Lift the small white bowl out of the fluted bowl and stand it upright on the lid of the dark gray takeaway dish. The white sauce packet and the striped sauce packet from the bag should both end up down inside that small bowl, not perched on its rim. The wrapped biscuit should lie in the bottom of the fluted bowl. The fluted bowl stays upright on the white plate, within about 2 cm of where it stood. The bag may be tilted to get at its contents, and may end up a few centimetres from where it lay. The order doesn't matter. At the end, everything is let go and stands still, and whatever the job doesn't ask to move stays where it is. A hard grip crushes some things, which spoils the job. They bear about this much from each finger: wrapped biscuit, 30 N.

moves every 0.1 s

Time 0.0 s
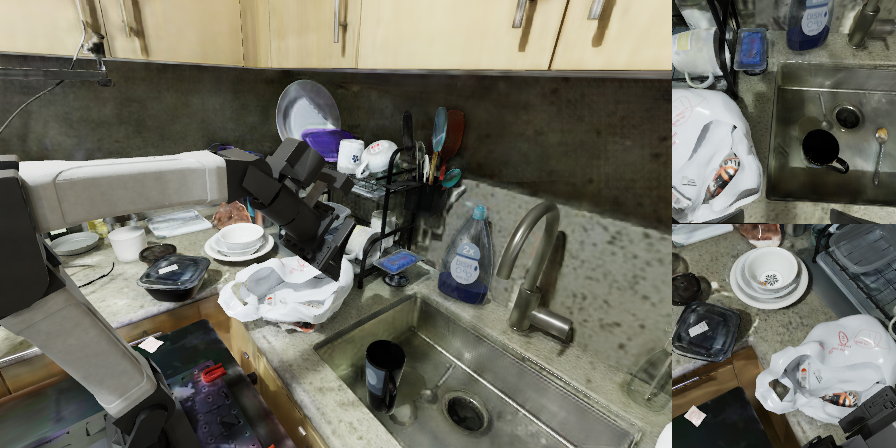C525 R497583381555570546566499425075

R488504518501500503495
R475507536503500506495
R465511552504500508495
R464517556503503511500
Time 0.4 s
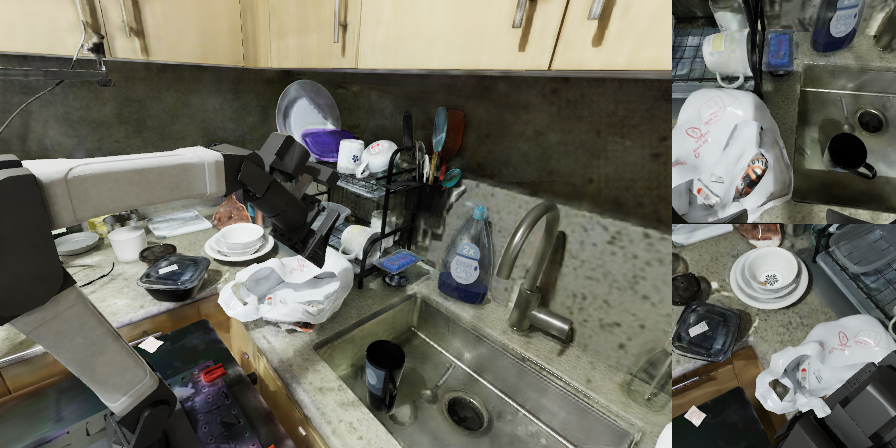C525 R488583393549570552570504429066

R468520554502506512493
R470520553502508511500
R470518553503508511494
R469517554504508511500
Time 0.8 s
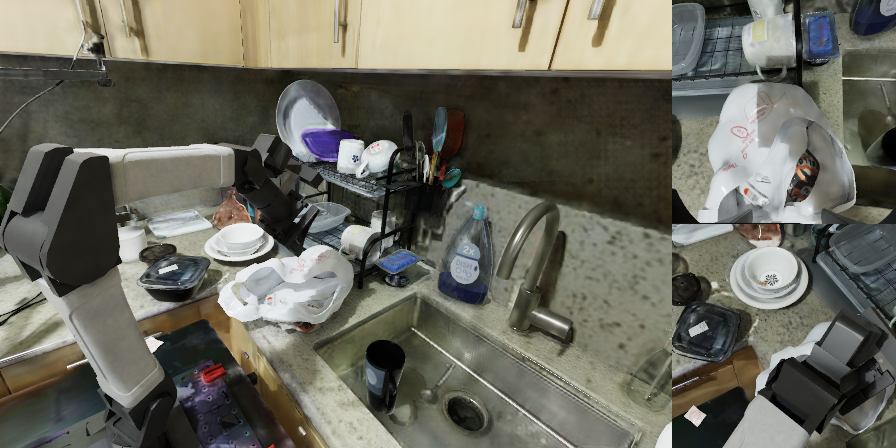C525 R476588411541574553569513429058

R469517555504508511493
R468518555504507511500
R467520556504507511493
R466521556504507511500
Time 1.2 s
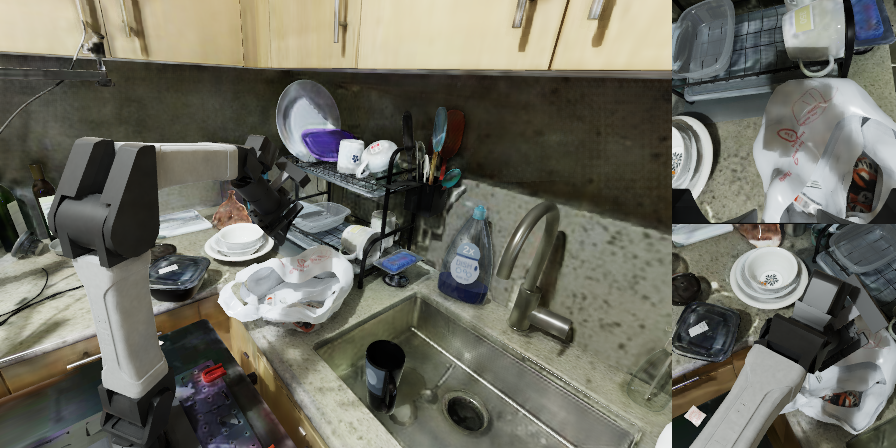C525 R465591428534575556566523429049

R466523556503506511493
R466524555503506511500
R466527555503506511494
R465530554502505510500
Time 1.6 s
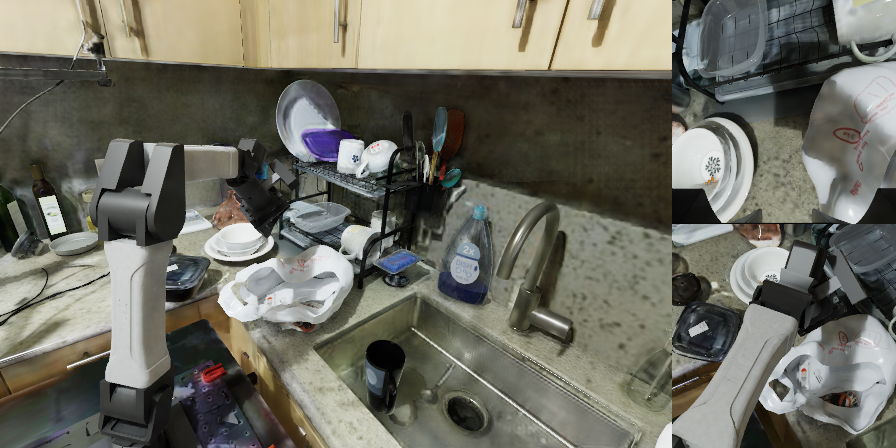C525 R453596446528576559562532429041

R464534553502505510494
R464536553502504510500
R465538551502504511494
R466538550502504511500
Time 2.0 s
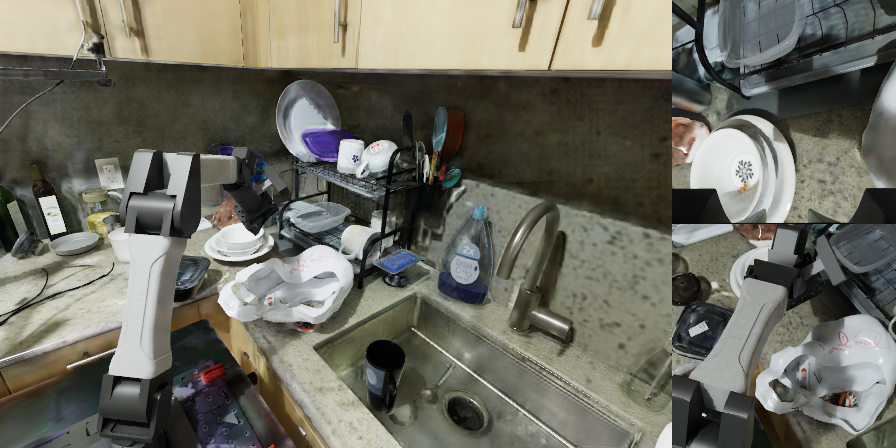C525 R443604463522576561558540429034

R473535539501503508500
R479532529500501506500
R487525515498501504500
R493519508498501503500
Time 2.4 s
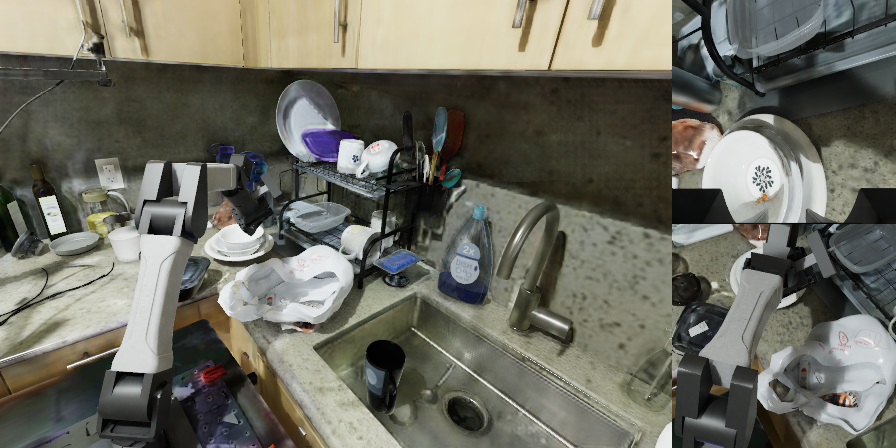C525 R438609472520575563556544430032

R495516503498501503500
R495517501497501502500
R495517501497501502500
R495517501497500502500
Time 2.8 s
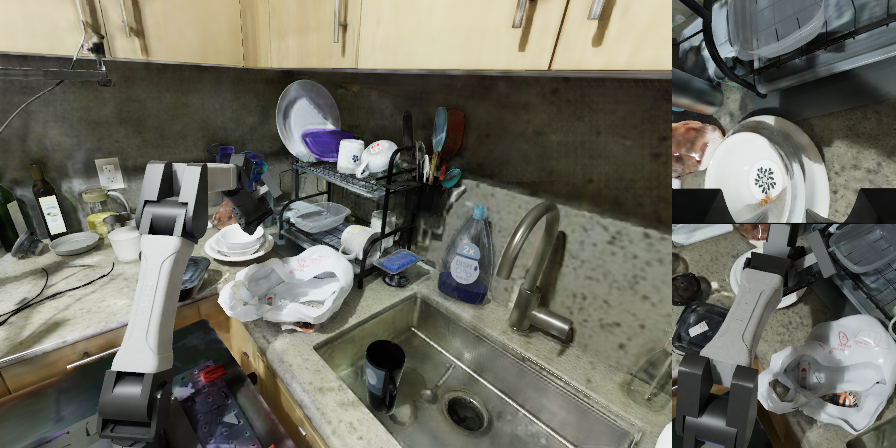C525 R438609473520575563555544429032

R495516500497500502500
R496513500
R496507500
R497502500
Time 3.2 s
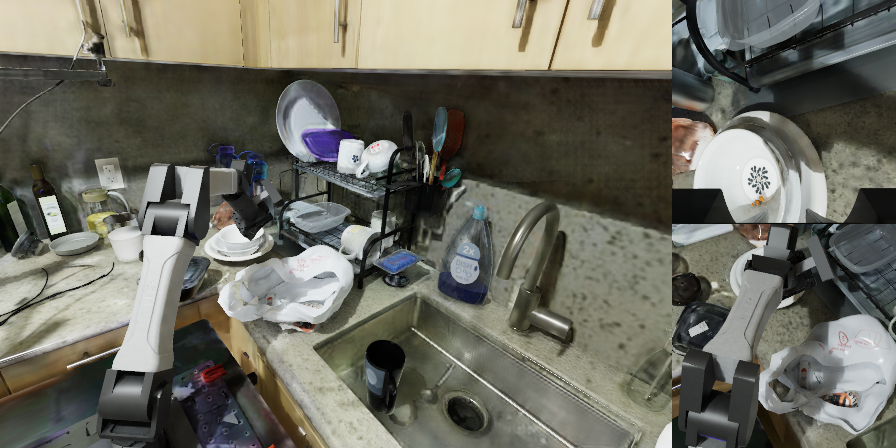C525 R437613473520577561554543428032

hold
hold
hold
hold
R497507506
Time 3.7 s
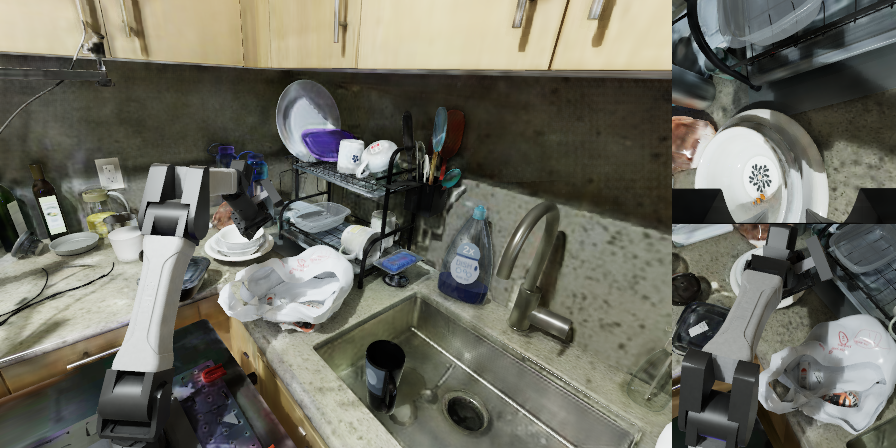C525 R436613473519577561554544428032

R494516512499500500500
R494523515
R495527514497500500500
R498520507497501499500
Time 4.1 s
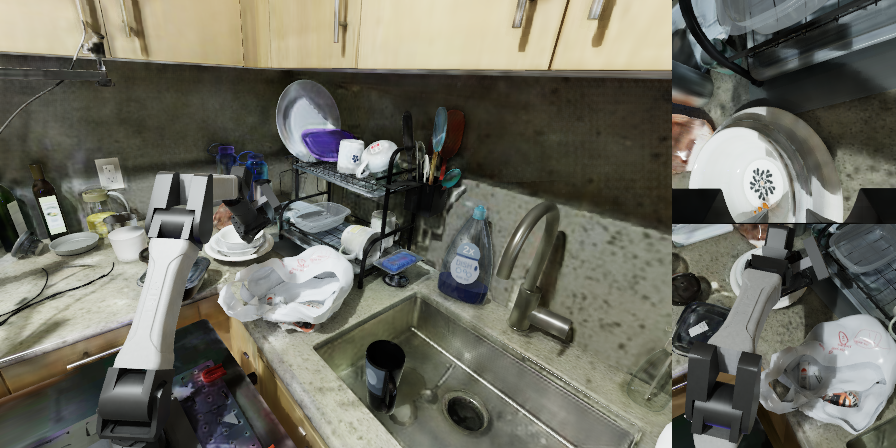C525 R434620478518577561555543428032

R501508504
R503501498
R502498498
R502501496
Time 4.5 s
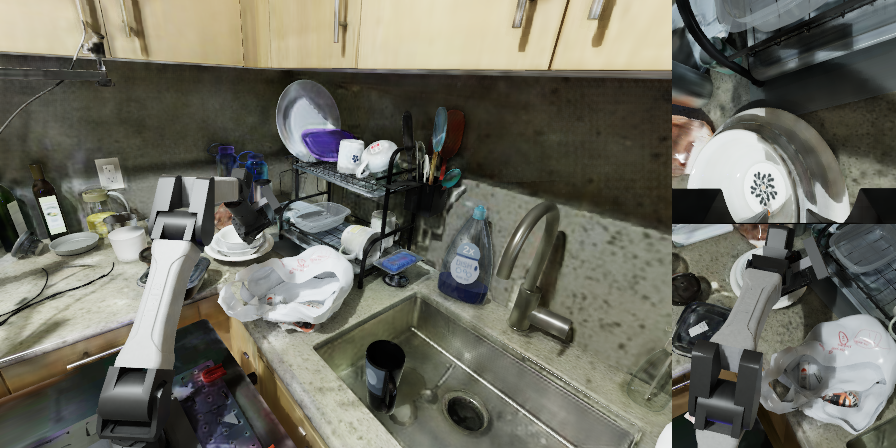C525 R434621479518577561554544428032

R502501496
R502502496
R502502496
R502502496
R502501497
R502501497
R502500499
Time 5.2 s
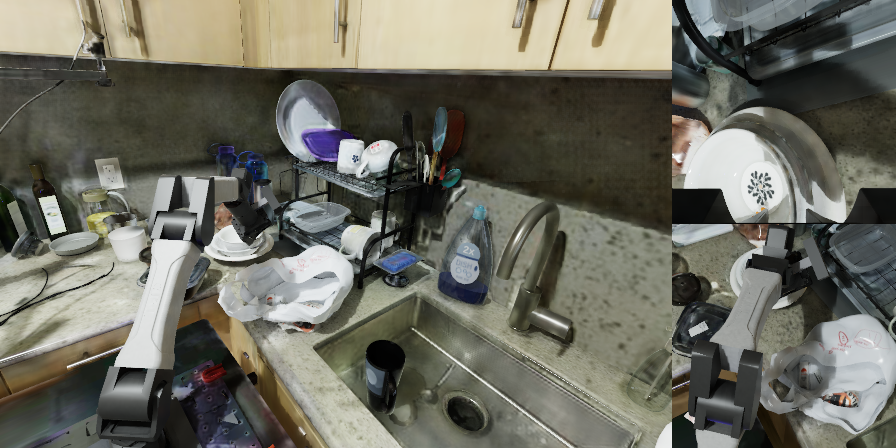C525 R434621478519578560554542427032

hold
hold
hold
hold
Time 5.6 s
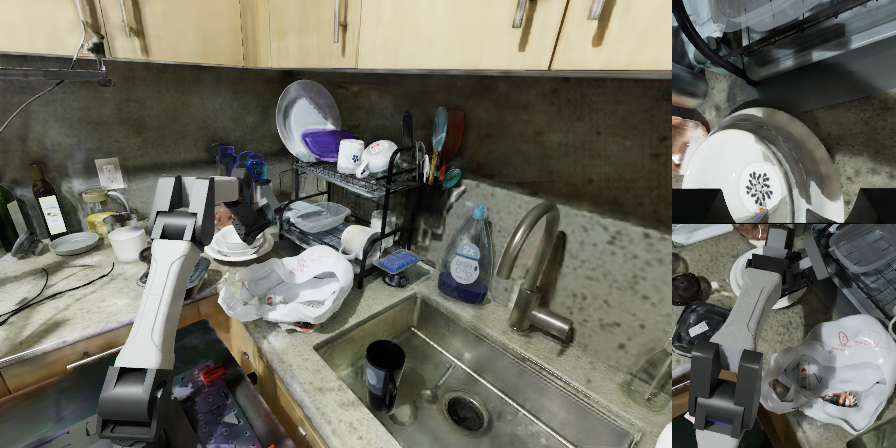C525 R435621478519578559554542427032

R500502502500499501483
R501504504500499501483
R501509506500499501493
R501516507499499501508
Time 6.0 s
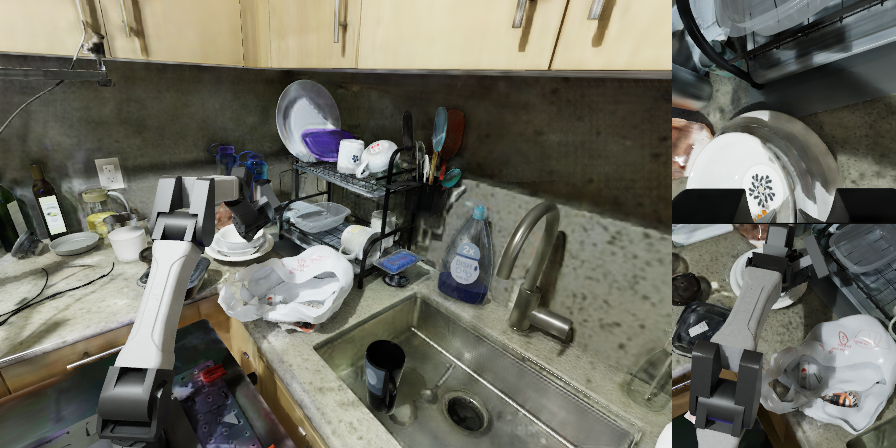C525 R435621479519578560554543428017

R501520506
R501519507
R500514504
R501508503
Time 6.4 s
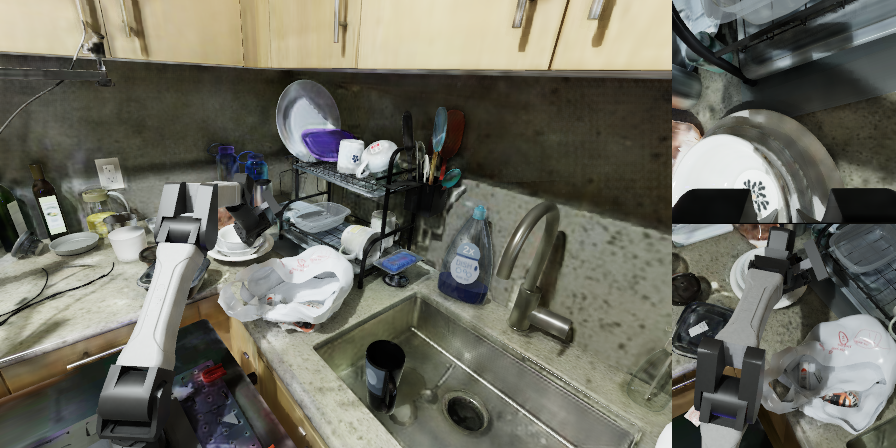C525 R435625481519579559554541427015

R501504502
R501504502
R501504502500499501495
R501504502500499501495
R501505502
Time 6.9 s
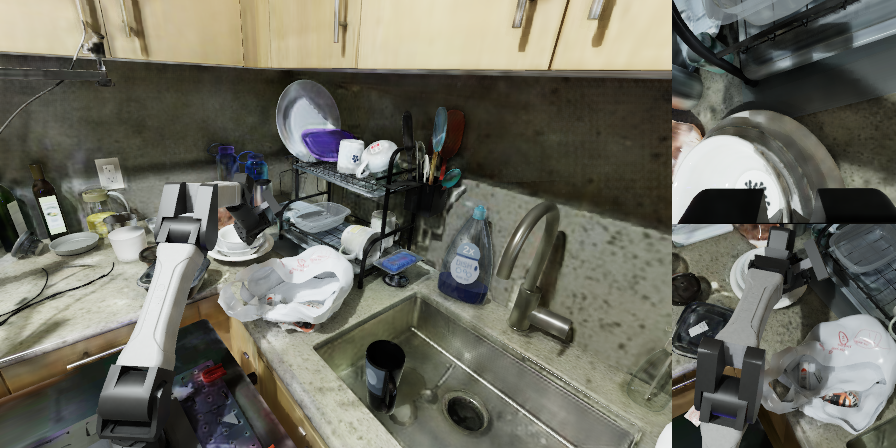C525 R435625481519579559554542427009

R501505501
R500504501
hold
hold
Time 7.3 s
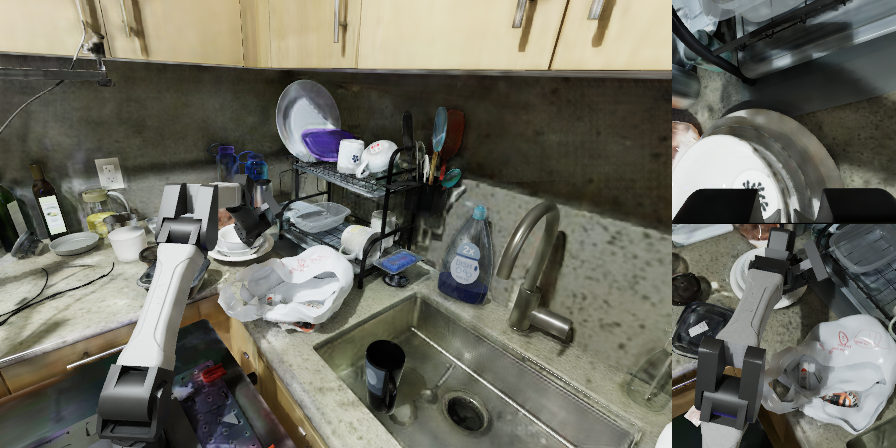C525 R435626481519579558554541427011

R499501501500499500489
R499500501500500500489
hold
hold
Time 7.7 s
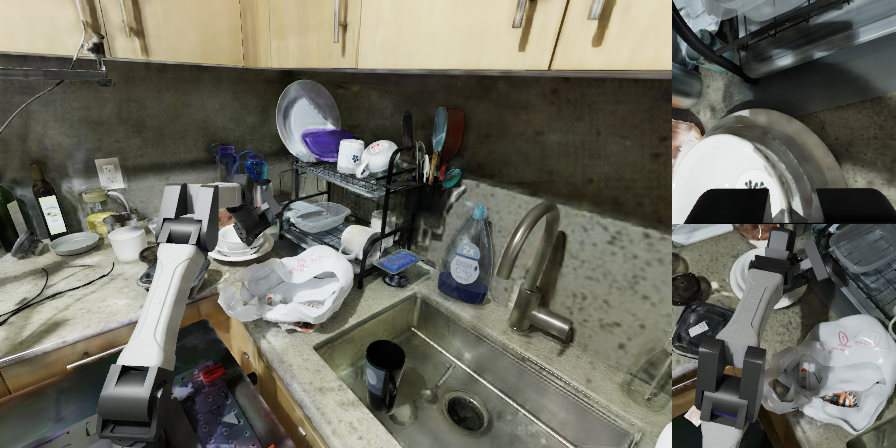C525 R434626481518579559554542427004

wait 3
R501493500501500500496
R501486500502500500496
R500480501503500500496
R499474501505500500496
R500467502506500500496
R500460502507500499496
R500453495503500500496
R500446489499500500496
R500443491
R500449496503500500496
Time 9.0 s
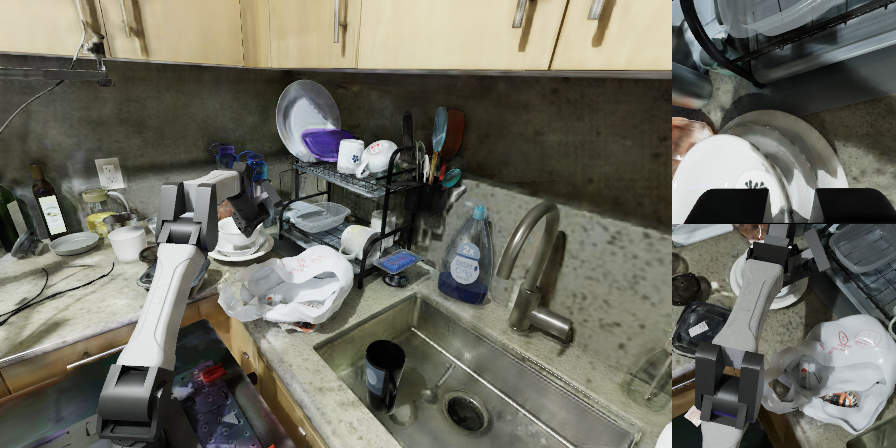C525 R434616480518579558554541427004

R500470496
R500485493
R500486495
R500483500503500500496
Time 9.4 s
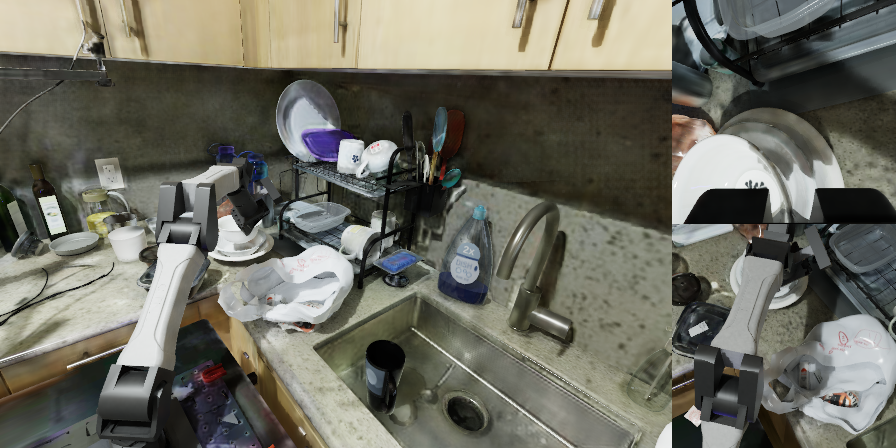C525 R434615478518581555554539425004

R500482503504500500496
R500481503505500500496
R500481504505500500496
R500483504505500500496
R500483504505500500496
R500483503504500500496
R500484503504500500496
R500484503504500500496
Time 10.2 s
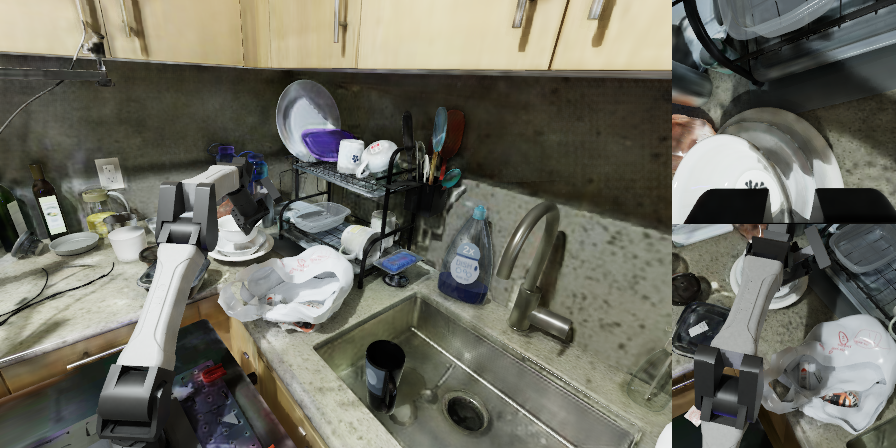C525 R434614478518581556554539425004

R500485503504500499496
R500488503503500499496
R500494503
R501500503
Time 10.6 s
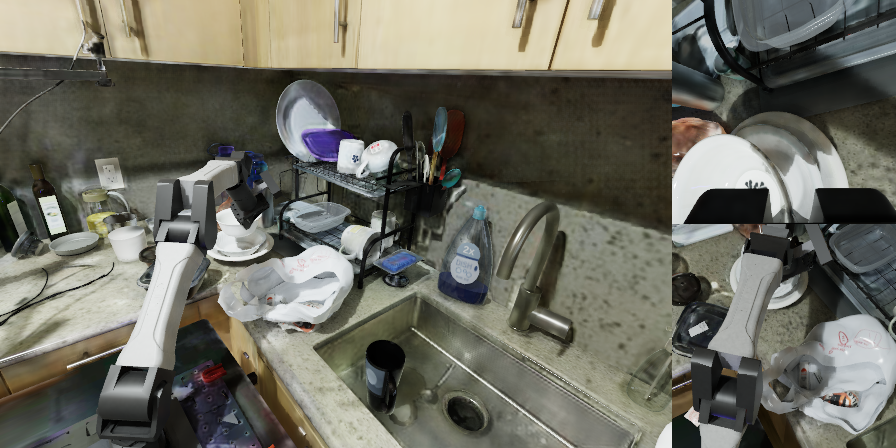C525 R434610479518579558554541427004

R501504501
R501506500
R501507500
R501507500
R501506500
R501506500
R501506500
R501506500
R493495489499492500496
R486485478499484499496
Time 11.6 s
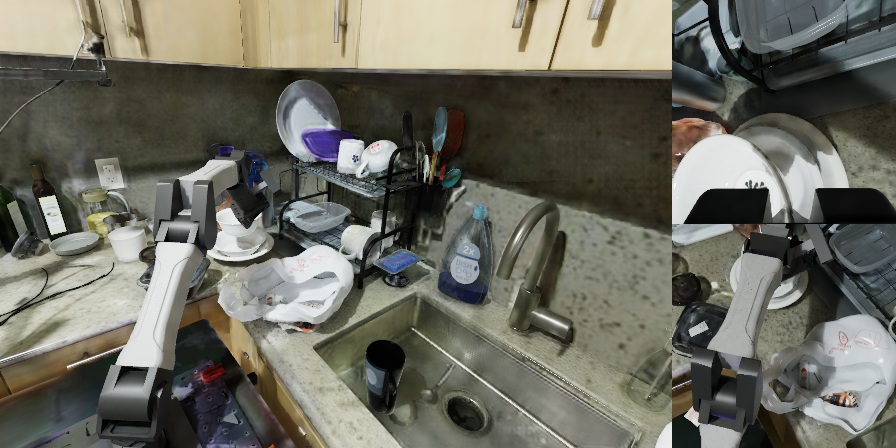C525 R434610478518579558557540428004

R479474467499477499496
R474458464501472501496
R469450464504468502496
R464455459504466502496
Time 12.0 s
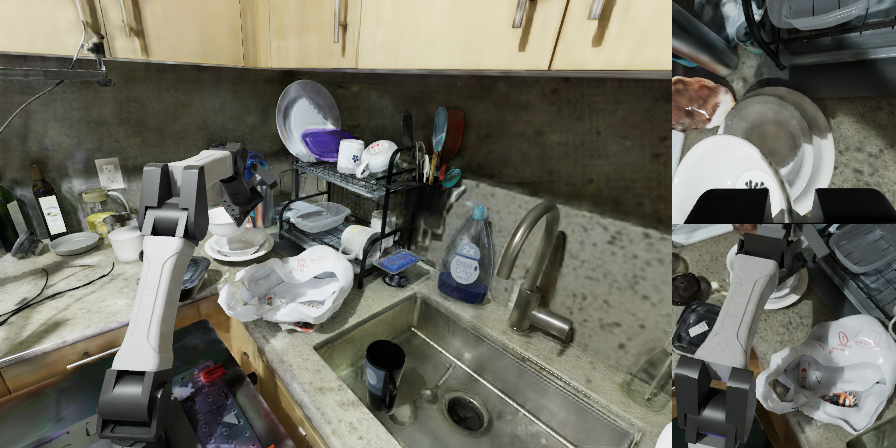C525 R430601467506580560572537442004

R460472449501464502496
R455487444499462501496
R452498441498460501496
R451501441498459501496
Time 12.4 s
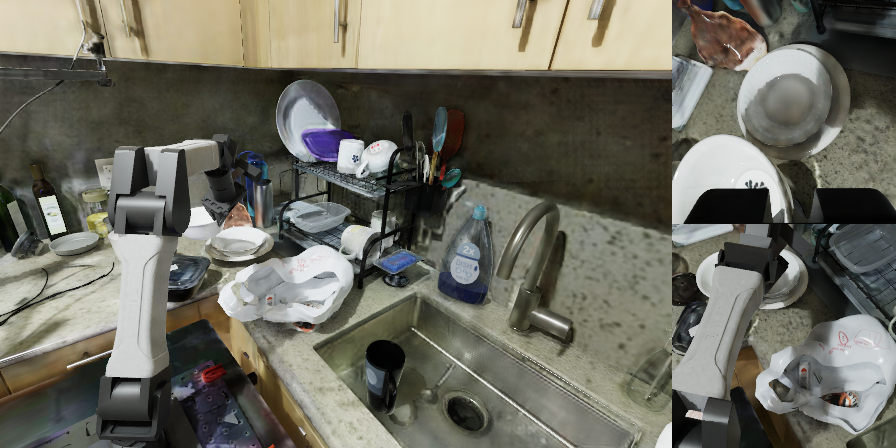C525 R420597451488581557588536468004

R458507450500466502496
R465512458501473503496
R475520471501483504496
R481526482501489504496
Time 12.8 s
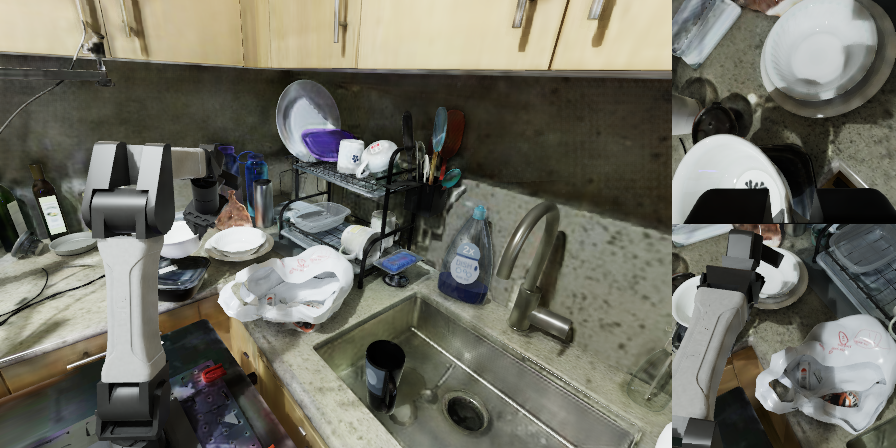C525 R413602439476582552593535488004

R485524490502493504496
R487520493502495504496
R488511495503495504496
R488506496503496504496
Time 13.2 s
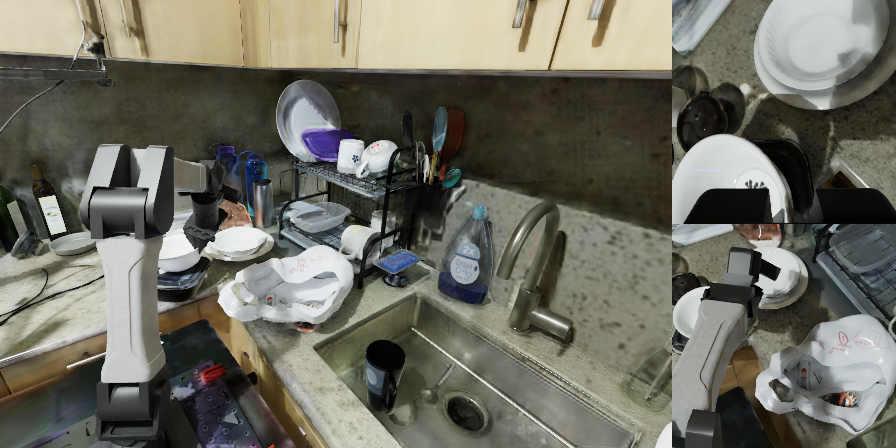C525 R412610439475582552593535490004

R488502495502496504496
R489501492500496504496
R490501490499496504496
R490501489498496504496
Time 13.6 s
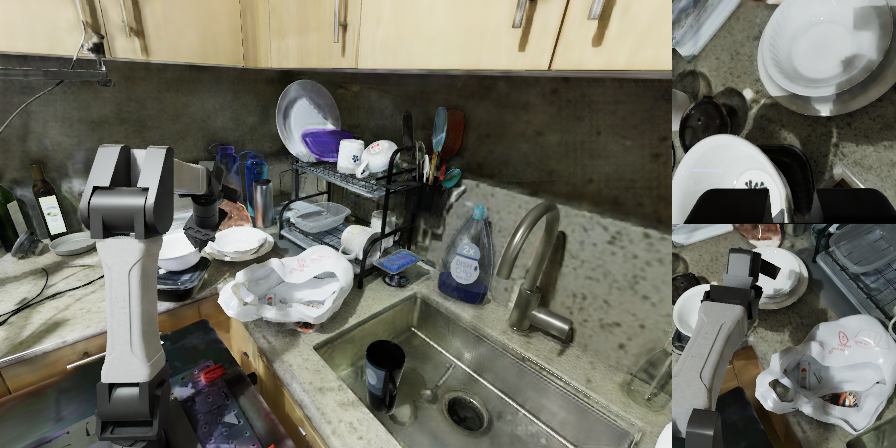C525 R412610440474580554593535492004

R490501489498496504496
R490501488498496504496
R491500490498497503496
R493500492499498502496
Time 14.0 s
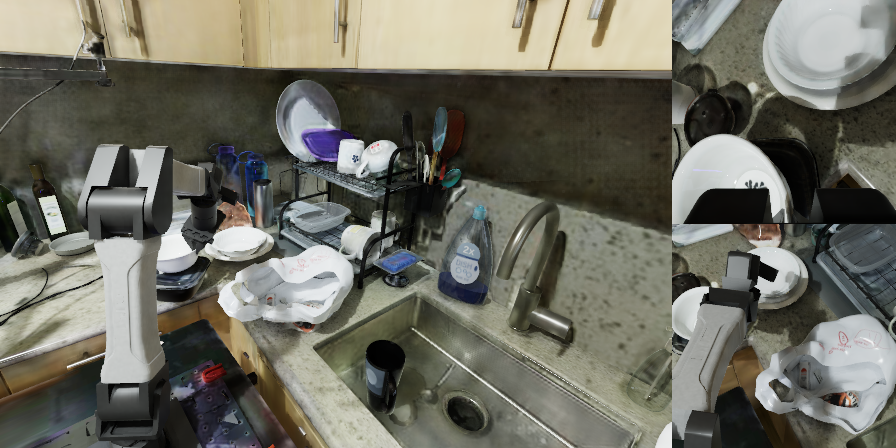C525 R410611438471580552593537494004

R496499496
R499499497
hold
hold
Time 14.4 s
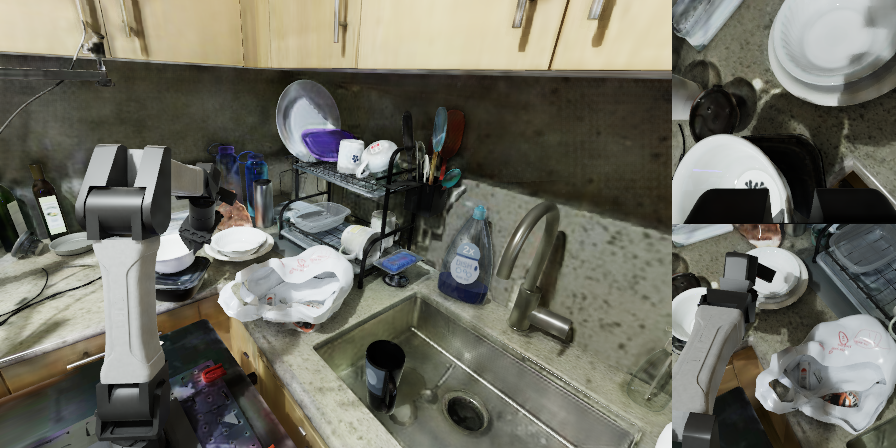C525 R409610437470580552592538495004

hold
hold
R502500500500500500524
R501500500500500500524
R501500500500500500521
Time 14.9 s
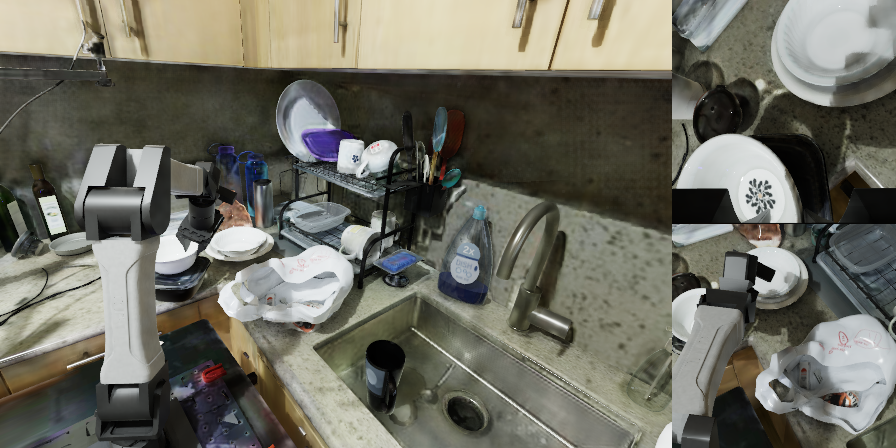C525 R408609437469579552592539495028

R502503500
R503506500
R503506500
R506488494500501499500
R508470487502501499500
R511461481
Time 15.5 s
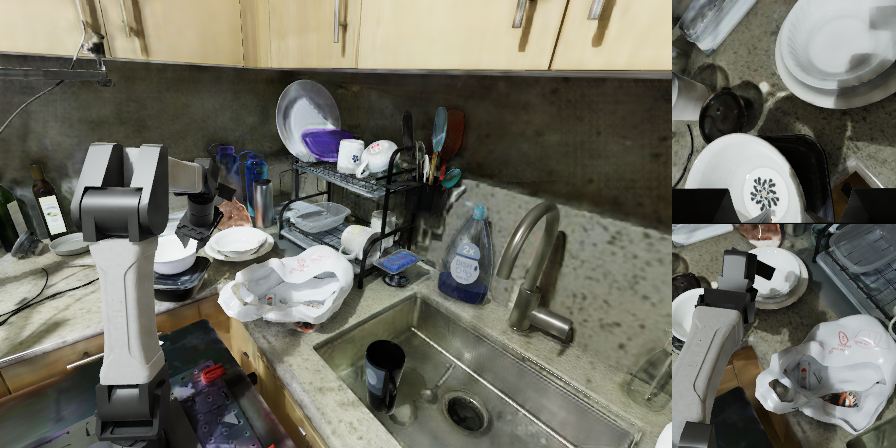C525 R409605436469578554592540496028

R514457476
R516456476497500498500
R517457477493499498500
R532476474493496495500
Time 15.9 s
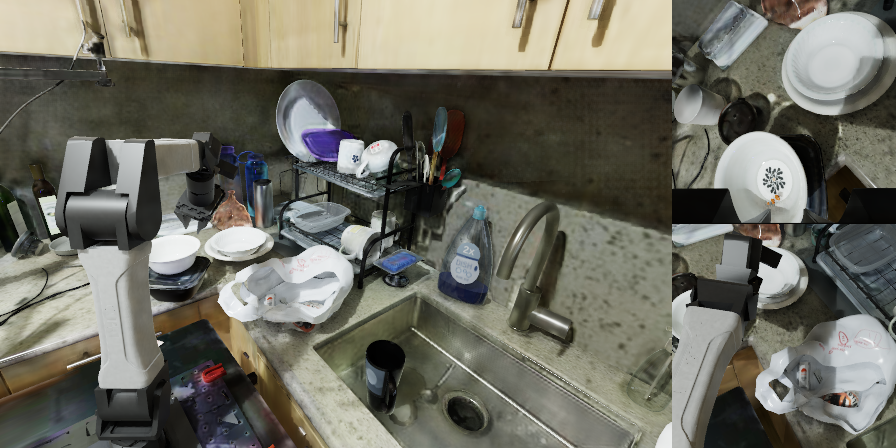C525 R413589433470575559592539497028

R548497468495493492500
R560518462495492490500
R562526461495490489500
R558527464497488489500
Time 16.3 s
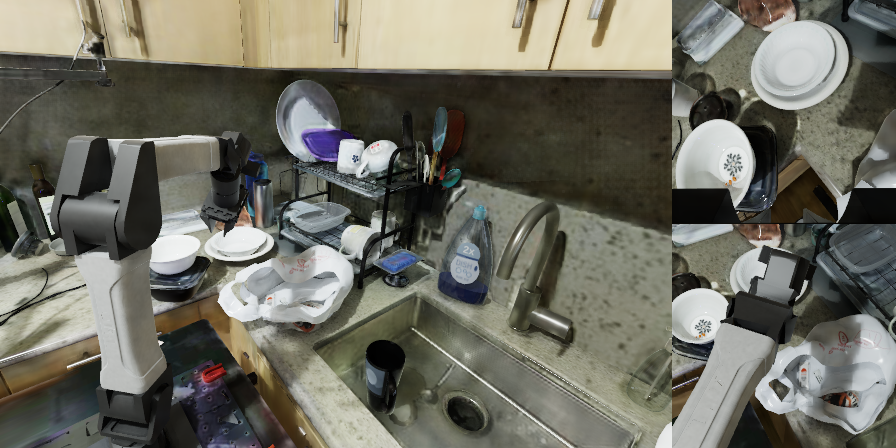C525 R434591426475577558595530500028

R555523467499486489500
R554521468501485489500
R555519470502485489500
R554523472503485489500
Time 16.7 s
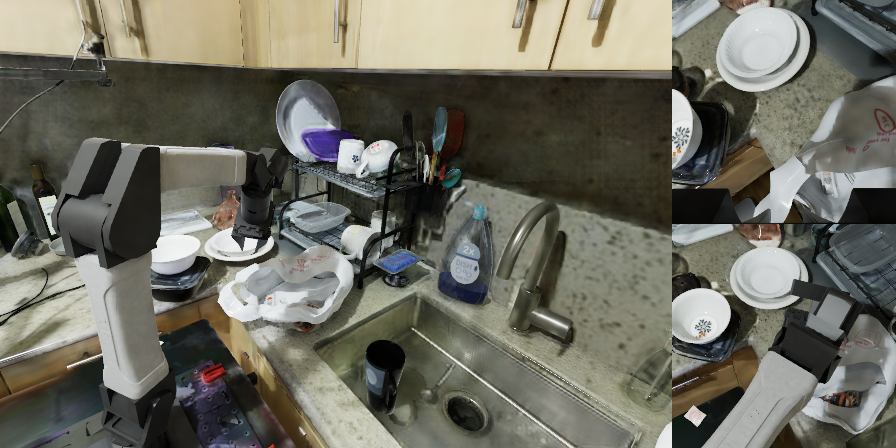C525 R454596418479578558598520508028

R552526475504484488500
R545537482504484488505
R540544491506484488505
R531550501506485489500
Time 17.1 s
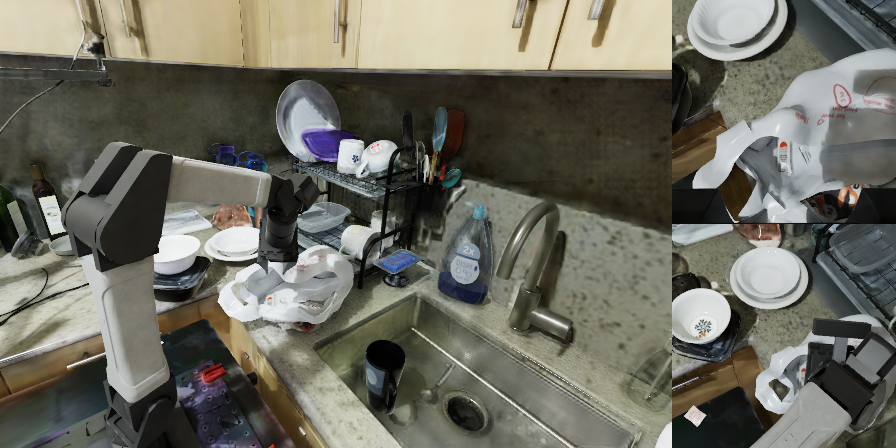C525 R469607410481578559598509519034

R525554507506487490500
R515549513504490493500
R508541515503494496500
R505524514502496497500
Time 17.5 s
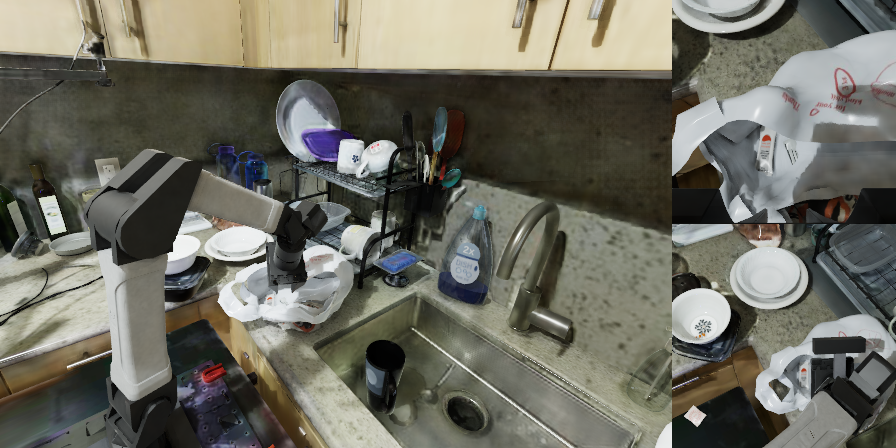C525 R473619412481578560596503527034

R504514510502498498500
R501511505
R499512502
R497513500498498501500
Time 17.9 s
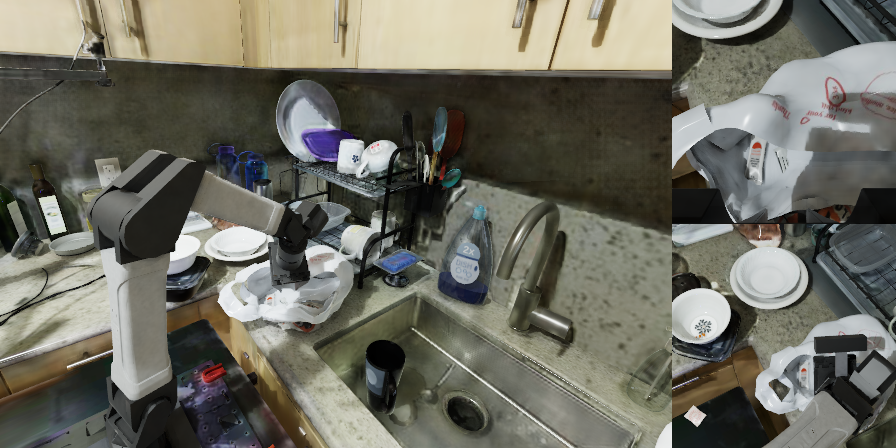C525 R475619414483576563596500527034

R496513499497498502500
R496513498497498502500
R497509498498499501500
R497504499
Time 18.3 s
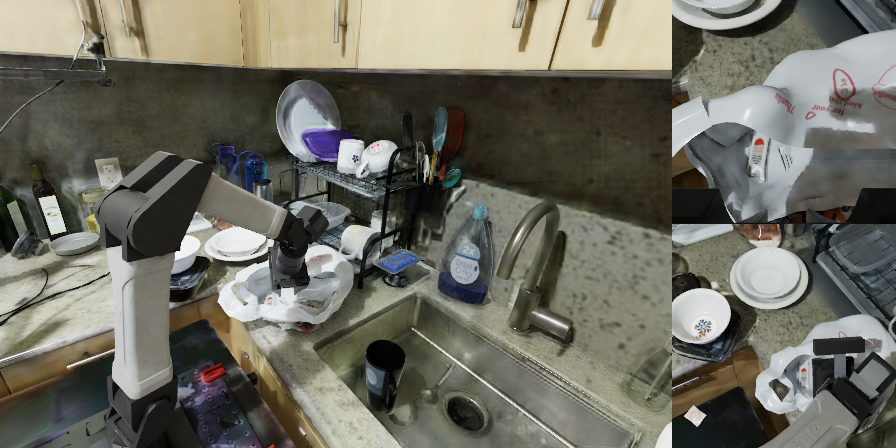C525 R474623413481577560596502528034

hold
R500499501
R501499501
hold
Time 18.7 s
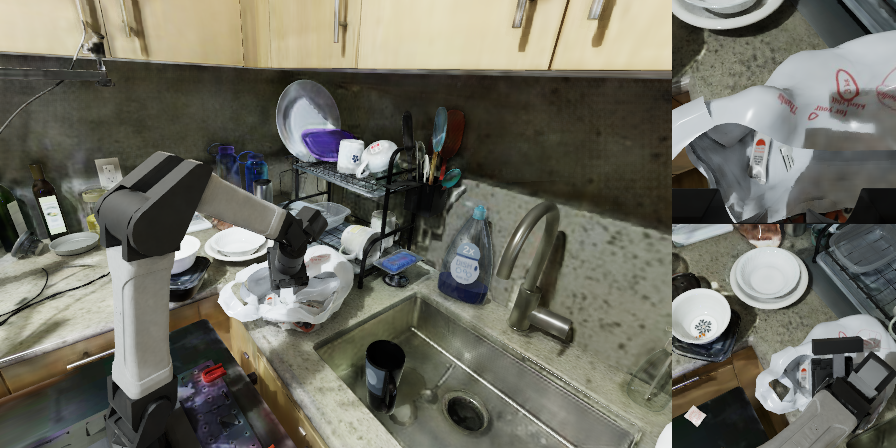C525 R474623414481577561596501529034

hold
hold
R500506508500494498500
R499512516500488496500
R499518523500484495500
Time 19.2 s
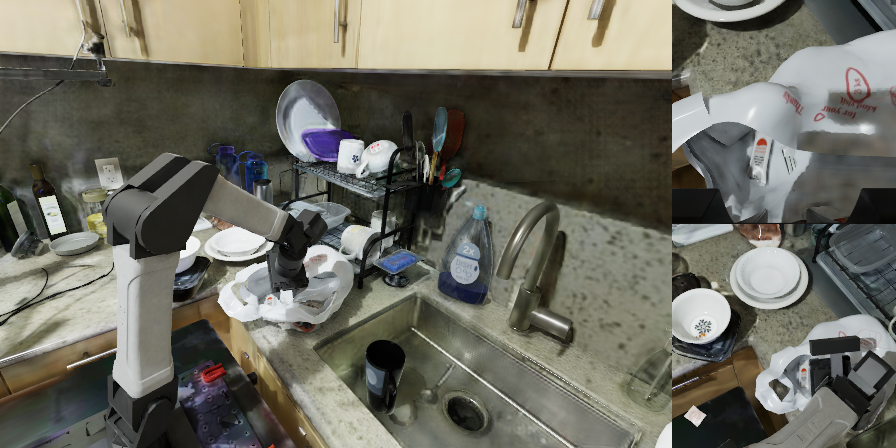C525 R473627415478578558594501534034

R500516528501482494500
R503510527504487494500
R504508523505492495500
R503509520505496496500
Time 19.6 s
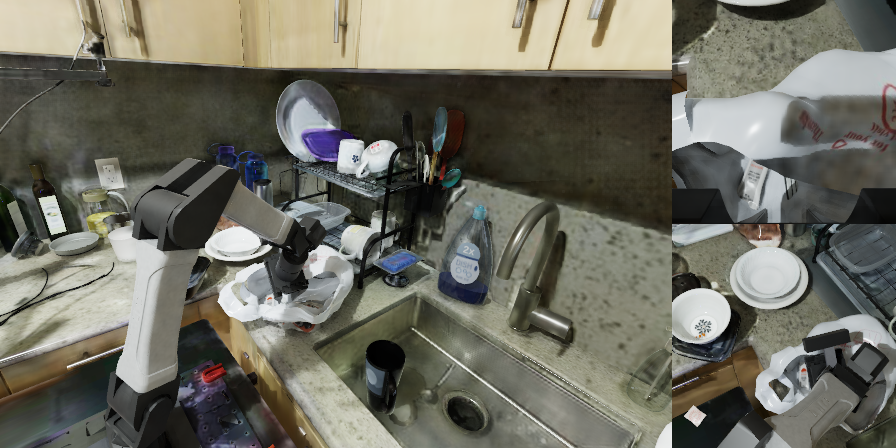C525 R472633420474579555589498546034

R504511520505498496500
R503508516504499497500
R504503510503500498500
R504500505
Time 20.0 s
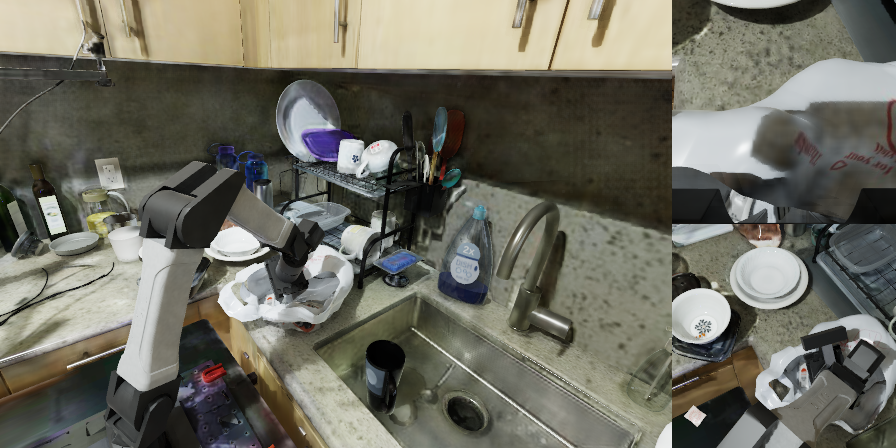C525 R472635424474578557588494547034

R503500503
R503501501
R502501501
R502501501
R502501501
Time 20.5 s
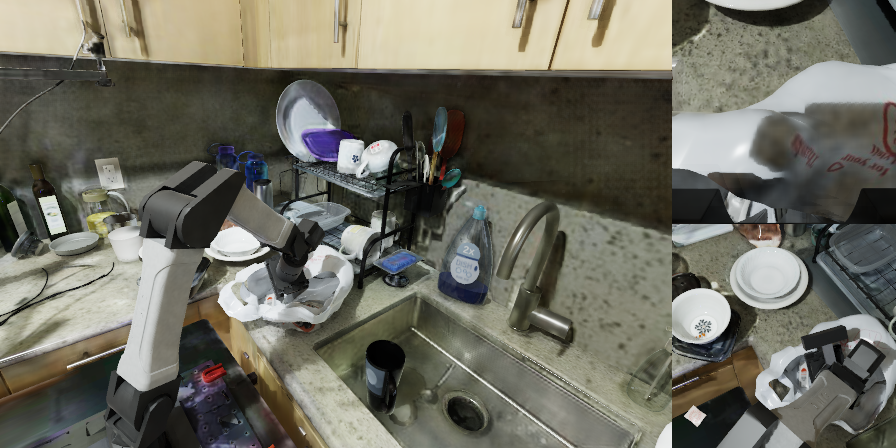C525 R472635425475577558588494547034

R502501500
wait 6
R501503500
R500507499498500501500
R499512497497500501500
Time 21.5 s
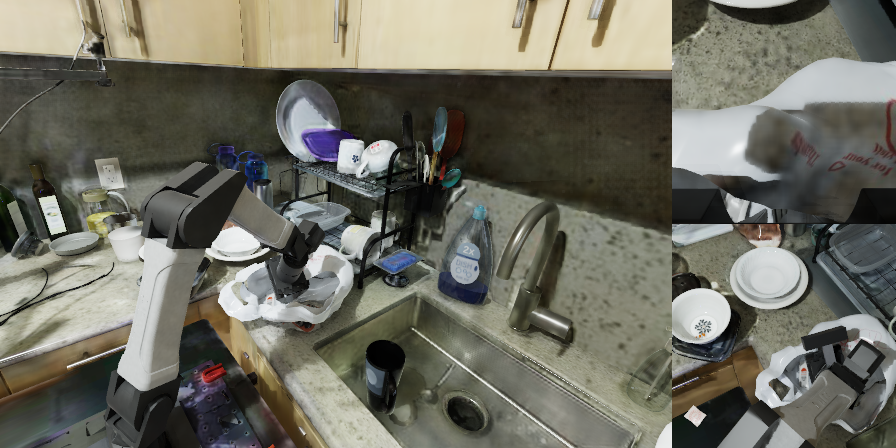C525 R472637425474578557588494547034

R498515496496500502500
R499510497
R499509497
R499509497497500501495
R499509497497500501495
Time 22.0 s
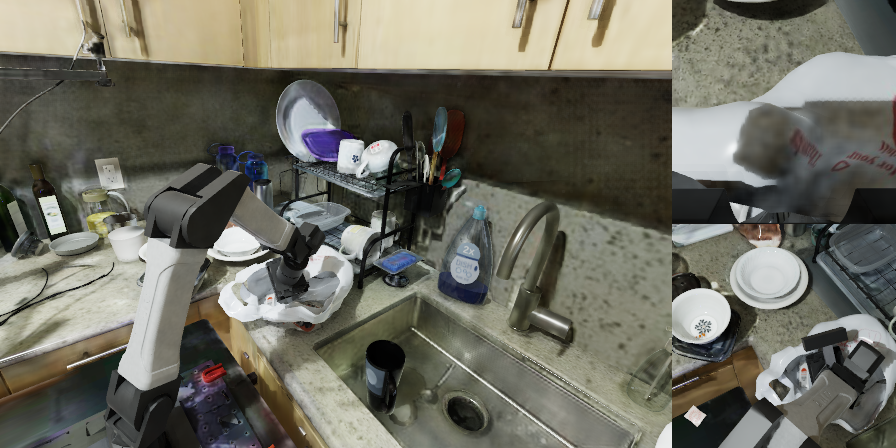C525 R472638425474578557588496547028

R499508497498500501495
R500506497498500500495
R500506497498500500495
R500505497498500500495
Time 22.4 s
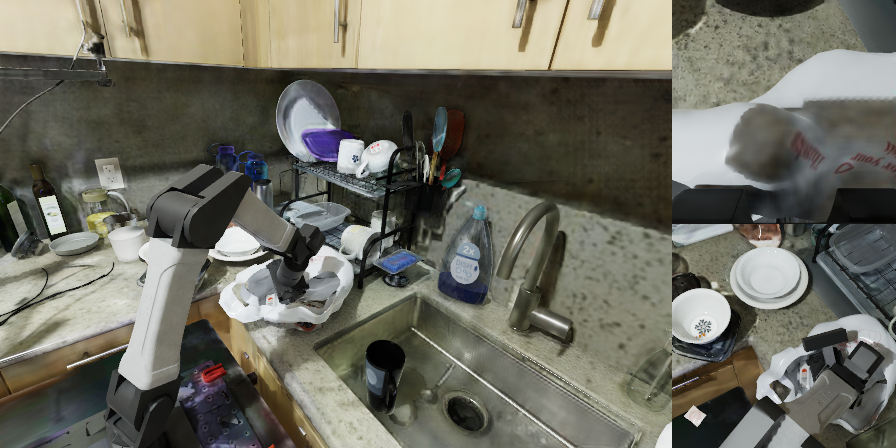C525 R472639425473578556588496547019

R500504497498500500495
R500504497498500500495
R500503497499500500495
R500504497498500500495
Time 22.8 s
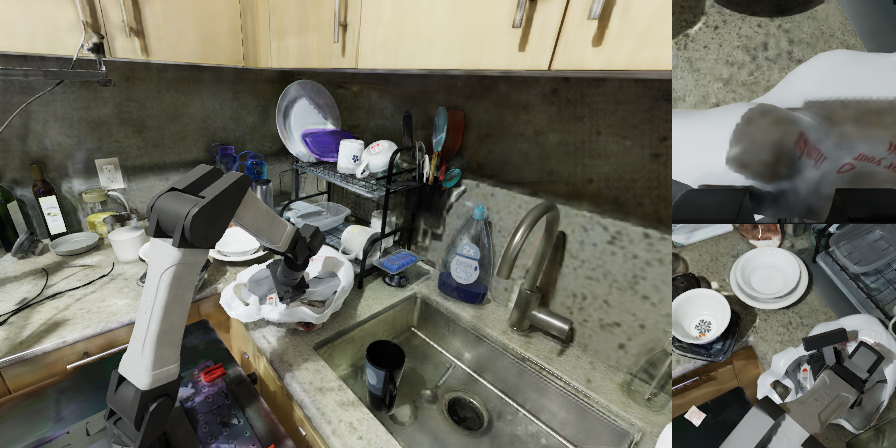C525 R472639425473578556588496547017

R499503497498500500495
R499503497499500500495
R500500497499500500508
R500497498500500499500
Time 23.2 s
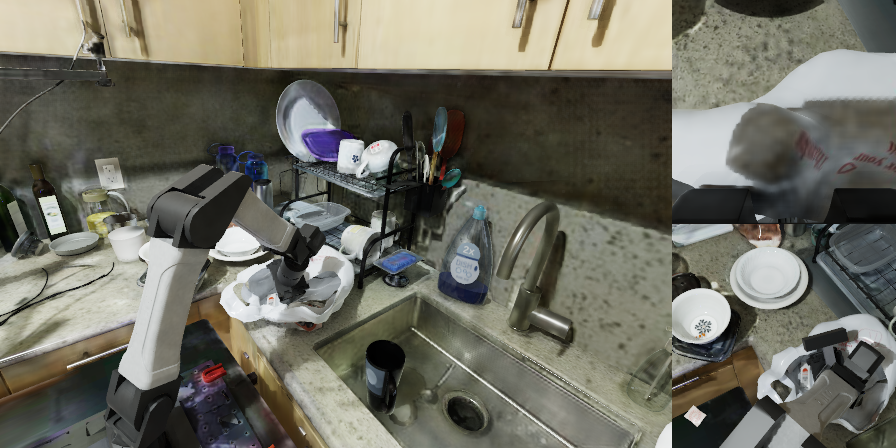C525 R472639425473578556588496547016

R500494499
R501491500502500499500
R501485500
R500479501503500498500
R498480501501499499500
R498481500500500499500
R498481500
R498482501
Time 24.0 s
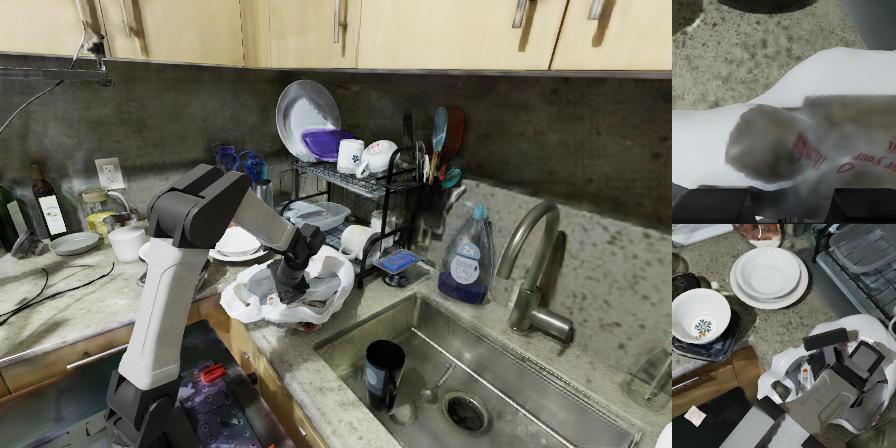C525 R472639424474579555588497547016

R498481501
R498481502
R498481502
R498481502
R498482502
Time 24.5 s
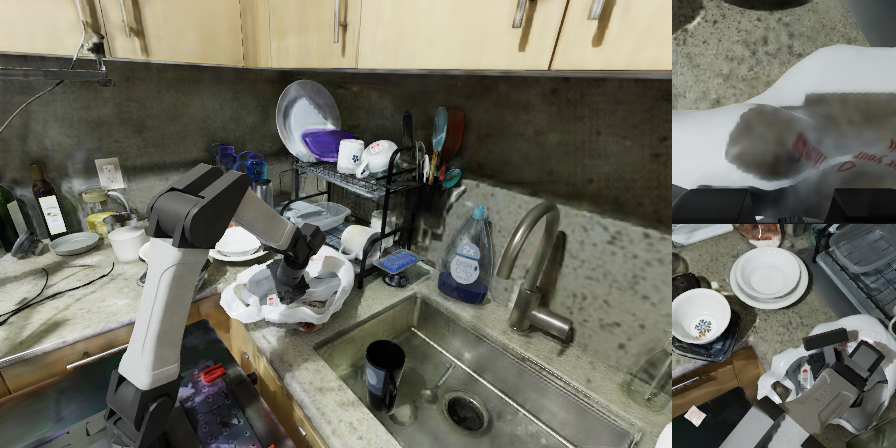C525 R472639423474580554588498547016

R498482504503499499500
R500484505504499499500
R501489506504499499500
R501496504
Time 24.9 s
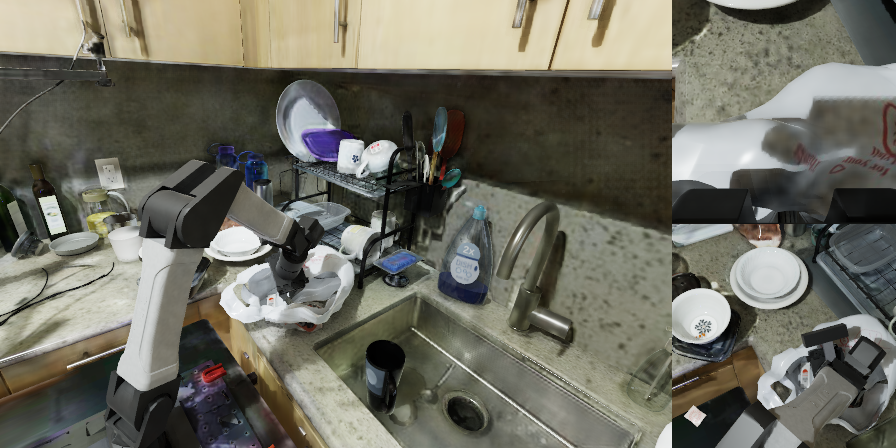C525 R472634424475579556588495547016

R500500502
R499501502
R500501502
R500501502
R499501502
R499501502
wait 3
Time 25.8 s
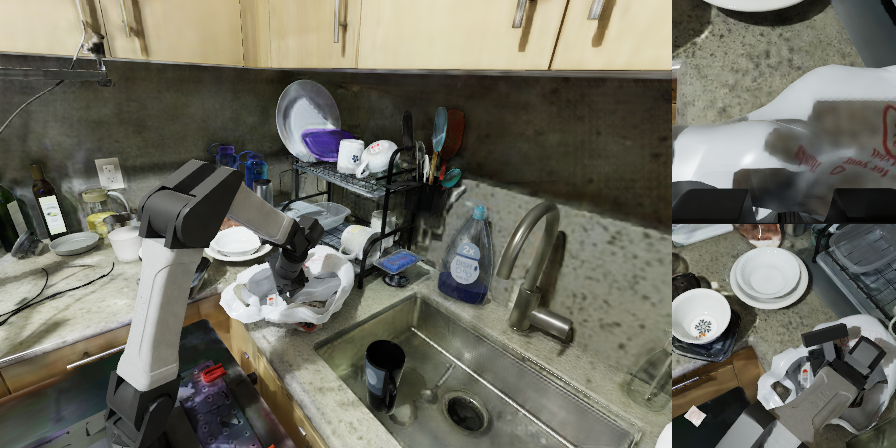C525 R472634424474579556588496547016

hold
hold
hold
R500502499
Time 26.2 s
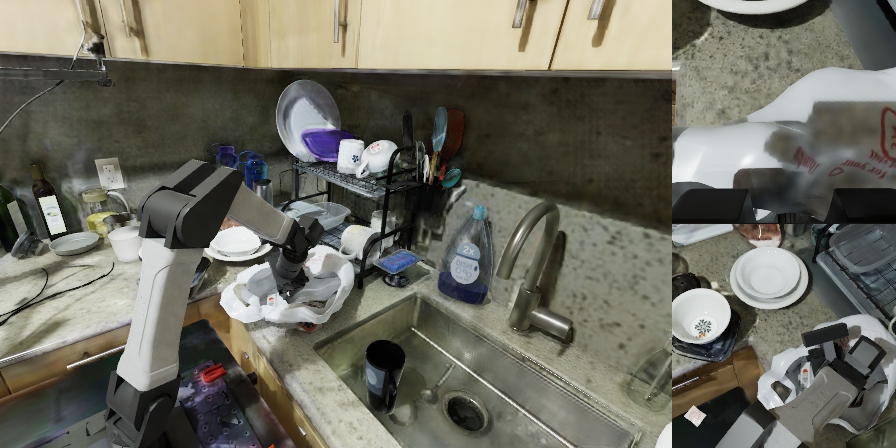C525 R472634425474578557588495547016

R500494498501504504500
R501485497502507507500
R500480496501507507500
R499476495500507505500
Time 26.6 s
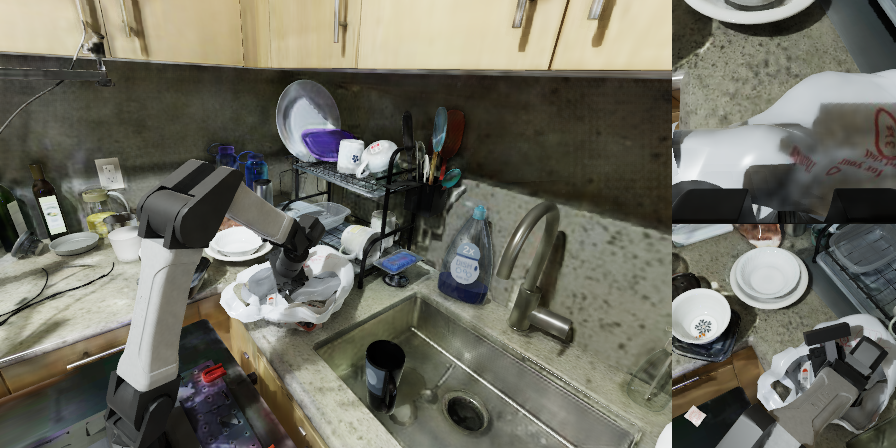C525 R471632425473576558589497545016

R499475494499505503500
R498475493498504503500
R497483492496503503500
R497490491496503503500
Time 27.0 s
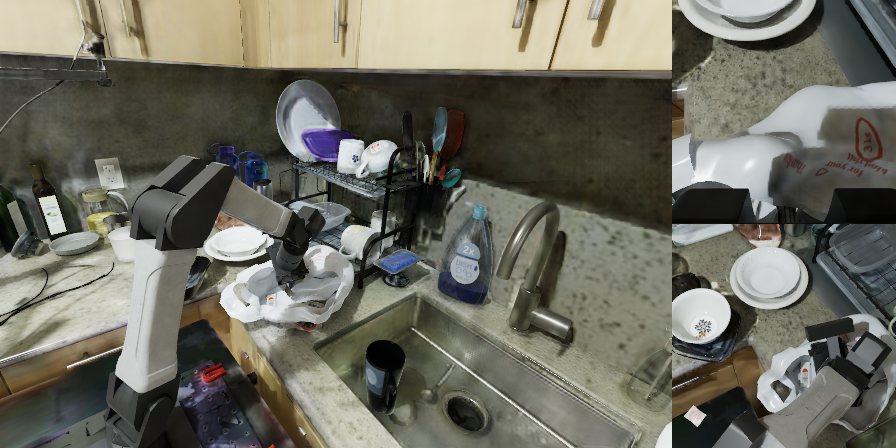C525 R472627426474575560590496544016

R496492486492503502500
R496491481490503501500
R498488477488504499500
R501486474487504496500
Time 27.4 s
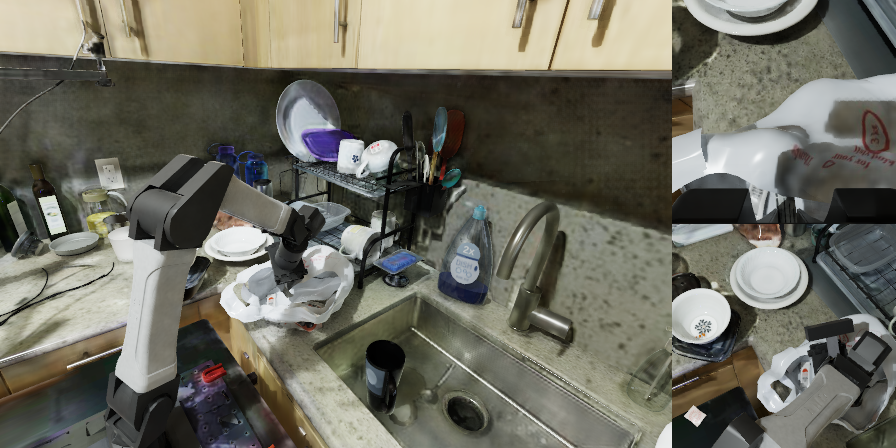C525 R471626423473578556590500543016

R503484471486503495500
R504484468486503495500
R504486465485502495500
R505489462485502495500
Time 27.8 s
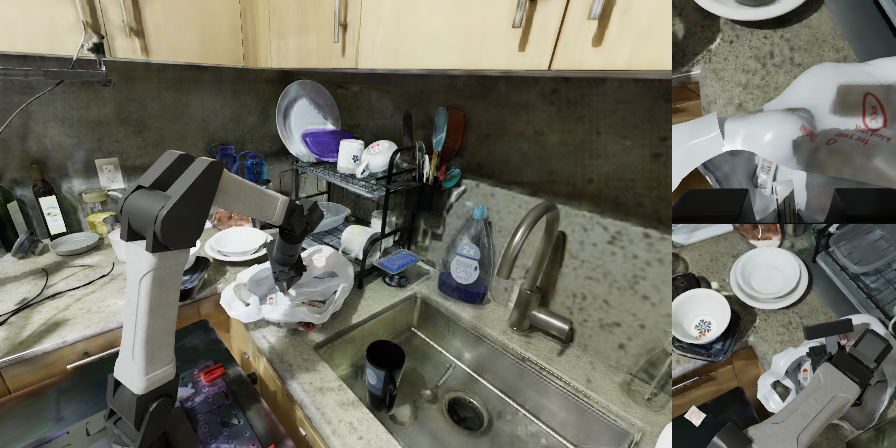C525 R471623417476584550591501542016

R505492469487501496500
R505493477490501497500
R504494484493501497500
R504494487495501497500
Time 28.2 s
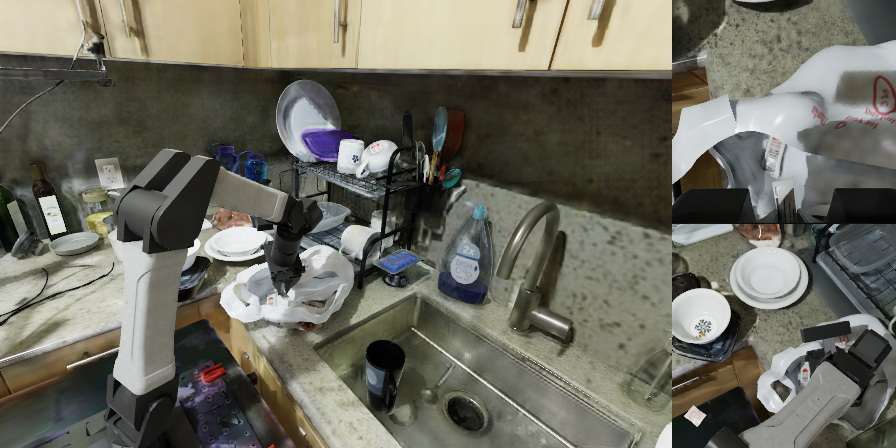C525 R471622414477586545591502542016

R504494488495501497500
R504494488495501497500
R503494490496501498500
R503495494
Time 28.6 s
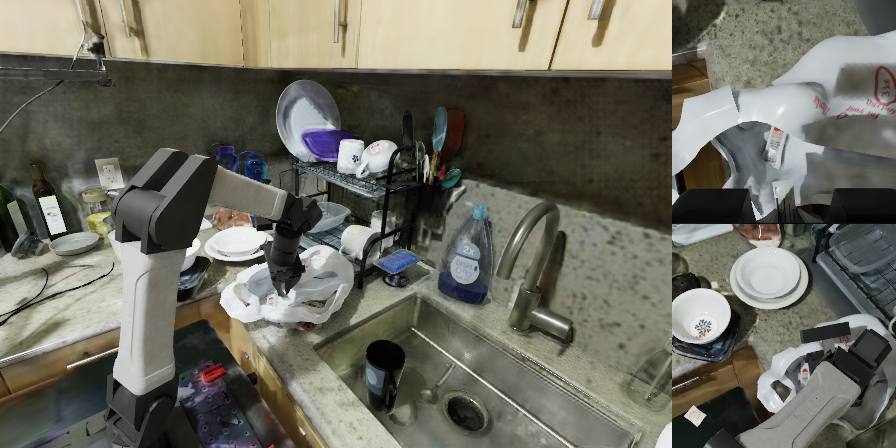C525 R471621411479588542591502542016

R502497496
R501500498
hold
hold
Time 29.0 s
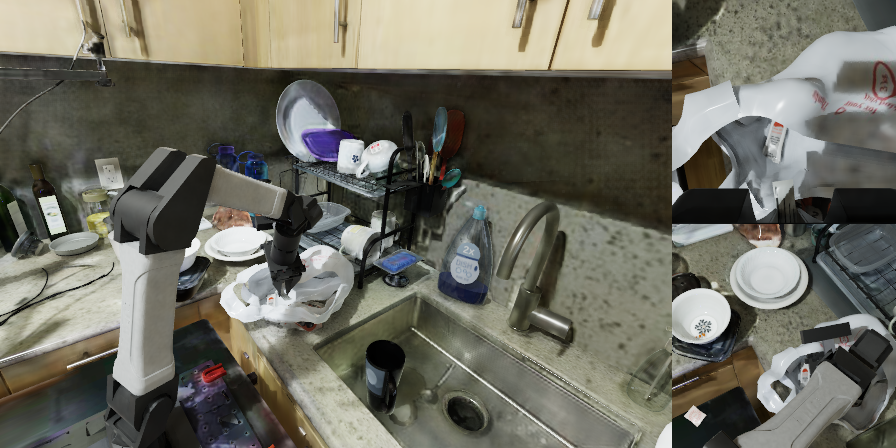C525 R472620410480589541591502541016

hold
R499484497
R498468492
R496452491
R494444491502500500500
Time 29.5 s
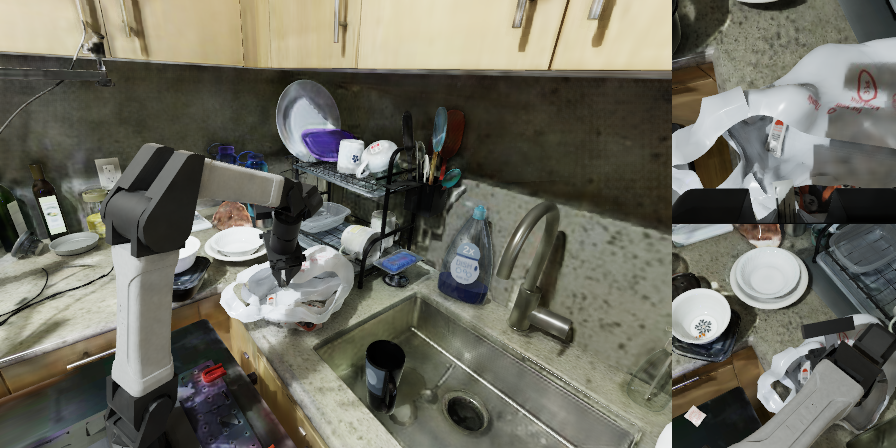C525 R472610410481588543591500541016

R484443499
R475446504498500503500
R462461517496501504500
R450476528495502505500
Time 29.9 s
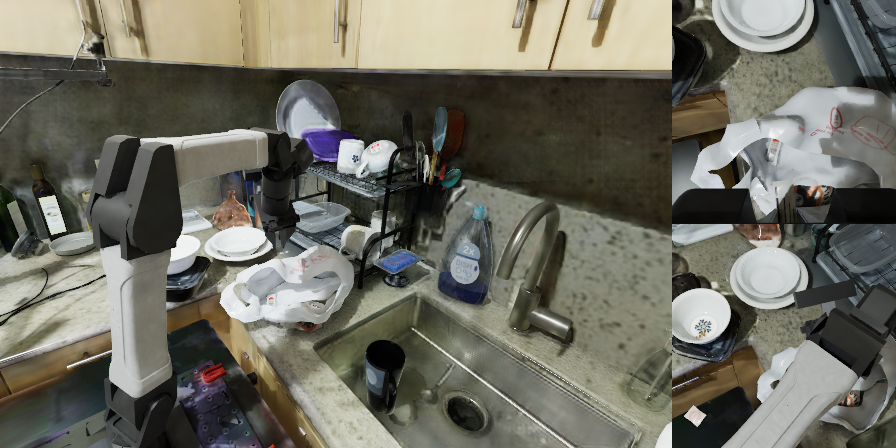C525 R467588415484586549590493543016

R444498535492503506500
R446513540490505507500
R450521543490506506500
R452520544492507505500
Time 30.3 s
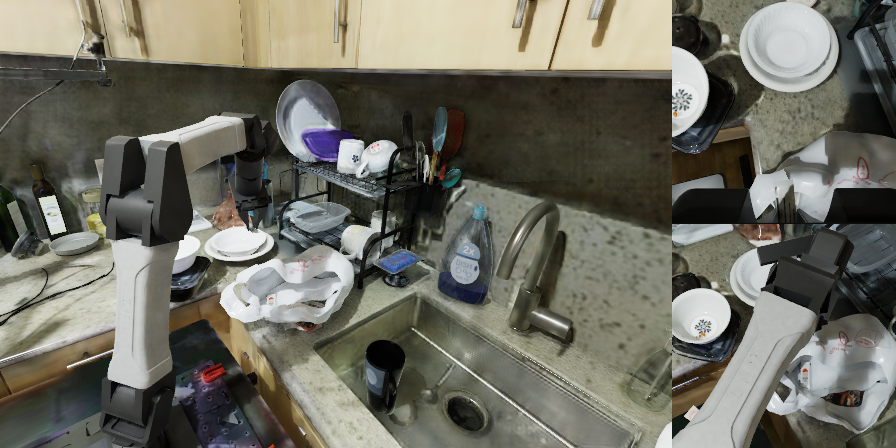C525 R450586429480586546589497545016

R451516545494507503500
R450514545495507503500
R444515538495506503500
R440519529493506503500
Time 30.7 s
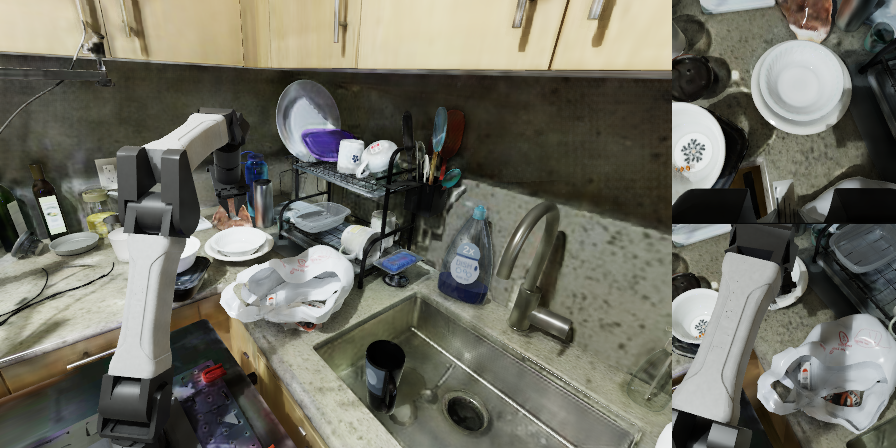C525 R433584444479585549590496544016

R436523509492506503500
R434525496492506502500
R436527480493506502500
R438522474496507501500
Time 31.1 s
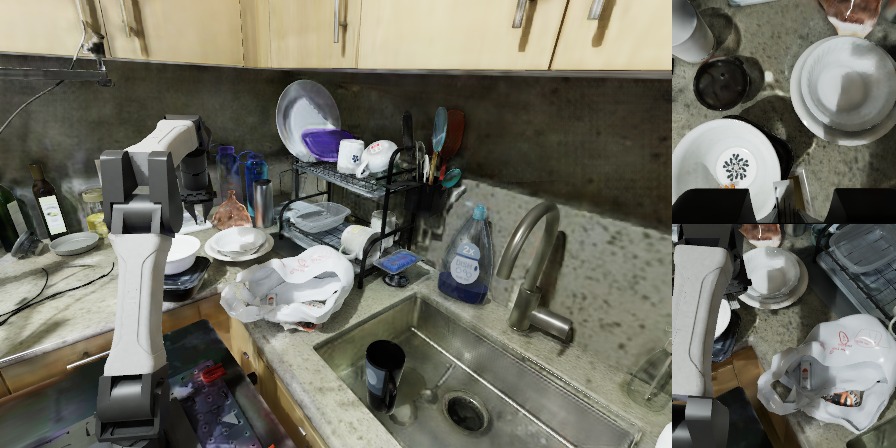C525 R412592440480590539590501545016

R447518478502507502500
R452516489507507503500
R467527503508507503500
R479539514507506503500
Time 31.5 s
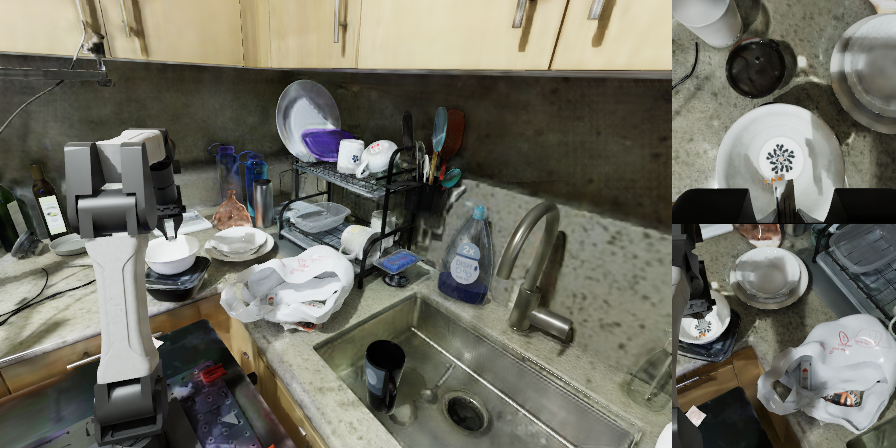C525 R400596431481590539590501544016

R488549519505505503500
R490552520504504502500
R491545518504503502500
R491542517503503502500
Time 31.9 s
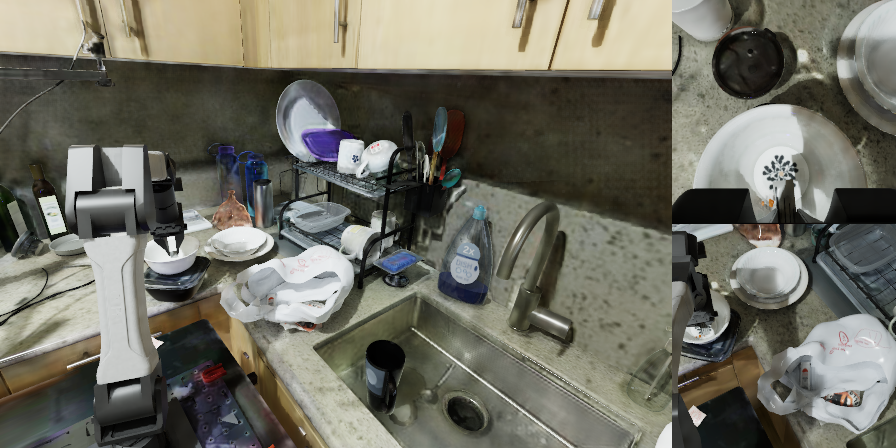C525 R398609433482589541591500542016

R493535514502503502500
R494530510501503502500
R494519508501503502514
R494512507502502502513
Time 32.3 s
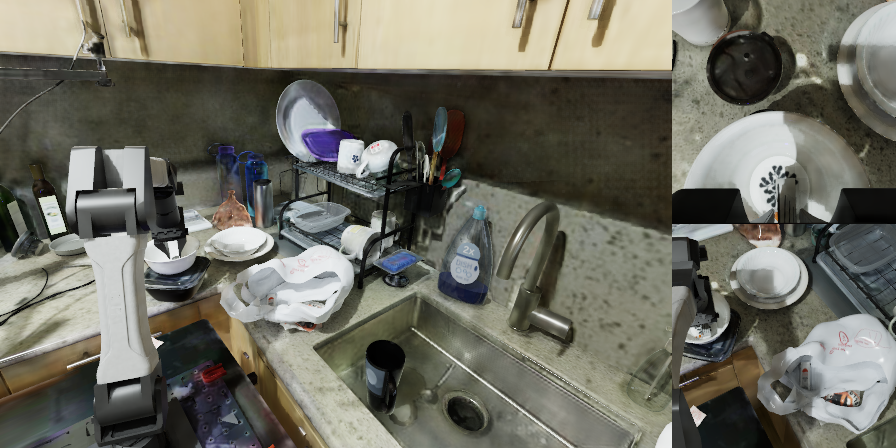C525 R398612434481588543591499541027

R495511506501502502507
R495511505
R495512504
R495512504
R496512504
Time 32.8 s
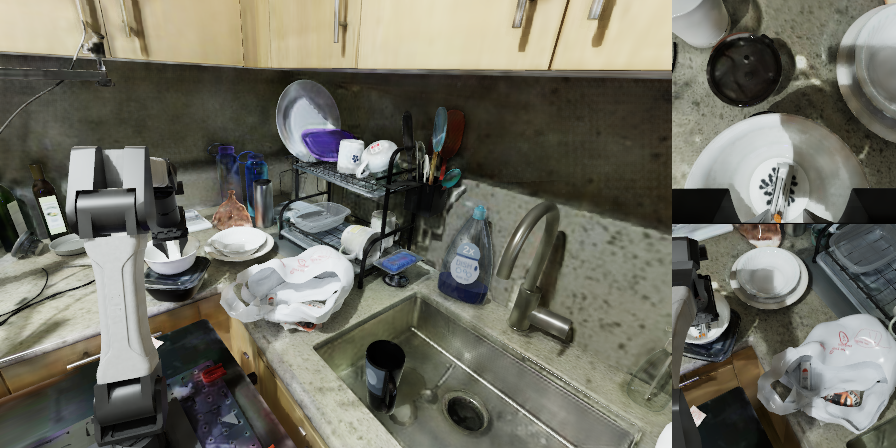C525 R398612435481588544591499541028

R495512504
R496512503
R497511501
R498510500
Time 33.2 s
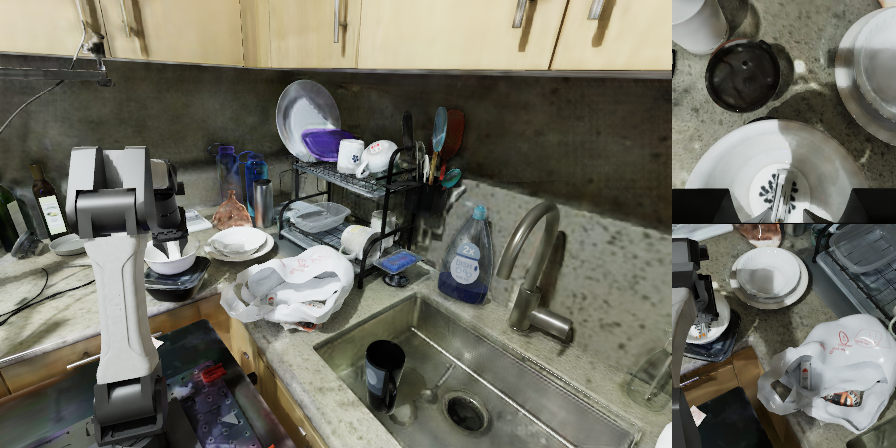C525 R397613436481587546592500539028

R498509500
R499507499
R499504498
hold
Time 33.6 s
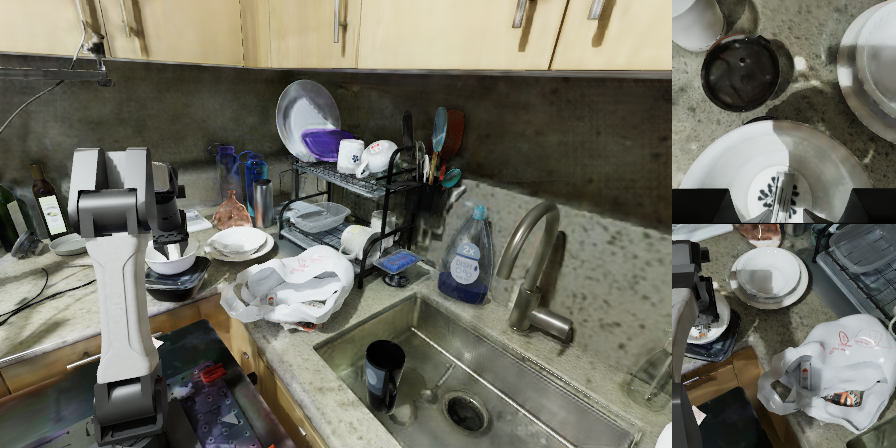C525 R397615436481588544592500539028

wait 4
R500489499502500501500
R500480500505500501500
R503464493505500501500
R505448487505500501500
R509437481504500501500
R511431477502500500500
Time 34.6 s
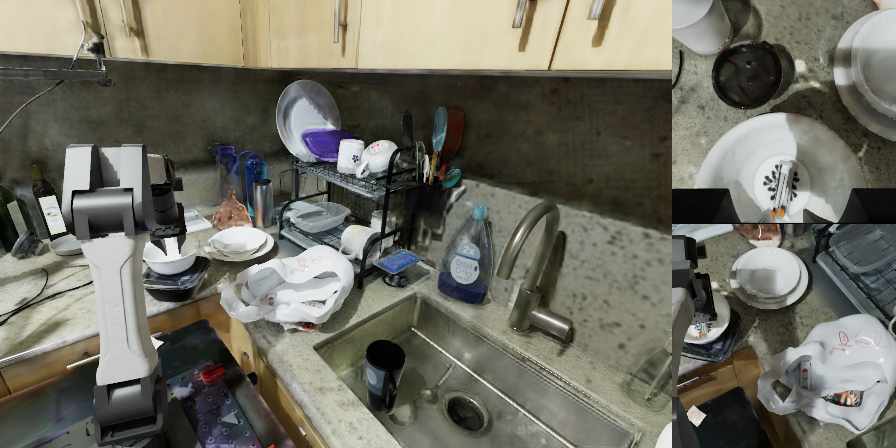C525 R397607434480587546592500539028

R524438476
R537449472
R555471469499501500500
R569488471499501500500
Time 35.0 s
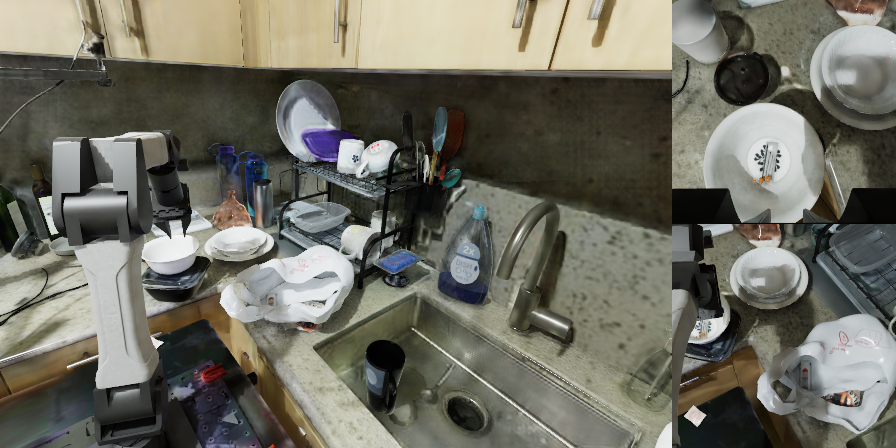C525 R408595429482585549593500536028

R574500471499500500496
R570502474502498501500
R564497479505496502495
R562491484509495503500
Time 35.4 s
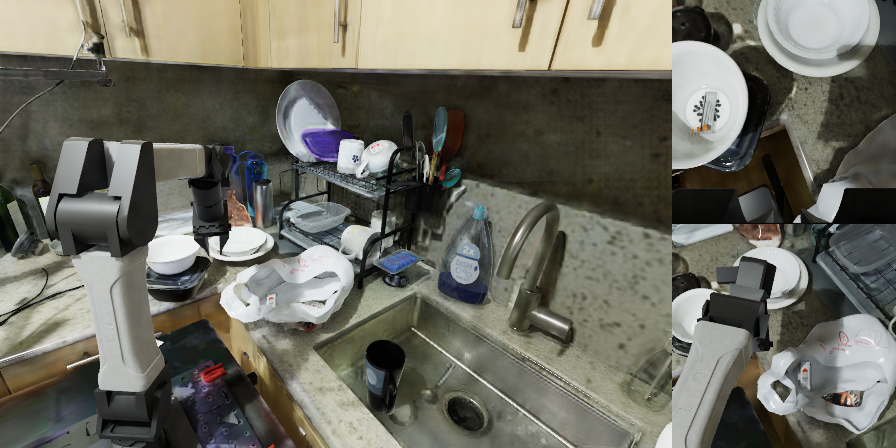C525 R433600419485588545596502529023

R561488489512494502500
R561489490513494502500
R561492490513494501500
R560495491513494501500
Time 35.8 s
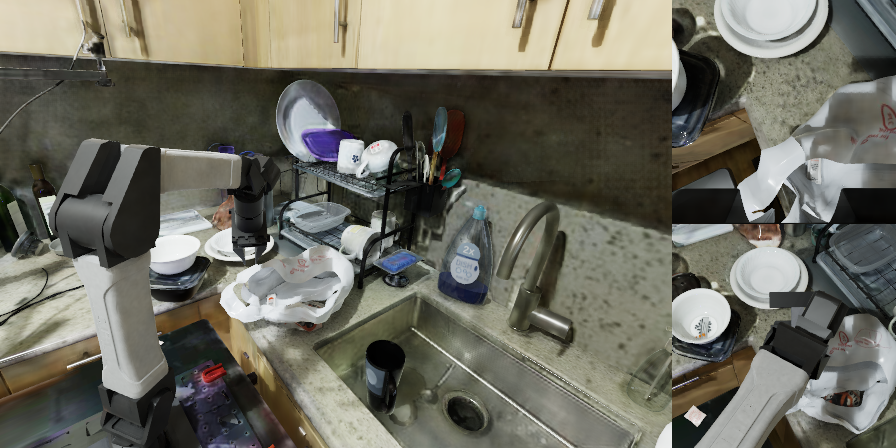C525 R455602414483585550597504525022

R555508495513494500495
R550520498512494500495
R536536504510493500500
R528546510509494500500
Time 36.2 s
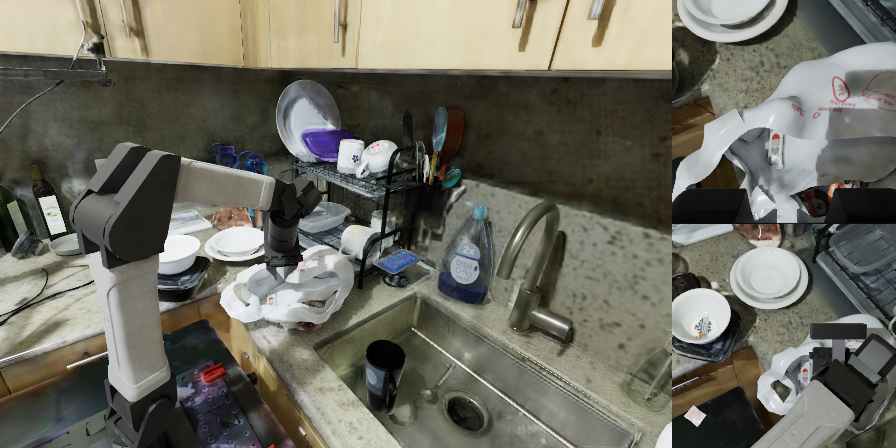C525 R471611410483582555597505524017

R514540516509494499500
R508527520509495498500
R507507521510496497500
R508496519510497496500
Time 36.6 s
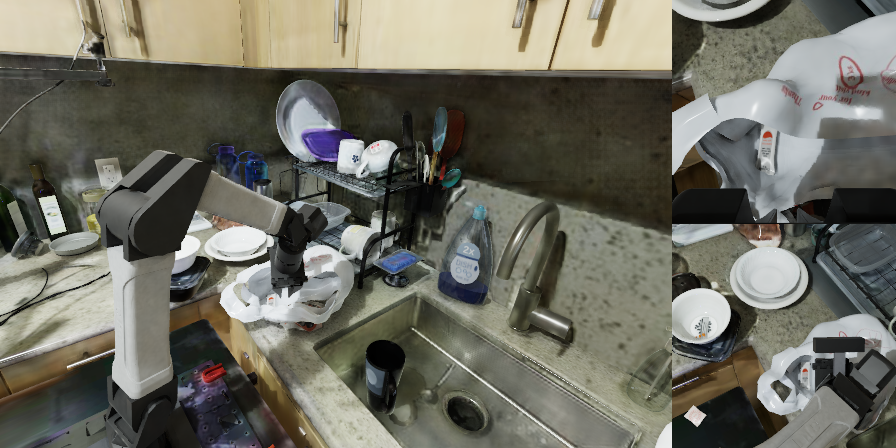C525 R473622412481580556597505526017

R505493513508497497500
R502494509505497499500
R500495506504497499500
R500495505504497500500
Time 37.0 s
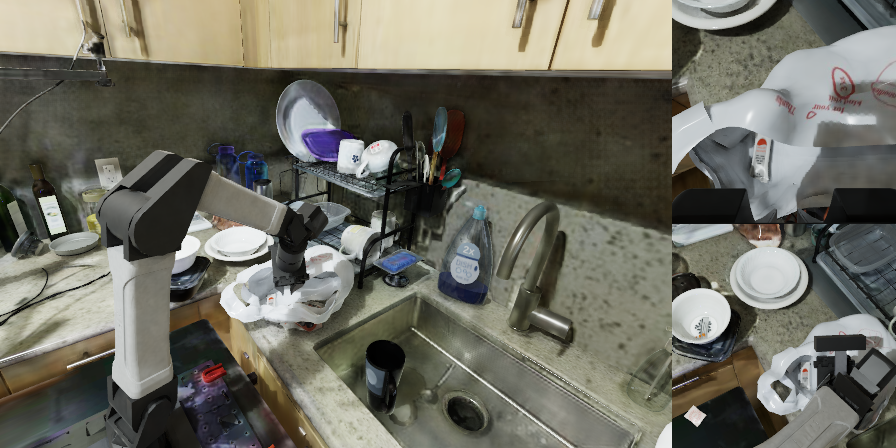C525 R474622413482579559596503526017

R501496505503497499500
R501497503502498500500
R501497502
R502498501
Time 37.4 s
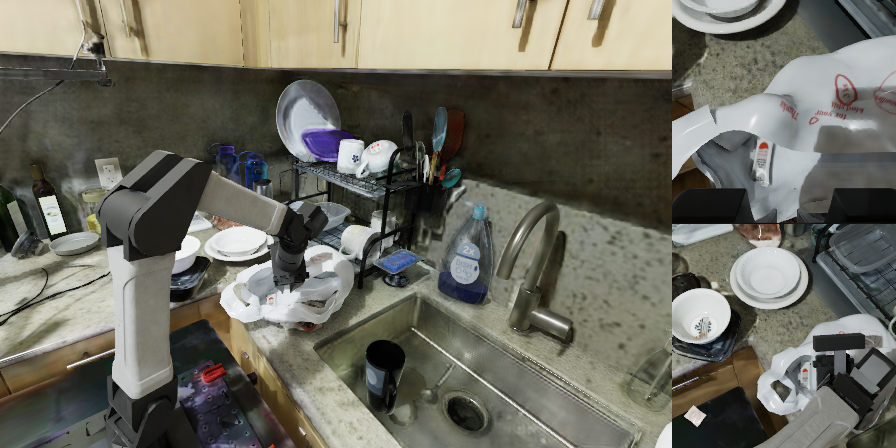C525 R473621414480577560596502529017

R502498501
R502498501
R502498501
R502498501
R502498501
R501498501
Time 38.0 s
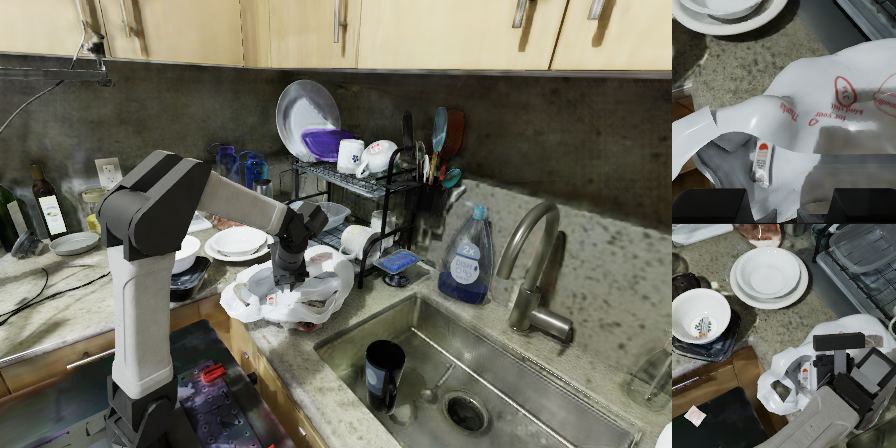C525 R474621415480577560596502529017

hold
hold
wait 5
R491507506500500505495
R483513512501500510495
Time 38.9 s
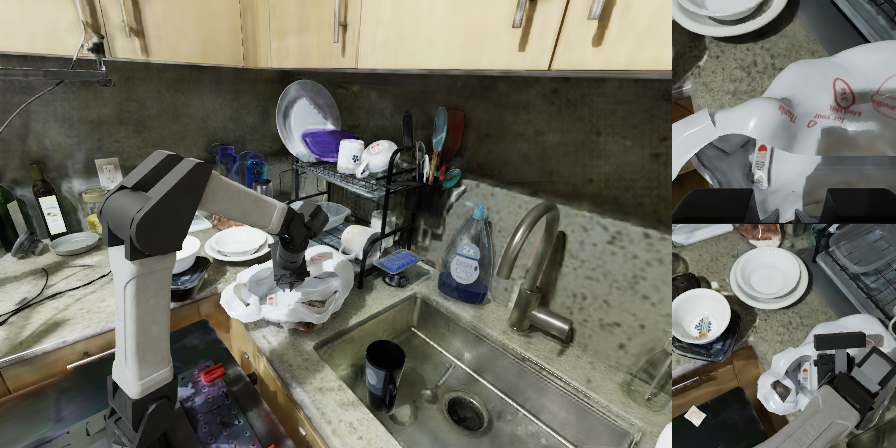C525 R473621415479577560596503529012

R476519518502500515495
R471519524504500517495
R475517525506500513495
R479516523506501508500
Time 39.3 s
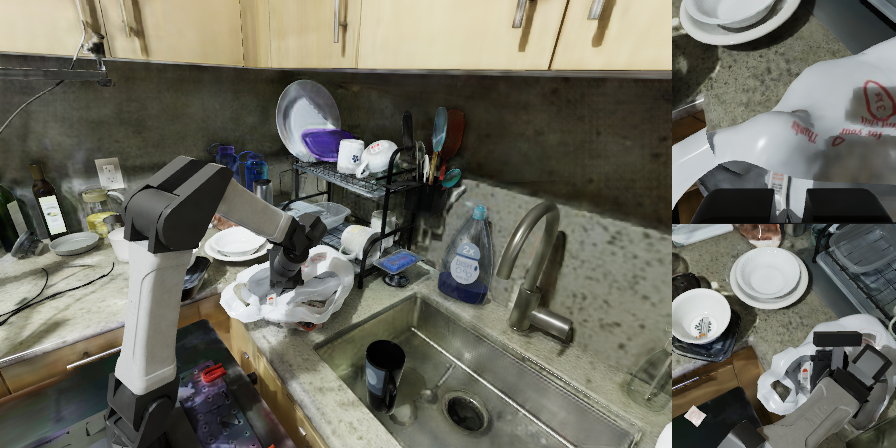C525 R467628421469573560594516529000

R484517520506501504500
R485521517505501502500
R489518510503501502500
R492512505
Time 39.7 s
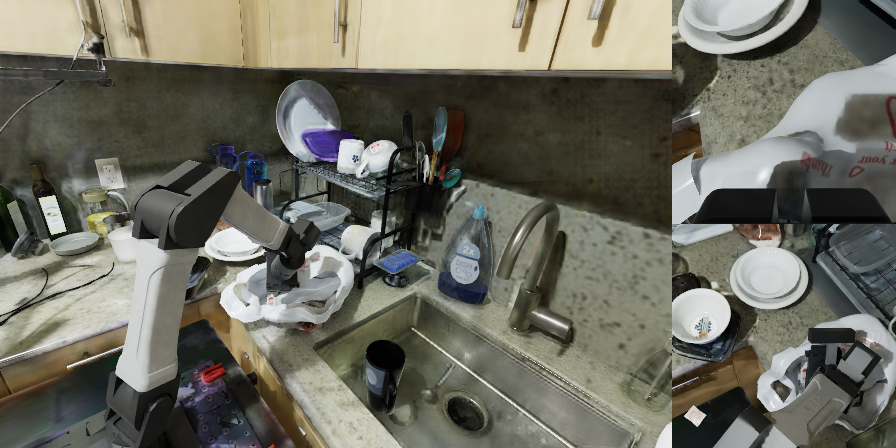C525 R464633425468570563594516530000

R495505502
R496504500
R495505498
R494505498
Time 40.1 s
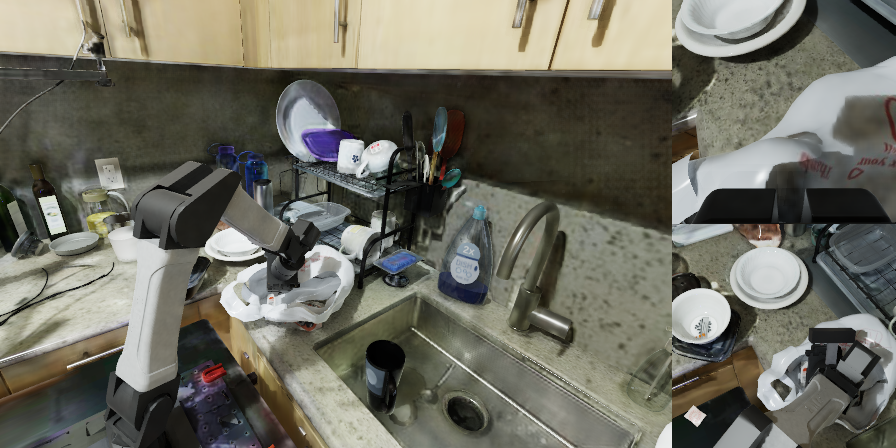C525 R464633426468570564594516530000

R494504498
R496501499
R497504499499500501500
R498507498
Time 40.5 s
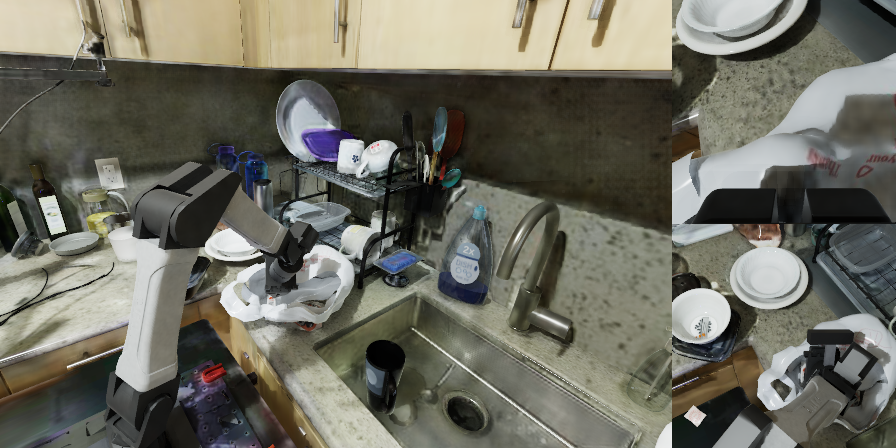C525 R463634426468569564594517529000

R498511497497500502500
R497514496496500502500
R497514495496500502500
R498511496497500501500
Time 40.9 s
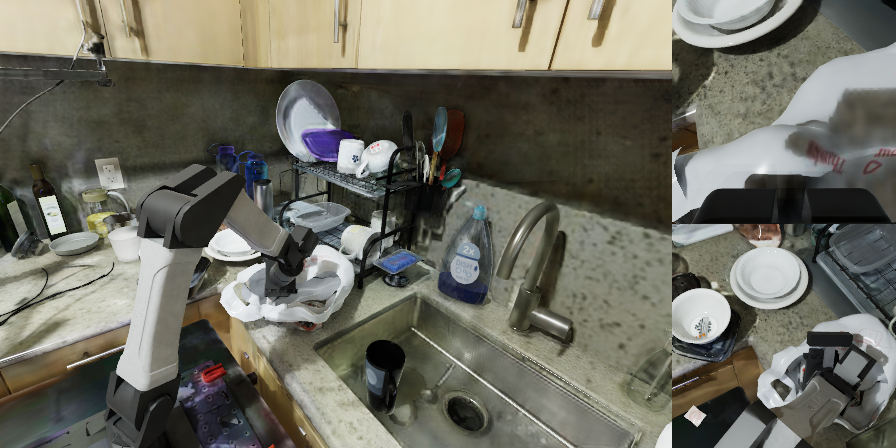C525 R462637425467570563594519529000

R502508495497499501500
R504508494497498500500
R507508493496498499500
R510508492495497499500
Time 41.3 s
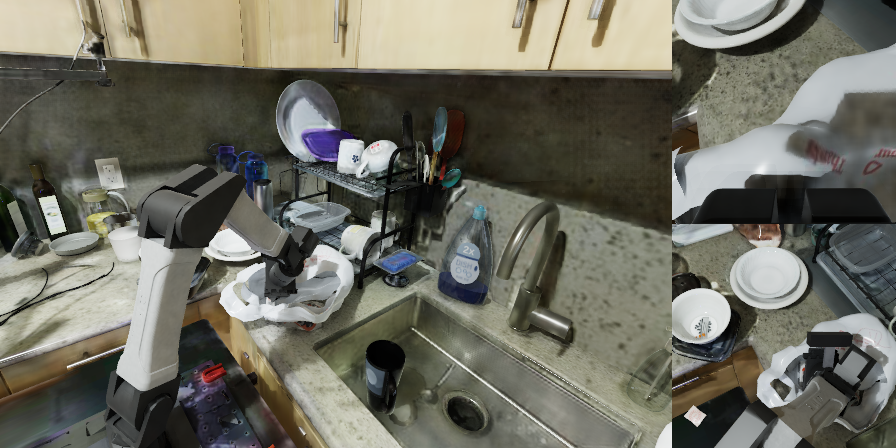C525 R462637426466570563594519530000

R511508491495497498500
R513508488494497498500
R515508487494497497500
R517508486493497497500
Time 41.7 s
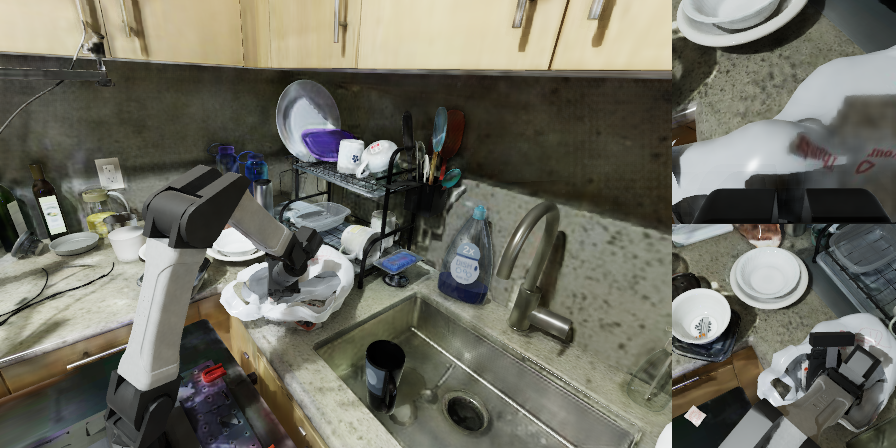C525 R464637426464569563593518532000

R516507487494497495500
R516507487496497493500
R516507489497496492500
R518507489498497491500
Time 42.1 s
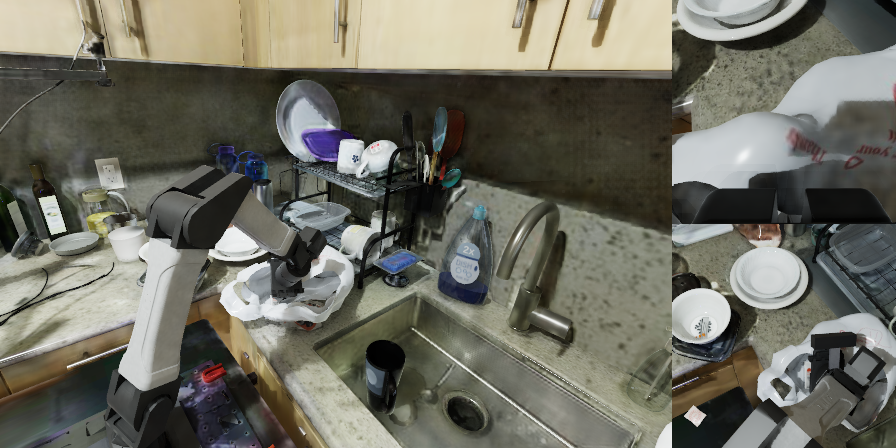C525 R466637425464570562592515536000

R519507489498497491500
R520507490497497492500
R521507491496497493500
R522507491496497494500
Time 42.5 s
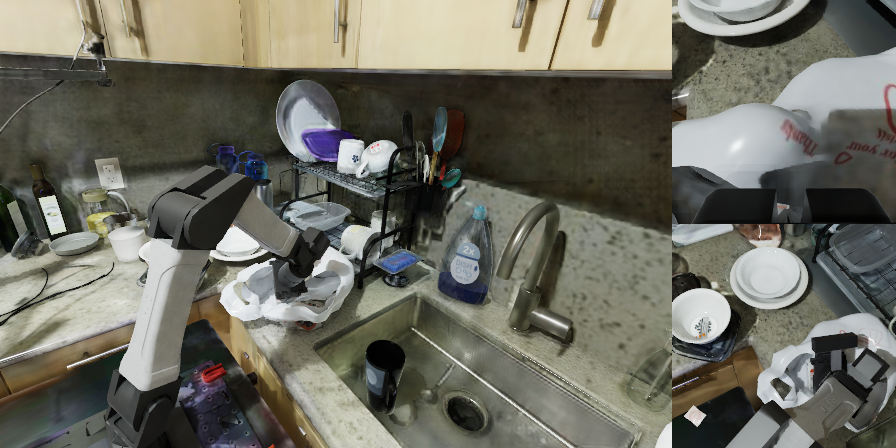C525 R469637425465569563591510540000

R518507491495497496500
R513507490494498497500
R510497493496499496500
R510488495499500495500
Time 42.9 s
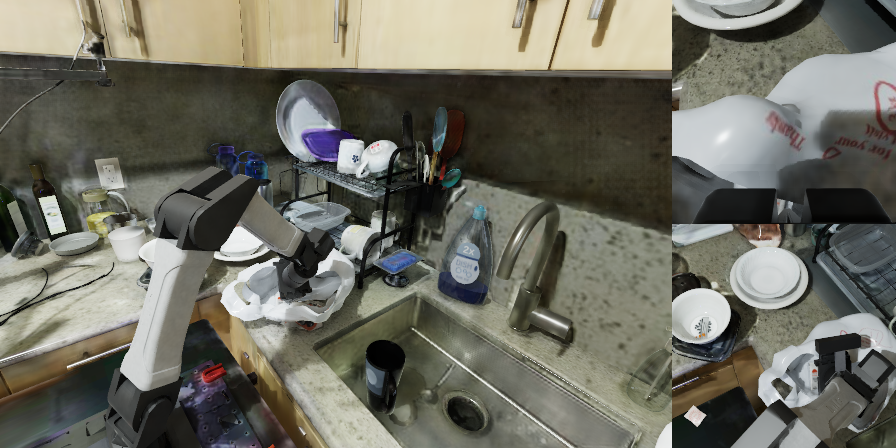C525 R472638425465570562591508541000

R508482497501500496500
R507477498504500496500
R506473498505500497500
R505469497506500498500
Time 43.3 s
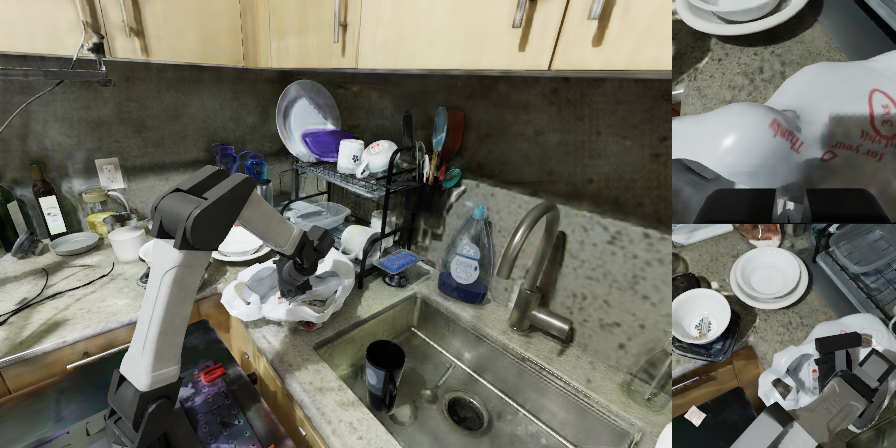C525 R472635426466569564591506542000

R504467494503501496513
R503466491500502494513
R502475490496503493520
R504485488492505492511
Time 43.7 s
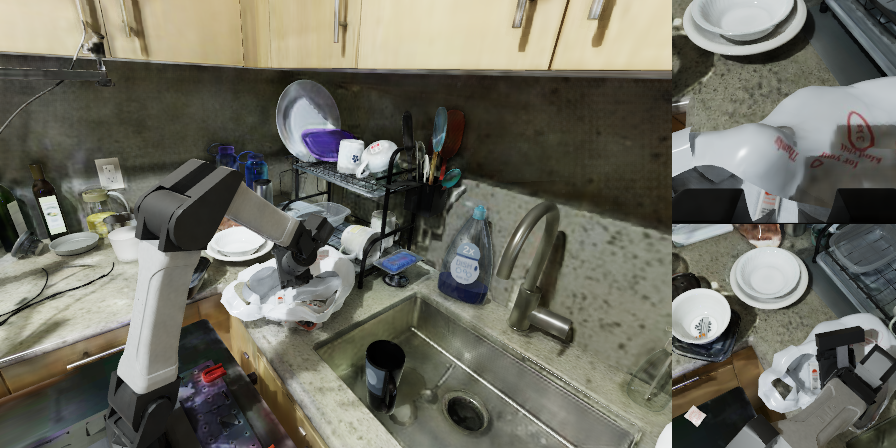C525 R473628426469568567591501541024

R504495488489506492519
R503499488488506492510
R504505488489505494507
R505512487489504497500
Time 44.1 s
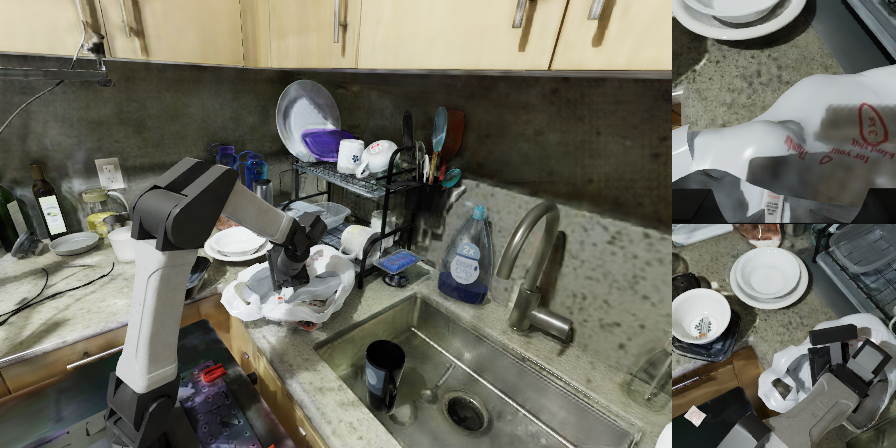C525 R472630425474574562592500539038

R506510489491503498500
R505508489492503499500
R504506490493502499500
R504503491494502499500
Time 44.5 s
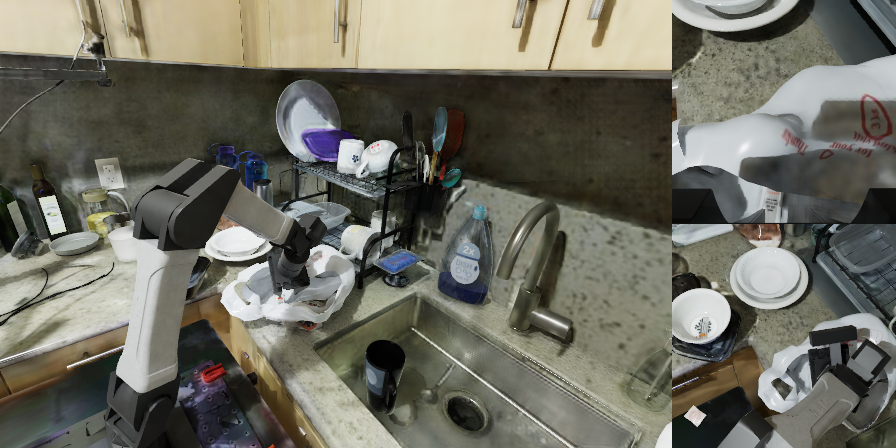C525 R472631424475575561593500538038

R504503492494502499500
R504503492494502499500
R504502493495502499500
R503500496497501499500
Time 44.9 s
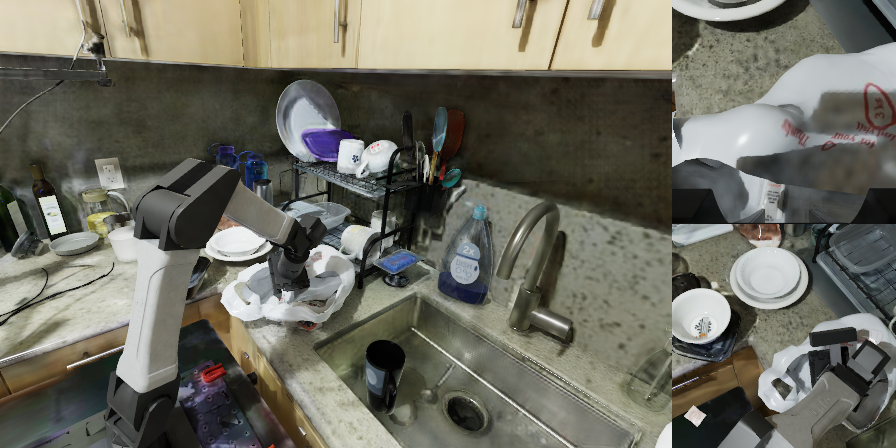C525 R473632422476578558593502537038

R503499499
R502499500
R501499501
hold
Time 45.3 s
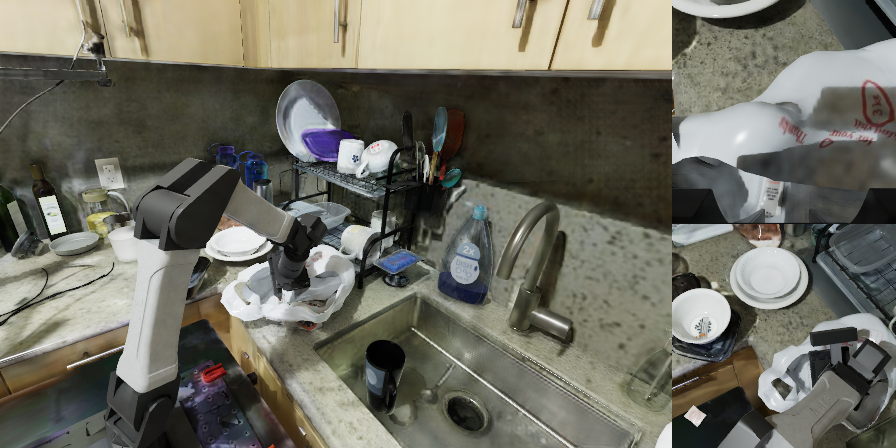C525 R473632422477579557593501536038

hold
R497501503502501502495
R494503506503502503495
R491505508504504505495
R488507511505504505495
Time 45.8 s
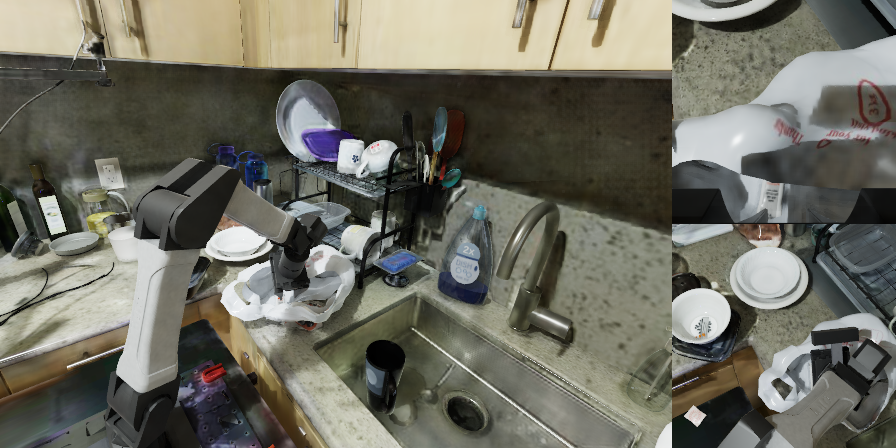C525 R473632422477578558594503533029

R485509512506504506495
R483509513507503507495
R486506511506502506495
R490503509506501504495
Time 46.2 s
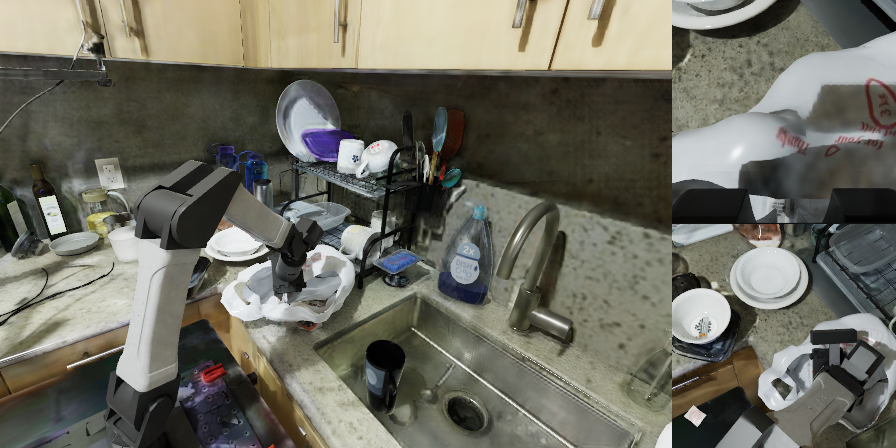C525 R471634424477577560596506529019

R492501508505500503495
R491501506505499502495
R491501505504498502495
R491501505504498502495
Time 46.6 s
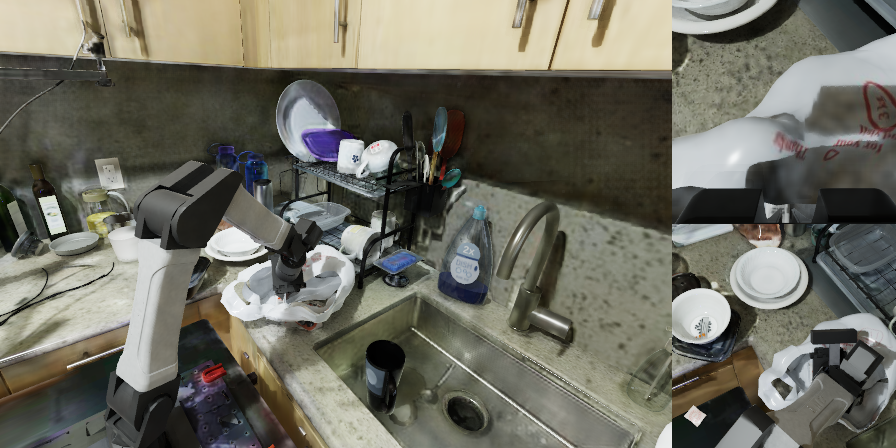C525 R470635425477576561596506528005

R493500504503498502495
R496498504503499501500
R498502501501499501500
R498507499499500501500
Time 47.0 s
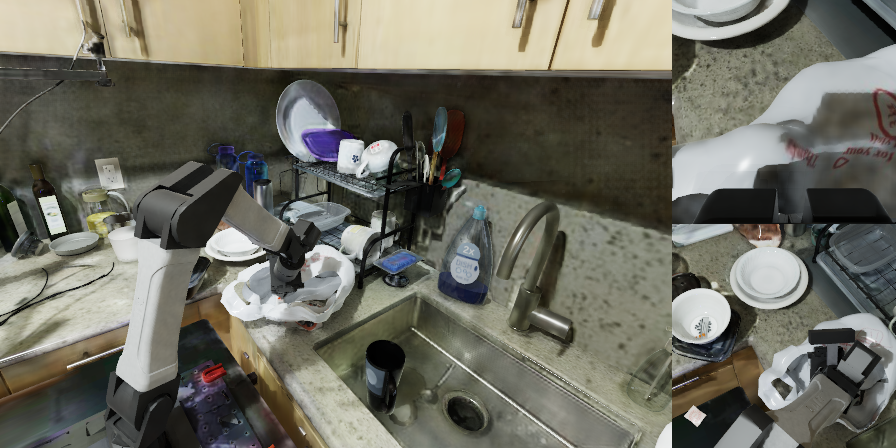C525 R468635426475574563595507530000

R498511497497500502500
R498516495496500502500
R498516494495500502500
R498514495496500502500
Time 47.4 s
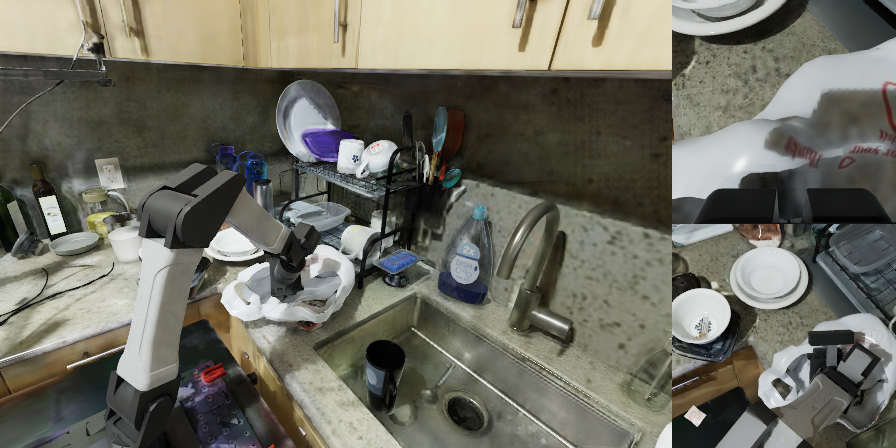C525 R468637426474574562595508530000

R501512494496499501500
R504512492496498501500
R507512491495498500500
R510512490494497499500
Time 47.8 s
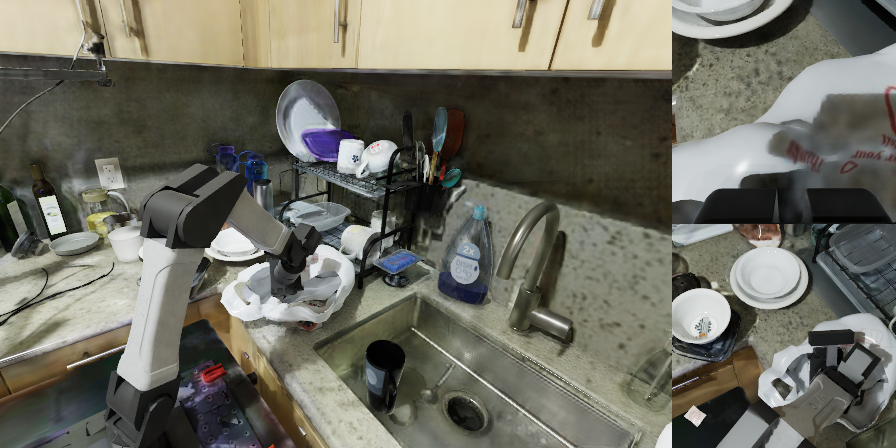C525 R468637427472572563594509532000

R511512489494496499500
R513512487493496498500
R515512486493496498500
R517512487494495497500
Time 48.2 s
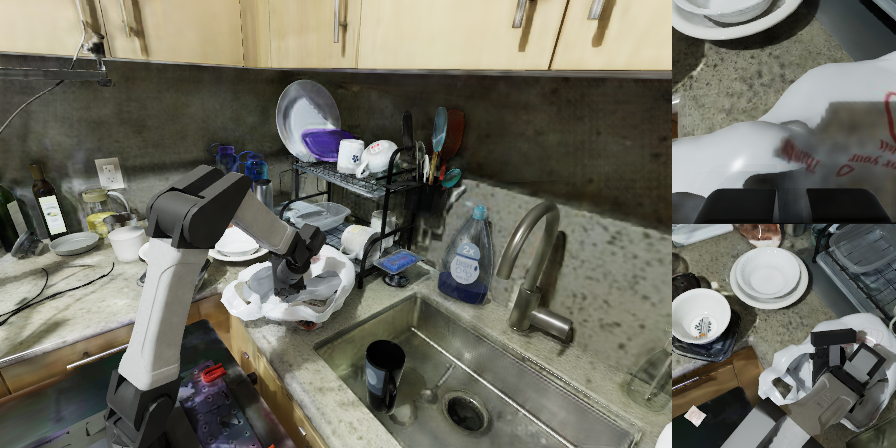C525 R469637427468571563593509537000

R518512487495495498500
R518512488495494498500
R514512487495496498500
R510512486493497498500
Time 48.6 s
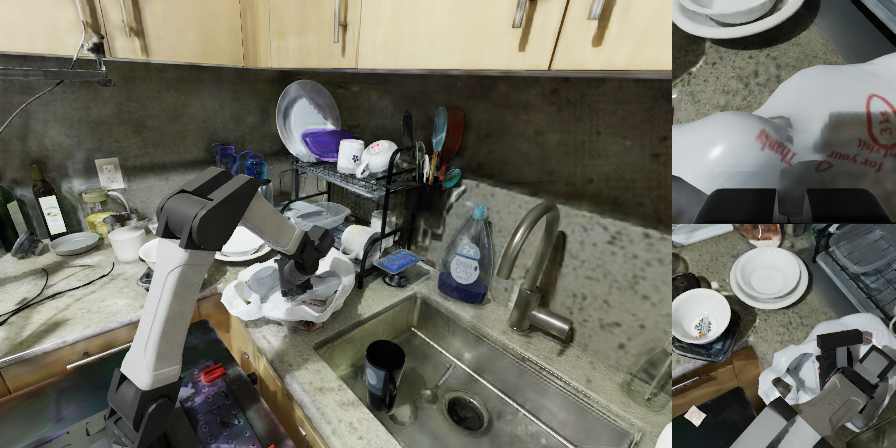C525 R472637428466569564591507541000

R508502488495499497500
R509492490497500495500
R507485491500500497500
R505478492504501498500
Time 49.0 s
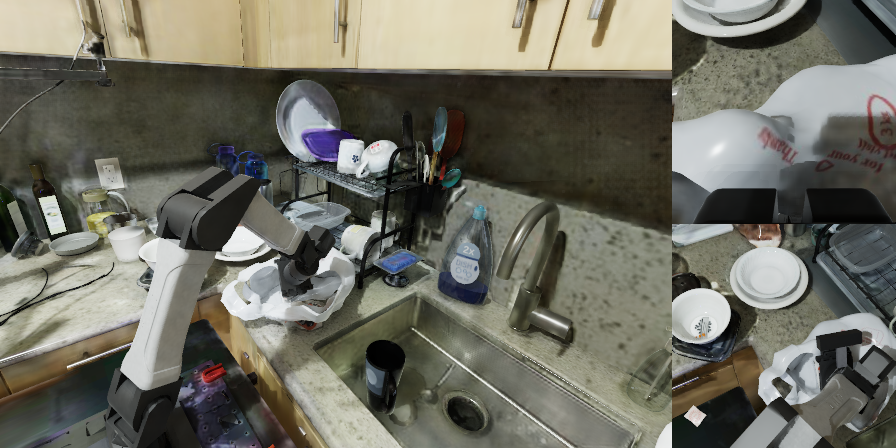C525 R472637428465569564591507542000

R505467489502502496513
R505457488501502493513
R506464491498503491522
R506478490494504491510
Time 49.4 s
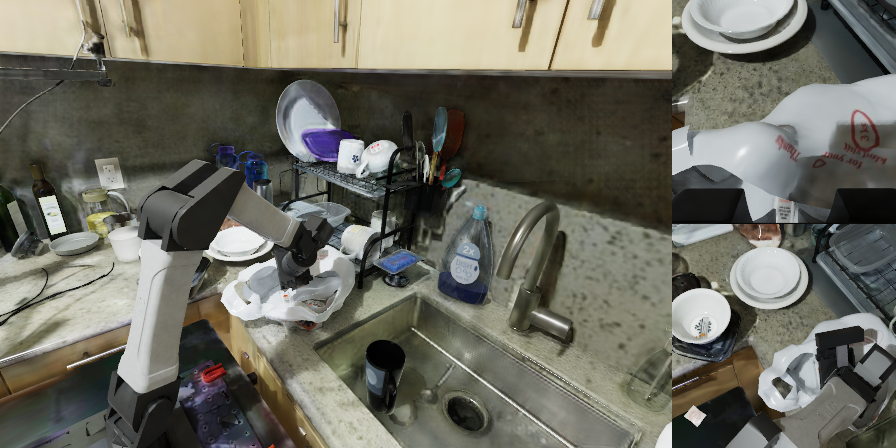C525 R473628427469568567591501541024

R507492489490505491520
R505498489488506492511
R505505489488505494507
R506512489489504497500
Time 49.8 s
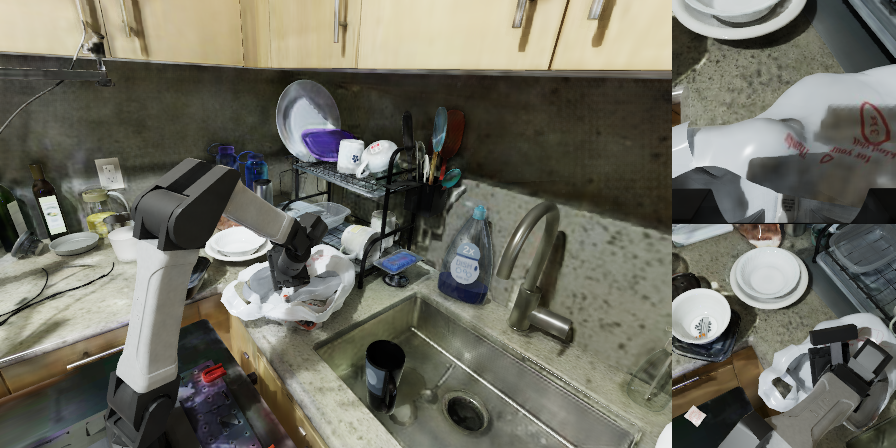C525 R472630425473574562592500539038

R507509490491504498500
R507508492492503499500
R507504493493503498500
R507501494494502498500
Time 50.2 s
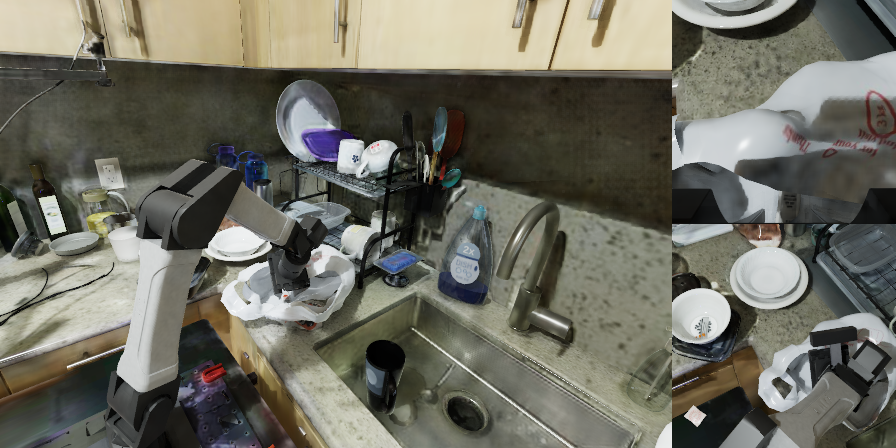C525 R472632424474576560592502538038

R507499494495502498500
R506499495495502498500
R505500495496502498500
R503501495497501499500
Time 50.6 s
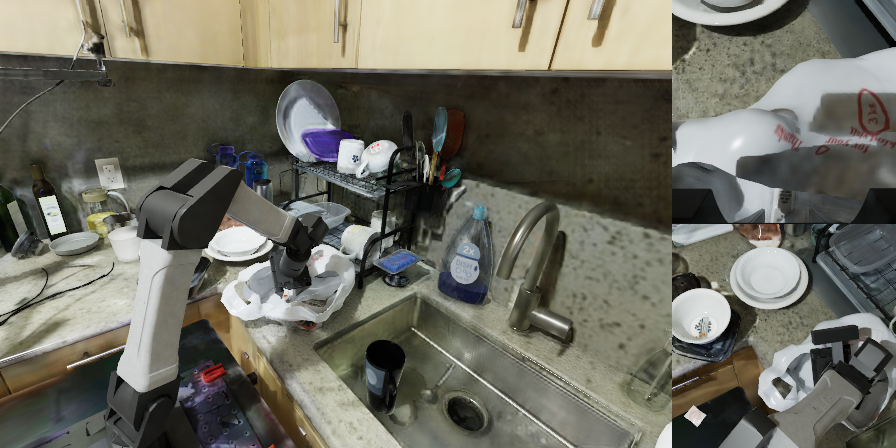C525 R473632424476578558593501537038

R502502495
R501501497
hold
hold
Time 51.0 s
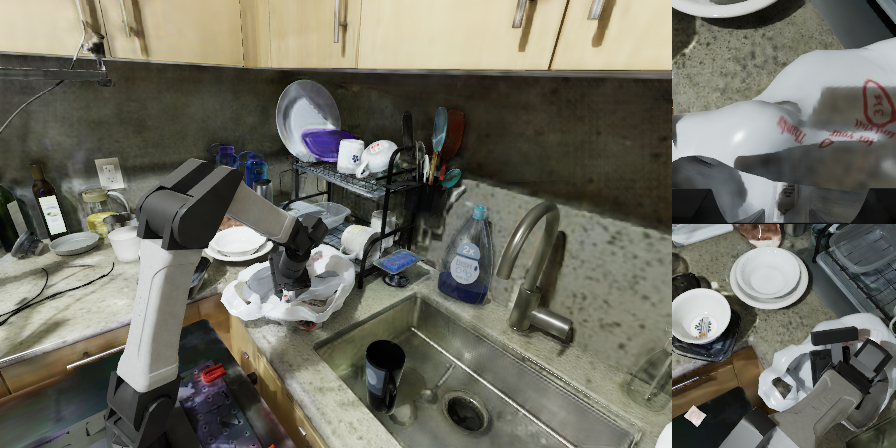C525 R473632422476579557593502537038

R501499502
R501499502
R501499502
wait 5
R499503505503501498500
R499508507504502497500
R499512509506504495500
R497516508506505495500
R496513506505505496500
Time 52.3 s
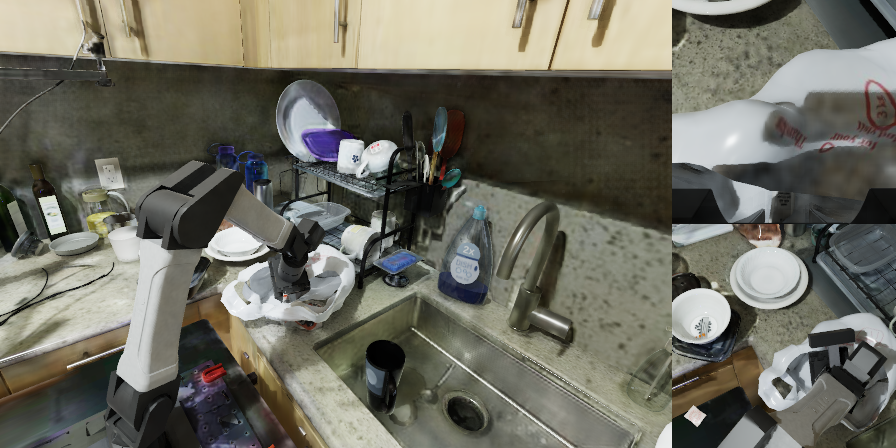C525 R473635424480577560593497535038

R498506506504504497500
R501501506503503498500
R501501503502503499500
hold
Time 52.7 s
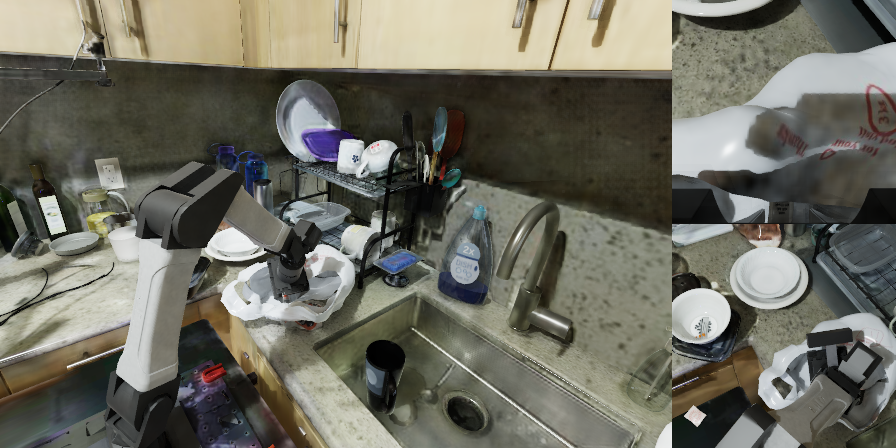C525 R474636426482576562594494534038

R499502500
R498502499
R497502498
R498500499
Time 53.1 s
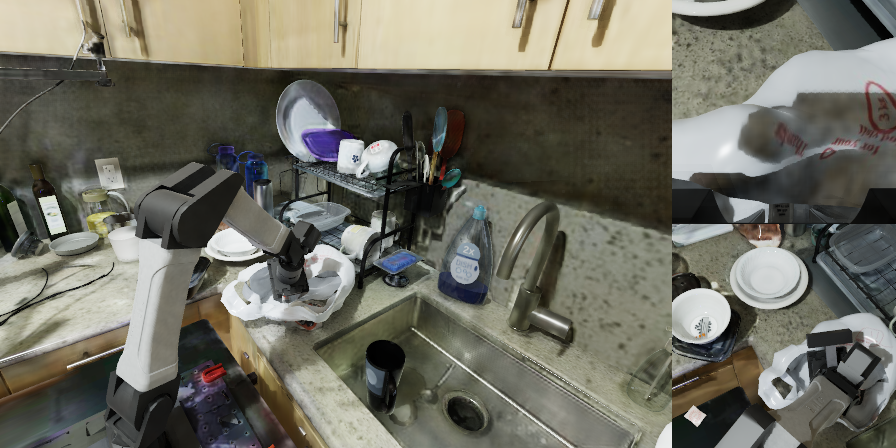C525 R473637425483576562594495532038

hold
hold
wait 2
R499503499
R499506498499500501500
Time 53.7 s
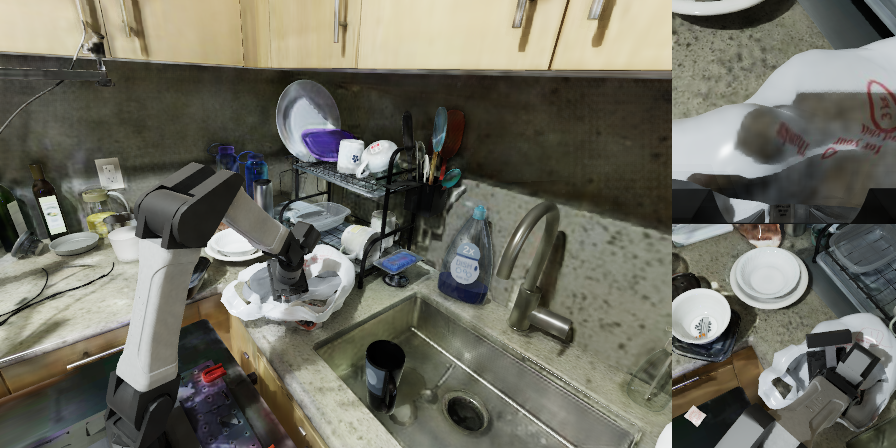C525 R473637425483576562595495532038

R498511497497500502500
R498513497497500502500
R498513497497500502500
R498512498497500502500
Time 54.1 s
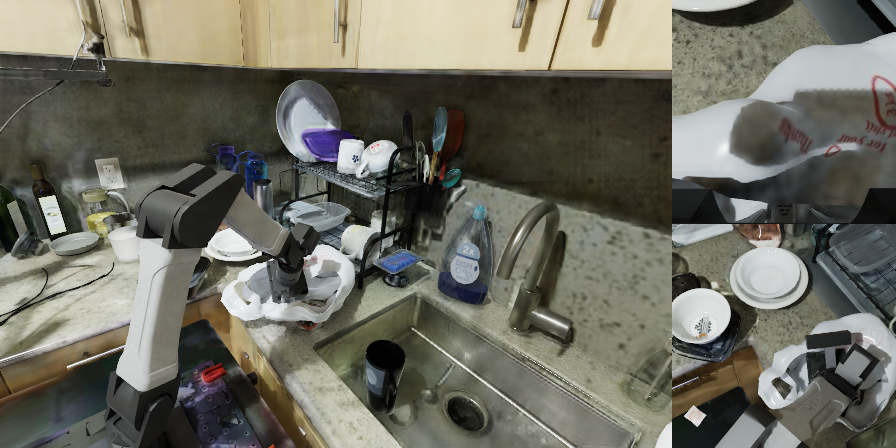C525 R473638425483576562595495532038

R498511497497499502495
R498510497497499501495
R498510497497499501495
R499510497497499501495
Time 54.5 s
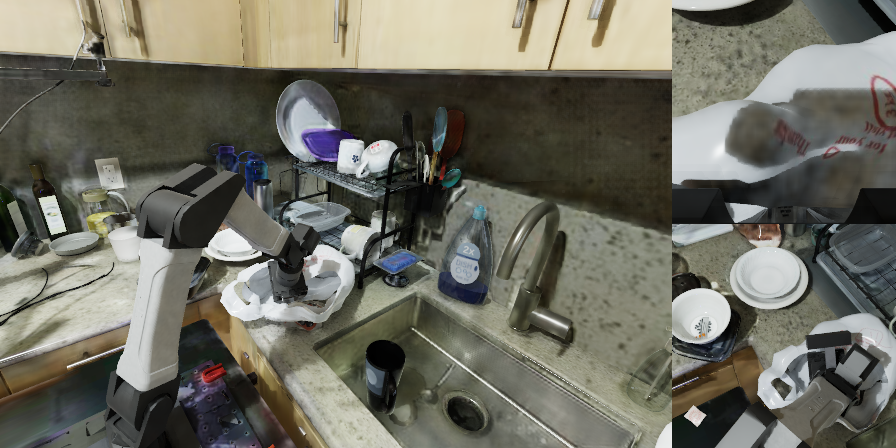C525 R473638425483577562595496532030

R499509497497499501495
R499508497498499501495
R500507497498500501495
R500506497498500501495
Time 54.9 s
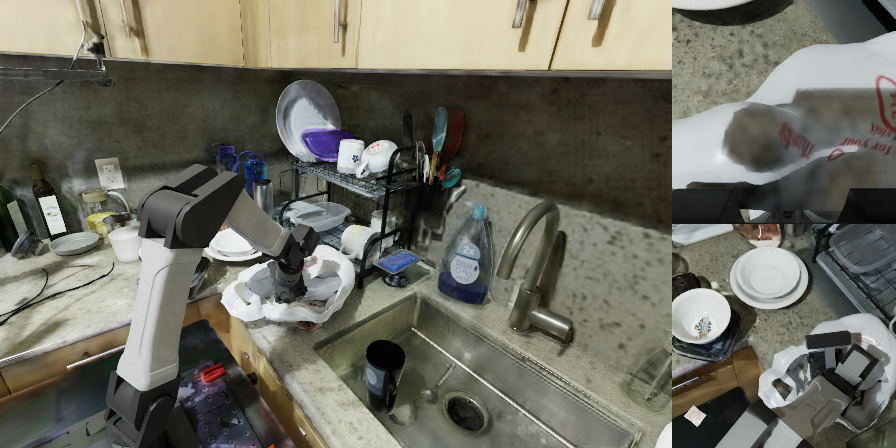C525 R472639425482576562595496532025

R500503498498500500495
R501500498499500500495
R502497499500500499495
R502495500501500499508
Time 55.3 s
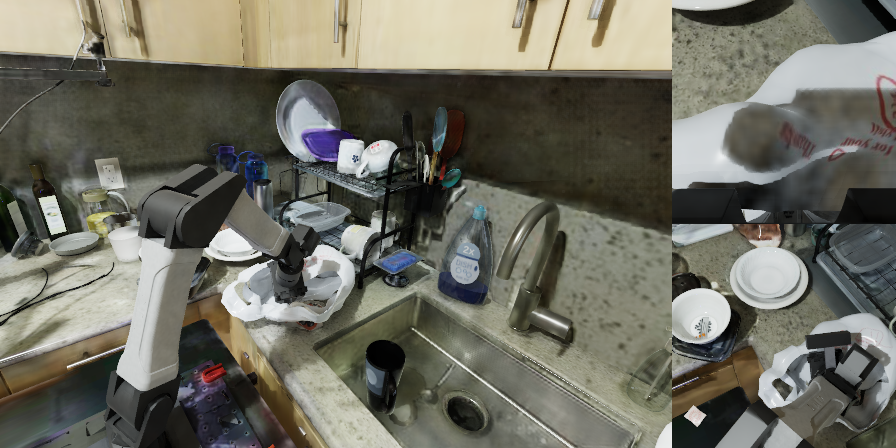C525 R472639425482576562595496532024

R502489501
R502482501
R501483501
R499485500499500500500
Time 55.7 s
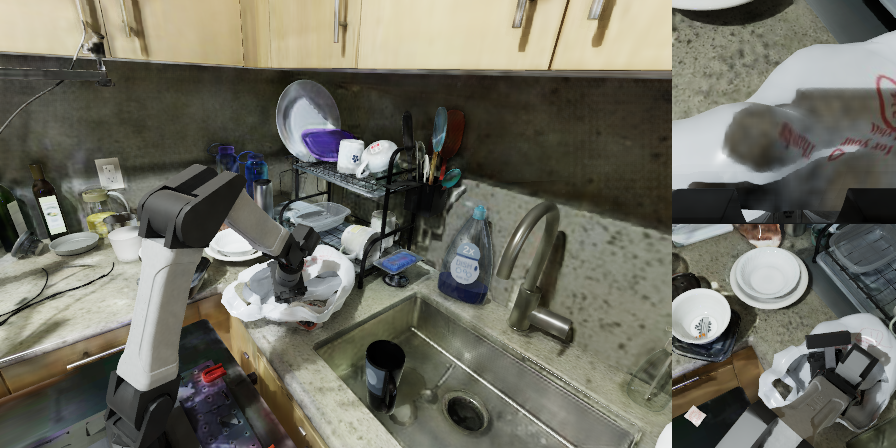C525 R472639425482577562595497532024

R500485500
R500485501
R501485502
R501485502
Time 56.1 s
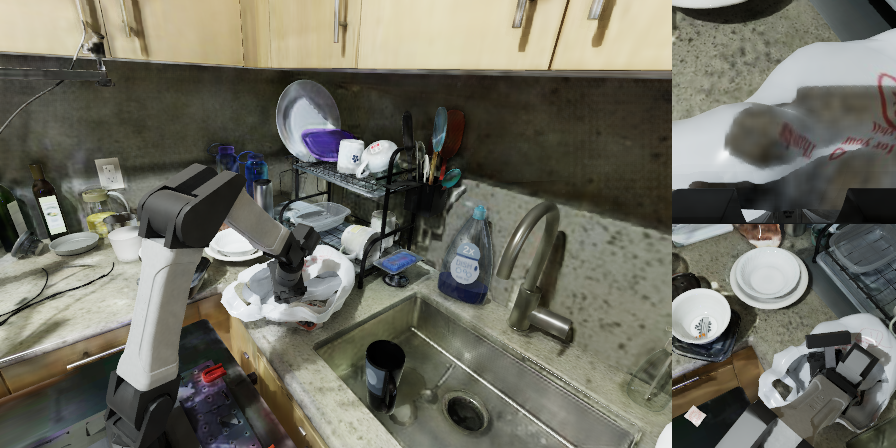C525 R472639425481577560595498532024

R501485502
R501485503
R501486503
R501486504
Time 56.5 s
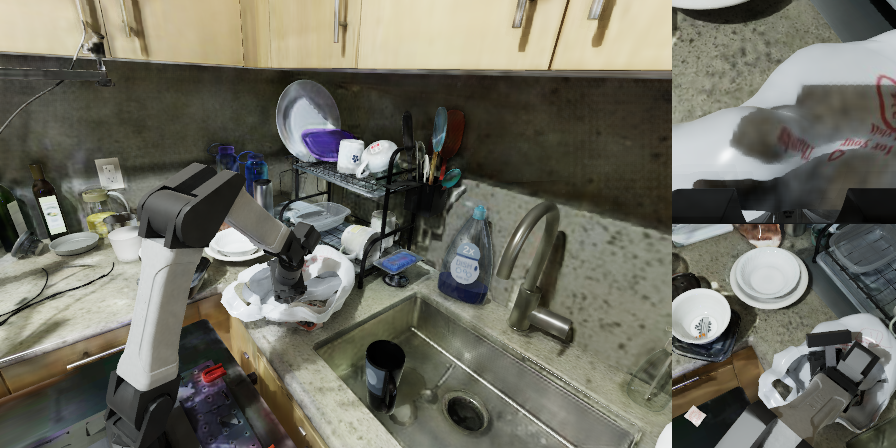C525 R472638424481578560595498532024

R501488503
R501490503
R502493503
R501498501
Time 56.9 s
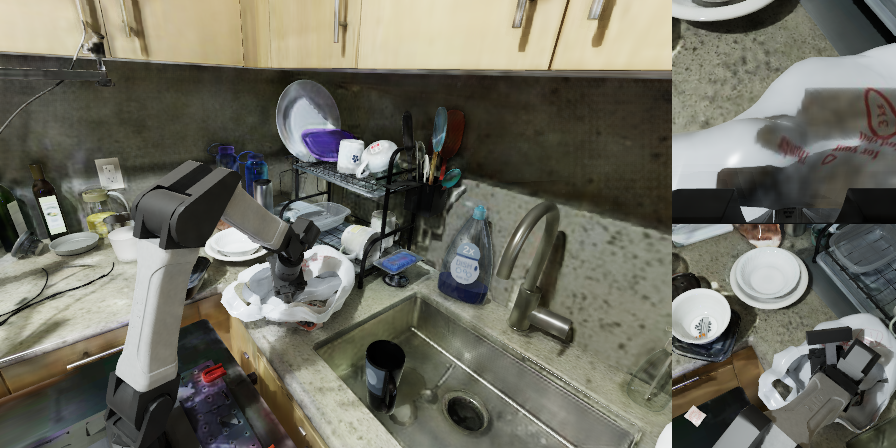C525 R472635425482577561595497532024

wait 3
R501492499501500502500
R501484499501500504500
R501479498501501504500
R499477499501500504500
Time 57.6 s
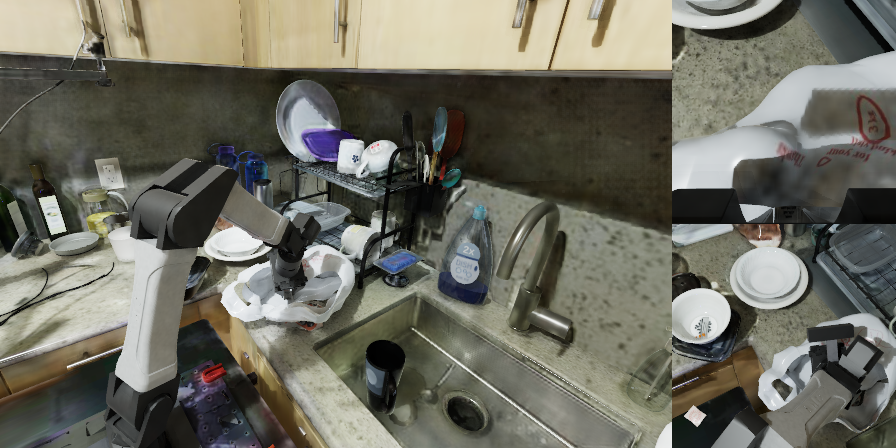C525 R472631426482577561595497532024

R497479497500500504500
R496483495499500504500
R496491494498500505500
R496498494498500505500
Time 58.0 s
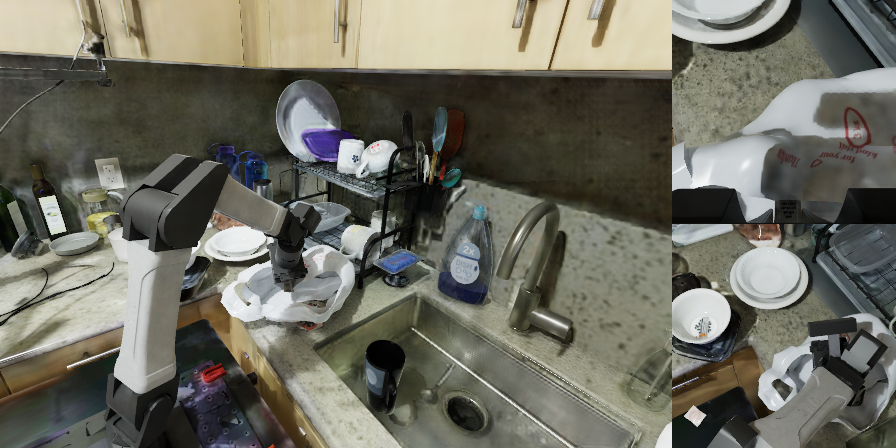C525 R472626425482577561595497532024

R495498490494500503500
R494496484490500501500
R496491478488500499500
R500489472487501497500
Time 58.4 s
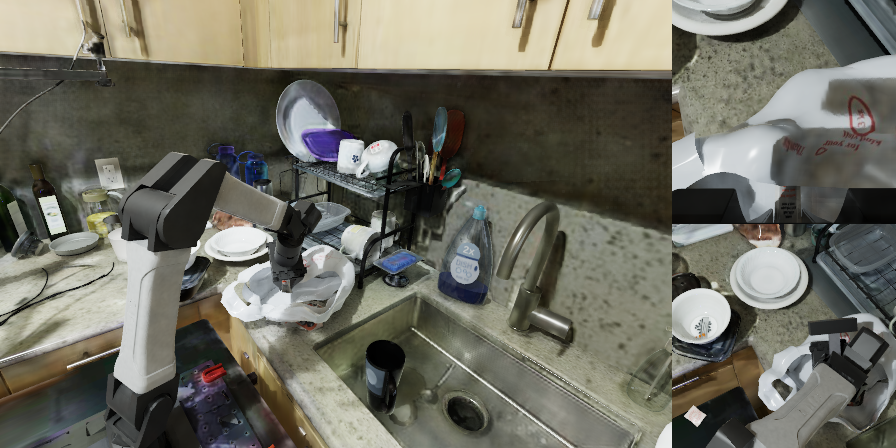C525 R472624422482581555595500531024

R501490467486500497500
R502492464485499497500
R502497472489499498500
R502500481492499499500
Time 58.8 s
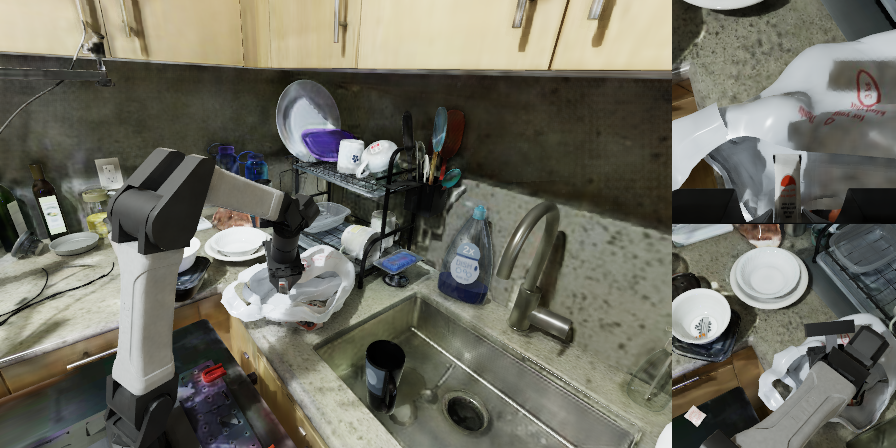C525 R471621414484587546595501532024

R502502489495500499500
R502502493
R503501496
R503501497
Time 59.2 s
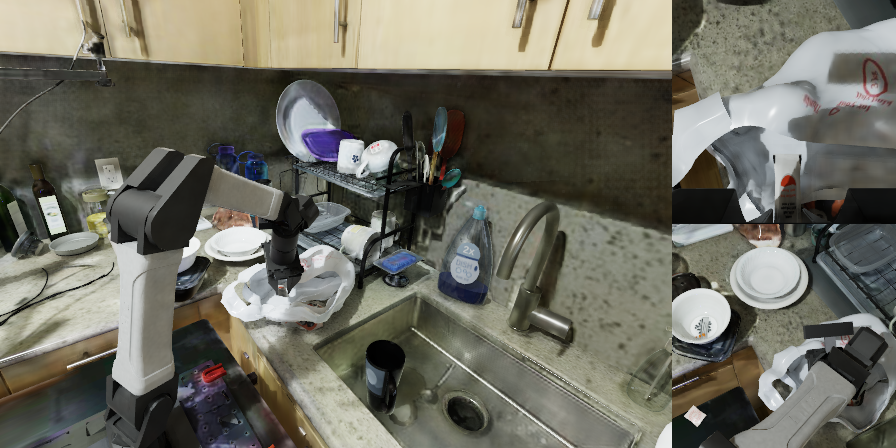C525 R471621412484589543595502532024

R502501498
hold
hold
hold
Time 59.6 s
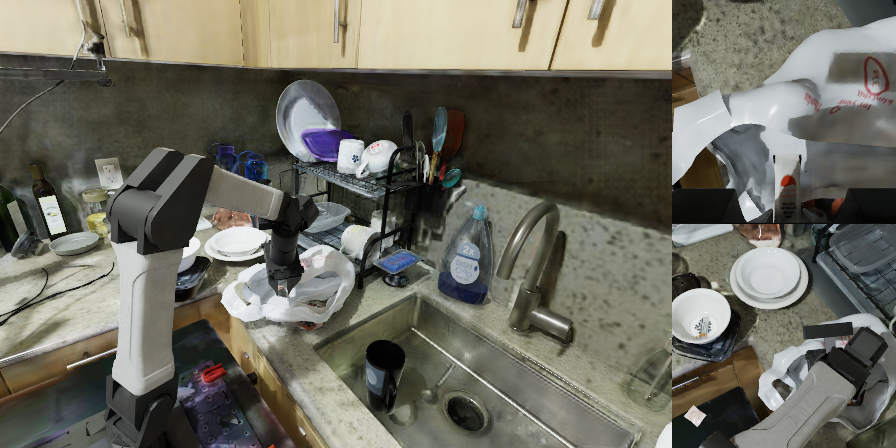C525 R471621412484589543595501532024

R500483495
R499467491501499501500
R498450490
R495441491
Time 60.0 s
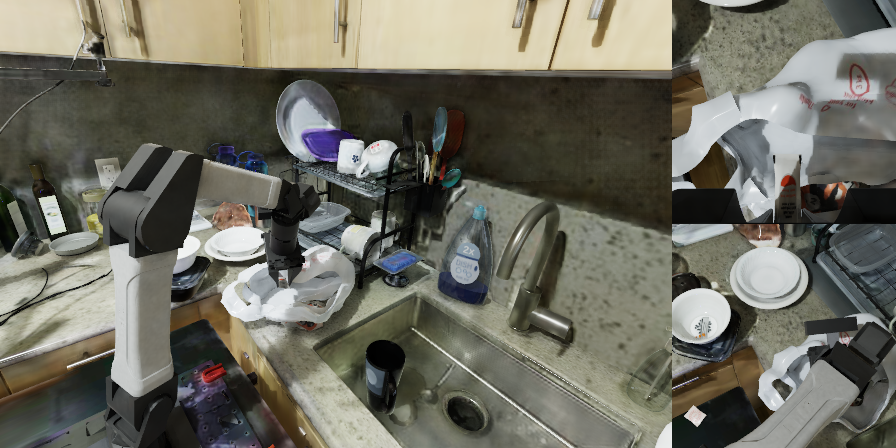C525 R473611411486589544595499532024

R484440499
R474444505498498503500
R460461518496498504500
R448477528495499505500
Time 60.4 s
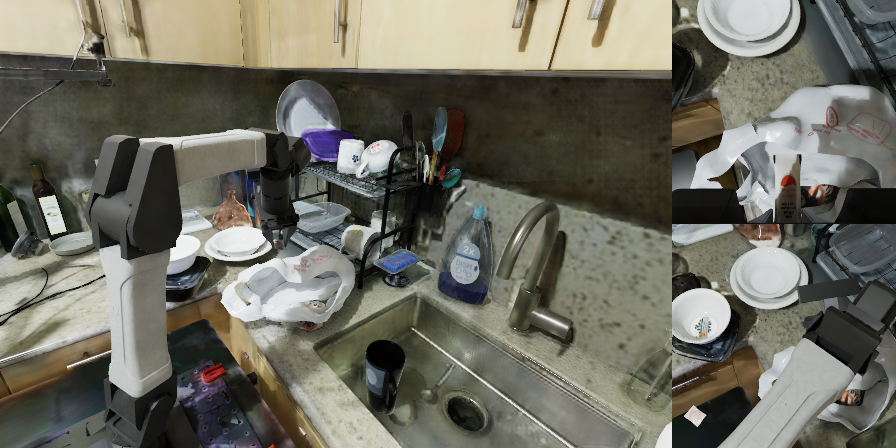C525 R467588417487585551593493536024

R443501535492500507500
R446517539490503507500
R450521542490505506500
R451518544492505504500
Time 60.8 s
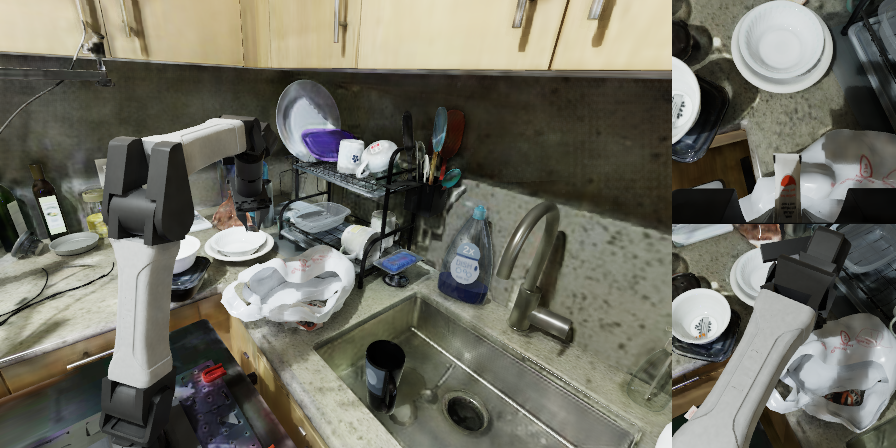C525 R449587431482586547591497540024

R450513545495505503500
R448512543495505503500
R442515532495505503500
R438518522494505503500
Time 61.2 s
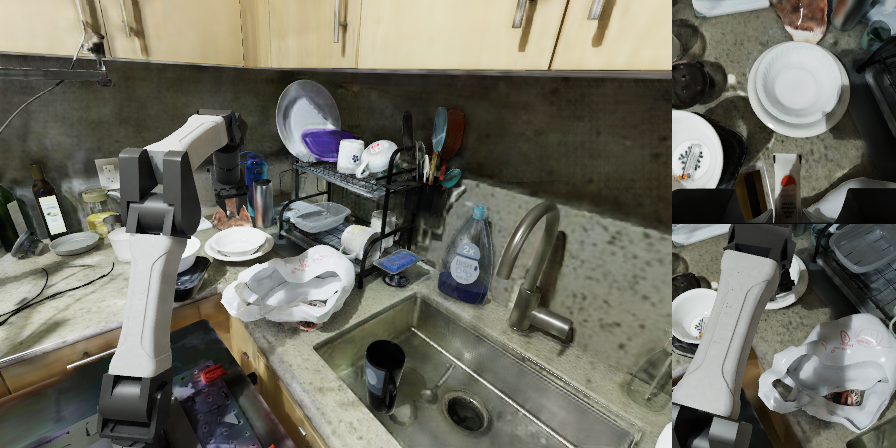C525 R432585445481585549591497541024

R434521500492504502500
R433520489493504502500
R436520476494505502500
R440517468496505502500
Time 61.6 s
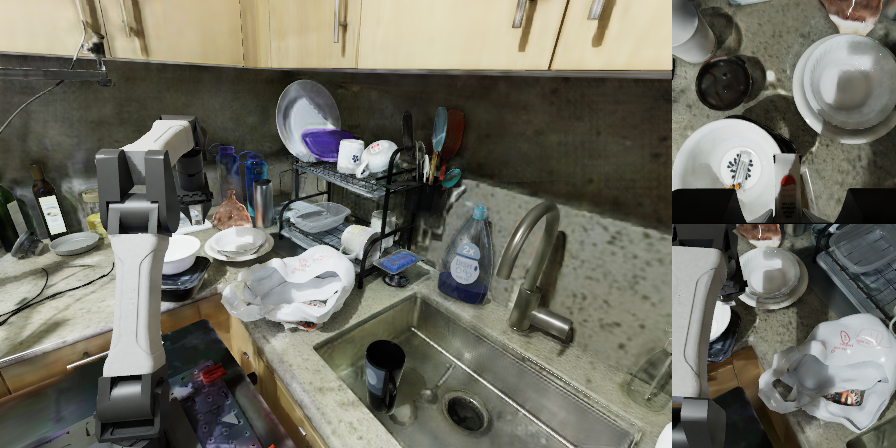C525 R410592439480590539590501543024

R447513473502505502500
R451512483507505503500
R465524499508506503500
R477537511507506503500
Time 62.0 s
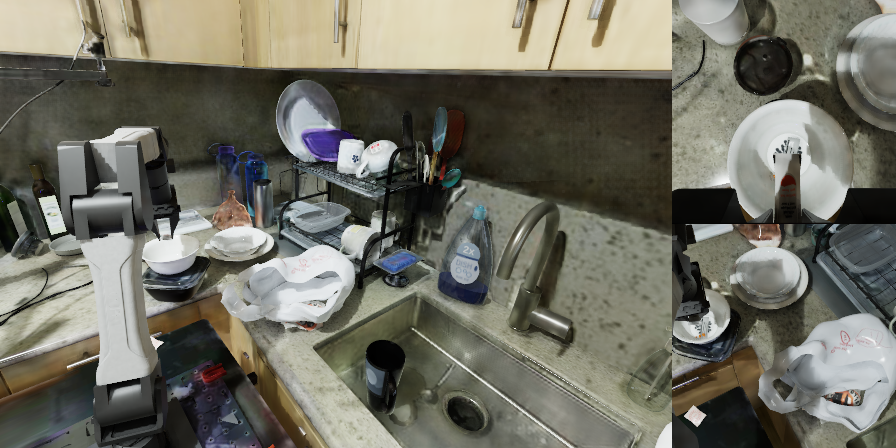C525 R397597428481590538590500544024

R487548518505506503500
R491552520505505503500
R492545519504504503500
R492541517504503503500
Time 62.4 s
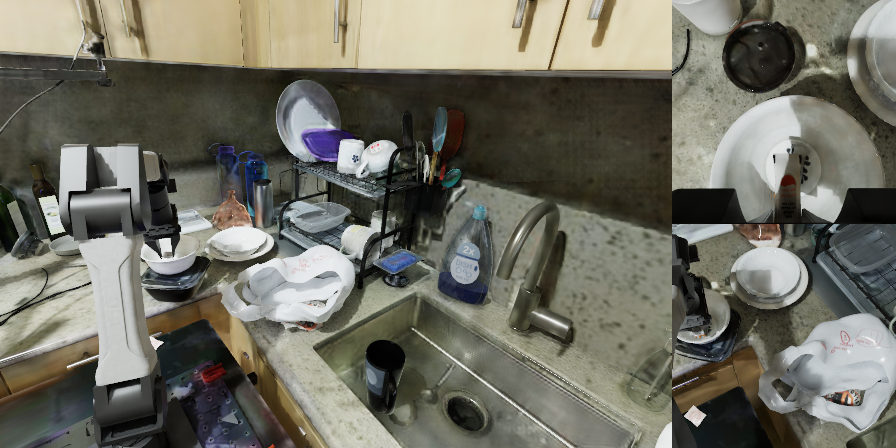C525 R396609430482590540591500542024

R492531515503503502500
R493526511501503502500
R494516509502503502514
R496510508502503503513
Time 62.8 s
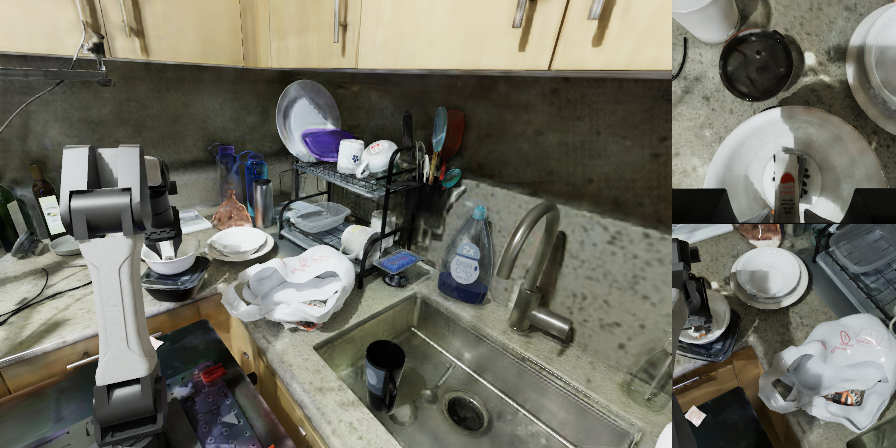C525 R395611432481588543591499542035

R496510506501503502507
R496511504501503502500
R496511503500502502500
R496511504500502502500
R496511503
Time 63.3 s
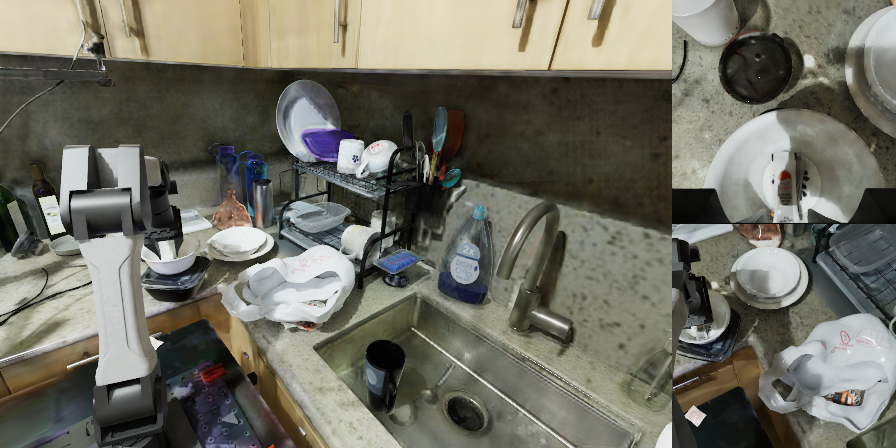C525 R395611432481588544591499542036

R496511503
R497512502
R498510501
R498507501
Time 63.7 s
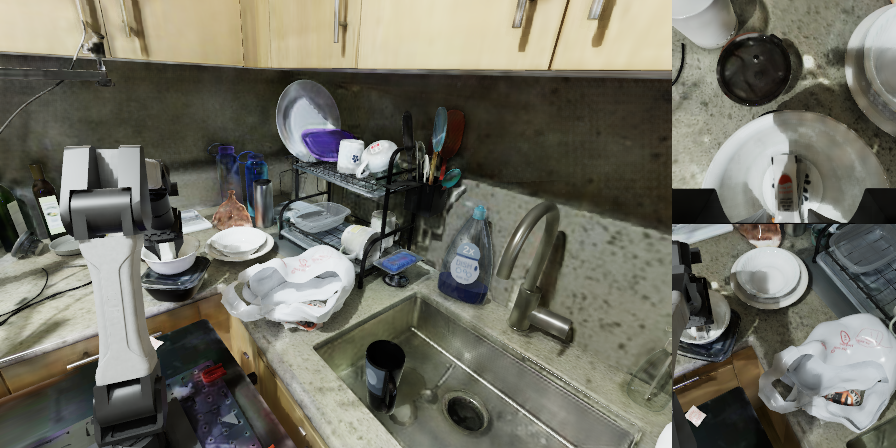C525 R395612433481587545592500540036

R498505501
R499506500
R499506499
R500504499
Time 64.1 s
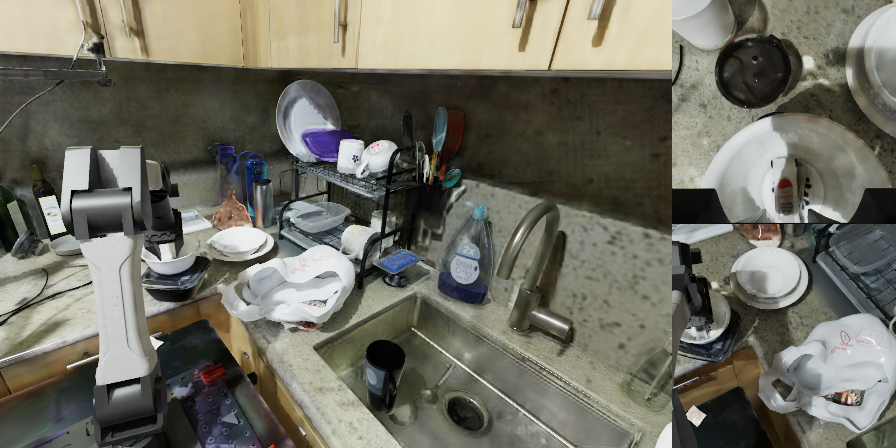C525 R394613433481587545592500540036

R500502499
hold
R500490499502500501500
R500480499505500501500
R503465493505500501500
R506449487505500501500
R508437481504500501500
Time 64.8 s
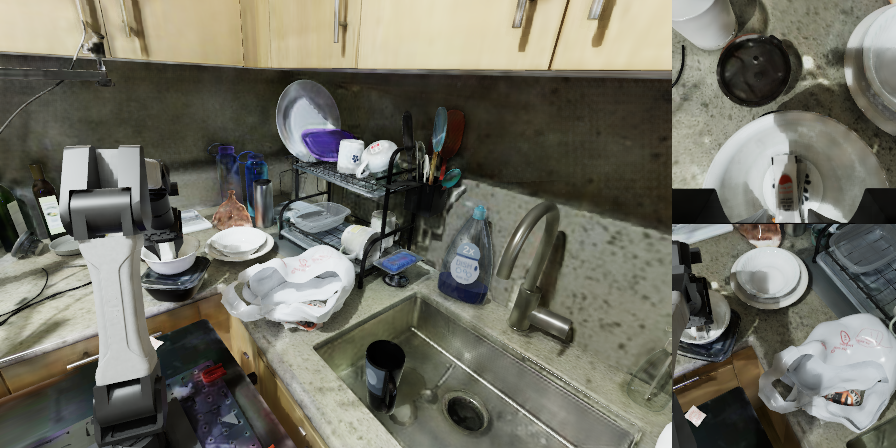C525 R395610432481587545592500540036

R510431476
R511437466502495500500
R513448455500489499500
R515471437499477498508
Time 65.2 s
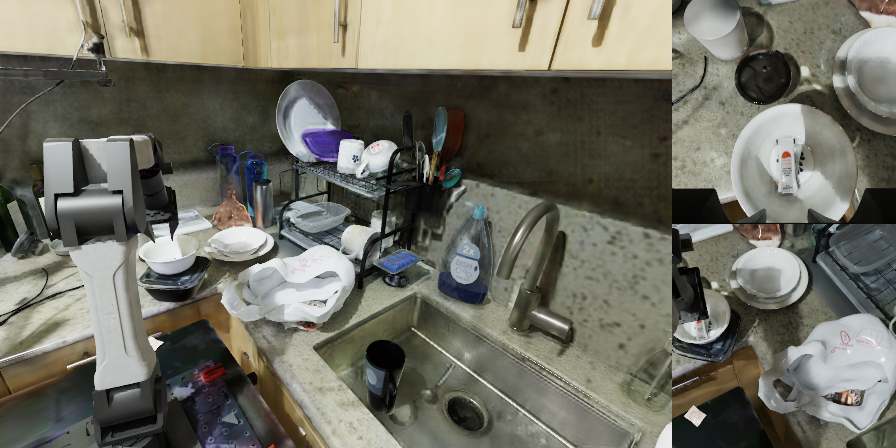C525 R397595426478585548590499543038

R514491425498467498508
R514505416498460498508
R512505421501456499500
R509508429504453500508
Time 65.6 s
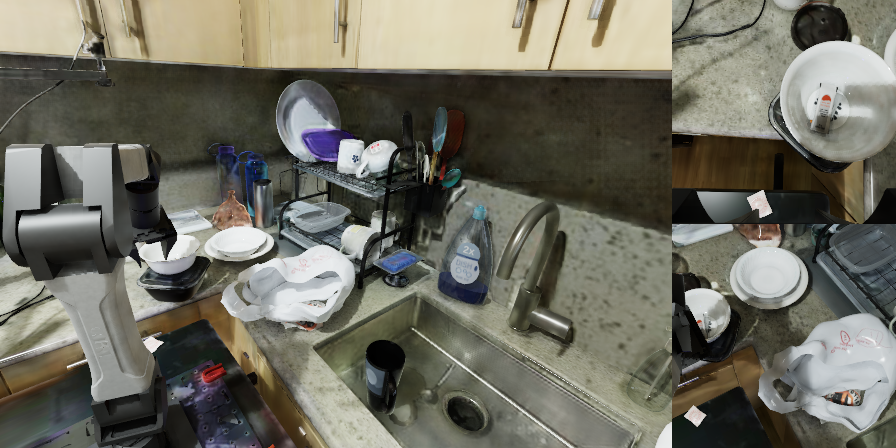C525 R402598402466587536571499570049

R507512435506452501506
R504529449505464502500
R502544461503476502500
R499555480504486502500
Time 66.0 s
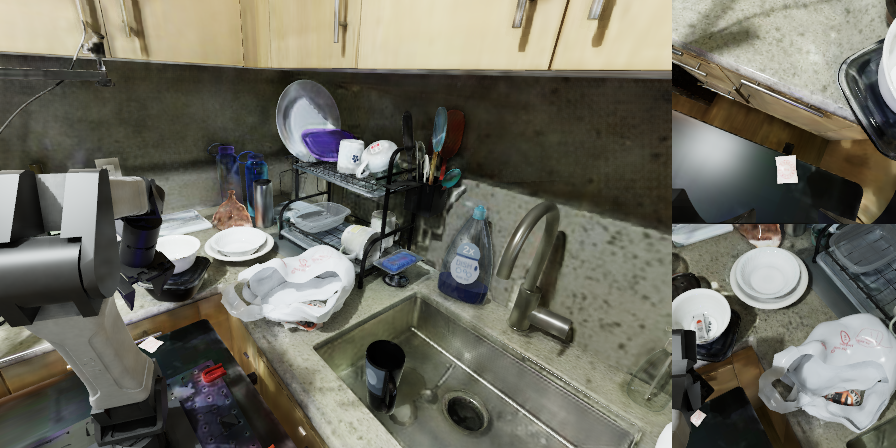C525 R405612383457588521546502589054

R496555499507492503500
R492541513511494504500
R489530521512495505500
R487521524512496505500
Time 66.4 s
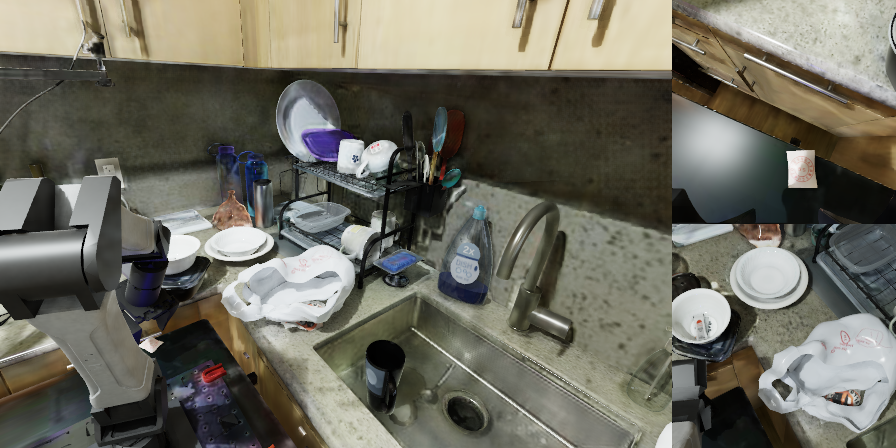C525 R406630381456588519544502590054

R488517522511497504500
R490507518509497504500
R491499514507497503500
R492494511506497503500
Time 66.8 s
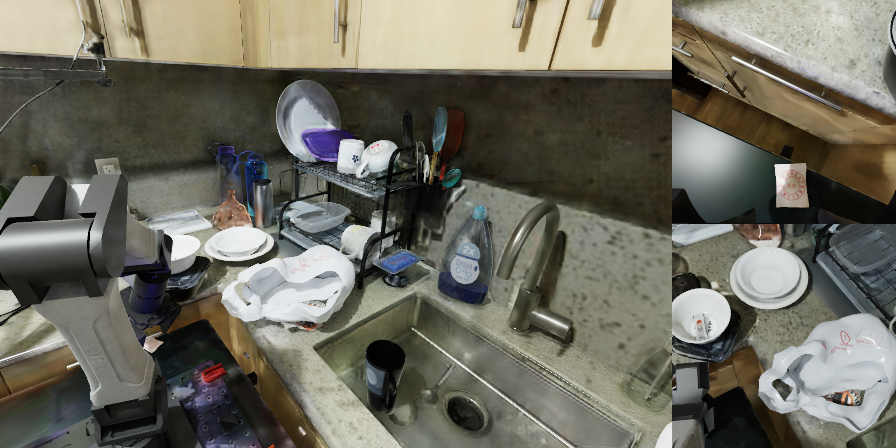C525 R405634384455586523544499590054

R493494508505497502500
R494495505504497502500
R495495503503497502500
R496496502502497501500
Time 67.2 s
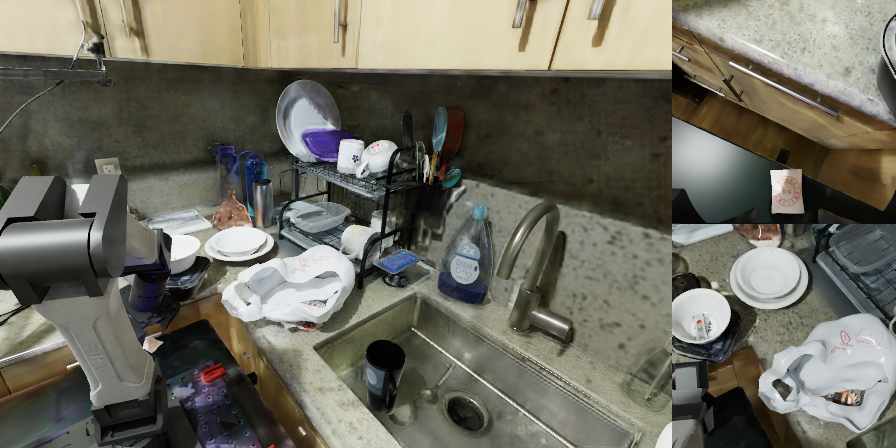C525 R404634385454585525543497590054

R497496501502498501500
R497496501
R498496502
R499497502
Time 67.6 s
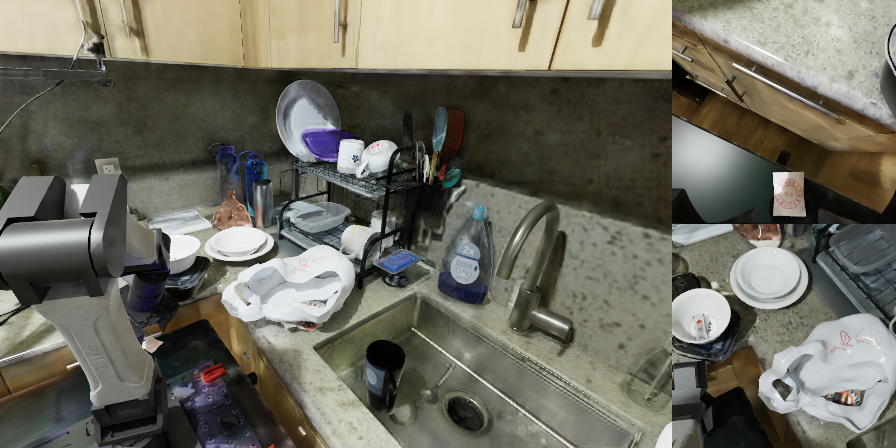C525 R403634385453585524542497591054

R500497502
R500497502
R500497501
hold
hold
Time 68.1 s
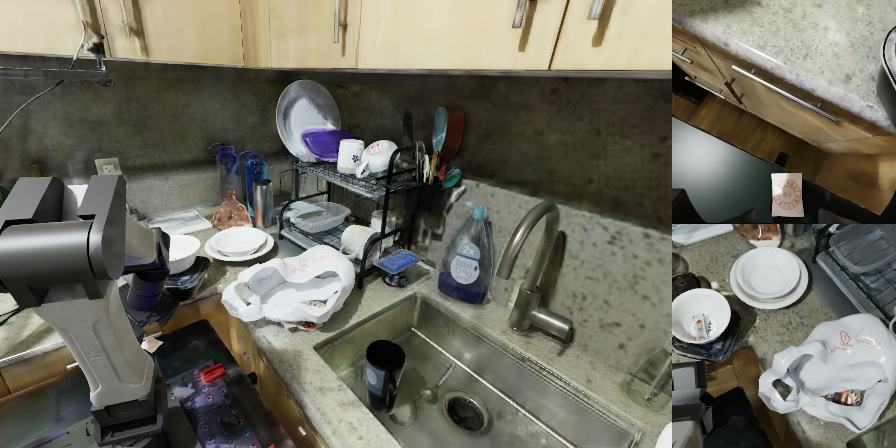C525 R403633386453584525542496591054

hold
hold
R498504503501500500500
R496508505502500501500
R495511507503500501495
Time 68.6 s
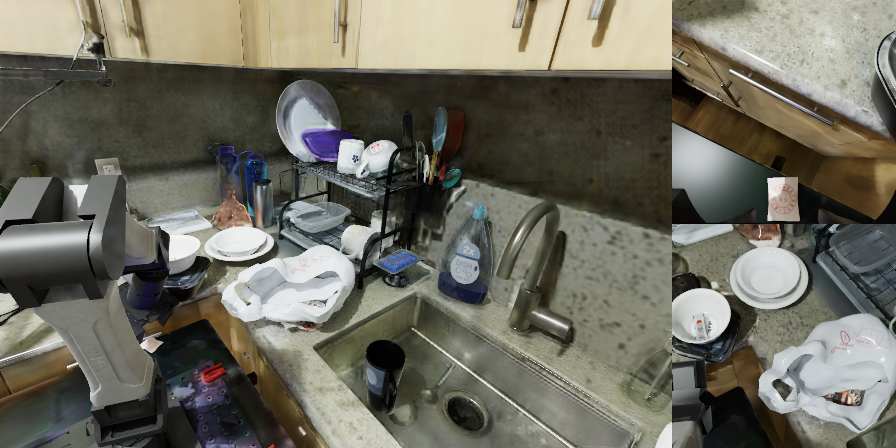C525 R402633387452583528541493591053

R494516505502500501495
R496516501
R498513499
R501513497496502499500
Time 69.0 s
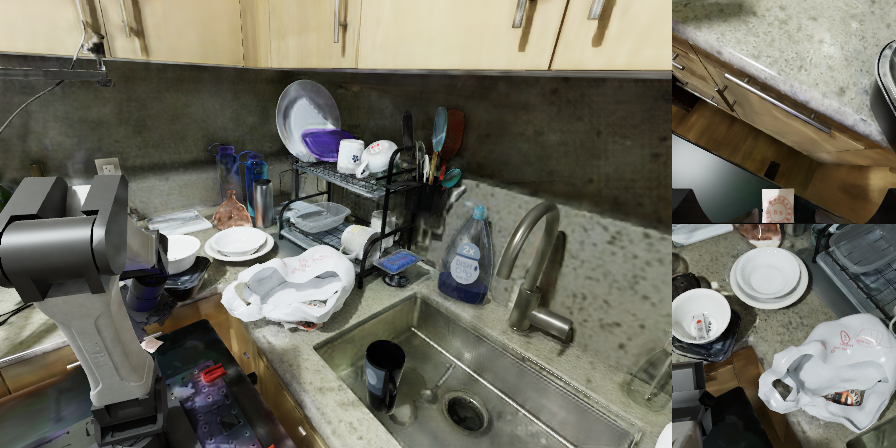C525 R401635389450581530540491591050

R502517494494502498500
R504521489491502497500
R505522487490502497500
R504517489492502497500
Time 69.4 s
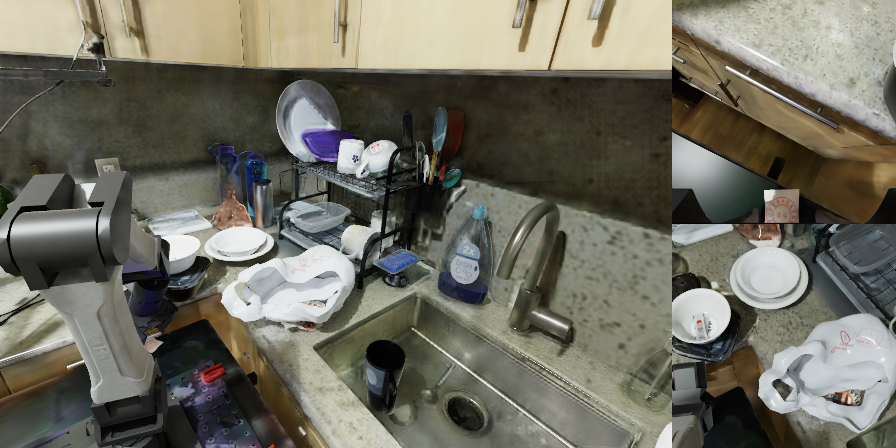C525 R401639388452584526540495591050

R503512491494502498500
R503508494496502499495
R503507494496502499495
R503507494496502499495
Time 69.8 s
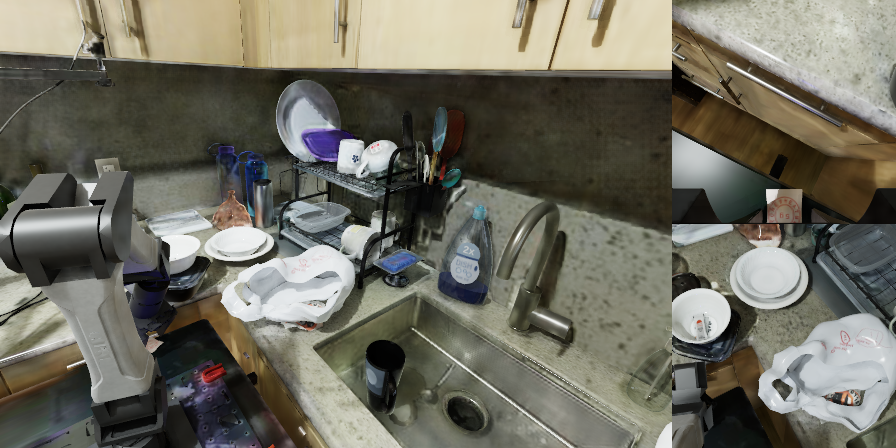C525 R401640387452584525540496591043

R503507494496502499495
R503506494497502499495
R502504496498501499495
R502504496498501499495
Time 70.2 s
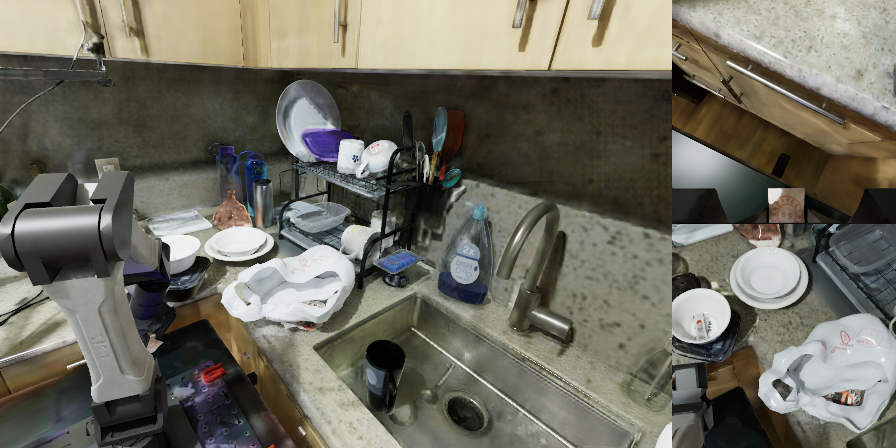C525 R401640387452585524541498591033

R502504496498501499495
R503504498499500498495
R503504498499500498495
R503503498499500498495
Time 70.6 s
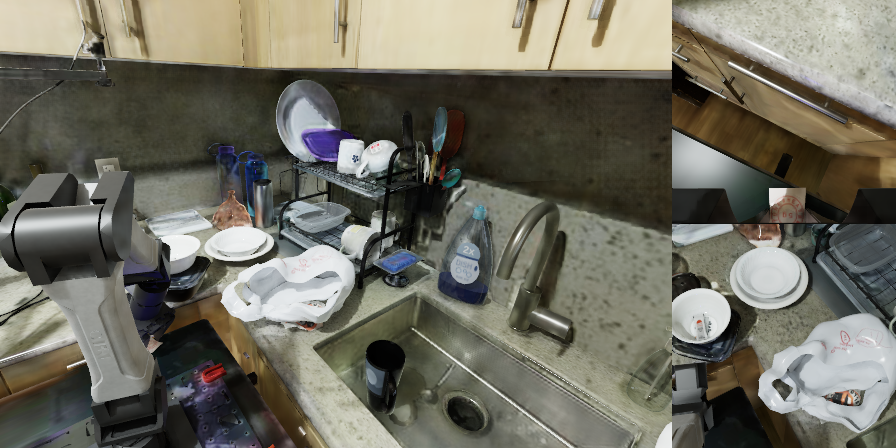C525 R401640386452585523542499591030

R502500500501500499508
R502496502503500499500
R501493503504500500500
R501490505505500500500
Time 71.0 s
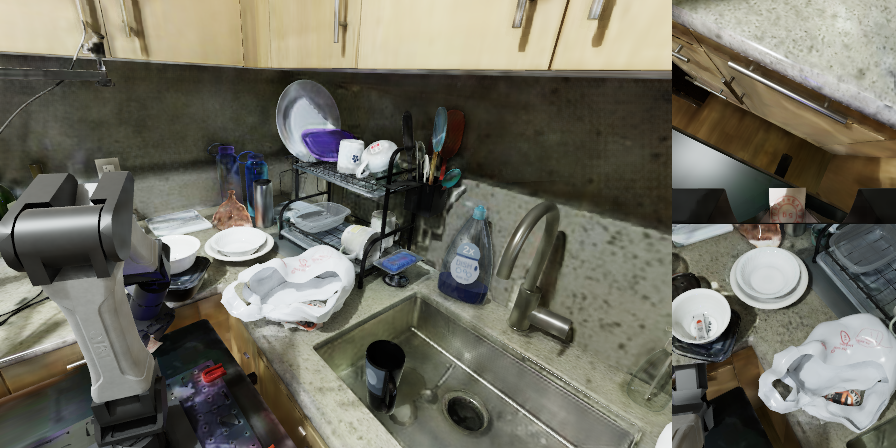C525 R401640386452584524542498591030

R501483505506500500500
R502476505506500500500
R504465502506500500500
R507459498503500500500
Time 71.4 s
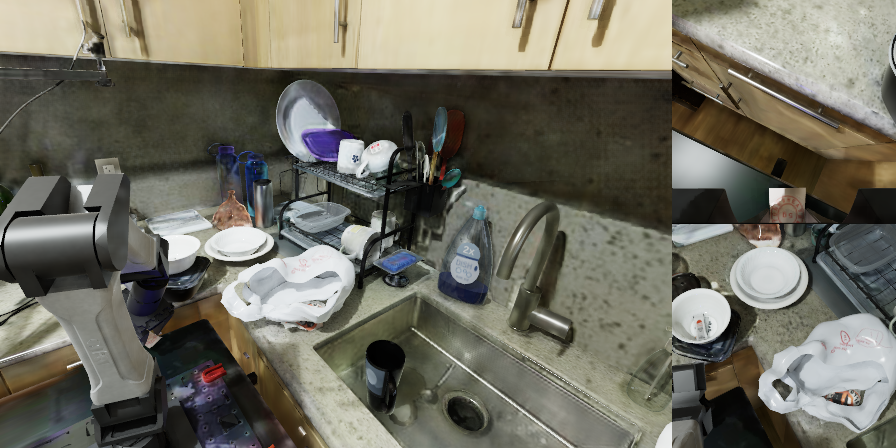C525 R401636387451583527542495591030

R510459495500500498500
R510460494497499497500
R509471494497499497500
R508482493497499498500
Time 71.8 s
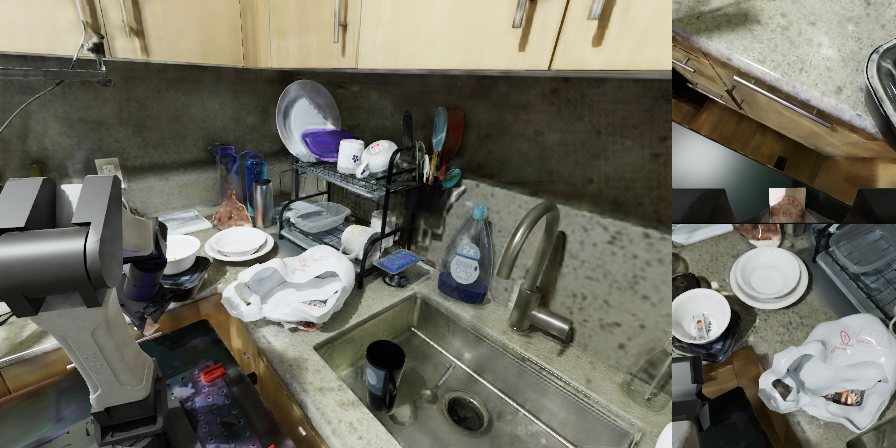C525 R402628386452584526542496591030

R506488493
R505488497
R503487500
R502486502
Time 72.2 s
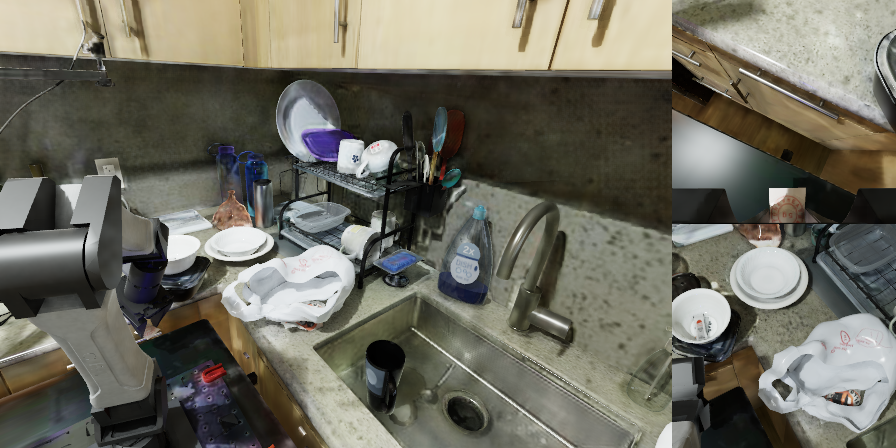C525 R404628384453585523542499591030

R501487503503499500500
R500490504
R500495502
hold
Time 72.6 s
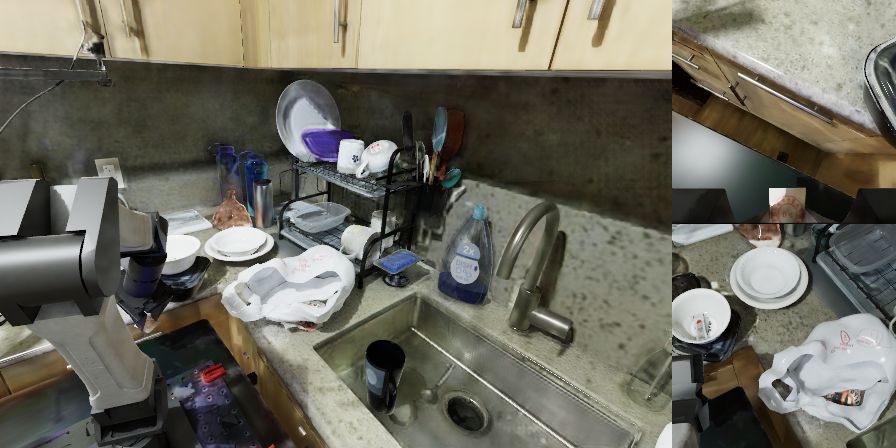C525 R404625385453584525541496591030

hold
hold
hold
hold
R504484505501504501500
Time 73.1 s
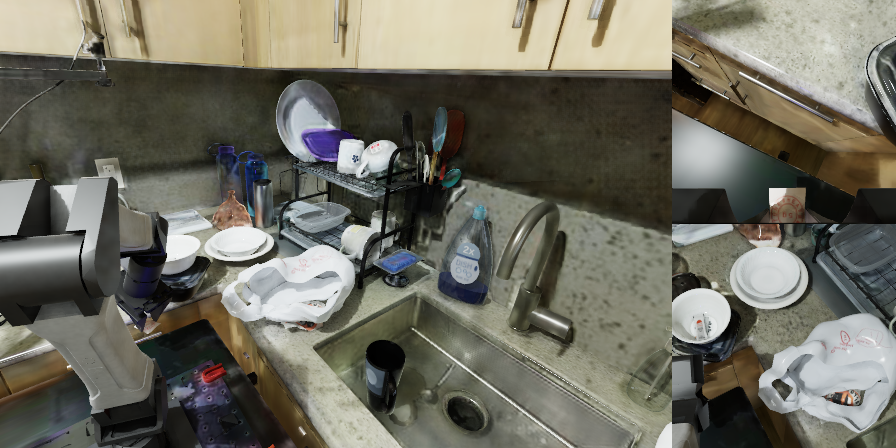C525 R404624385453585525542497591030

R508467510502509502500
R513451514503514503500
R515444514503517503500
R519448517500520503500
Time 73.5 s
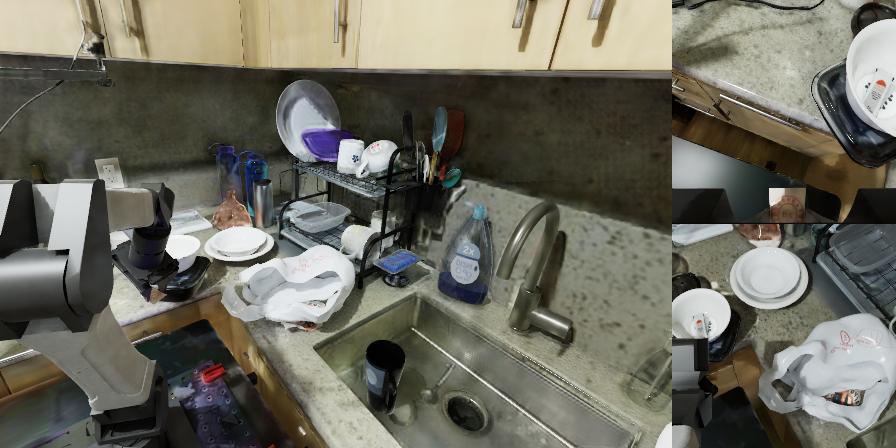C525 R407607392453580537552491585030

R522454521497522503500
R526466532496523503500
R526478542495523504500
R526492549495523504500
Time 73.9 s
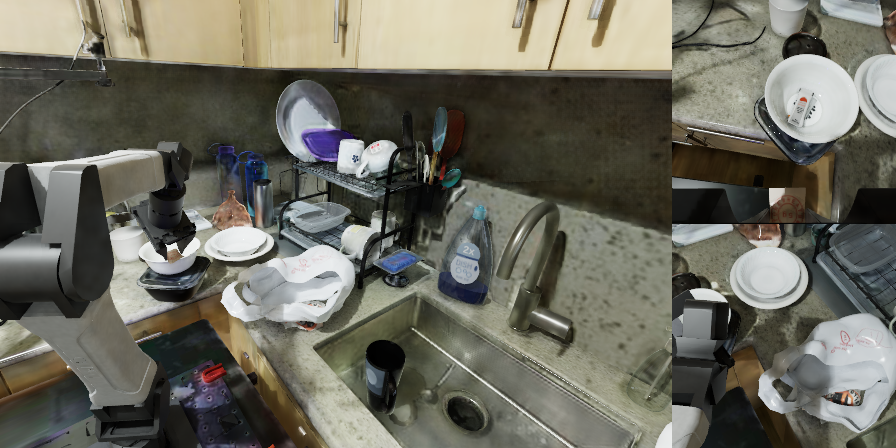C525 R415592406459576550569490572030

R525498553495523504500
R521501559497523504500
R519502566500523504500
R514507571502523505500
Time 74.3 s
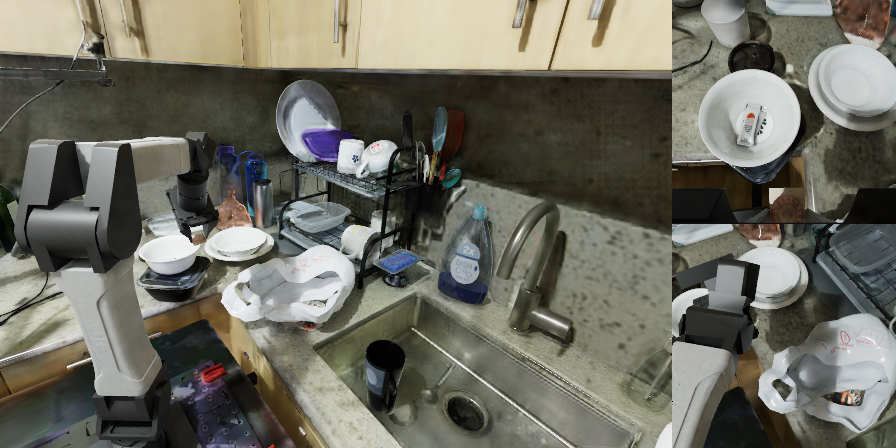C525 R422591423467577555583495556030

R512511575504524505500
R507516577505524505500
R504520578506525504500
R501523578507525504500
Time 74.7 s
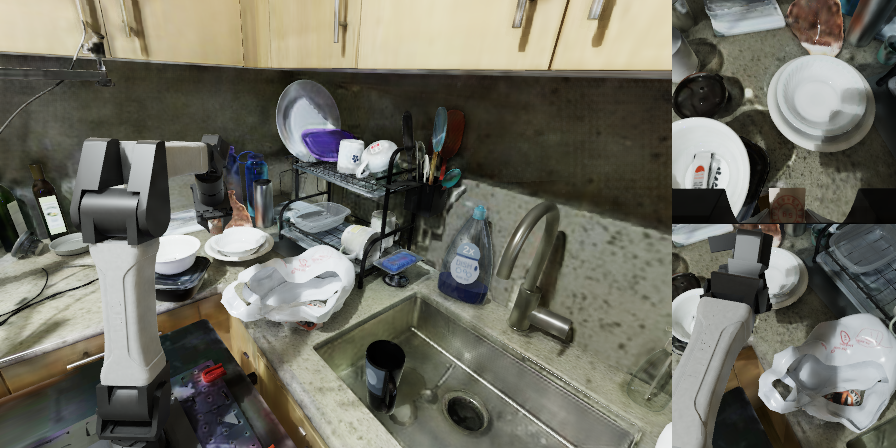C525 R425596444477575562593497537030

R499524577507525504500
R495527575508524505500
R493528572508523505500
R494533564506519504500
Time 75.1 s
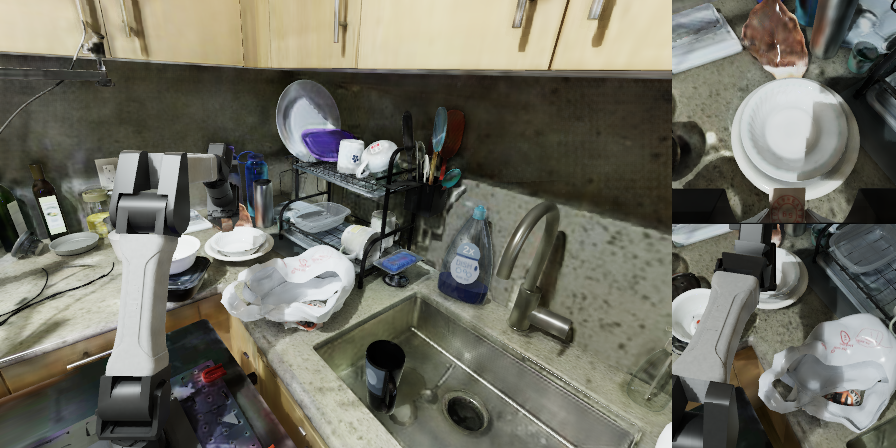C525 R424604465489572568598498518030

R495536558505516503500
R495541549504511502500
R495544542503507502500
R493548538502505502500
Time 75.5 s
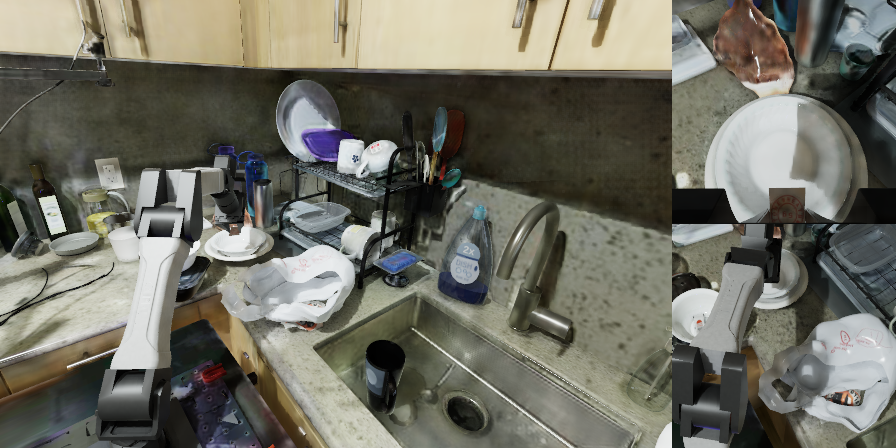C525 R425614478494571570600499509030

R492549537502503501500
R492549535503503501500
R492548532502502501500
R492542524502502501500
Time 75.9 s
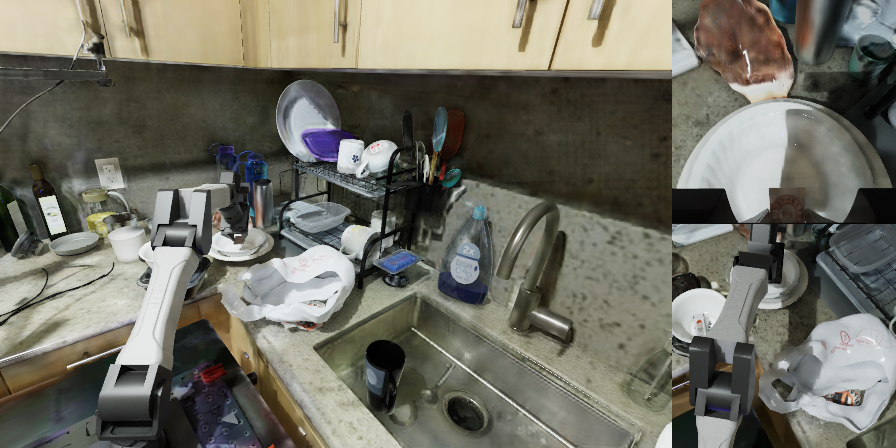C525 R424627488495570571600499508030

R493536517502502501500
R493527509
R493518509502502501500
R493515508502502501514
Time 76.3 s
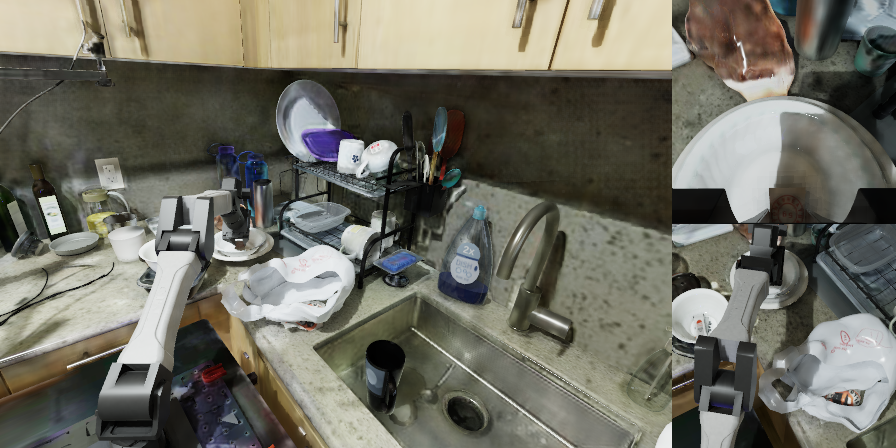C525 R424631489495571571600499508033

R493515508502502501512
R493516507502502501506
R493517507
R494516505
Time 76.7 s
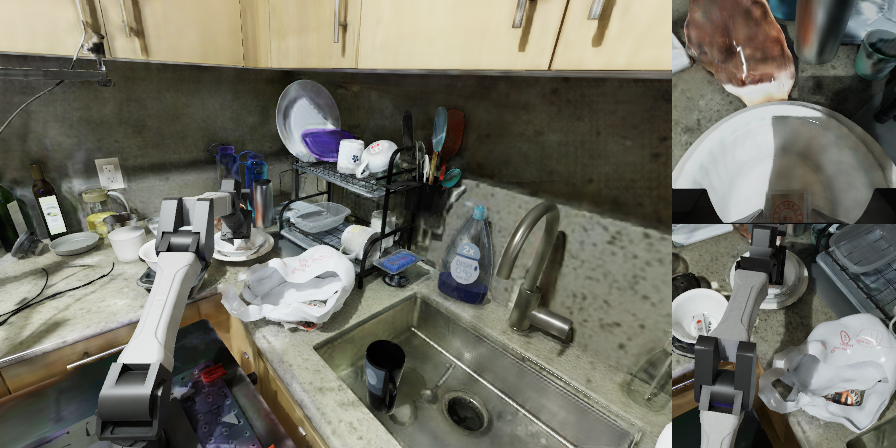C525 R423632491495569572600499507042

R495512502
R498506500
hold
R502500500
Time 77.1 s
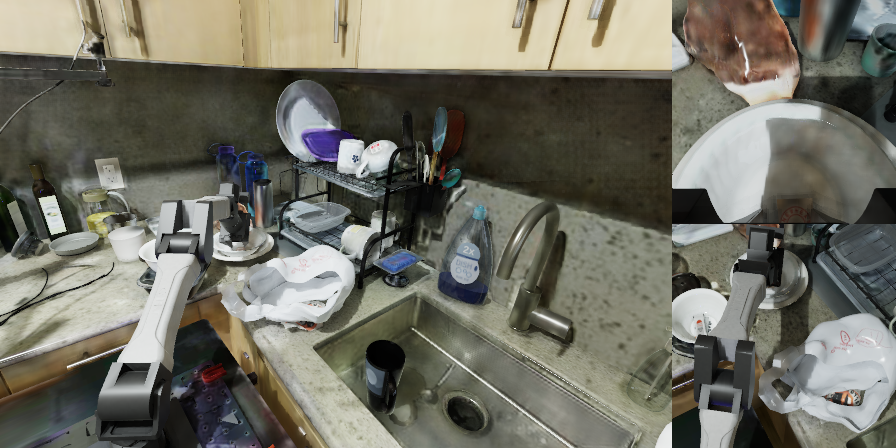C525 R422634492495568573600500506042

R502501498
R502502497
R502502497
R502501497
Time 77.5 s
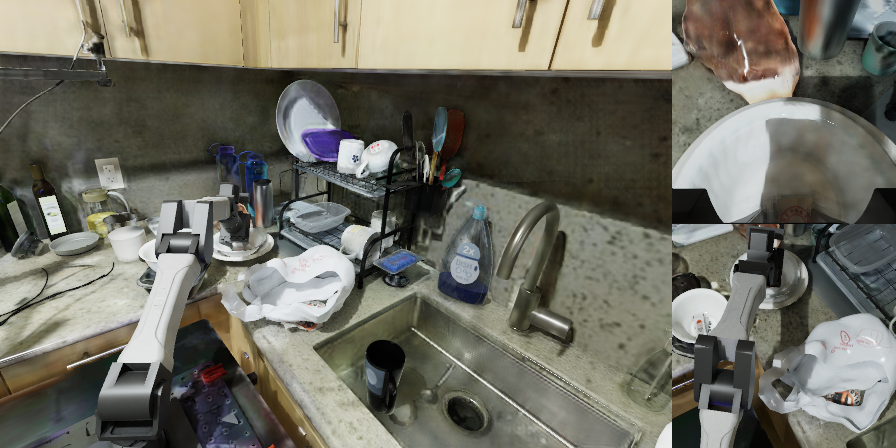C525 R422635491495569572600500506042

R502499498
R502498499
R501498498
R501498498
R500498498
R500498498
R500499498
R500498498
R500499498
R500498498
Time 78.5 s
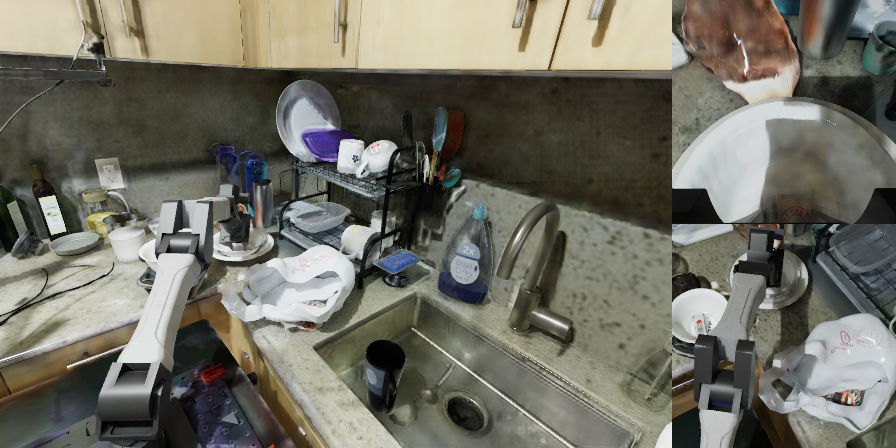C525 R422635491495569573600500506042

R500484500502500500500
R500470502504500500500
R500458494504500500500
R501447486504500500500
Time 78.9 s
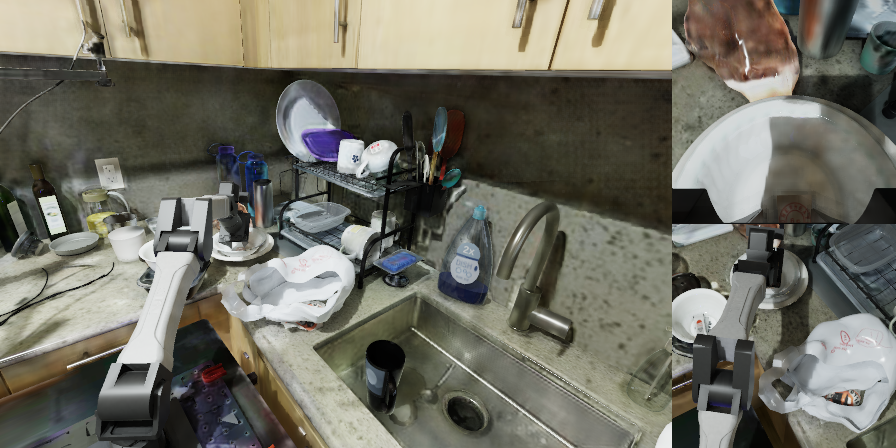C525 R422633489496570572600500506042

R502442480504500500500
R502441480505500500500
R502448481504500500500
R501458480502500500500
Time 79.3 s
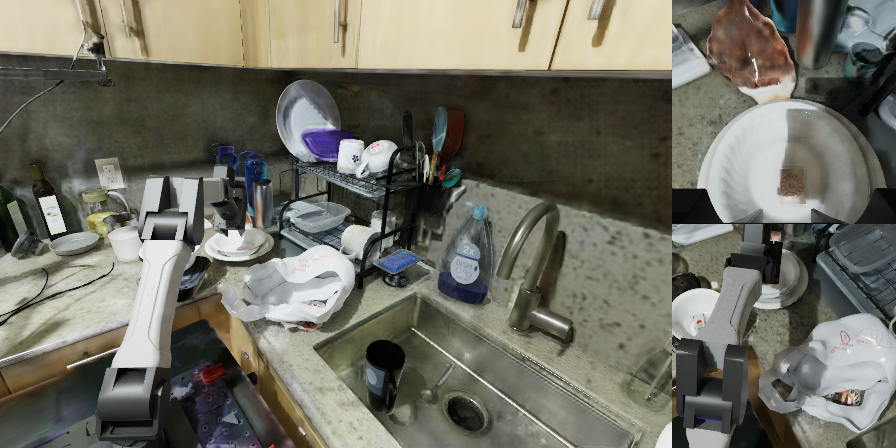C525 R423618482495568573600500506042

R502466477500500500500
R502471472498500500500
R503467466497500500500
R502460463497500500500
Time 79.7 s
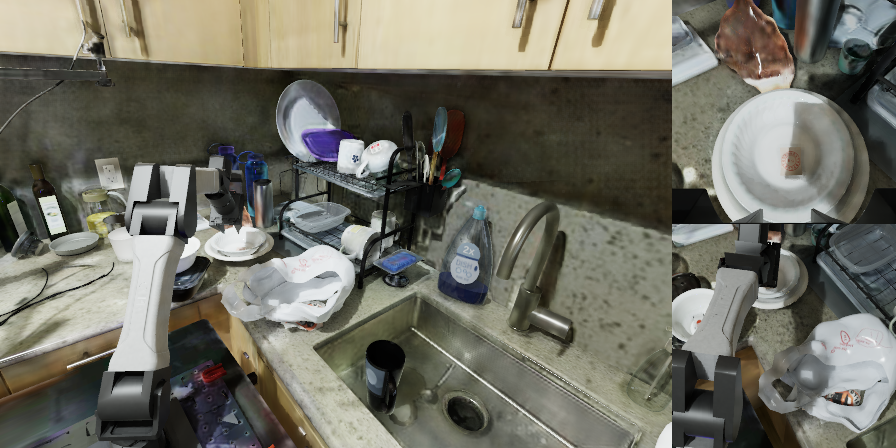C525 R423611472496571570600500506042

R502457458498500500500
R502457455498500500500
R503462452496500500500
R504465452495500500500
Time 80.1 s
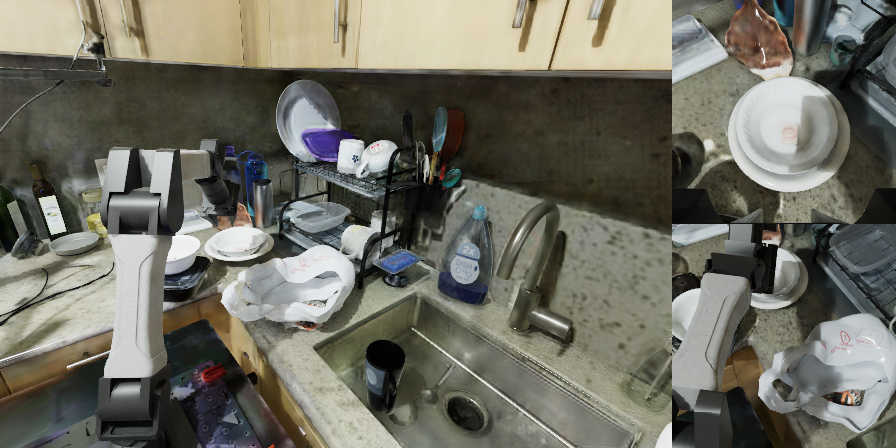C525 R424598458496572569600500506042

R503469450495500500500
R503472448494500500500
R503472447494500500500
R503470449494500500500
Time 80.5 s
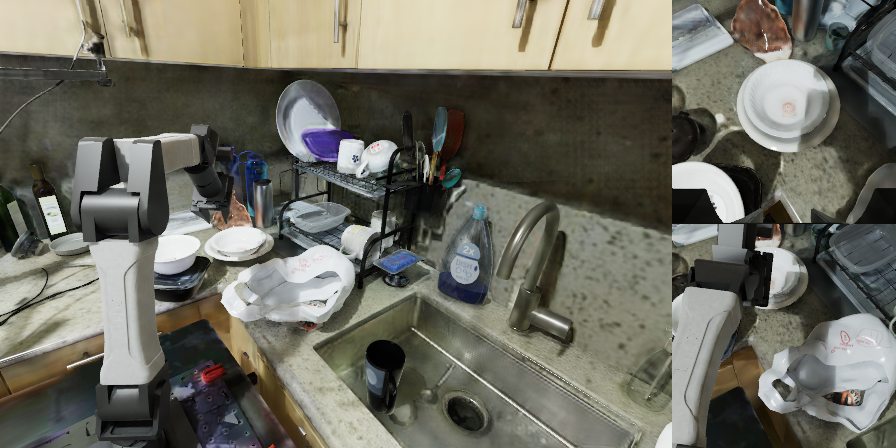C525 R425589443496576565600500506042

R502479464495500500500
R500489479496500500500
R500499491497500500500
R500502496
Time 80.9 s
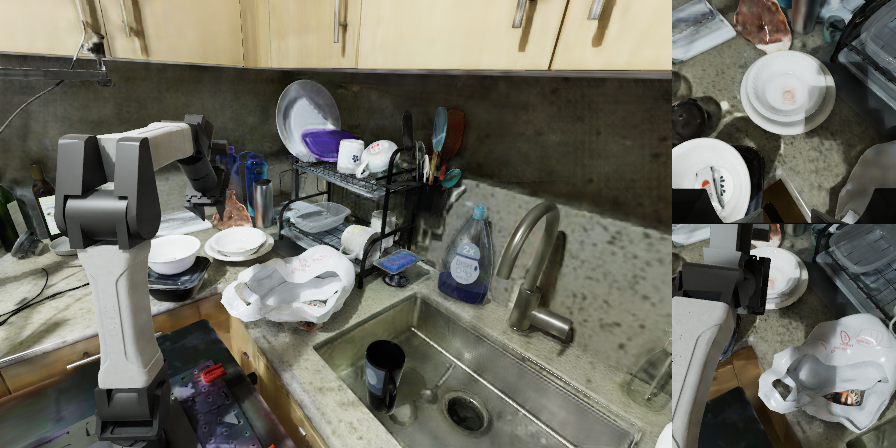C525 R425585436496577564600500506042

hold
hold
hold
R499498501
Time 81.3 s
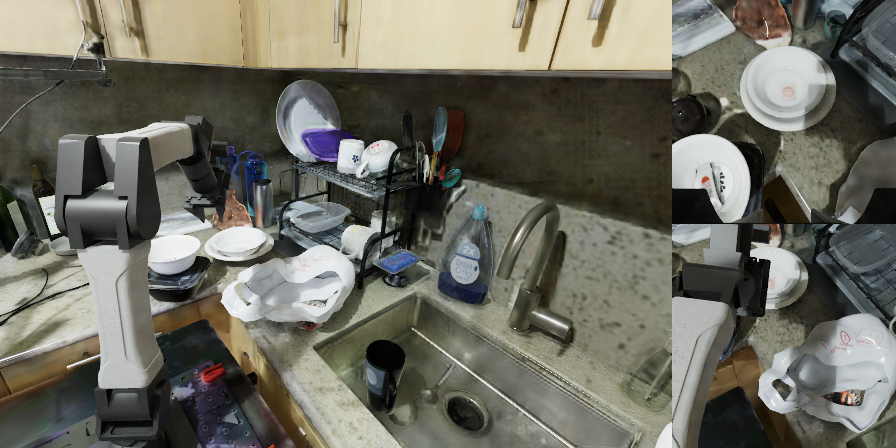C525 R426585435496578562600500506042

R499498502
R500498503
R500498503
R500498503
R499497503
R500497503
R500498502
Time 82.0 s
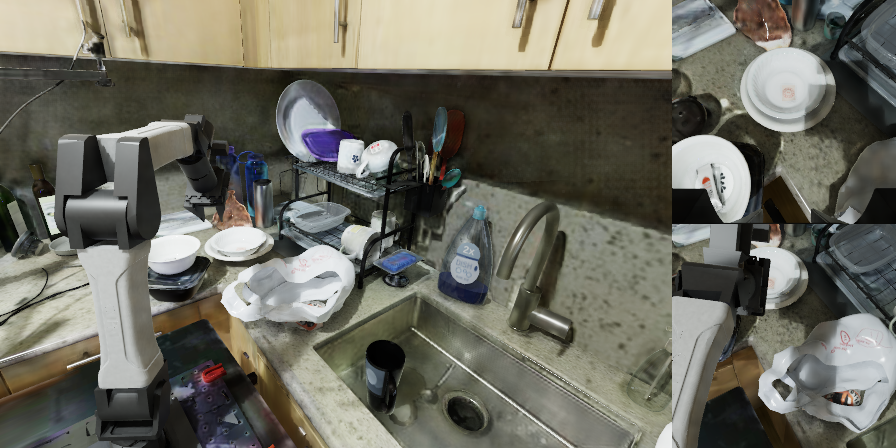C525 R426584435496578563600500506042

hold
R499502501
R499502501
hold
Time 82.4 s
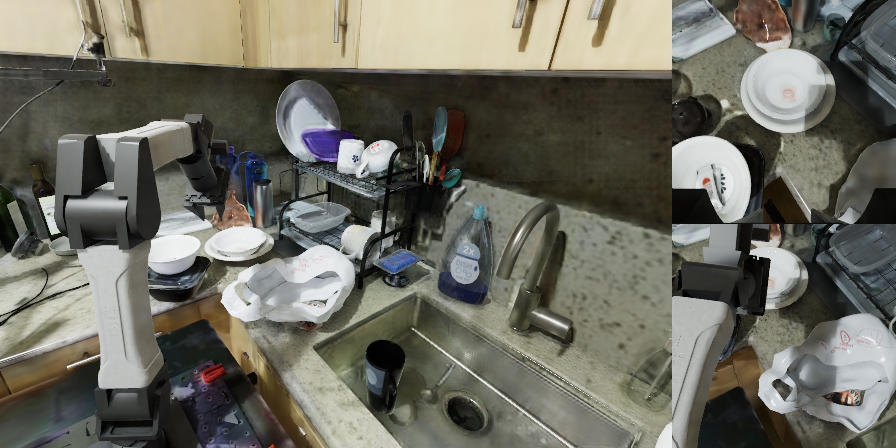C525 R426584435496578563600500506042

hold
hold
hold
hold
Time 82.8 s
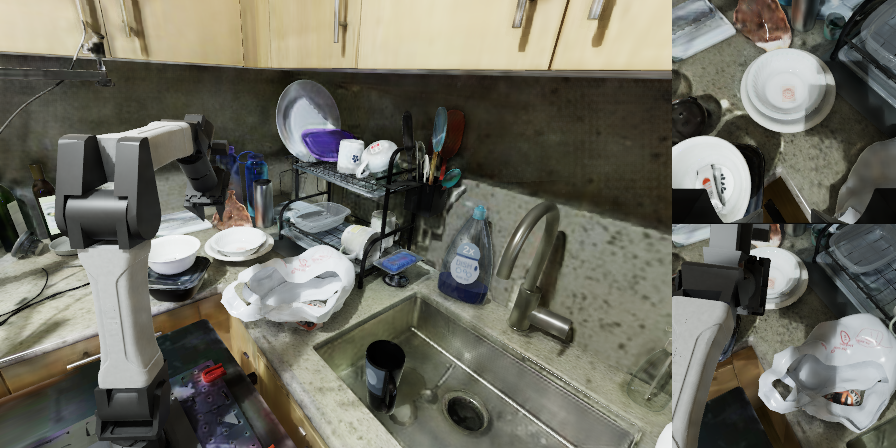C525 R425584435496578563600500506042

done
